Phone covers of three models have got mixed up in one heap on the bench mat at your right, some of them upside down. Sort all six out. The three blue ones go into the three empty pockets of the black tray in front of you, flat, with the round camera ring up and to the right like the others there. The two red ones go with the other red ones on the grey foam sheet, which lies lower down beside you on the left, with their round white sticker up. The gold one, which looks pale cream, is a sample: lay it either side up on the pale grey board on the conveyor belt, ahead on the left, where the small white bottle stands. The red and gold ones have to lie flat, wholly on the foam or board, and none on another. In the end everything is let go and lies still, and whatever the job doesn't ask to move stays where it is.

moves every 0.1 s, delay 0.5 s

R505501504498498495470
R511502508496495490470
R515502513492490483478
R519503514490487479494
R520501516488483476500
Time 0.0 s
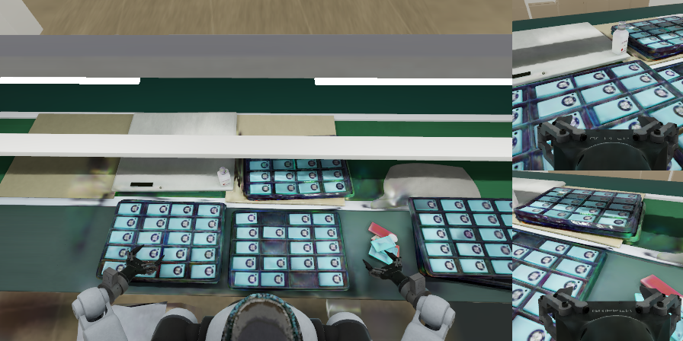C561 R615792316472559575594502534102e589758186 L387788319534557574591499458102e408758188

R520503516485481475500
R519501516484478477500
R519502514483477478500
R521503513482476480500e551434552
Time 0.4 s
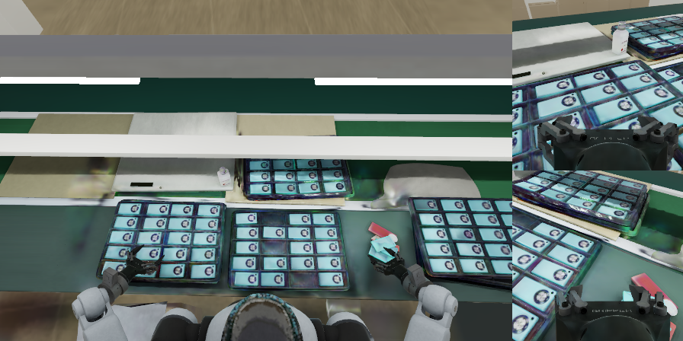C561 R620793320477570568589488543073e600753190 L387788319534557574591499458102e408758188

R519504513481475482500e543430560
R522505512480475484500
R522505511479474485500
R524506511478474488500
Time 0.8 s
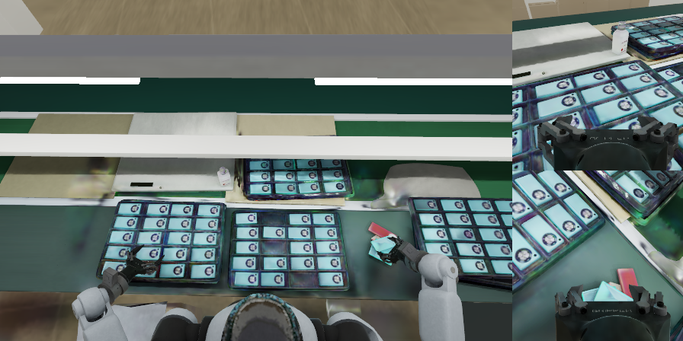C561 R629793326489588547565471570073e623735204 L387788319534557574591499458102e408758188

R523507511478473490500
R525509510481477492500
R520511508483481495500
R516512505488488496500
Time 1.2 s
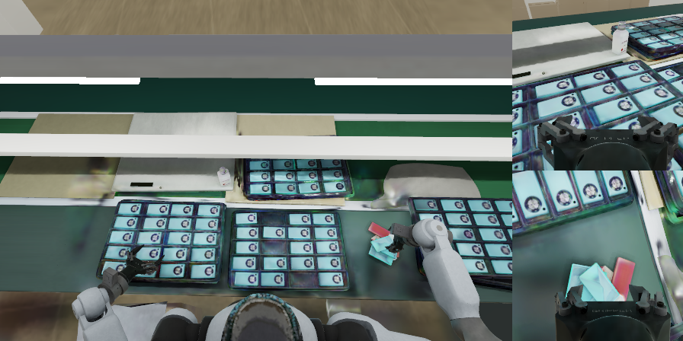C561 R636795332500598520527481594073e638707229 L387788319534557574591499458102e408758188

R512511504492493498500
R507507502496496499500
R504502502
hold
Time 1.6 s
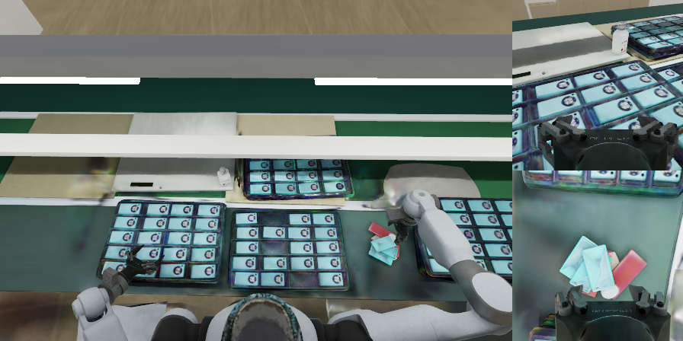C561 R643797337509599494489507599073e636685260 L387788319534557574591499458102e408758188

hold
hold
R499520497499496500500
R498539492498493500500
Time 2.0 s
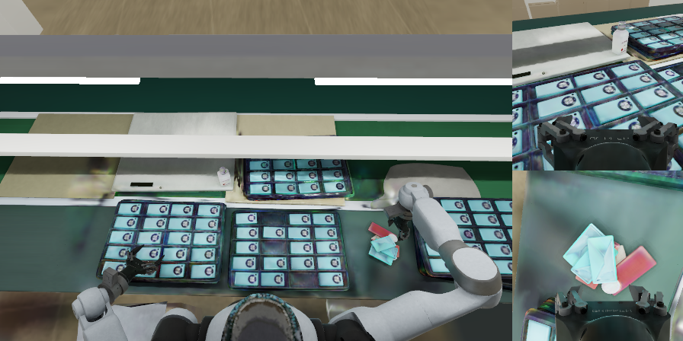C561 R647801338513598485480518596073e632683273 L387788319534557574591499458102e408758188

R498544486497493500500
R500540486497494500500
R500530490498496500500
R500521493
R501512496
R501506498
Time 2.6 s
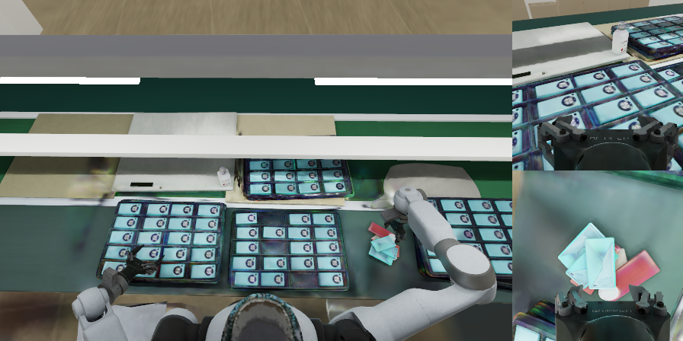C561 R646811337514598485473518595073e631685275 L387788319534557574591499458102e408758188

R501502499500500500471
R501501500500500500471
R501501500500500500480
R501500500499500500490
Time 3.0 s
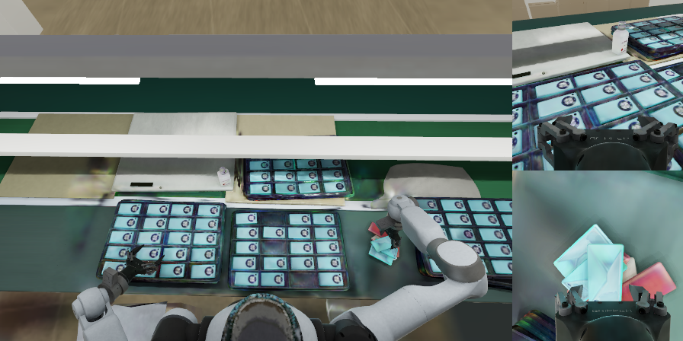C561 R646822333515598484469520593073e630689279 L387788319534557574591499458102e408758188

R500500499499500500490
R500500499500500500490
hold
hold
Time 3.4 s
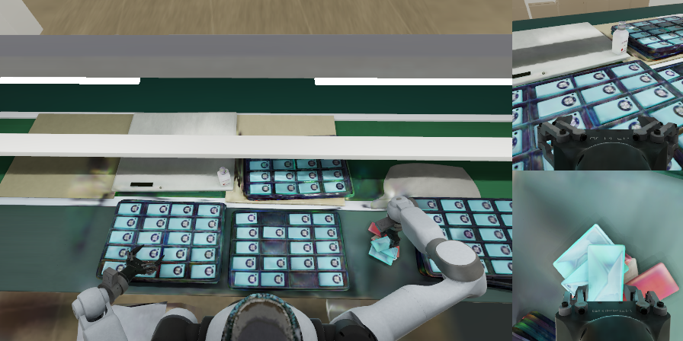C561 R646823333515598484469520593055e630689279 L387788319534557574591499458102e408758188

hold
hold
R499490500 L511498500499500498470
R498479500 L521496500499500496470
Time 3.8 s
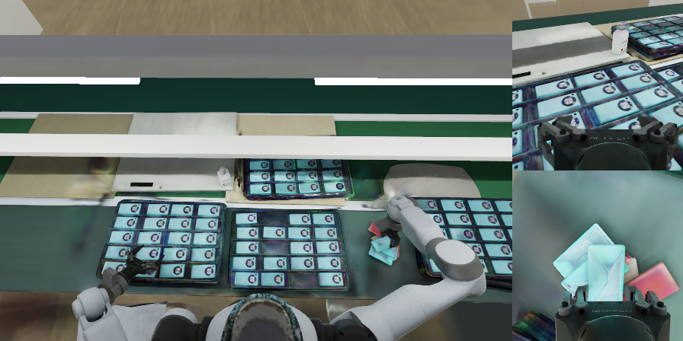C561 R646823333515597483469521593055e630689279 L387788319534557574591499458102e408758188

R491464503502499502490 L539492500498500492479
R484456503504498505490 L549490500497499488495e506493489
R469453504509495511490 L552488501497500487500e502491489
R458453505513493515490 L549492497495501488500
R447459506516492518490 L547490498495501487500
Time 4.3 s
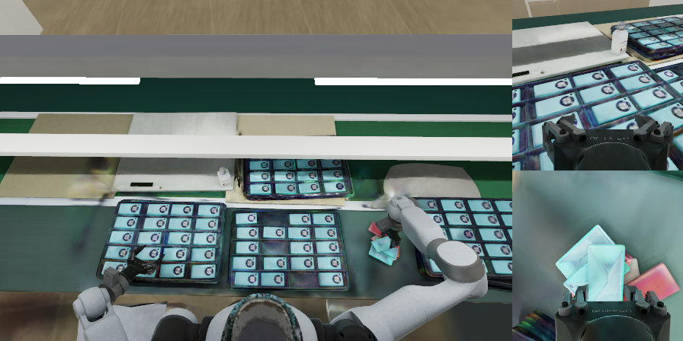C561 R646820333515597483469521593055e631688277 L390787319535557574591497459085e409758188

R442464508517492519490 L545490499495501486500
R438471506517491519490 L548495495492502486500
R437474506518491518490 L553492496492501483500
R436477505519492518490 L560491495490503480500
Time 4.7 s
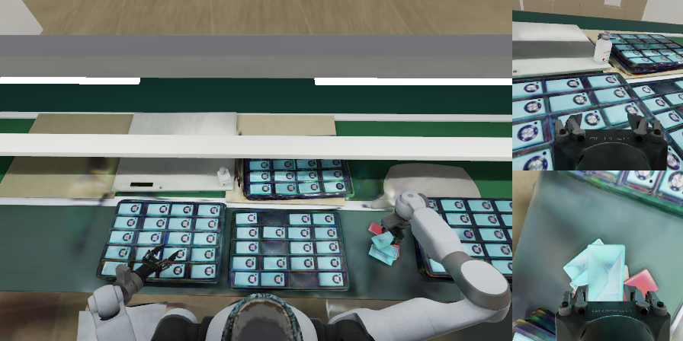C561 R637803333505599491463510592055e636686262 L408784320544554572590480460073e410755184

R436479506520492519490 L563490495488503478500e462474516
R436481505520493519490 L564490495486504477500e462482524
R436483504520493518490 L566489495486505476500
R435484503520493517490 L565488497485506477500
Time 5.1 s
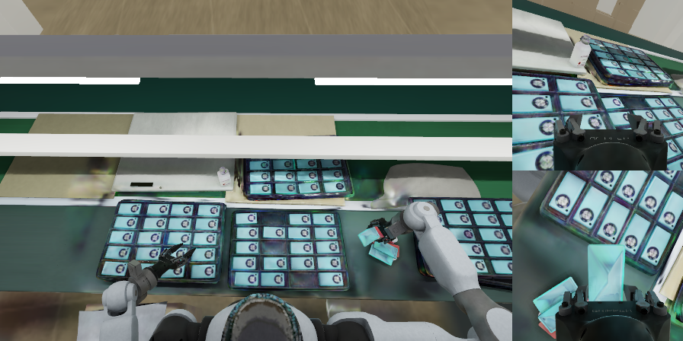C561 R613790334478597513454478586055e640698239 L427779320556547568582457463073e399743181

R435486501519494517490 L565487497484507476500e474510543
R434485501518495517490 L564489498484507476500e475512550
R434485500518495517490 L562492500483507477500
R434483500518495516490 L562492501484509478500
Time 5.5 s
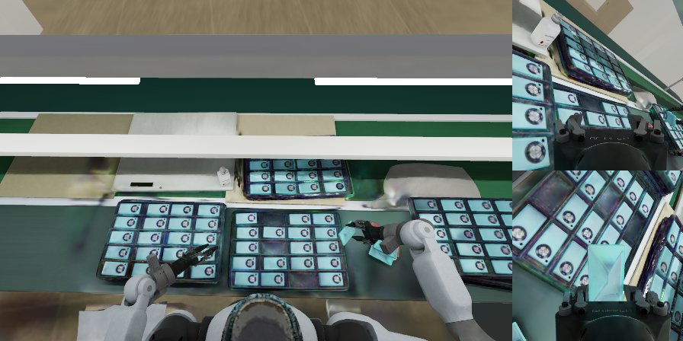C561 R587782337450580534456443570055e637714223 L453774319573536558560426471073e385735187

R435482501517496516490e482533494 L562492502484509479500e503534555
R443481501514497513490e487524500 L555494503486507483500e506529550
R452485500511498510490 L547498503490507488500
R466486501508499507490 L533498504494504493500
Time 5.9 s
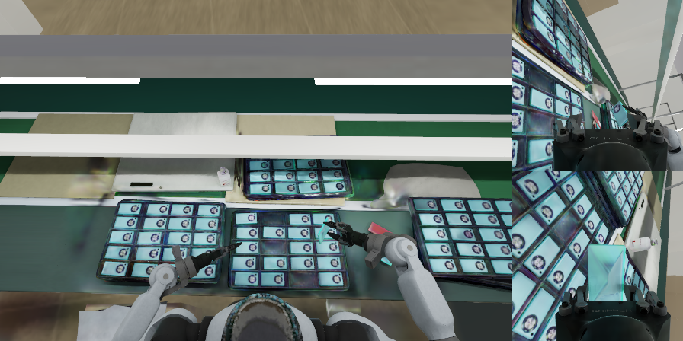C561 R561775338431553549469417546055e631728214 L481768319588518545526404487073e377742205

R476489500504499505490e502501507 L522499504497501497500e503507523
R489493501502500502490e508492507 L511499503e495498517
R495500499 L503501500
hold
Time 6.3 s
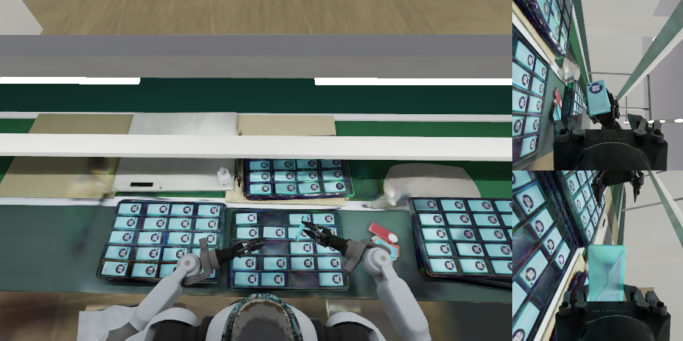C561 R537768338420526554485404525055e625740211 L505764321595499532497400506073e378755224

hold
hold
hold
L512501507498500501500
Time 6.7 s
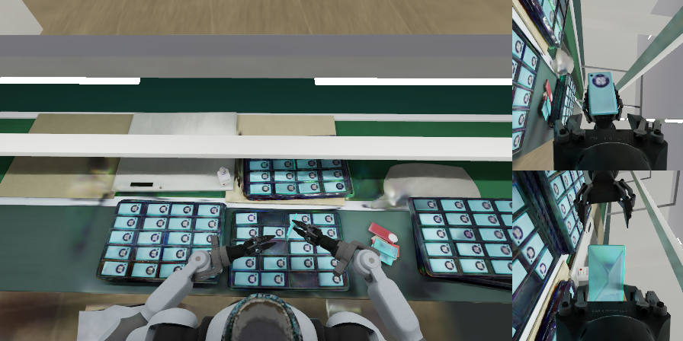C561 R529765338419518555491402519055e623744212 L513763322595496530492401510073e381760232

L525501513495500501500
L529498514495499500500e512513528
L527499513496499501500e510509528
L520501507
L515499504
L507501502499500500471
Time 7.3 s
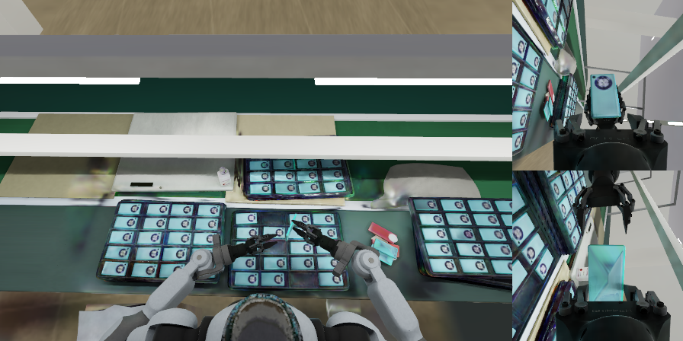C561 R529765338419519555491402519055e623744213 L516764324595498531494401513073e382761234

L502501500500500500471e498498505
L500500500500500500481e497497504
L500500500500500500490
L500500500500500500490
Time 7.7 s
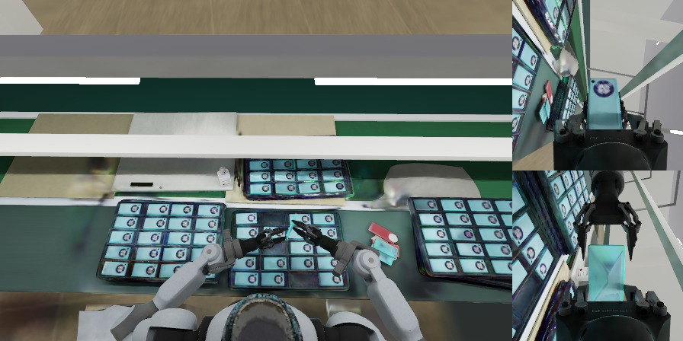C561 R529765338419519555491402519055e623744213 L526763329595500532494402517073e387766243

L500500500500500500490
hold
hold
hold
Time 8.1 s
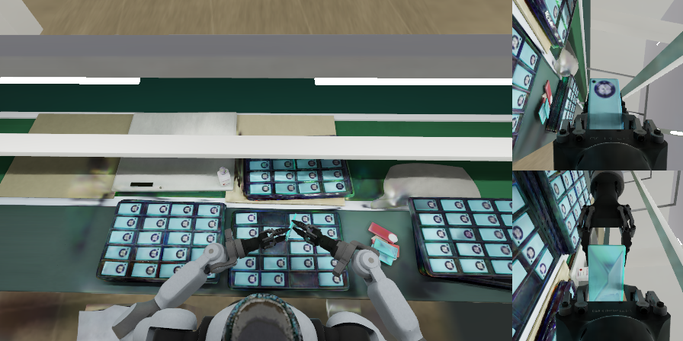C561 R529765338419519555491402519055e623744213 L527764329595500532494402517055e387766244

hold
R501500500500500500518
R501500500500500500518
R501500500500500500514
R501500500500500500505
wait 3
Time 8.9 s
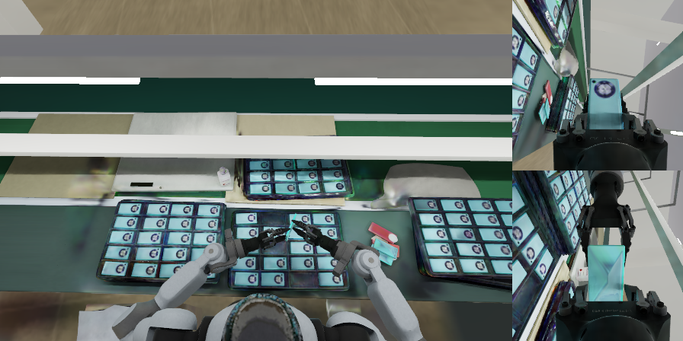C561 R529765338419518555491402519062e623744213 L527764329595500532494402517055e387766244

hold
R509498495 L492502499501501501490
R518497489 L483503497
R531499487494500497500e518456489 L477510503509502506490
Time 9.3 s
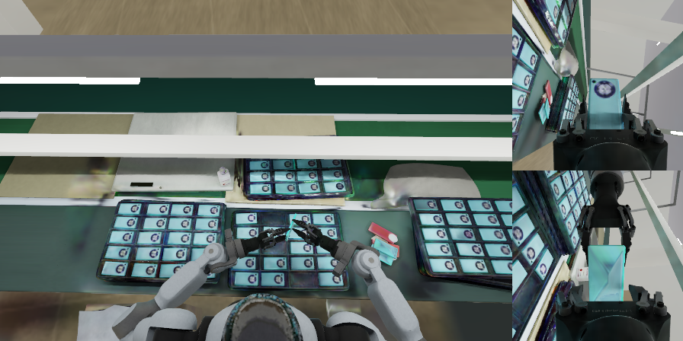C561 R529765338419518555491402519072e624743212 L527764329595500532494402517055e387766244

R540500486487501494500e523443493 L478514507517504510490e478478515
R545502487482501490500 L481519516521505513490e481478525
R546504487478501490500 L485523517523506514490
R548504492477503489500 L488523519523507514490
R549505495477504488500 L490524520522507515490e494485531
R553506497475506488500 L492523522522508515490e494482535
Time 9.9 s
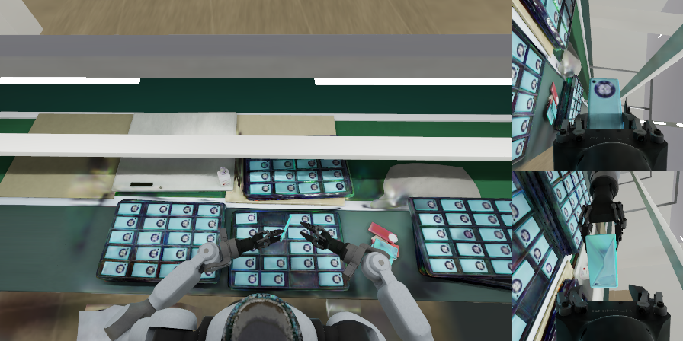C561 R538763334419523554490404526072e627733209 L520766329596502529500400508055e382762245

R558508498473508487500 L492524522522509515490
R562509500472510485500 L494525522522510514490
R564510501472512484500 L496524521521511514490
R565512502473514483500 L497524521520511515490e503483537
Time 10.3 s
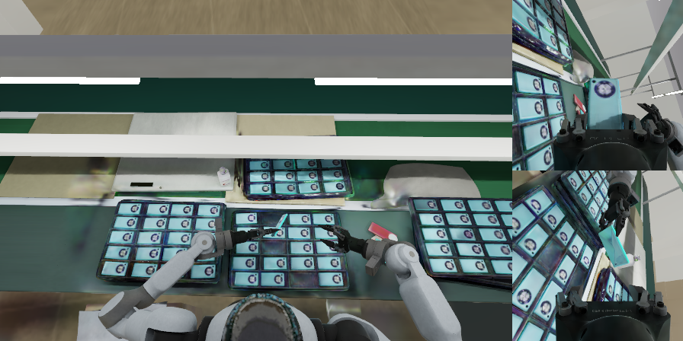C561 R557765329426551543478420556072e633717210 L515775336596514522520406473055e378756255

R566515502473516483500 L497523522520512515490e503479538
R567518502474517482500 L495524521520513515490
R568521502475518481500 L497525522519514514490
R566525501478519482500 L499525521518515514490
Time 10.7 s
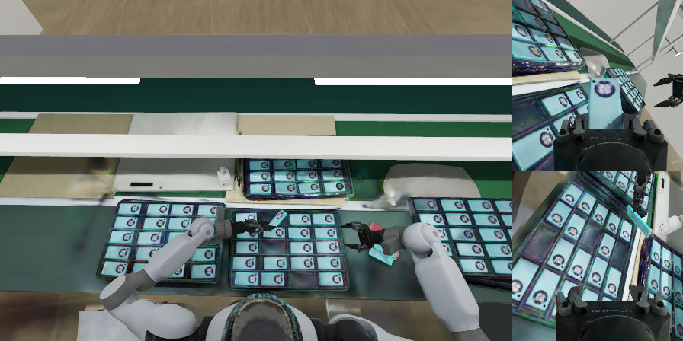C561 R581770327444579524474455586072e638708222 L512785344594530516533427440055e378752268

R565528501481519481500 L498525522518515515490e515482536
R564533499483519481500 L498526520517516515490e518480536
R563536500485519482500 L498527520516518515490
R553537499489515485500 L498527517512516513490
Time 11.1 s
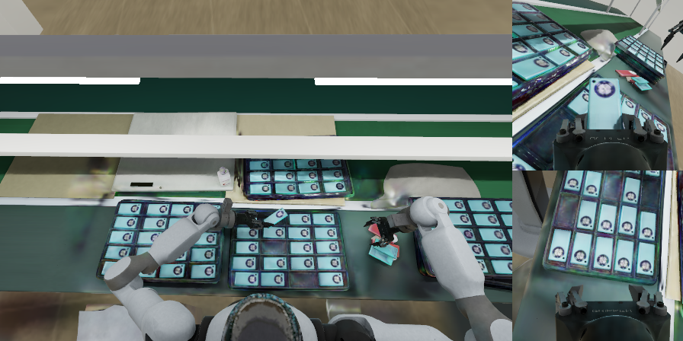C561 R609776329471596500490496599072e640698240 L511795352588547509532456416055e381746282

R542536497492512488500e487494539 L497524516510513511490
R527529496496507493500e490495528 L496521511507508508490
R521520495497503496500 L497516507503504504490
R509510496 L497509503
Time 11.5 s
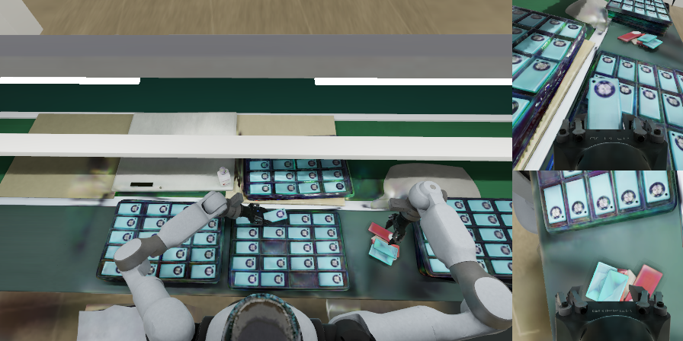C561 R634788330495598480519520596072e637690259 L510806360577564503516486402055e388740296

R504504498 L498503502
hold
hold
hold
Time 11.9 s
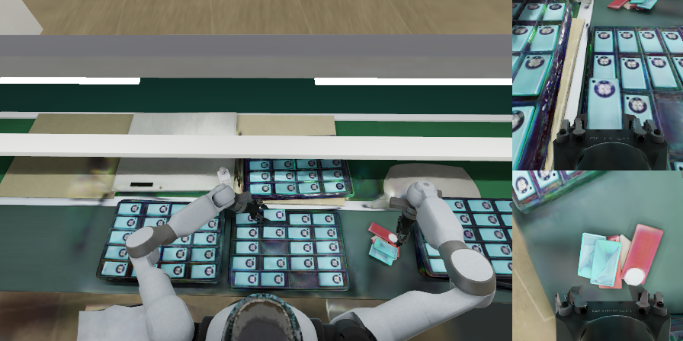C561 R649801331505596472535524590072e633688273 L510815365568574500500500400055e395737305

hold
R497521493502505499500 L499507500
R493542487504511499500 L498514500
R492543482502510500500 L497519499
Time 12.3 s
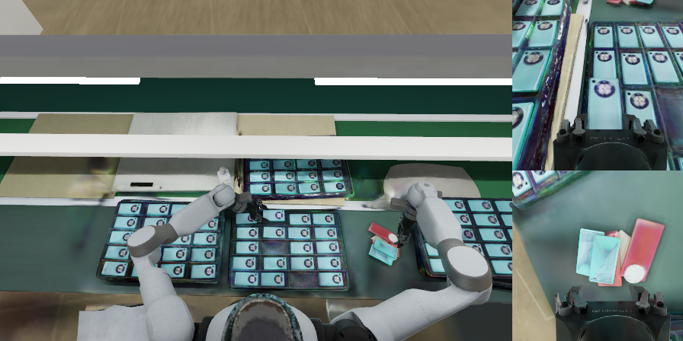C561 R650803330505596471536525590072e632690275 L509816365567574500500500400055e396737305

R494533487502506500500 L497519499499500500490
R495520495501503500500 L498515500
R497512495 L498512500
R499507499 L499508500
R500506500 L499506500
R500506500 L500504500500500500514
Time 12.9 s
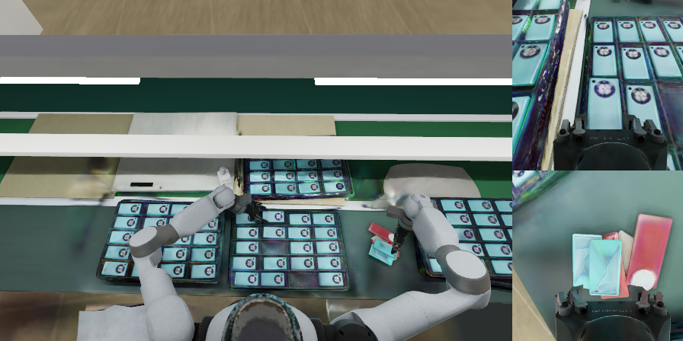C561 R649817327503597476547520586072e634693273 L509821365567574499499500400055e397738305

R499505500 L500502500499500500508
R499502500501500500472 L500501499499500500505
R499500501501500500472
R500500500500501500481e499497502
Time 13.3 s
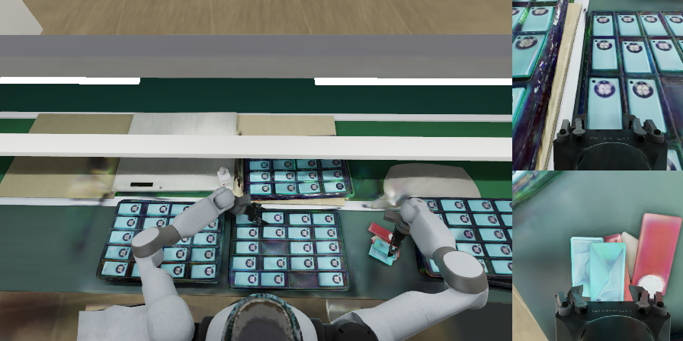C561 R648822325503597476548520585072e634696273 L508825365567574499499500400055e398740305

R500500500500501500491
R500500500500500500491
R500500500500500500491
hold
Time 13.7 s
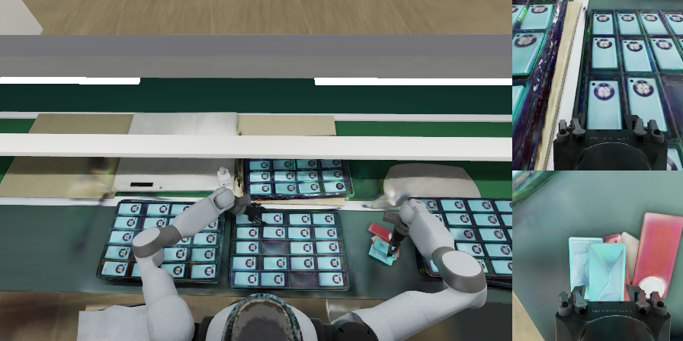C561 R648824325503597476548520585059e633696273 L508826365567574498499499400063e398740305

hold
hold
hold
R499489500 L496491500
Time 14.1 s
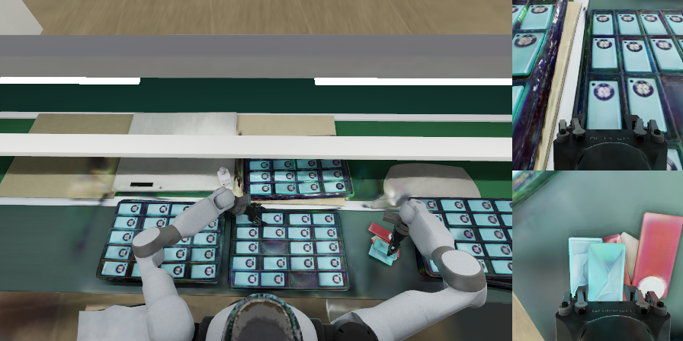C561 R648824325503597476549520585055e633696274 L508826365567574498499499400063e398740305

R498477500 L493482499
R490462502504497503490 L491466496496495497509
R483453502507494506490 L492455490492490493509
R466451505513489511490 L493454484487485489507
R453452507518484514490 L496456478483482486500
R442458508522481516490 L498462475481483485500
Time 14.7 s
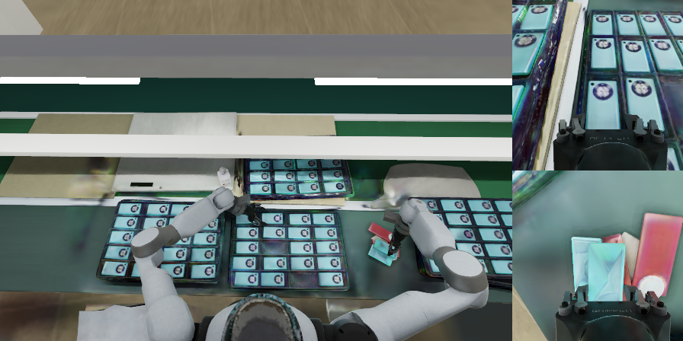C561 R647821325503597476549520585055e634694271 L507824365567574498499498400063e396739304

R437463510525481516490 L500464476480484485500
R434470508526481515490 L502468475479486486500
R434474508527481514490 L503470475478487486500
R434478508529482513490 L504472476477488486500
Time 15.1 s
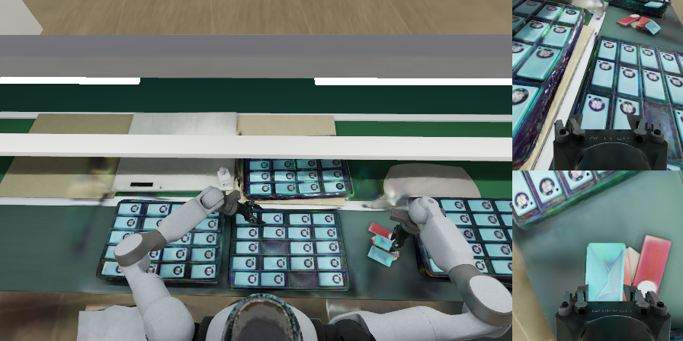C561 R639803326495599488536513593055e638693254 L503807361576565501517482403071e386737296

R435480507529483512490 L504474475477489487500e486495481
R434481505529485511490 L506475475476491487500e487491485
R433482506530486510490e474540463 L508477474475492486500
R431485503530487510490e471541467 L510479474474494486500
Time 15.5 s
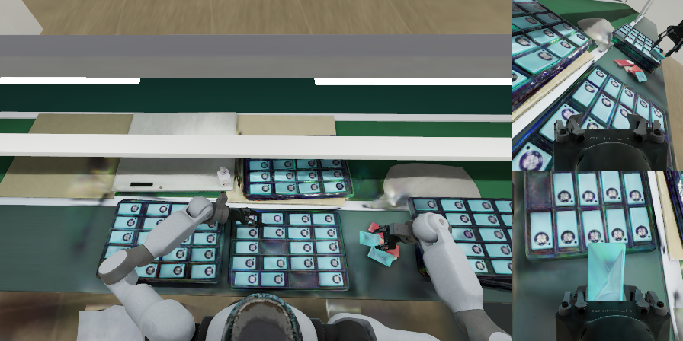C561 R613789329471594518508484598055e639707227 L504792351588547503530448420072e377739283

R430483505530489510490 L511479474474495487500
R431483504528491509490 L514477476474496487500e496496496
R431481504528492509490 L516478474474498487500e497496499
R439480503523494508490 L518481477477499489500
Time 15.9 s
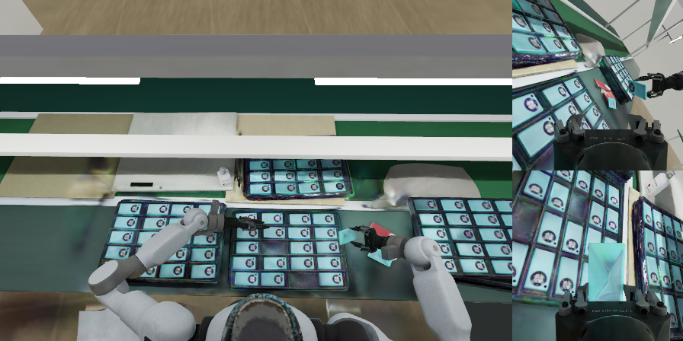C561 R587780332449573546491443582055e631723209 L506781341596527505526417450072e372738275

R448481503518496507490 L520483480480500491500
R464484504512498505490e492510501 L519486485488501494500
R475488502507499504490e507495503 L516490489494501496500
R488497499 L509494496497500498500e502498508
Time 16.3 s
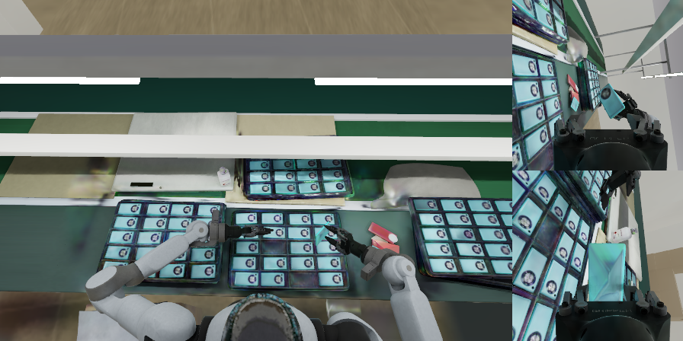C561 R559773334433541562490412547055e619739199 L511771331600508505509401489072e371739271

R496500499 L504498498e500495507
hold
hold
hold
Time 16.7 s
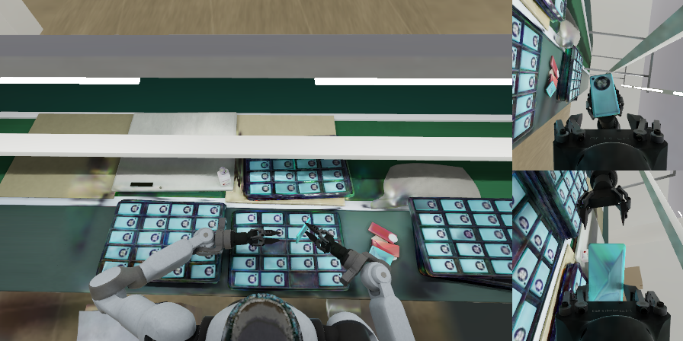C561 R541766336427519566496403525054e610750197 L518765325600498505497401513072e372740271

hold
L514499503497498501500
L527499505493496501500
L533496500493498500500
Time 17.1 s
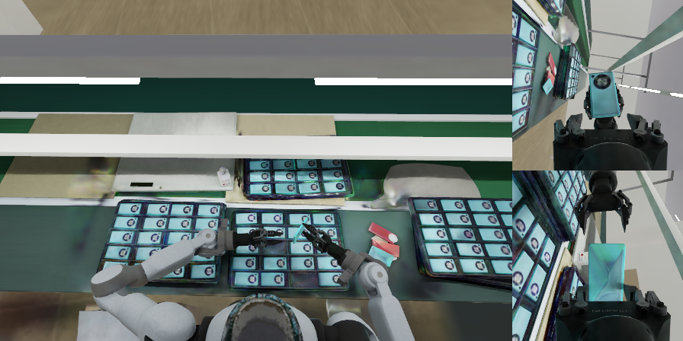C561 R539765335427518566497403523054e611749197 L520764324600497505496401514072e373740274

L530498500495498501500
L522498501
L515498498
L507500500499500500472
L503501500499500500472
L501501501500500500481
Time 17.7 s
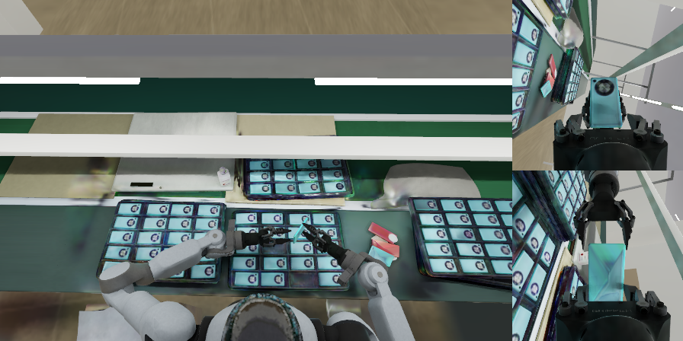C561 R539765335427518566497403523054e611749197 L530764327599499510497403523072e376744276

L501500501500500500490
L501500500500500500490
L501500500500500500490
hold
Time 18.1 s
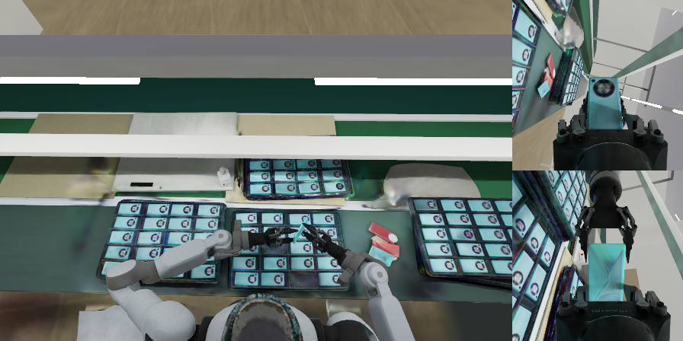C561 R539765335427518566497403523054e611749197 L535764326599499511497403524059e379747279

hold
hold
hold
R500500499500500500519
R499500499500500500519
R500500500500500500514
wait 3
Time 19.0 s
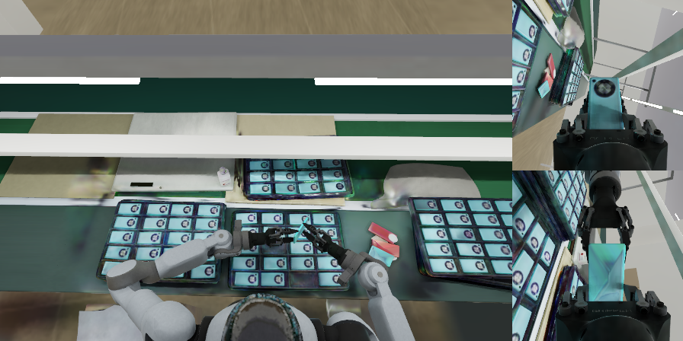C561 R539766336427518566497403524056e611749197 L535764327599499511497403525055e380747279

hold
R509498493 L489503500502501500490
R518497486 L479505499504501501490
R534499480495504496500e511458475 L473516502514502507490
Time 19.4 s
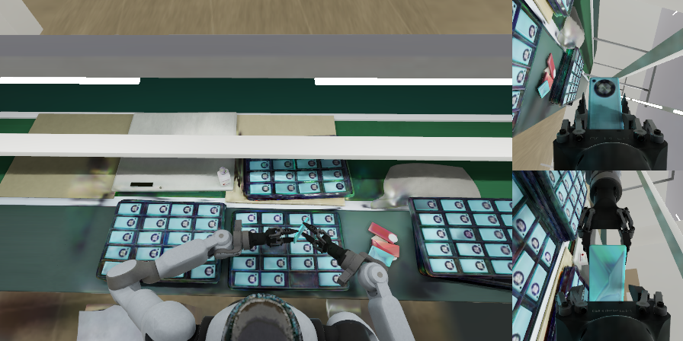C561 R539766335427519566496403524072e611748196 L535764327599499511497403525055e379746279

R546501477490508493500e512444470 L474521500522505510490
R554505474485510489500 L477524504527506511490
R562510475481513487500 L479528505529507513490
R565511479481516487500 L483529505529509513490
R565513482481518487500 L485529505530510513490
R565516485480520489500 L487530504529510513490
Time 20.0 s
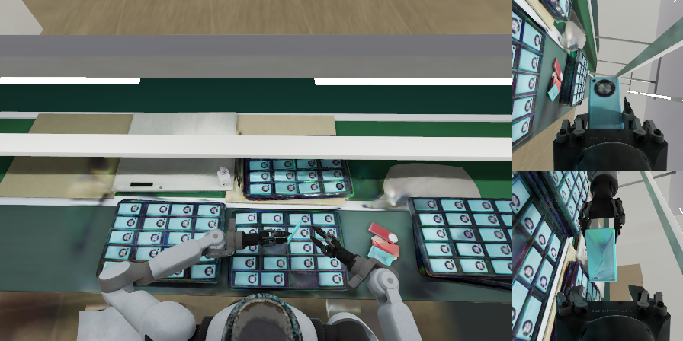C561 R549765330430524568495404528072e612739190 L527768325600504507504401509055e376743277

R565518487480520490500 L488528504528511513490e500487512
R563521489481520491500 L490529504528513514490e502487515
R563523491482521492500 L490529505528514514490
R561527491482521493500 L493528503526515514490
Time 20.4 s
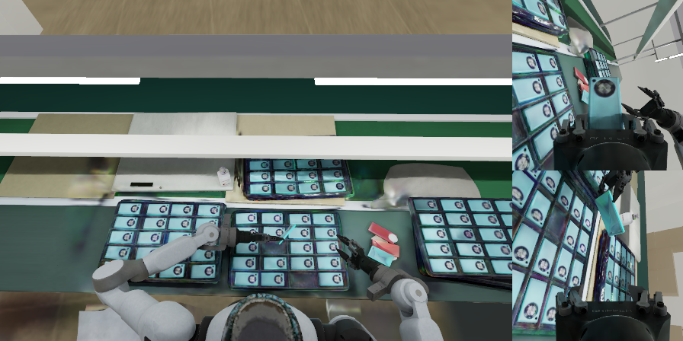C561 R575770321451553569488417555072e612722180 L519779327598522500521409465055e373738278

R561529492482521494500 L494529502525515514490
R559534493482521494500 L495529501525517515490
R557539493482521495500 L495530499524518515490
R545540493485516497500 L496526499520517514490
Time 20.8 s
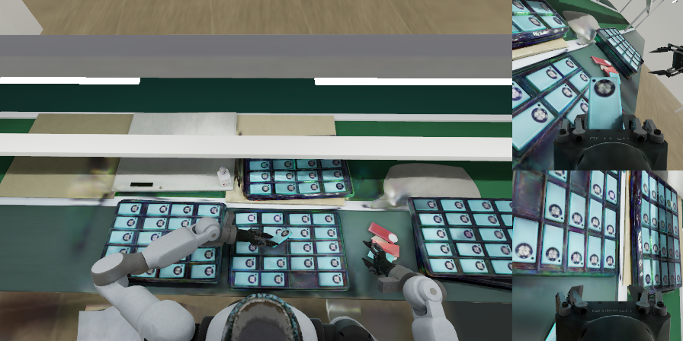C561 R603779316482578560499438579072e616715181 L514792328590543497527439426055e374734283

R536538493489513497500 L496526498516515513490
R523531494493508498500 L498520499510510508490
R514523496496503500500 L498517498505505505490e507494511
R507512498 L497511501502502502490e503494507
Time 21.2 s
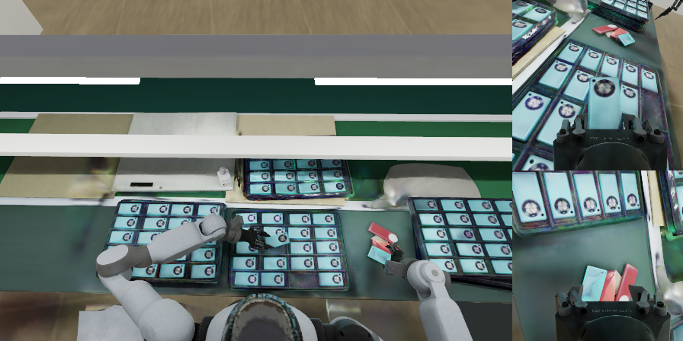C561 R629792313506591540522460589072e626710194 L511805330577564499517478404055e377731289

R503505499 L499503501
L499501501
hold
hold
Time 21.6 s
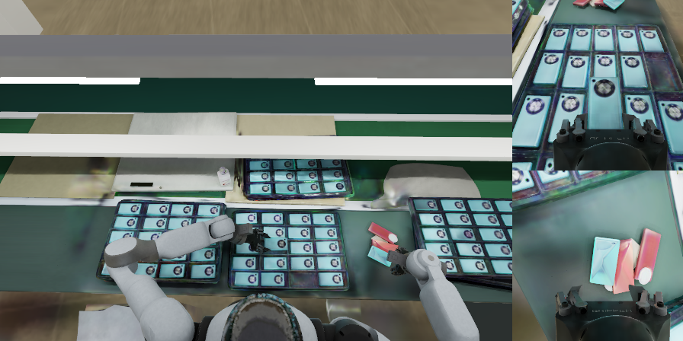C561 R641805311514596526535471589072e633707206 L510815330565576500500499400055e381730295

hold
hold
hold
R498516507502504501500 L498508499
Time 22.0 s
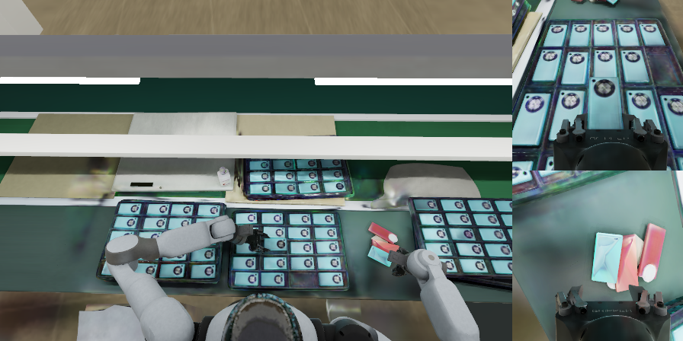C561 R643807311514596525536472589072e634707208 L509816330565576500499500400055e382729297

R496533514503507502500 L497516499
R497539512501507502500 L496520499499500501490
R500536511501506502500 L497518500
R502526507500503501500 L499514500
R504518502 L499512499
R503510502 L500508500
R502506501 L500506501e503497504
R501503500500500500472 L500503500500501500514e502496504
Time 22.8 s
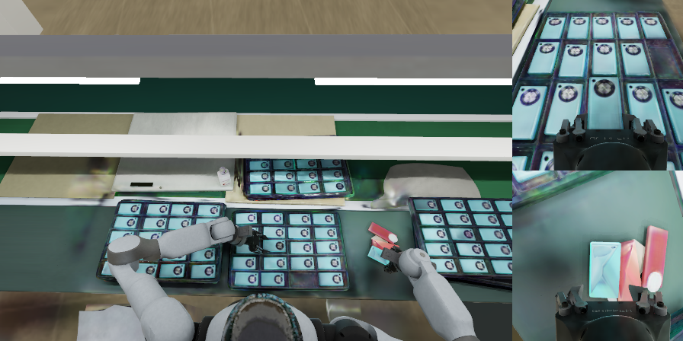C561 R641819317513595528545469584072e637706216 L508822330565576499499500400055e382730297

R500501500500500500472 L500500501500501500508
R500500500500501500481 L500500501500500500505
R500500500500501500490
R500500500500500500490
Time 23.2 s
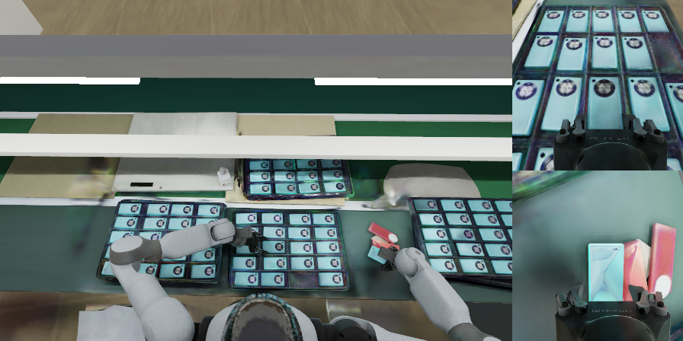C561 R641826318513595527546470583072e638704223 L508826329564577499499499400055e383731297

R500500500500500500490
hold
hold
hold
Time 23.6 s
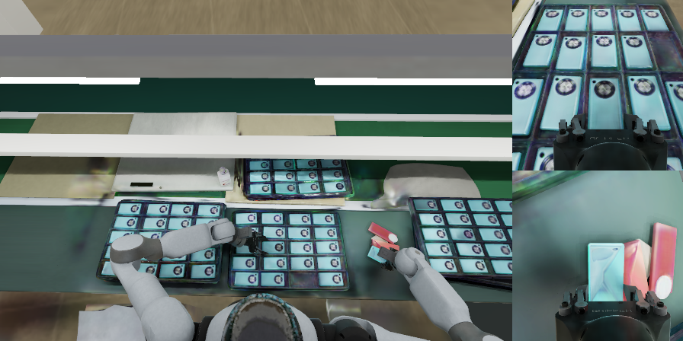C561 R642827318513595527547470583055e638704223 L508826329564577498498499400062e383730298

hold
R500488500 L498491501
R499477500 L496483501
R491460504503500505490 L496468501499501496510
R484450505505500509490 L497460499498501492510
R473444508509501517490 L505453501495502485507
R461443509510501524490 L512450500493504480500
R455449509511501529490 L515455505492503477500
R450455510512500531490 L517462504491503476500e503520493
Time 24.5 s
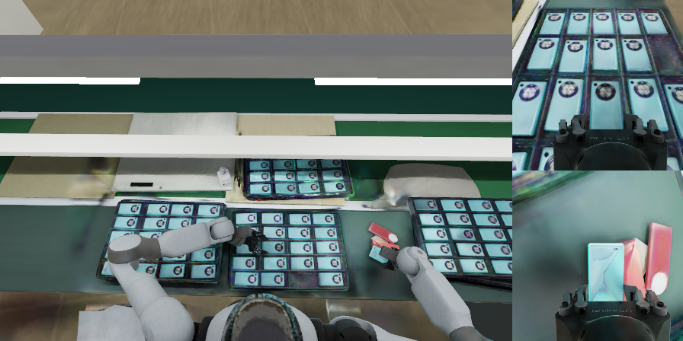C561 R641821317512596526547471584055e637706218 L507822330565576498498499400063e382729297

R449465507511501532490 L520470503491503476500e511529497
R448470508511500533490 L523471504491503475500
R445476505510499534490 L522474504491503476500
R445478505509499534490 L522476504491502476500
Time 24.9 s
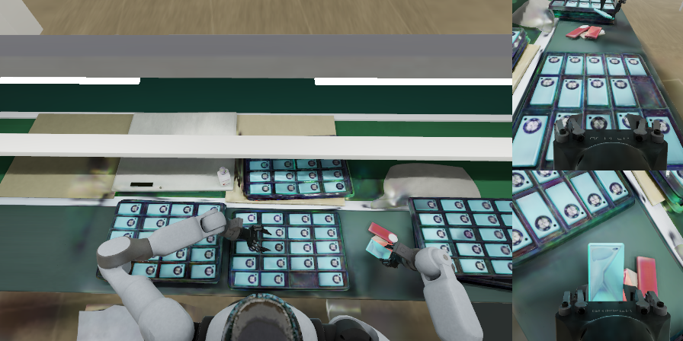C561 R626799319483592535555479581055e632713205 L512801329582557489492492401072e378727294

R443479505508498533490 L523478503491502476500
R441480505509498533490 L524480502491503476500e540543499
R438478505509497533490 L525480503491502476500e546544497
R437477505508496533490 L525479503490501475500
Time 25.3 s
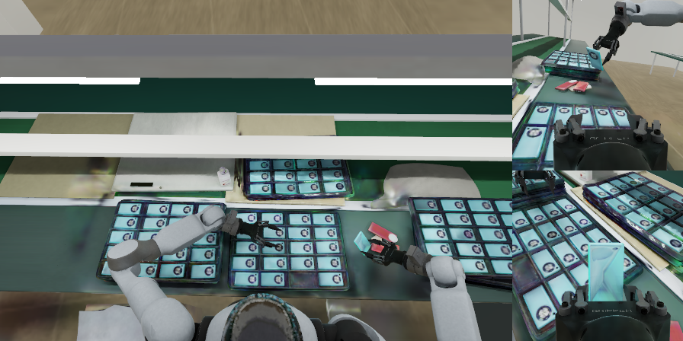C561 R602783322443566548561495579055e627721200 L521786329596520479482484403072e384737293

R445477505507496526490 L523482502492501479500
R453479504505497520490 L522485501493501482500
R467480503504498514490 L516488502496501489500
R477485502503499509490 L512493500498500495500
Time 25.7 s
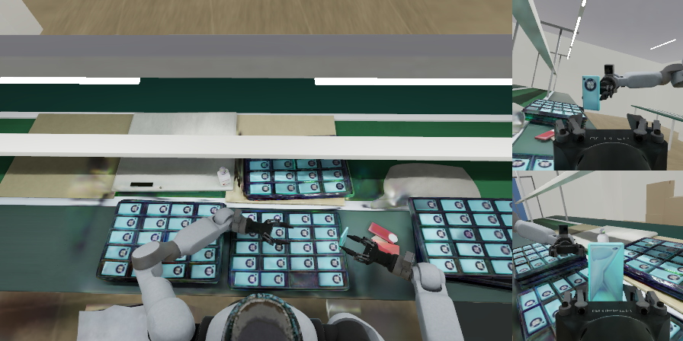C561 R577772324418524552556515582055e624731201 L532774329594481473470481406072e398752295

R490492502502500504490 L503495502
R496496500
hold
hold
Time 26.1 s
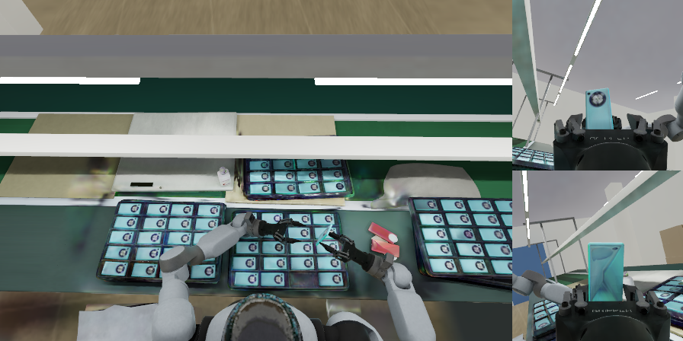C561 R556763326413490548545526586055e620743204 L542766328583451475462482409072e417764294

hold
hold
L509490498497503502500
L518479495494505503500
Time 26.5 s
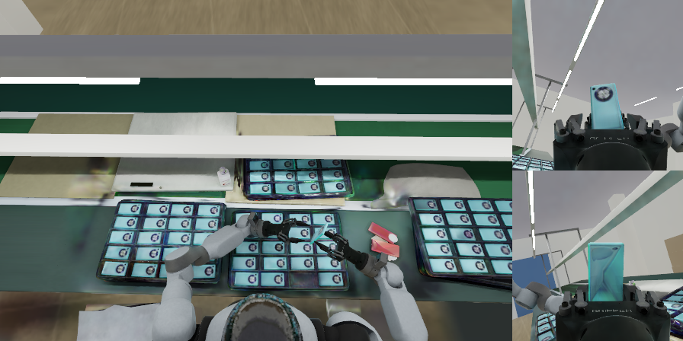C561 R552761326414484548543527586055e618746205 L545764329582448475461482410072e420765294

L522473492495505502500
L521476490496505502500
L517484491498503501500
L512489493
L506497496500501500472
L503499497500501500472
L501500499500501500481
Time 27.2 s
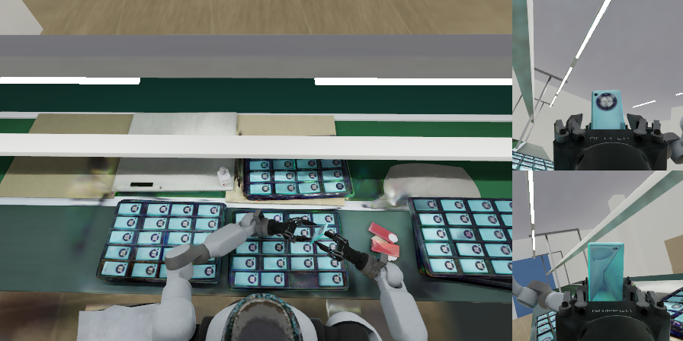C561 R552760326414484548543527586055e618746205 L551757328583449475458474413072e421764296

L501501499500501500490
L501501499500501501490
L501501499500501501490
hold
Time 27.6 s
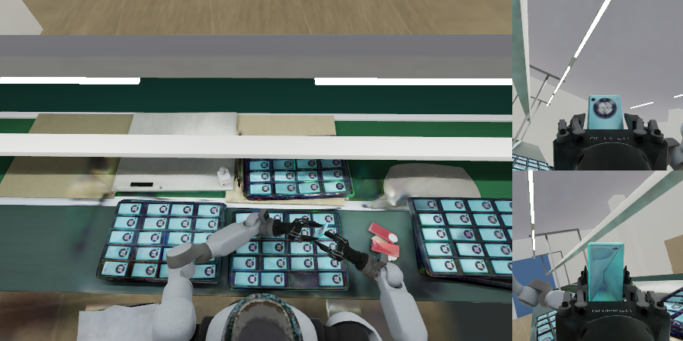C561 R552760326414484548543527586055e618746205 L555753326582449474457473414059e422763298

hold
hold
hold
R500500500500499500518
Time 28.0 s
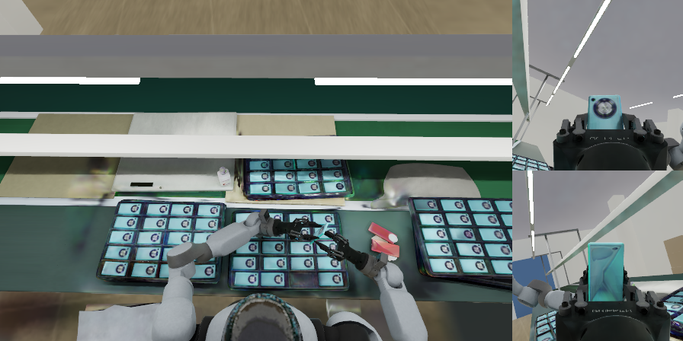C561 R552760326414484548543527586055e618746205 L555753326582449474456473414055e422763298

R500500500500499500518
R500501501500500500514
R501502500499500500505 L499499502
L499499501
L500499501
hold
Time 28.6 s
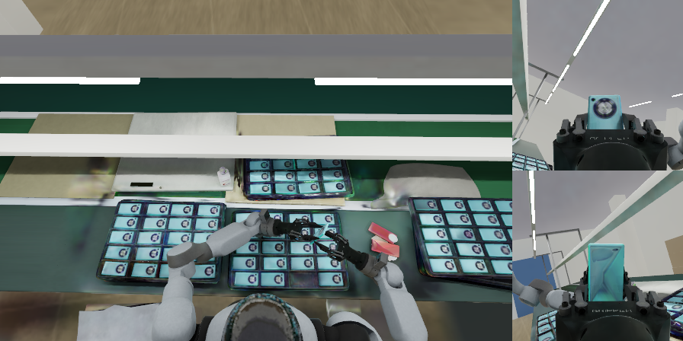C561 R552760326413484547542527587063e618746205 L556753325582450473455473415055e422763298

hold
R510502496 L492505502
R521504491 L485512503500500501490
R539508491500502496500 L482525500501503511490
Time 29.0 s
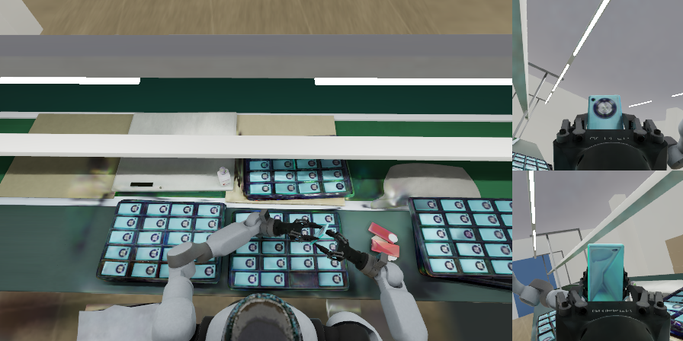C561 R552760326413484547542527587072e618746205 L556753325582450473455473415055e422763298

R551511491499503493500 L482531495502507520490
R563513496496503489500 L486531487505509525490
R568516501494504486500e520470506 L492532480506509528490
R571517507493504483500e524465513 L495533474507507528490e476476508
R570519508492502482500 L497534471509506527490e481480506
R569520511489502479500 L500533468511504526490
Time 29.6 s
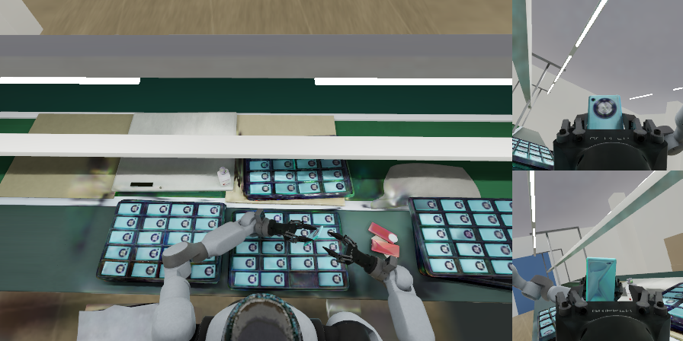C561 R563763323413487548543526586072e620742204 L550761325586459470456468416055e417760298

R569520513487502477500 L502533468513502526490
R568520516485501476500 L502534466515500524490
R568522517484501474500 L504533466517499521490
R566525517482500472500 L503530469517497517490e501501500
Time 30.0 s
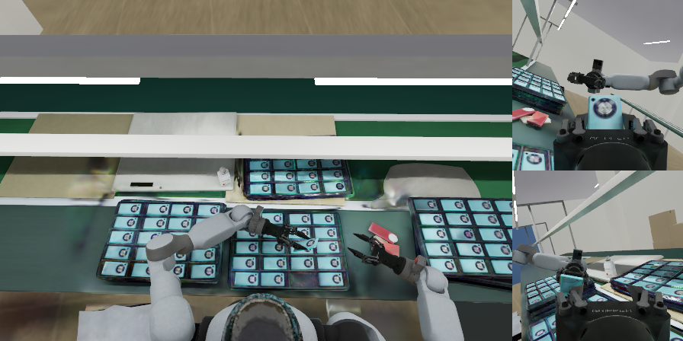C561 R590769324415509552552523582072e627731207 L547777318592500460464458417055e406749303

R564527517479499472500e514446559 L504526471516497513490e505505500
R560532516477499472500 L504525472516497510490
R557538514476498471500 L504526474516496509490
R548538510480498476500e490463578 L503524477513496507490
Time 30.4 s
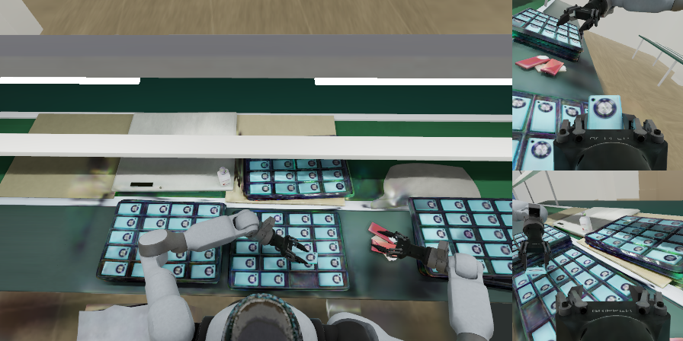C561 R617779330425547547561520577072e636716220 L548794308584542466481464409055e402743306

R539537507483498481500e484476574 L503521480511497505490e515505505
R530531498488499487500 L501518488508498503490e512495510
R517523499494500494500 L500514490504500502490
R509513497498500498500 L499509496
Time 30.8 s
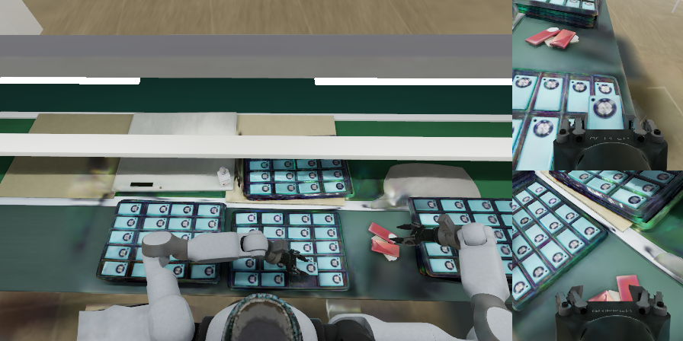C561 R643792337453584527567515572072e640697244 L550806301575565486494486401055e404744306

R503504500 L500504497e502498503
Le501496503
hold
hold
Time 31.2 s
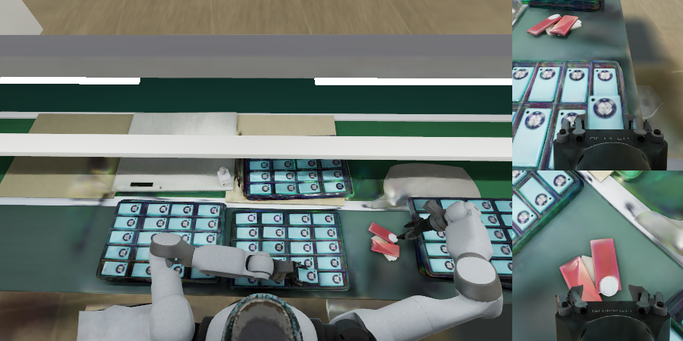C561 R656805341473596509569513571072e635689268 L551815295570571499499500400055e408747306

hold
hold
hold
R490520508497495499500 L499507500
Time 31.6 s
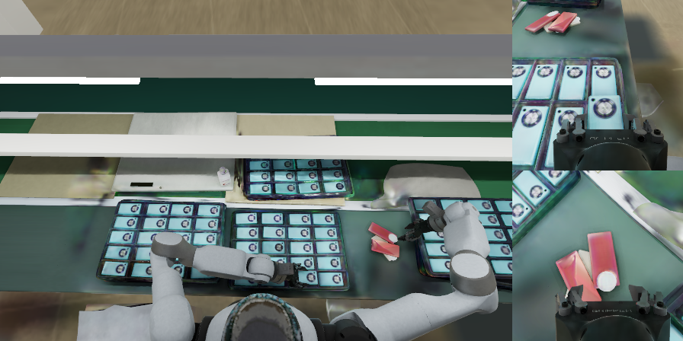C561 R658807340475596508569513571072e634690271 L551816294570572500500500400055e409747307

R479540516495490499500 L498514500501500499490
R478541514494490499500 L497519499e502493506
R488534508496493498500 L496520498e504490509
R495521503498496499500 L498515502
R496512501 L498511500
R500506500 L499507500
R499506500 L500506498e505491508
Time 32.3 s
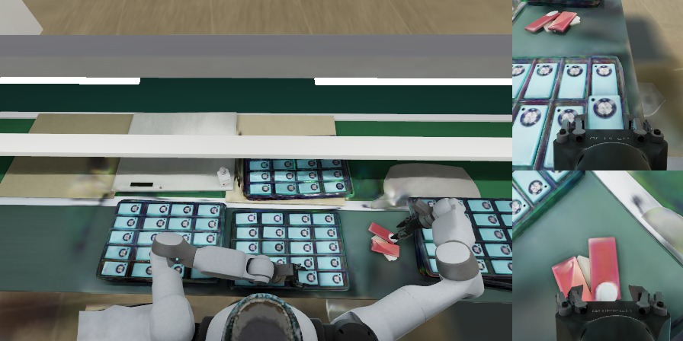C561 R652816345475597502563515576072e630695280 L551820294571571500499501400055e410747307

R499505500 L500503499500501499514e506487511
R498505500 L499501501500501500508
R499502501500500500472e497499505 L498501501500500500505
R499501501500500500472e497498505
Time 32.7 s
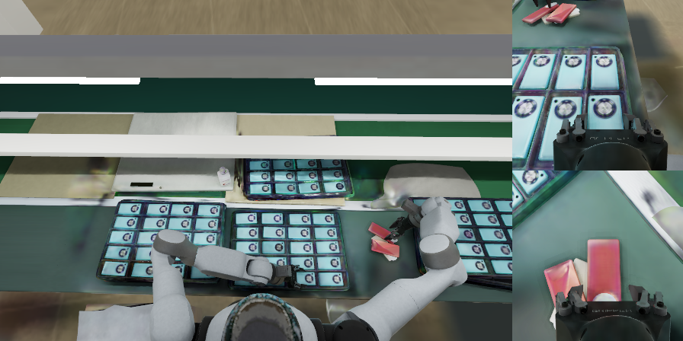C561 R650825346476597498560516579072e627701287 L550825294570571501500501400055e411745309

R502500499499499499481
R501500500499499499490
R500500500499500499490
R499500498499500500490
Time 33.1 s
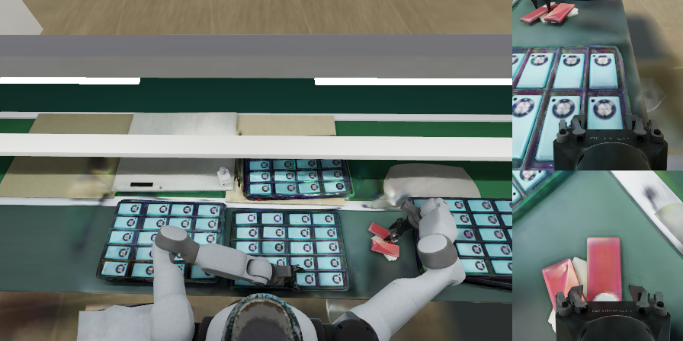C561 R650826345475597499560516578068e626702287 L550826294571570500499501400062e412742312

hold
hold
hold
hold
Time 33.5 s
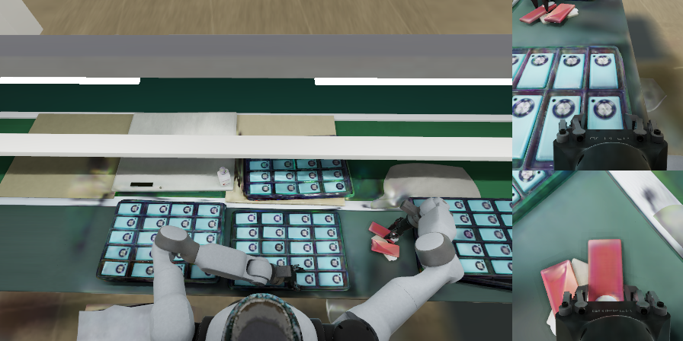C561 R650827346476597498560516579056e625701288 L550826294571570500499501400062e412742312

hold
R499488500 L497493500
R497477500 L493486500
R486462501503499502490 L490473502500501499510
R475454499504499504490 L487464504499501499510e483471507
R457453499507498507490 L482458506499503498507e476463506
R443456497508497508490 L479456506499505496500
R432464495508496508490 L476458508499505496500
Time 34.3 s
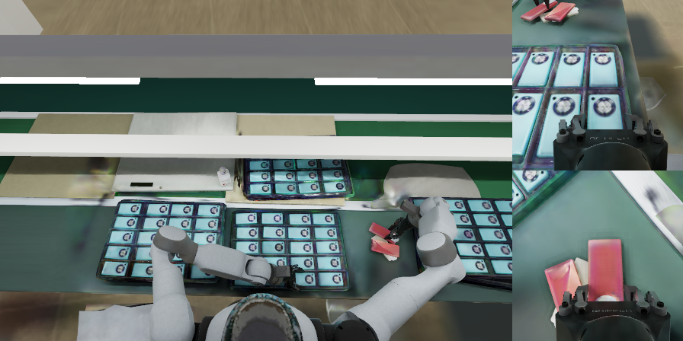C561 R650824345476597497559517579056e626698287 L548825294571571500499501400062e410741312

R428470496509495508490 L476457510499505496500
R426476494509495507490e513511450 L476457512499505496500
R426479494509496506490e511520455 L475459514500506496500
R423480497509496505490 L474460516501506497500
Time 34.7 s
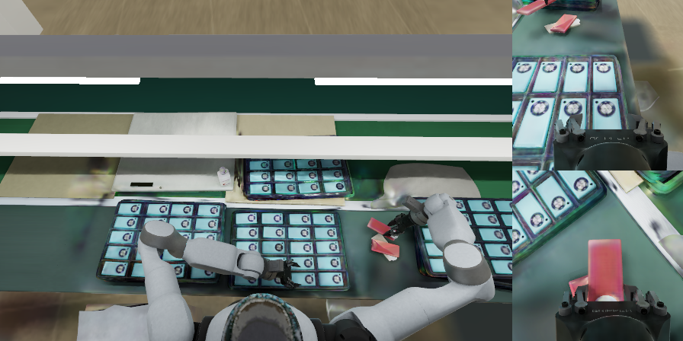C561 R639806344471596503557515581056e632686273 L541811295572570497496499400072e402730312

R424481496508496503490 L473462518502505497500
R424484494507495502490 L473462518502505498500
R424485494507495502490 L472464518502505499500
R425487493507495501490 L472464521504505499500
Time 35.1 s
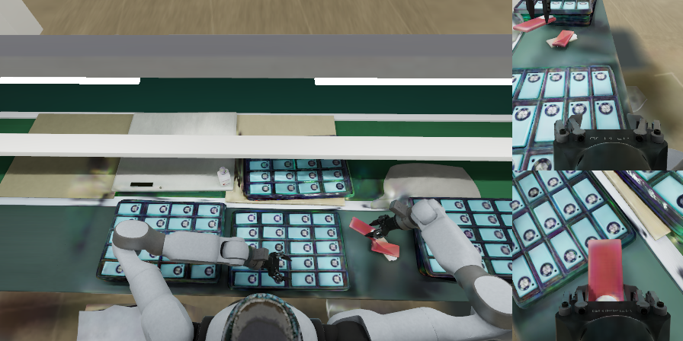C561 R612796341463592511552511585056e638684254 L529795299574566489489497401072e387716307

R425489491506495500490 L471467523505505501500
R425489489505495498490 L471467525506505502500
R427490489504495497490 L470468526507505503500e488491482
R427490489504495497490 L469471528509505505500e490492485
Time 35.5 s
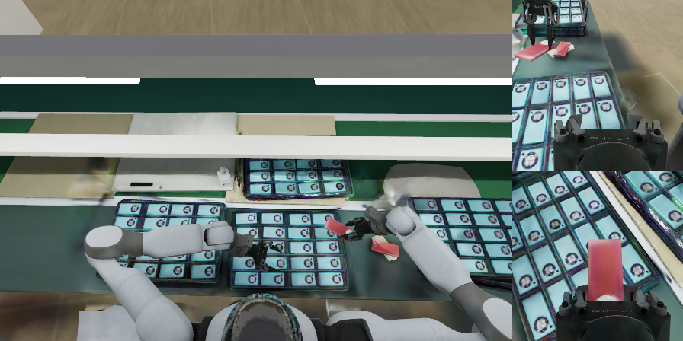C561 R583789339459589519548503588055e639689246 L517780305575564484480498402072e376704298

R427490489504495496490e473463563 L469472529510505506500
R427489488503495495490e462460570 L468476533512505509500
R429488489503495495490 L468481536514505512500
R437488490503495496490 L478494533514505512500
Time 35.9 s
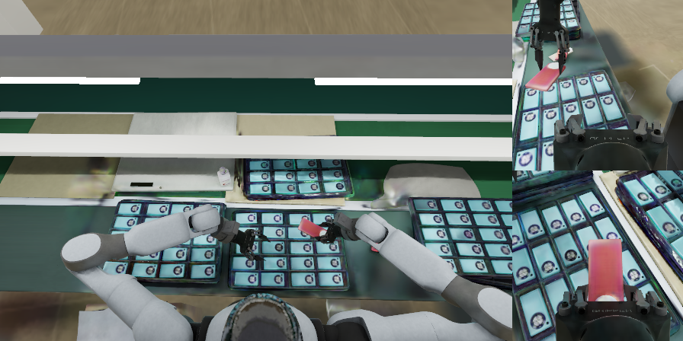C561 R553785336459588525545495589055e637683254 L504767312572567481472503404072e370696290

R446487492502496496490e447468548 L487506529512504511500
R461489495502497497490e452465531 L495512516506502507500
R474490500503497498490 L501511510502501503500
R488495501 L502506505e503505505
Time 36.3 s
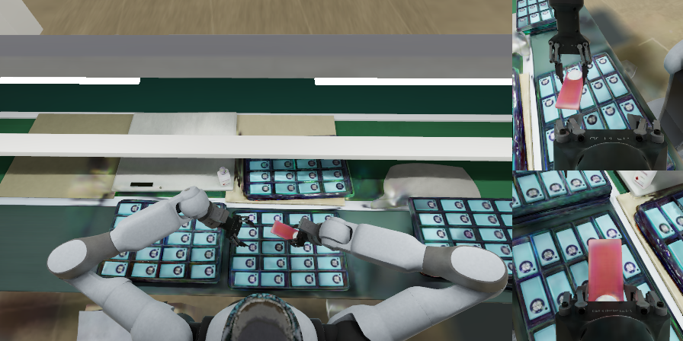C561 R525780333463589528542488590055e625669278 L490758324561578487463513408072e368692286

R495497502e492492502 L502501502e501505502
R499498502e495493500 L501498500
hold
hold
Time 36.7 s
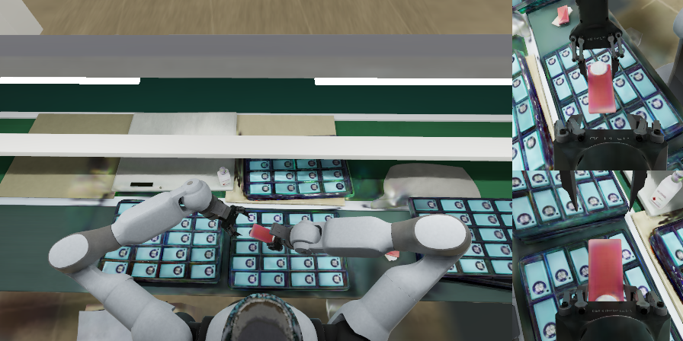C561 R506776329466590529537485592055e607659295 L484760333550586495457520412072e370688289

hold
hold
hold
L510510497499498499500
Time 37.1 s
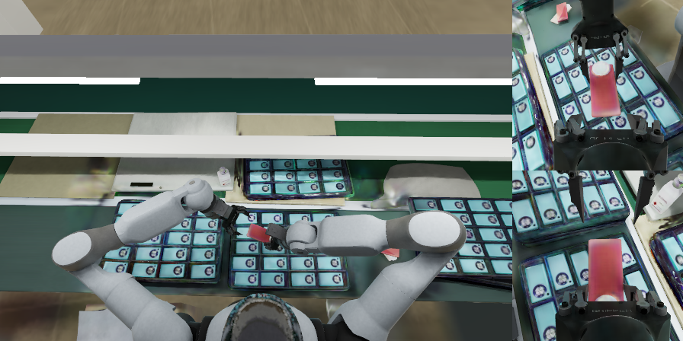C561 R504775329466589529537484592055e603656296 L485762334550587495457520412072e371690291

L519521494498495497500
L521526489497496497500
L519525490497496498500
L514518493
L508514495
L504507498499500500472
L501503499500500501472
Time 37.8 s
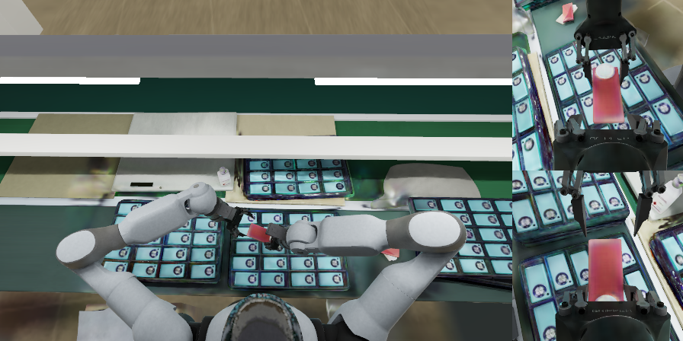C561 R504775329466589529537484592055e603656296 L489766334552585497461520410072e372692292

L500500501500500500481
L500500500500500500489
L500501500500500500489
L500501500500500500489
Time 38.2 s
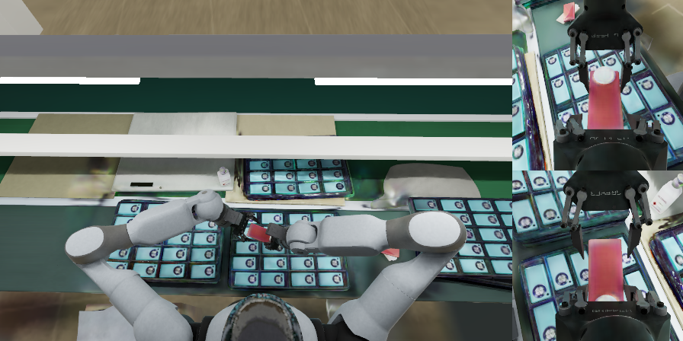C561 R504775329466589529537484592055e603656296 L494773331553584496464519409068e374694295

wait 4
R499500500500500500518
R499500500500500500518
R500500500500500500513
hold
hold
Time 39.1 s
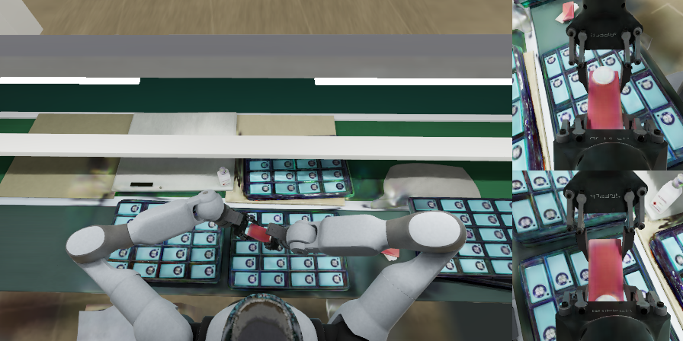C561 R504775329466589529537484592055e603656296 L494773331553585496464519409056e374695296

hold
hold
R506492497
R512483494
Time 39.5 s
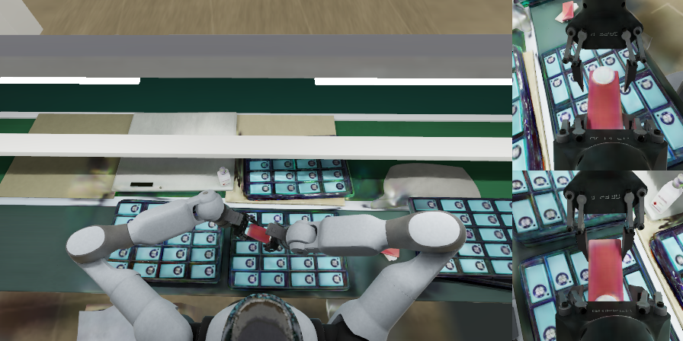C561 R503775329466590529537484592071e603655296 L494774331553585496464519409056e374695296

R523480492502500505500e526485456 L489498502
R532481492504500509500e541494438 L478496503
R541487491503501510500 L460496499500495501490
R540491491503501512500 L449497491501491502490
R538495492503501512500 L442498479501487502490
R535497493502501512500e533546424 L440498471501485502490
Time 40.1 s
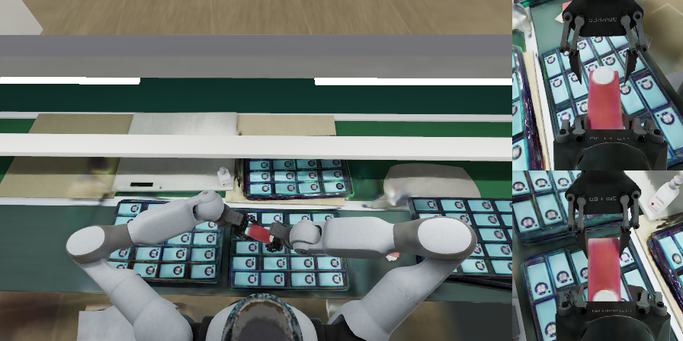C561 R506771328464589530537484592071e609655289 L494773331553585496464519409056e373695294

R525498497501501509500e515527448 L440501465500484502490
R518499500501502505500 L443502463501484501490
R514499500501501503500 L445503461501483500490
R513500499501500503500 L446504461501483500490
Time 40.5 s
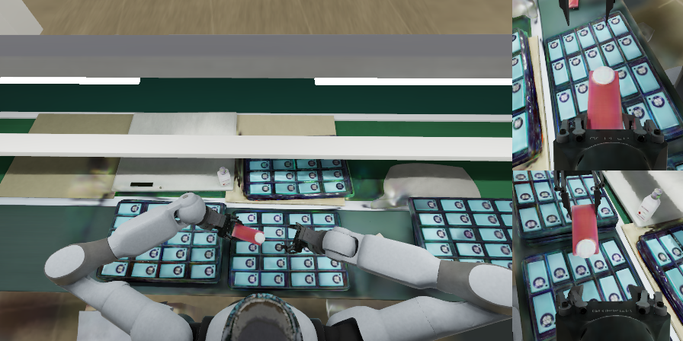C561 R522765326452580535537483591071e628662262 L476772330551586503473519406056e364696277

R521500499502500505500 L446506461501484500490e528489394
R528502498501500505500 L446507461500483499490e541475400
R541505499501501505500 L444509460500482499490
R548505498502501507500 L445510461500483498490
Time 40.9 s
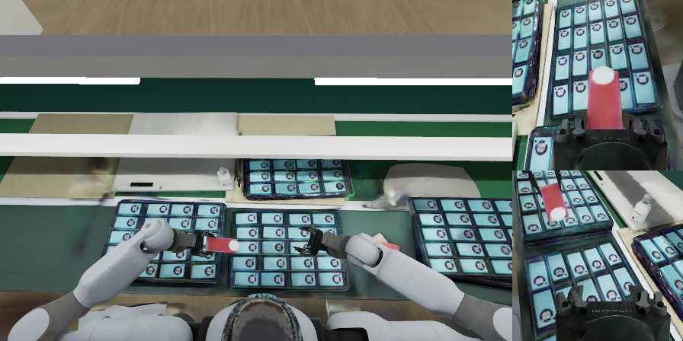C561 R532764325444574536540486591071e636674241 L450773317547587516496520402056e357701237

R561510498501502507500 L446513459500483497490
R568512498501501507500 L443515460500481497490e555478453
R572514499500501505500 L444518460499481496490e547478467
R572516499499502503500 L443519459499482496490
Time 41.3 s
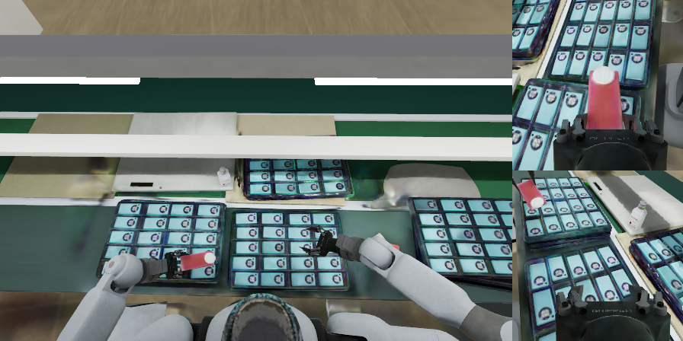C561 R539764324437568537539486591071e634668233 L426775301542586529521522405056e371699194

R569517500 L443522460500482496490
R568519499498501500500 L444524459500481496490
R568519500497501499500 L446527459499482495490e512500494
R568520500497502497500e510527501 L446529460499482494490e503502498
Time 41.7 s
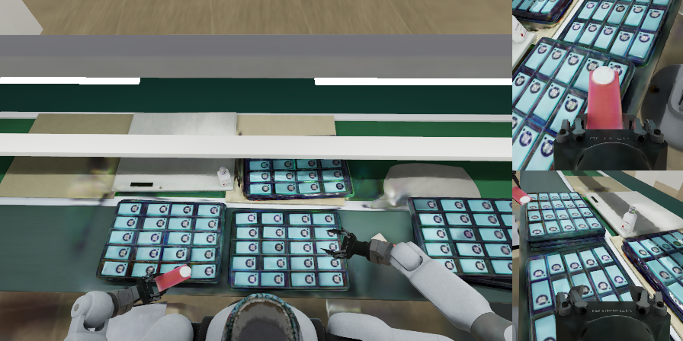C561 R562766323428558538539489591071e631662230 L404781284537584539544521413056e394693170

R567521500496501495500e510529500 L447533459499482494490
R566521501495501493500 L449536461500483495490
R566522503495502491500 L453542462499484495490
R565523502494501490500 L455545464499484494490
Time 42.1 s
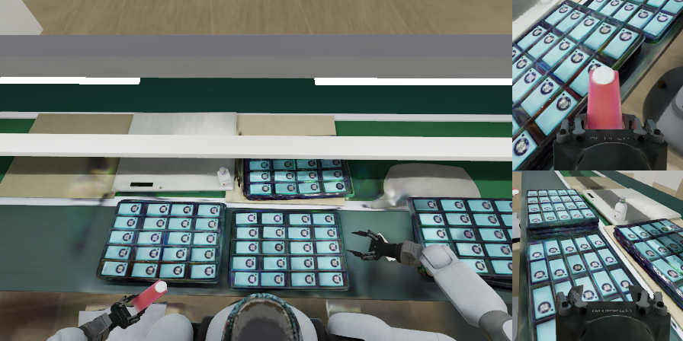C561 R588772323427557537540492591071e633667231 L382789267531582548565518426056e406693163

R562526501493501489500 L460551467499485494490
R562526503493502487500 L462555468499486494490
R558528503493502486500 L470560474499487495490e483539516
R555529504493502486500 L474565477499488496490
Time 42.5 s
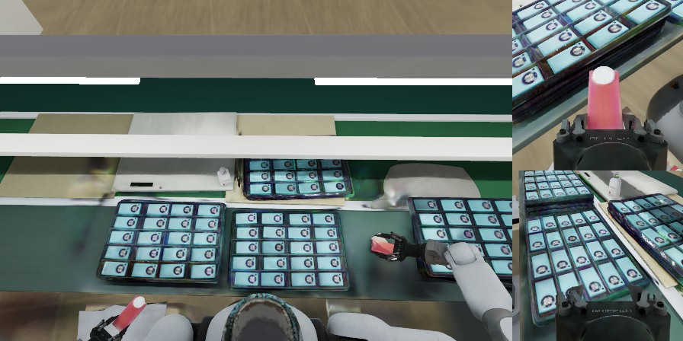C561 R615781323432565533539494592071e637678233 L362803251525580554582512444056e406698163

R544529505494501487500 L484559484499492496490
R533526507496502490500 L489552489499494497490
R520520505498501495500 L494538493500497499490
R513516504 L498528495
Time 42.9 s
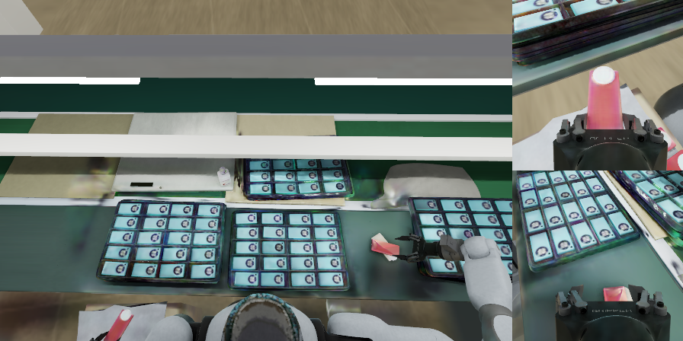C561 R641793322446581524539498592071e640693235 L347824239521579558592505461056e400712167

R506508502 L499514497
R502501502 L500504500
R501499501
hold
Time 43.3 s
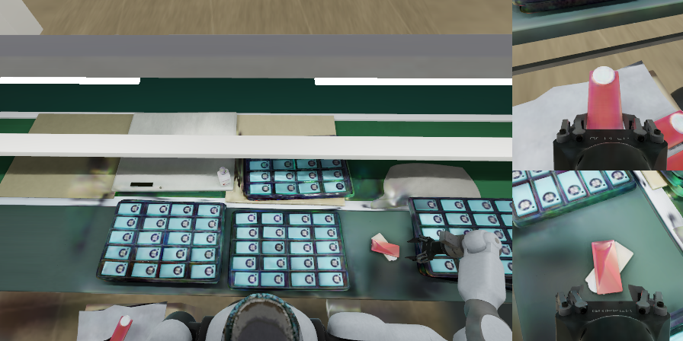C561 R658806322462591517539499592071e639711238 L341846234518578560595501470056e395727175

hold
hold
hold
R485516505500496498500 L500510500
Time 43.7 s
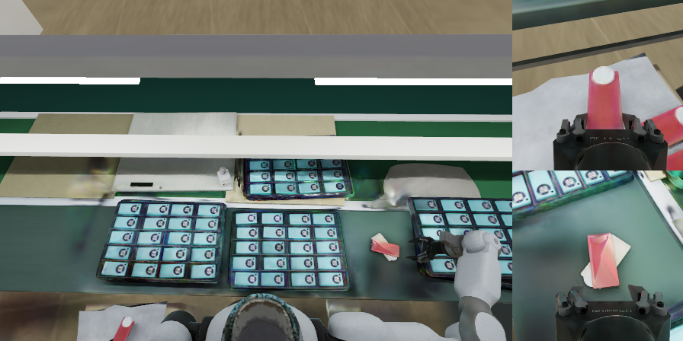C561 R660809323462591517539499592071e639716241 L341851233518578560596500471056e394732177

R471532511500492497500 L500519500
R465538510499492499500 L500522501
R472534509499494500500 L499521499
R486523506500496500500 L500517499
R492516504 L500514499499499499490
R500509501 L499509499
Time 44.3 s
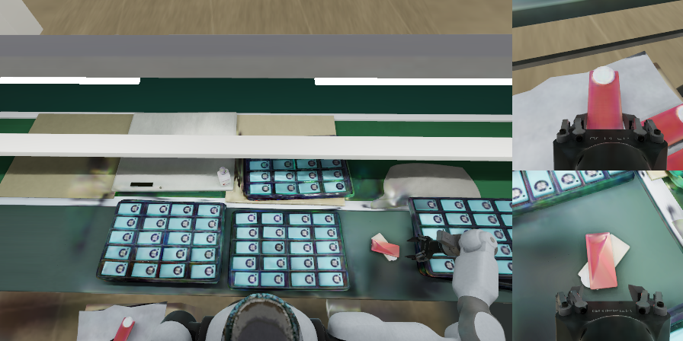C561 R658812325464592517536497593071e638717241 L341854233518578560596500471056e394734178

R500506500 L499506500e504510504
R500503500500500500473 L500504499500500500514e505507501
R500501500500500500473e501495502 L500501501501499500513
R500501500500500500481e501495501 L501500500500500500510
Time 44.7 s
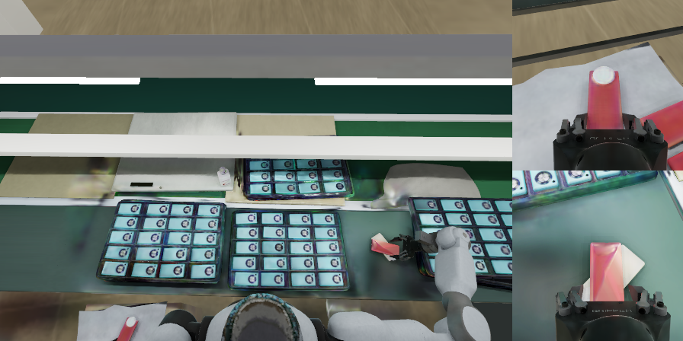C561 R648824327463592513528498596071e637724244 L341861233518578560596500471056e393740182

R501501499500500499490
R501501499500501499490
R501500499499500500490
R501500500
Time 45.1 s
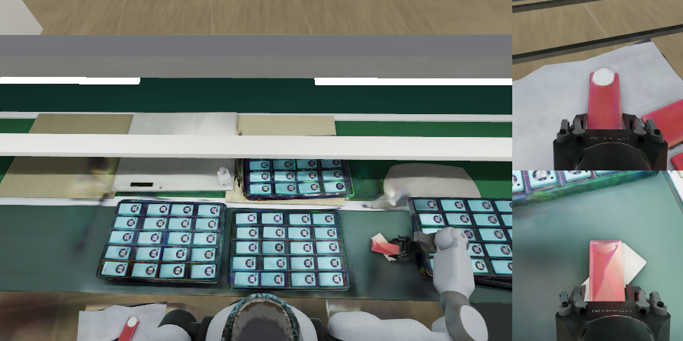C561 R648826328463592513528498596059e636725245 L341864233518578559596500471061e393743184

hold
hold
hold
hold
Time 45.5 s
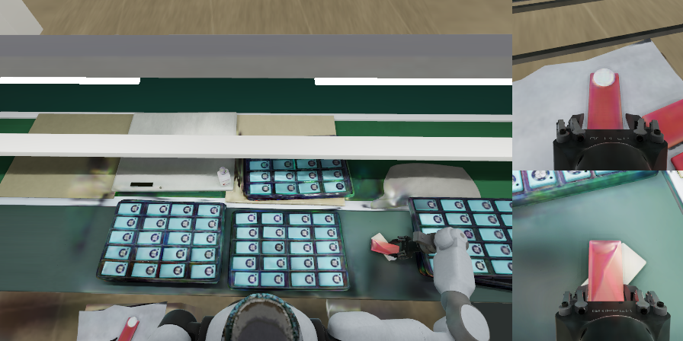C561 R648826328464592513529498596055e637724245 L341863233518578559596500471067e393742184

R498489500 L500489500
R496478499 L500478500
R487464498500502503490 L501461502500500500505
R477455498499503506490 L505449506501500500505
R462456496497503510490 L511439510502501499500e516463470
R449459496496505514490 L517435513502501498500e518463473
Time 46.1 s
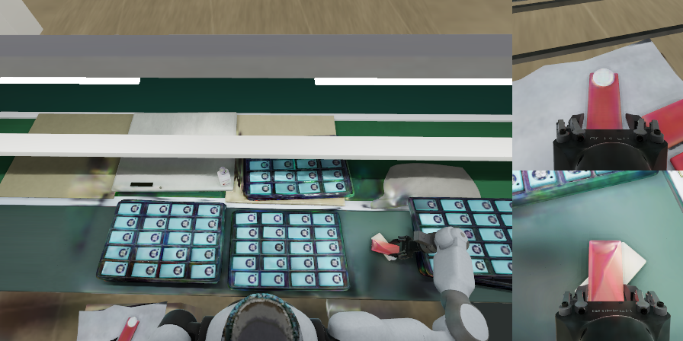C561 R648826328463592512528498596055e637723245 L341863233518578559596499471067e394741183

R441468493495505516490 L522435518503501496500
R439474492495504516490 L528437520504501495500
R436480491493504516490 L534442522504501493500
R435484490492504516490 L539446522504501492500
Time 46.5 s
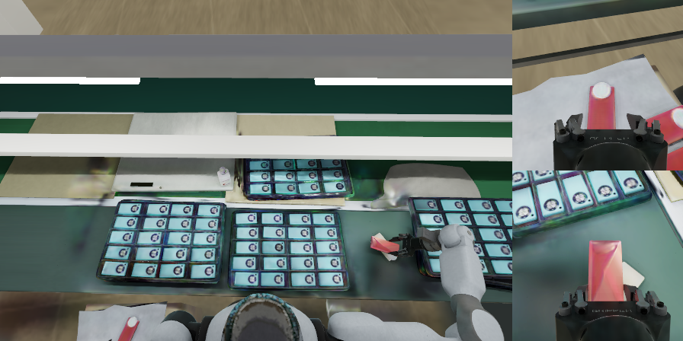C561 R640811327457589513533502595055e639715240 L342847233518579559596498472071e397730174

R433487491492503516490 L544451527504501491500
R433488491492503516490 L548456527504501489500e509469493
R432489492492503516490 L552461530504502487500e503471497
R432492490491502516490 L554467528503502487500
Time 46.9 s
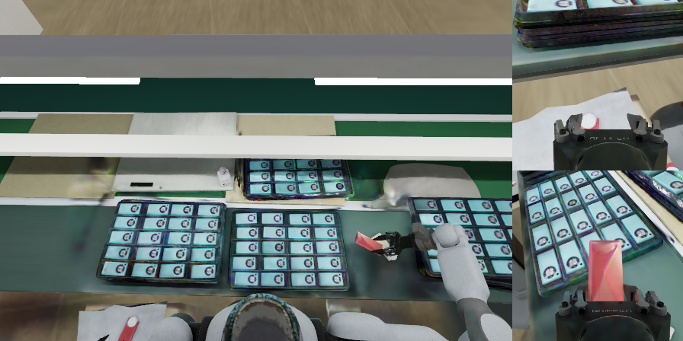C561 R615798325438577511538518591055e640706237 L352821238523575562596493473072e405715165

R430492491491501516490 L558471530504503485500
R430492492491501516490 L559473530504503484500e496486502
R430491492491501516490 L559477531504503483500e489488505
R431492491491500515490e491543500 L560481530503504482500
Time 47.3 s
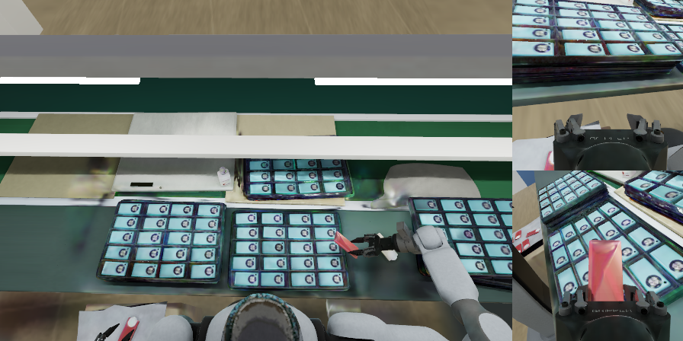C561 R588791321422562507537537585055e640706237 L369802249533567566594480473072e410704161

R431492492491499515490e487549500 L561484532503504481500
R431490494491500516490 L561485533504504481500
R431490494491500515490 L561487533504505480500e477520512
R431491493491499514490 L560488533504506479500e473525517
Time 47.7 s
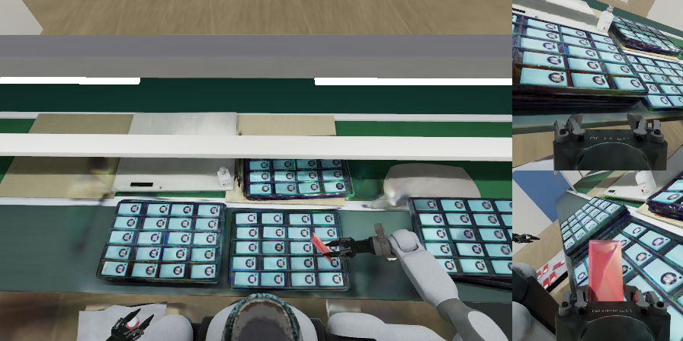C561 R559788318410543503529557577055e639715238 L392790262548554569587461469072e410698161

R431489493491498514490 L560490532504506479500
R431488494491498514490 L560491532504506478500
R432487494492498513490 L560491532504507478500
R432487493492497512490 L557492532504506478500
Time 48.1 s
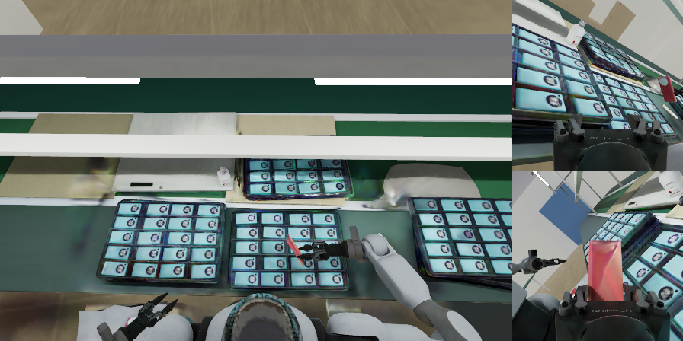C561 R531785314403523498516572567055e633733239 L416784275564535568572441463072e405703163

R441486494493497510490e473529518 L549493528503505481500e489549531
R450487496495498508490e479520519 L542494525502505484500e493543530
R465492498497499505490 L529495518501504491500
R475494498498499504490 L519496513501502497500
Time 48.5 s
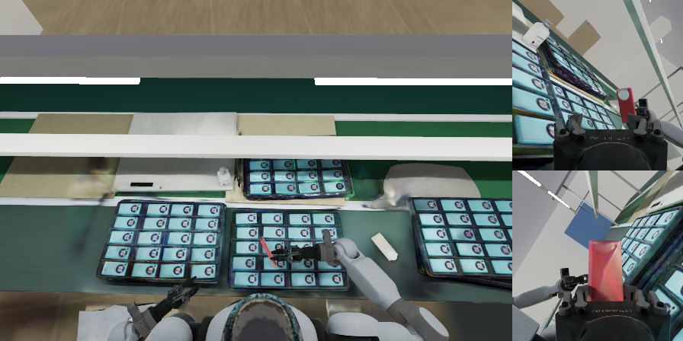C561 R503782311400504495500583556055e623751242 L441780289577508564546425454072e396718171

R489497501e498500510 L508497506
R497499501e504496508 L503498502
R502502502
R501501502
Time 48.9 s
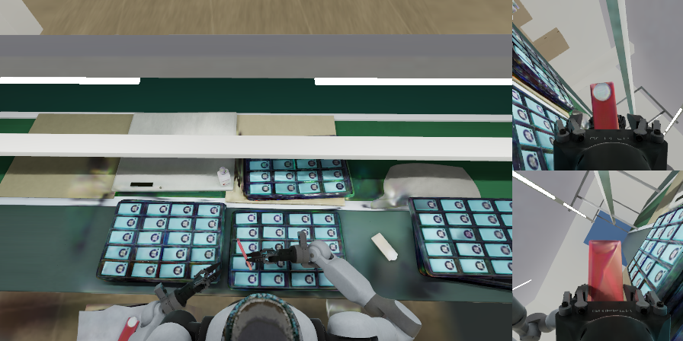C561 R480776308401490492488587548055e613763247 L461776301580485558523418447072e392737182

R501501502
hold
hold
hold
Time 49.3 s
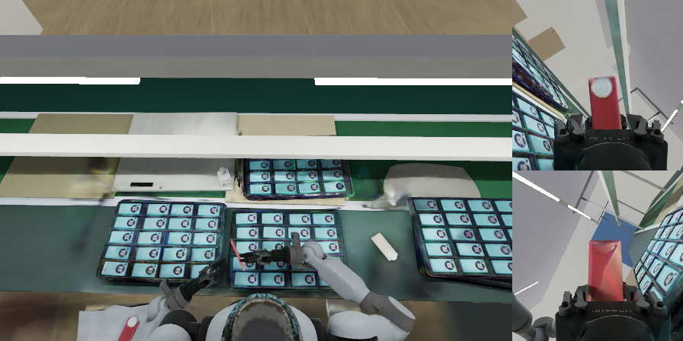C561 R476775307401487491485587546055e610765250 L464775303581483557521418446072e392741184

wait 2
L509496510496500498500
L517492520493501497500
L522486521495502496500
L521487519497502497500
L516491513
L512493508
L506497503500500499472
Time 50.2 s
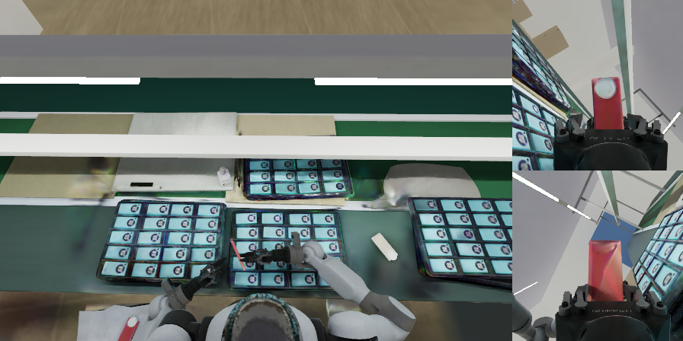C561 R476775307401488491485587546055e611764250 L466776306580485558520415451072e392742185

L502497501500500499472
L501498500500499499481
L500499501500499500490
L500499500500500500490
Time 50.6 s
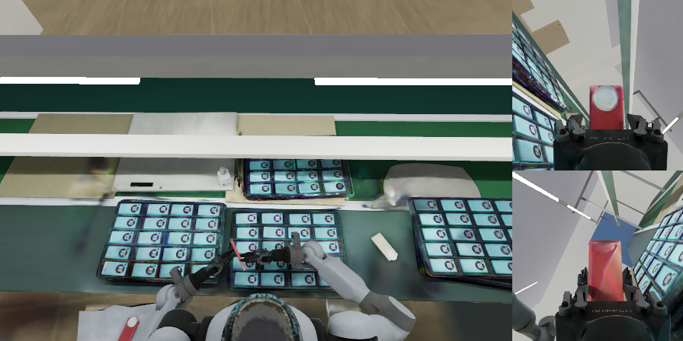C561 R476775307401488491485587546055e611764250 L473773313581485557516413454072e392748190

L500499500500500500490
hold
hold
hold
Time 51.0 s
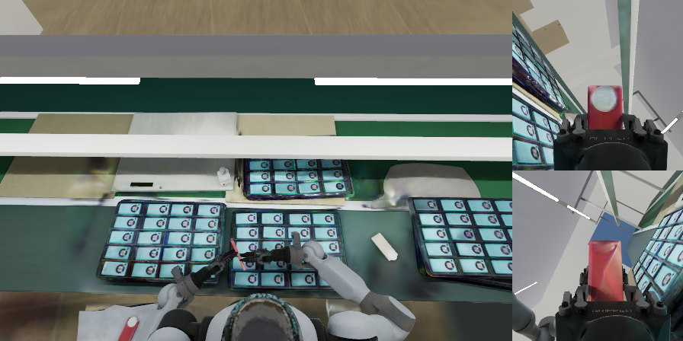C561 R476776308401488492485587546055e611764250 L474772313581485557516413454055e393749190

hold
R499499499500500500518
R499499500500500500518
R500499499500500500514
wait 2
R501501501
hold
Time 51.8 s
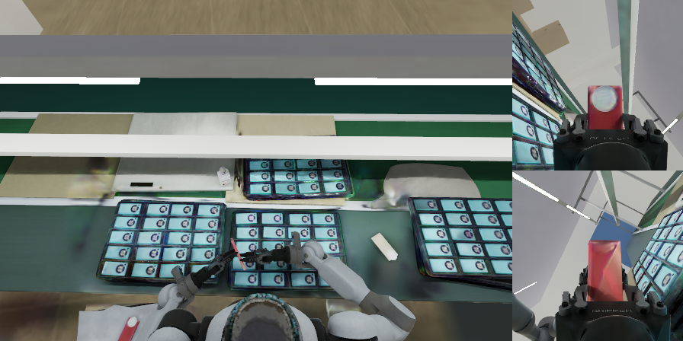C561 R476775307401488492485587547063e611764250 L474772314581485557516413454055e393748190

R511502502 L490501494
R521503502 L480502489
R536505504502502497500 L464506483501497506490
R545505504503503495500e532466494 L453507478504494511490
R555505504505505492500e538454489 L445506474507493516490
R560505502507506490500 L439505473508491520490
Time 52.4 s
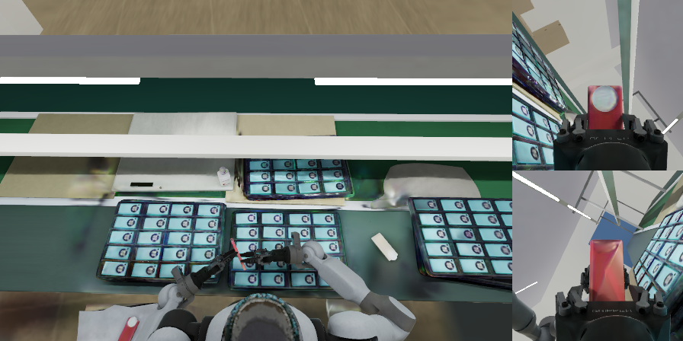C561 R476775307401488491485587547072e612763250 L474771313581484556516413454055e393747189

R562504502507506489500 L436505473508491522490
R561504502507506488500 L436505474508492523490
R561503502507506488500 L434507475507493524490
R562504501506506488500 L433509475505494524490e510464485
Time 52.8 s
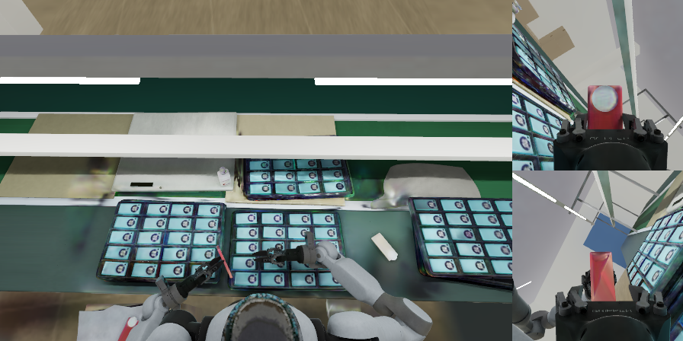C561 R492777309400493495491586550072e621753247 L458773305579490560527417451055e391735182

R562505501506505487500 L433510475504496525490e505467491
R562505501506505486500 L433511475504497525490
R563506503506506485500 L432512475503498525490
R563507502505505485500 L432514475501499525490e499478499
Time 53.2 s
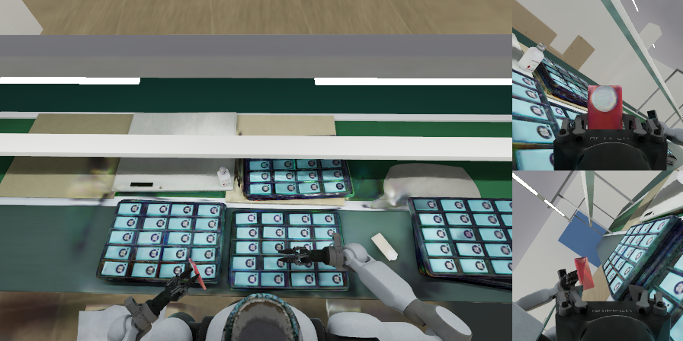C561 R517779311400509504509581558072e634732240 L432775293572507569557438447055e396718170

R563508501504505485500 L432515476499500525490e492476504
R563509500504505485500 L433517475498502525490
R564510500503504484500e493450510 L433518476497504524490
R564510501503504484500e491455511 L433521476495505524490
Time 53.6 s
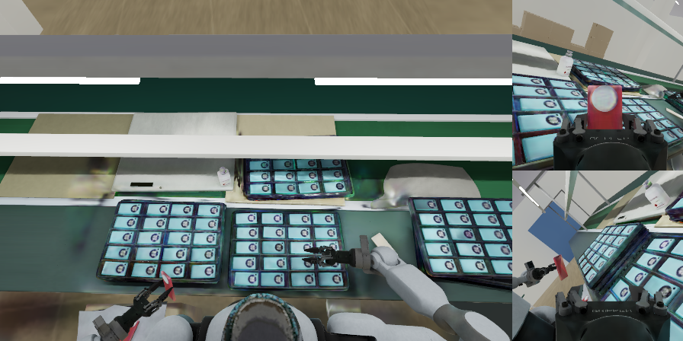C561 R543781312404526514528571564072e640707236 L406778282563527573577466446055e400706166

R564511501503504483500 L435524478493507523490e478487516
R564511501502505483500 L435526478491508522490e476490518
R564511501502504482500 L438530478489510520490
R564511502502503482500 L439532479489510519490
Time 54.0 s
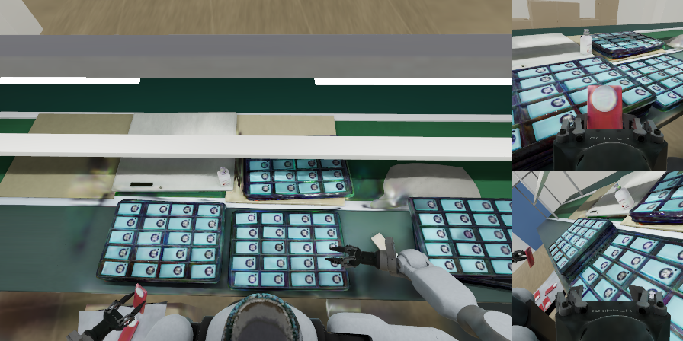C561 R568784314413544523547558567072e639686236 L379785272551549571583496444055e397699167

R563512502501503482500 L443538481487511517490
R563514501500504481500 L446543481486511515490
R562516500500503481500 L453549484485512513490
R561517500499503482500 L458554484485511511490
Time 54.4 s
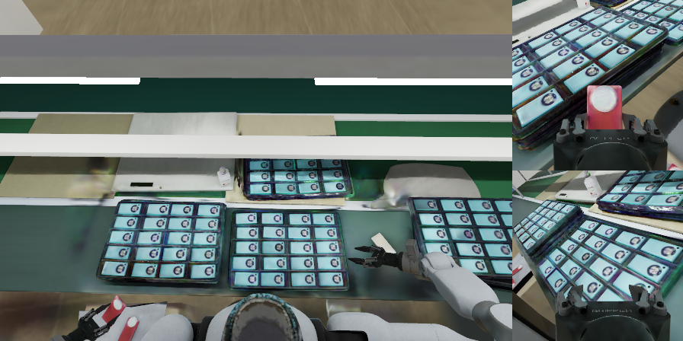C561 R594788315427562530563542566072e635671239 L354796261539572557573514433055e389696173

R560521501498503482500 L467559488486511508490e473525542
R559523502498502481500 L473563488487509507490
R547525502499502484500 L481557492491506504490
R537526502498502487500 L488550493493503502490
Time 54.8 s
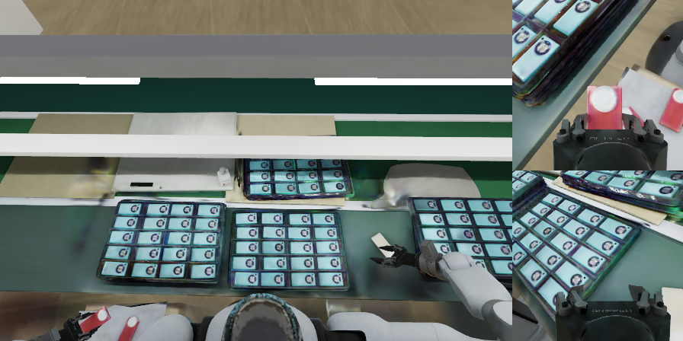C561 R620794316448578534574522563072e633666240 L331813253527590534556515418055e377699185

R523523501498501493500 L492536494496501502490
R513517502 L495524497
R507509501 L497512498
R503503500 L498503499
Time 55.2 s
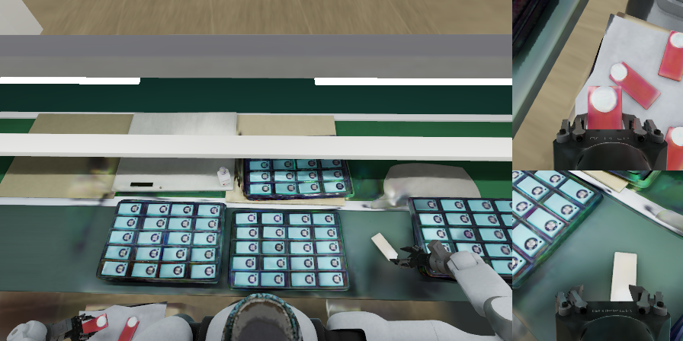C561 R645803317472590534580501561072e634667242 L320838249520597513541504409055e366708201

R501500501
hold
hold
hold
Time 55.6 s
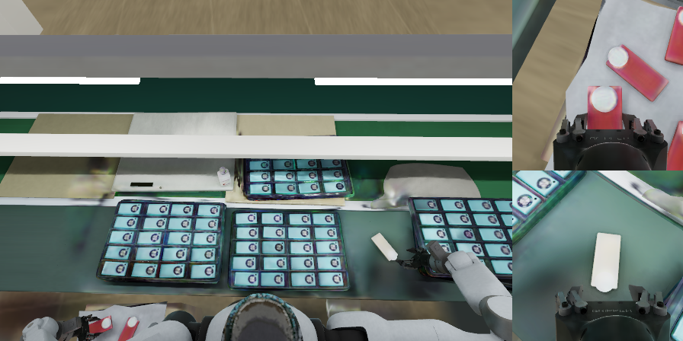C561 R654811317481592533580495560072e636673243 L317851247519598508539500408055e364717209

R492516513500504502500 L499509500
R485532526500508503500 L499518500
R482536528501507504500 L499521500
R486531525502506504500 L499521499
R493521516502505503500 L500517498
R496515509501503502500 L500513498
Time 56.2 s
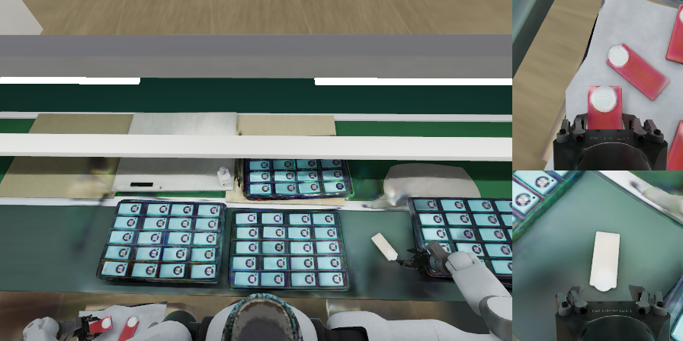C561 R654812318481593533581496559072e637677242 L317852247519598508539500408055e364718210

R501507506 L500509499
R499503505 L501507499
R501500503501500500472 L501503499500500499514
R500499502501500500472 L501502499500500499514
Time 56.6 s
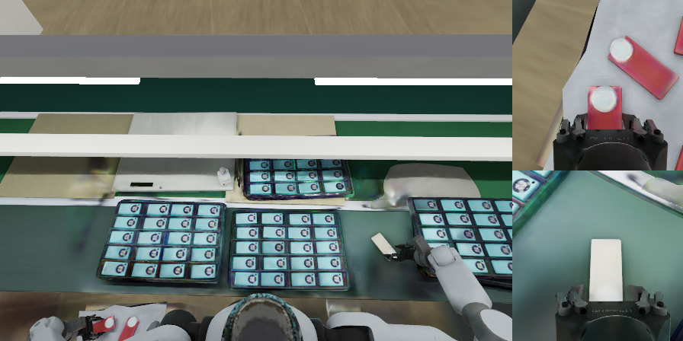C561 R648826327480592534586499551072e640698237 L317860247519598508538500408055e365725213

R500499502501500500481 L500501499499500500510
R500500500500500500490
R500500500500500500490
R500500500500500500490
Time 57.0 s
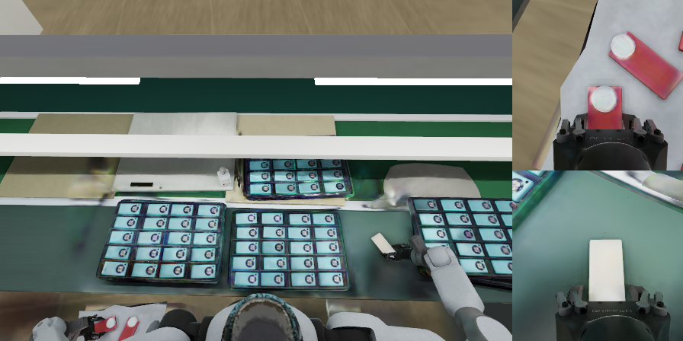C561 R648830328480592535587500550068e640706234 L317863247519598508538500408056e365729215

hold
hold
hold
hold
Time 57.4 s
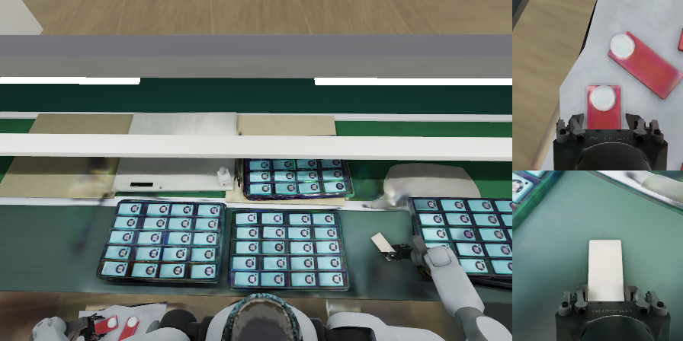C561 R648829329480591535587500550055e640705234 L317863247519598507538499408067e365728215

hold
R499492500 L500491500
R498483500 L501482500
R494473501 L502468503501500500505
R488467500499497499490 L505459505501500500505
R475464500499494498490 L509448508501502500500
R464463502500494498490 L515440514502504499500
R453466505500493500490 L521437519503506499500
R450470507500493500490 L525436521504506499500
R447475508501493500490 L531438527505507499500
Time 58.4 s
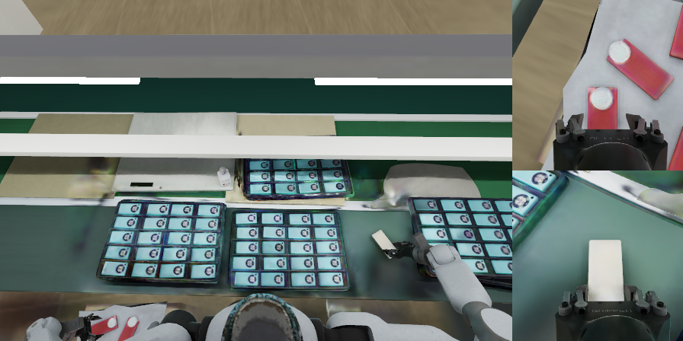C561 R646821330479591536587500549055e640693238 L317854247519598507539499408070e364719211

R445478508502493500490 L533441530505508500500
R444480509503493500490 L538445533505510499500e511473484
R443481510503493499490 L540448534505510499500e510474489
R442483510503493499490 L543452534505510499500
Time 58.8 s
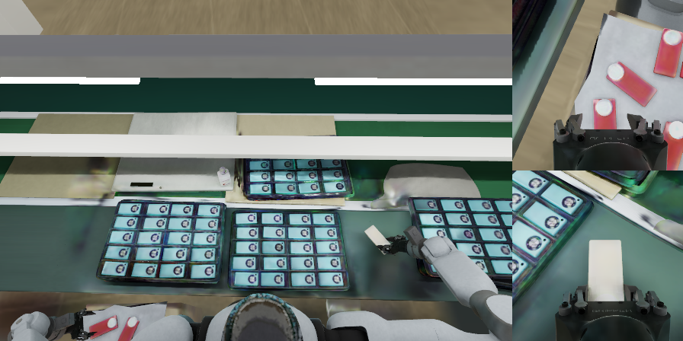C561 R631806331478591535583498556055e636673243 L322829251520598508534501406072e366702201

R441484511503493500490 L545454536505511499500
R441487510503493500490 L547458538505511499500
R440488510504493500490 L548460539505511499500e500481505
R439489509505494500490 L549464538505511499500e497478511
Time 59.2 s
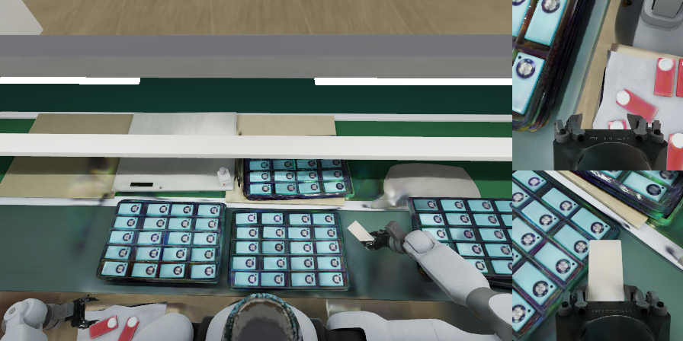C561 R610798334476591535578496563055e634667244 L335805263522597512524507403072e371691193

R440489508505494500490 L550467539505512499500
R439490507504493500490 L552469541505512498500
R440490508504494500490e489487542 L552471541504512498500e488491524
R441491508505494499490e482479550 L553474541504513498500e486489531
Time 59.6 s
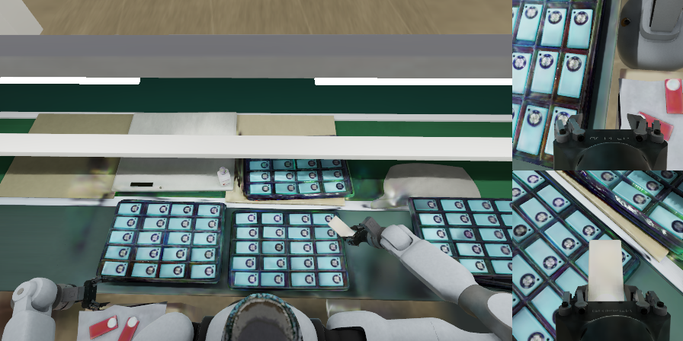C561 R588792338475589537572491569055e634668245 L353787279525596515509513401072e373686191

R442493507505493498490 L554476541504513498500
R441493506505493499490 L554478541504512497500
R441492507505493499490 L554480541504512497500
R441492507505494499490 L554482542504512497500e484509549
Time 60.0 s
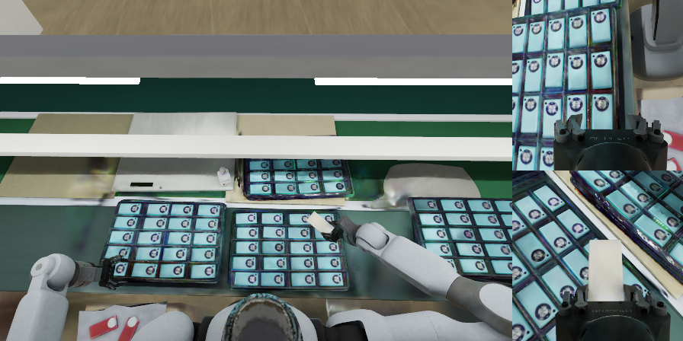C561 R565788342473587542567486573055e634672254 L373774296529594517494520402072e370682197

R440492507506494499490 L556482543504512496500e486513555
R440492507506494499490 L555486542504511496500
R440491507506495498490 L555487543504511495500
R441489509506495498490 L554489542504512495500
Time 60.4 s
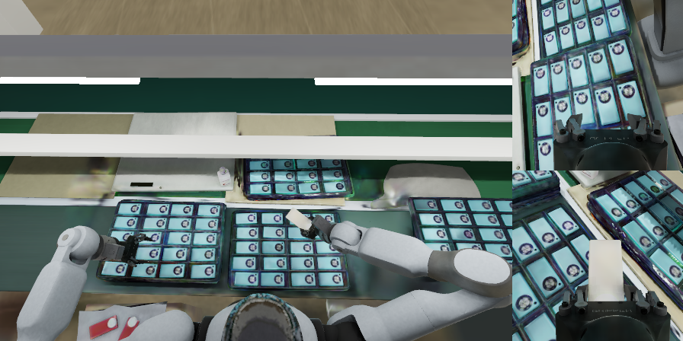C561 R542784346471584546561479576055e625666274 L395764313536592516478525406072e363684212

R440489509506495499490 L555490544504511494500
R442488510506496499490 L556493543504511494500
R442487509506496499490 L556496543504511494500
R448486509505496499490 L549500536503509494500
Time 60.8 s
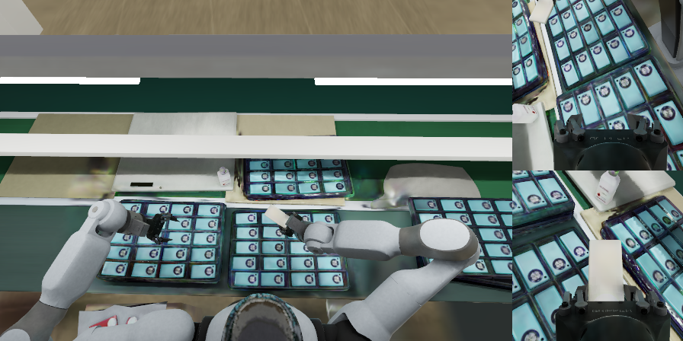C561 R519781349470580552556471577055e611663293 L419758331543589514463531413072e357693236

R455488507504497500490 L542503529502507494500
R469490507503499500490 L529506521501504497500
R478493504502499500490e487507509 L520506514
R488496503e496508505 L508503507
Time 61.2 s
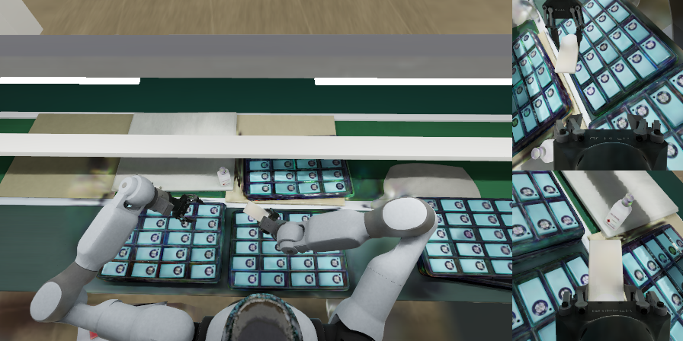C561 R496776353470577557552463577055e592662308 L443756348552585510451539422072e359709264

R494499500 L502500503
R498499500 L498499502
L499499502
L499499502
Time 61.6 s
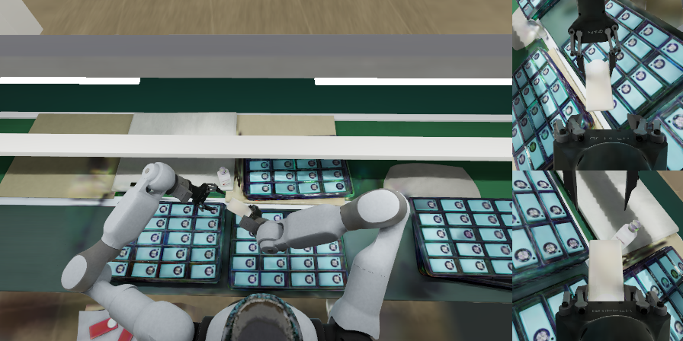C561 R481772355469574559549459577055e579662314 L458757359557582507446544428072e366717280

L499499502
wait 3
L509510498499498498500
L519520496497496497500
L521526492495498499500
L522523493496499499500
L516517496e502499504
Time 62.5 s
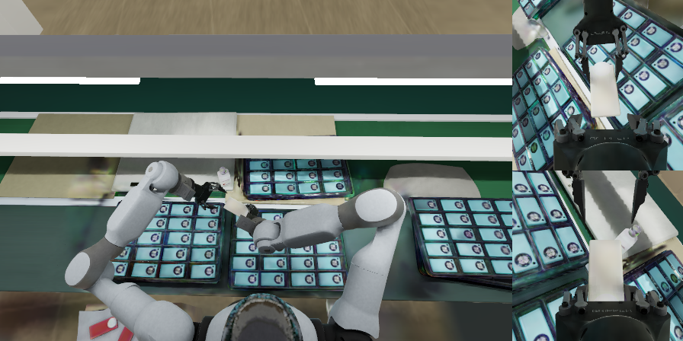C561 R479771355468574560549459577055e578663315 L460758360557582507446544428072e368718282

L510513497e500495502
L504505498500500500472
L502502498500500500472
L501500498500500500481
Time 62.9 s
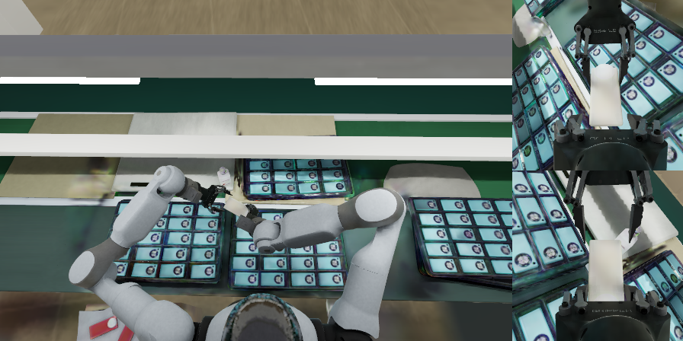C561 R479771355468574560549459577055e578663315 L466765360559580507451543424072e369720283

L501500498500500500489
L501500498500500500490
L501500499500501500489
hold
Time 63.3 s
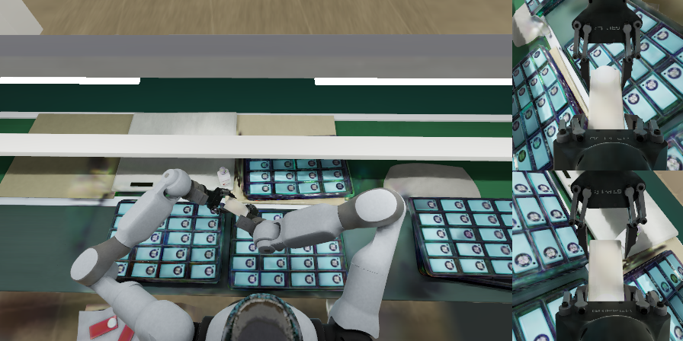C561 R479771356468573560549458577055e578663315 L470769359560580507452542423060e369719284

hold
hold
hold
R500500500500500500518
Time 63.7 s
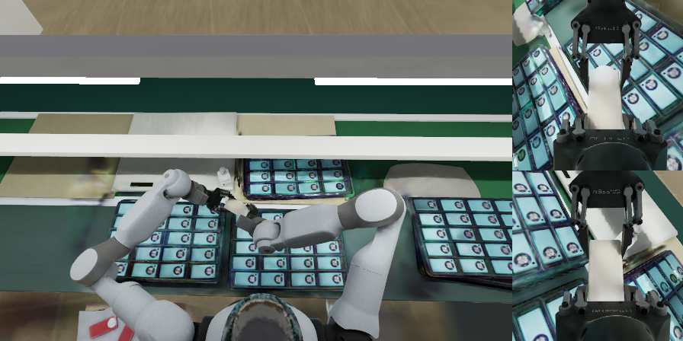C561 R479771356468573560549458577055e578663315 L470769359560580507452542423055e369719284

R500500500500500500518
R500500500500500500513
hold
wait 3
R501498499
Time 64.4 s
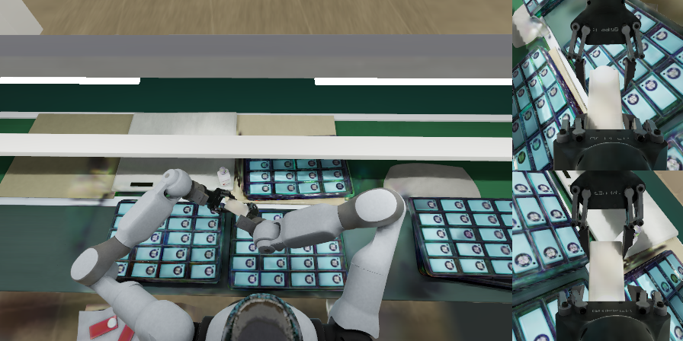C561 R479771355468574560549459577070e578663315 L470769359560580506451542424055e369720284

R502496497
R505492495 L490499505
R507489494 L481497511
R508487497498500499500 L468496523500493494490
R508487500497499499500 L461496531501487489490e484492475
R507489506498500499500 L451504539500480485490
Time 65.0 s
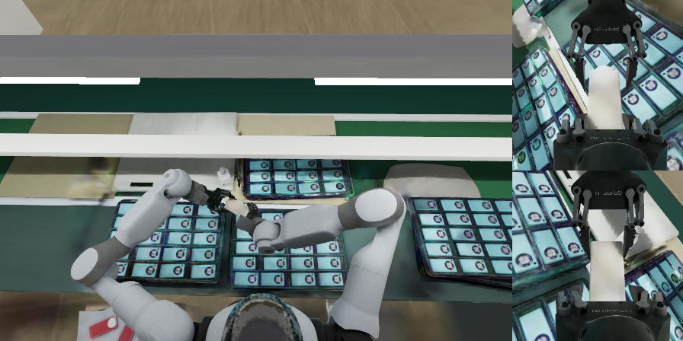C561 R479771355468574560549459577071e578663315 L470769359560580506451542424055e369719284

R507494509498501499500 L451506542498477480490
R505495508e498486492 L448512544494475479490
R505495506e496484492 L449513547492475480490
R504497503 L451516548489476483490
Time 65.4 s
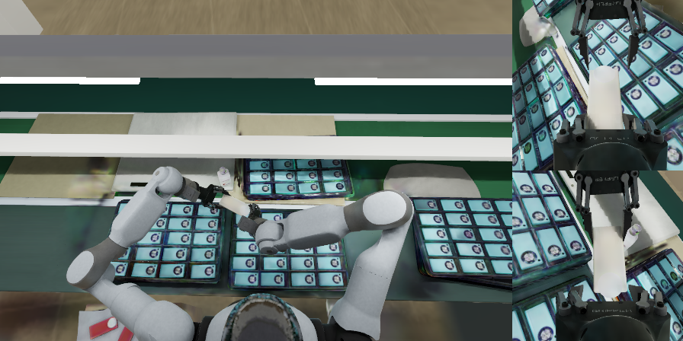C561 R481767352468575557548460578071e581660313 L462767365564576510458546422055e367718281

R503500501 L452519549487476485490e511523511
R502501501 L454521549484476488490e514524516
R502501501e496492497 L455525547481476491490
R502501501e495491496 L457524547480475496490
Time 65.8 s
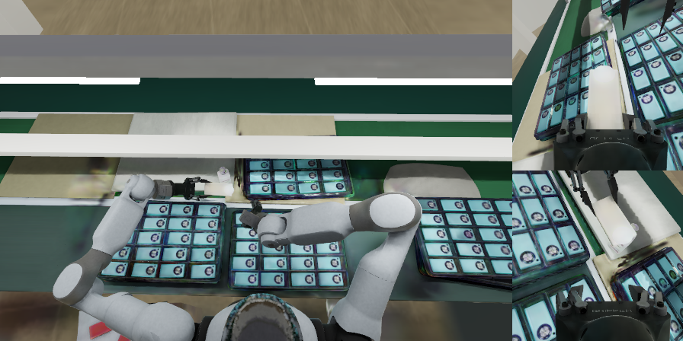C561 R483765354468577556547462579071e583656310 L443769381577556531500548412055e363718271

R502501501 L458526546479474500490
L463530542481474505490
L466534539481474508490
L474533530485478509490
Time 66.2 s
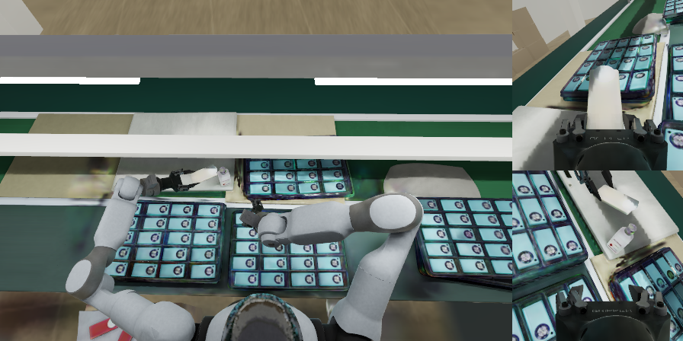C561 R483764355469577556548462579071e582654309 L424777400574548546539525411055e367725276

L478531525489481509490e525507526
L484527515493489506490e520507519
L493519510497495501490
L492510505
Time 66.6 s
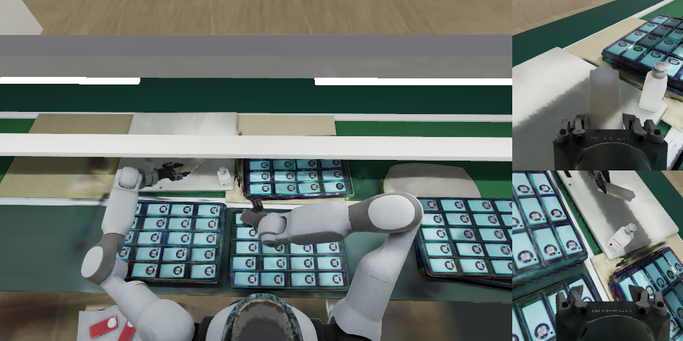C561 R483764355469577556547462579071e581653308 L407789418553565554570502429055e374727288

Re498495498 L495505501
Re498495498
hold
hold
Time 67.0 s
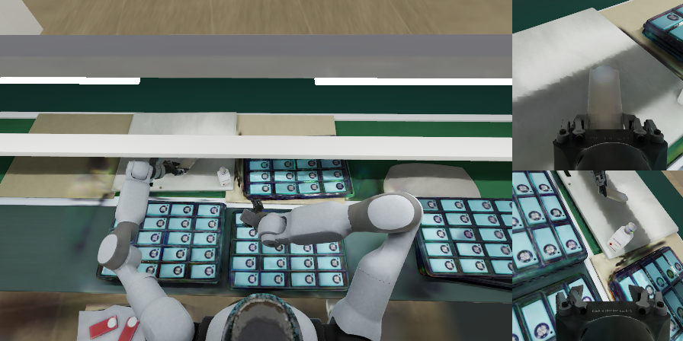C561 R484764355469577556548462579071e581652308 L400800427535577554584500446056e382729297

hold
hold
L501510499
L500519498
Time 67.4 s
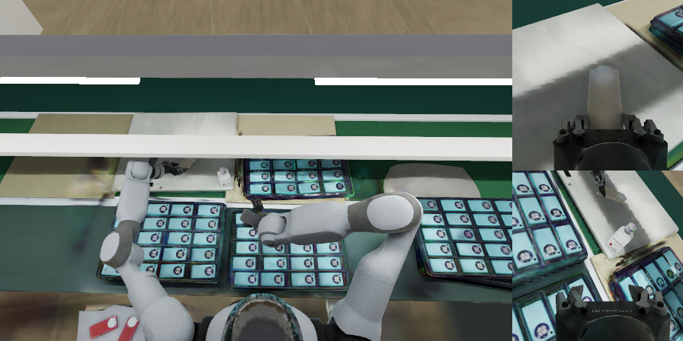C561 R483764355469577556548462579071e580652308 L398802427533578554585500447056e383729298

L499524497
L498522498
L498518499
L498515499
L498510499
L498507499
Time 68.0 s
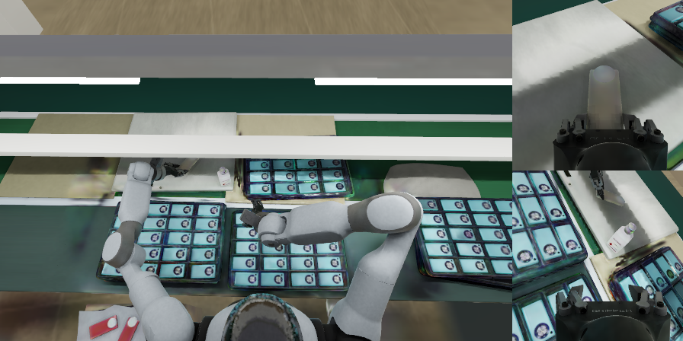C561 R484764355469577556548462579071e580652308 L399806427534577554585500447056e385731299

L499504500500499500514
L500502500501499500514
L501501499500500500510
hold
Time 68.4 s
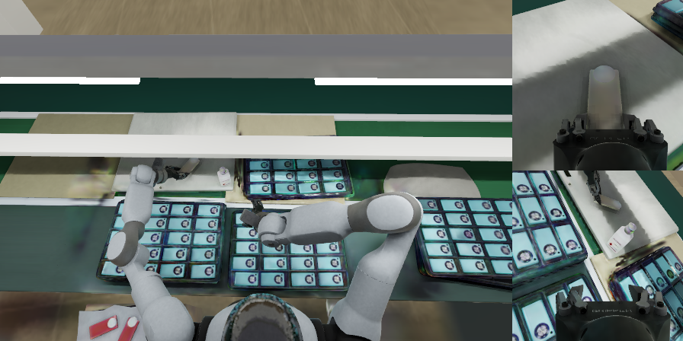C561 R484764355469577556548462579071e580651308 L398813427534577554585500447056e387733300

L498499500
hold
hold
hold
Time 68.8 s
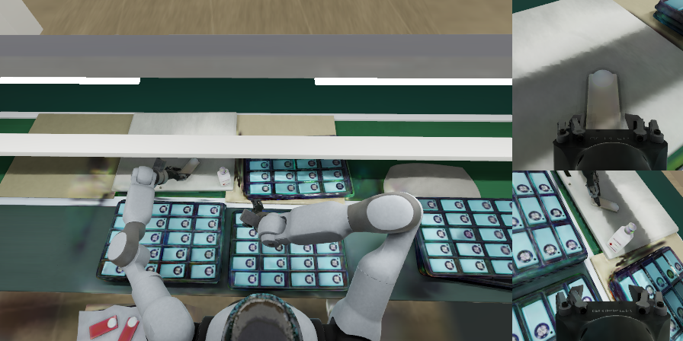C561 R484764355469577556548462579071e580651308 L398814427533577554585500447066e387734299

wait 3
L498492498
L496483495
L495468492506500501512
L496459491511500502512
L498456488512502502509
L504455489512503502500
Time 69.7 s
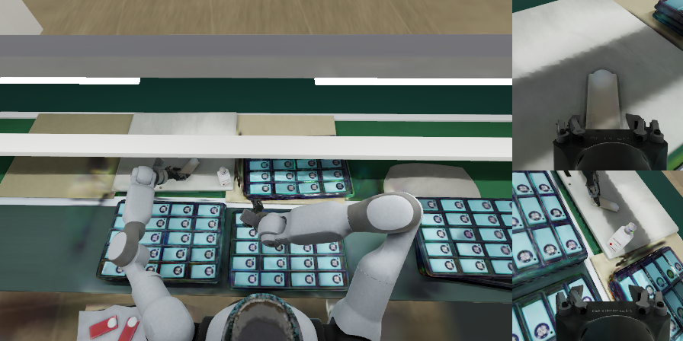C561 R484764355469577556548462579071e580651308 L398814426533578554585500447067e386733298

L503466492509502502500
L504476494507502501500
L505487498504501500500
L502495499
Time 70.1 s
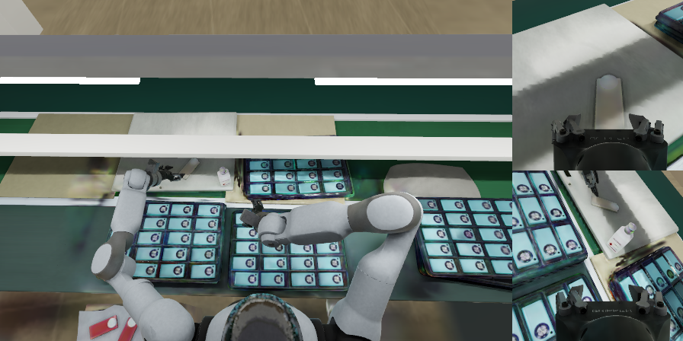C561 R484764355469577556548462579071e580651308 L393802422530573561586507449078e376732288

L503498501
hold
hold
hold
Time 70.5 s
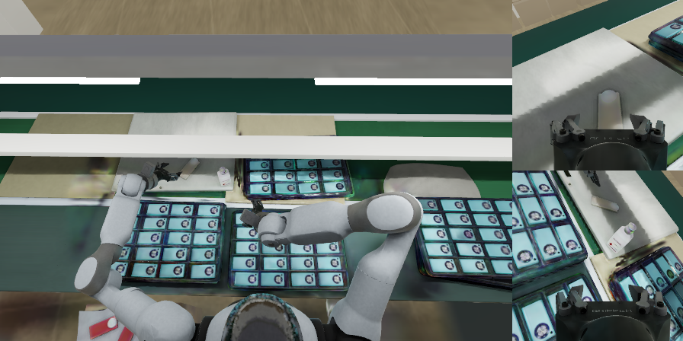C561 R484764355469577556548462579071e580651308 L393790419529567568585515449080e369729278

hold
hold
hold
hold
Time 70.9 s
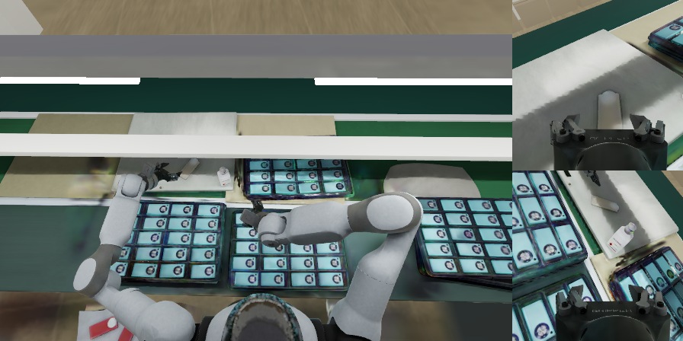C561 R484764355469577556548462579071e580651308 L393789419529567569585516449080e369729277

hold
hold
hold
hold
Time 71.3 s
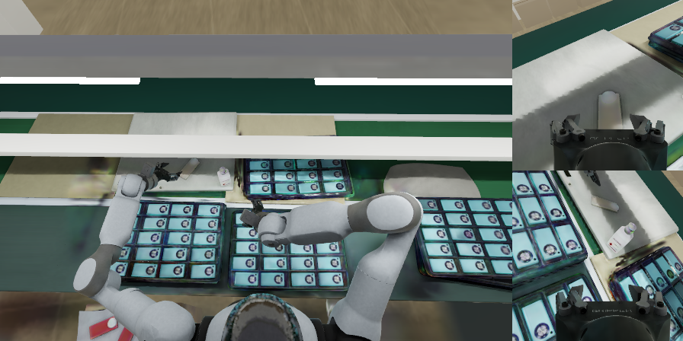C561 R484764355469577556548462579071e580651308 L393789419529566569585516449080e369729277

hold
hold
hold
hold
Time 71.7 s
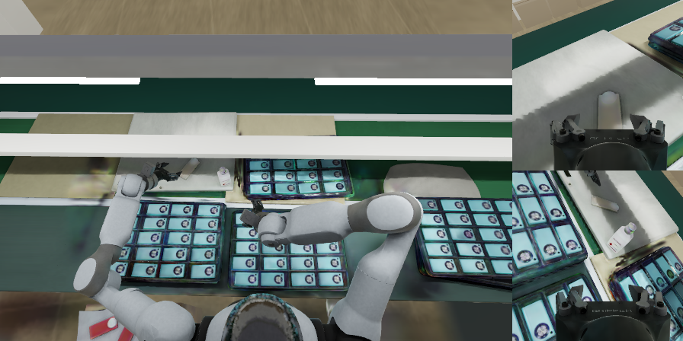C561 R484764355469577556548462579071e580651308 L393789419529566569585516449080e369729277

done
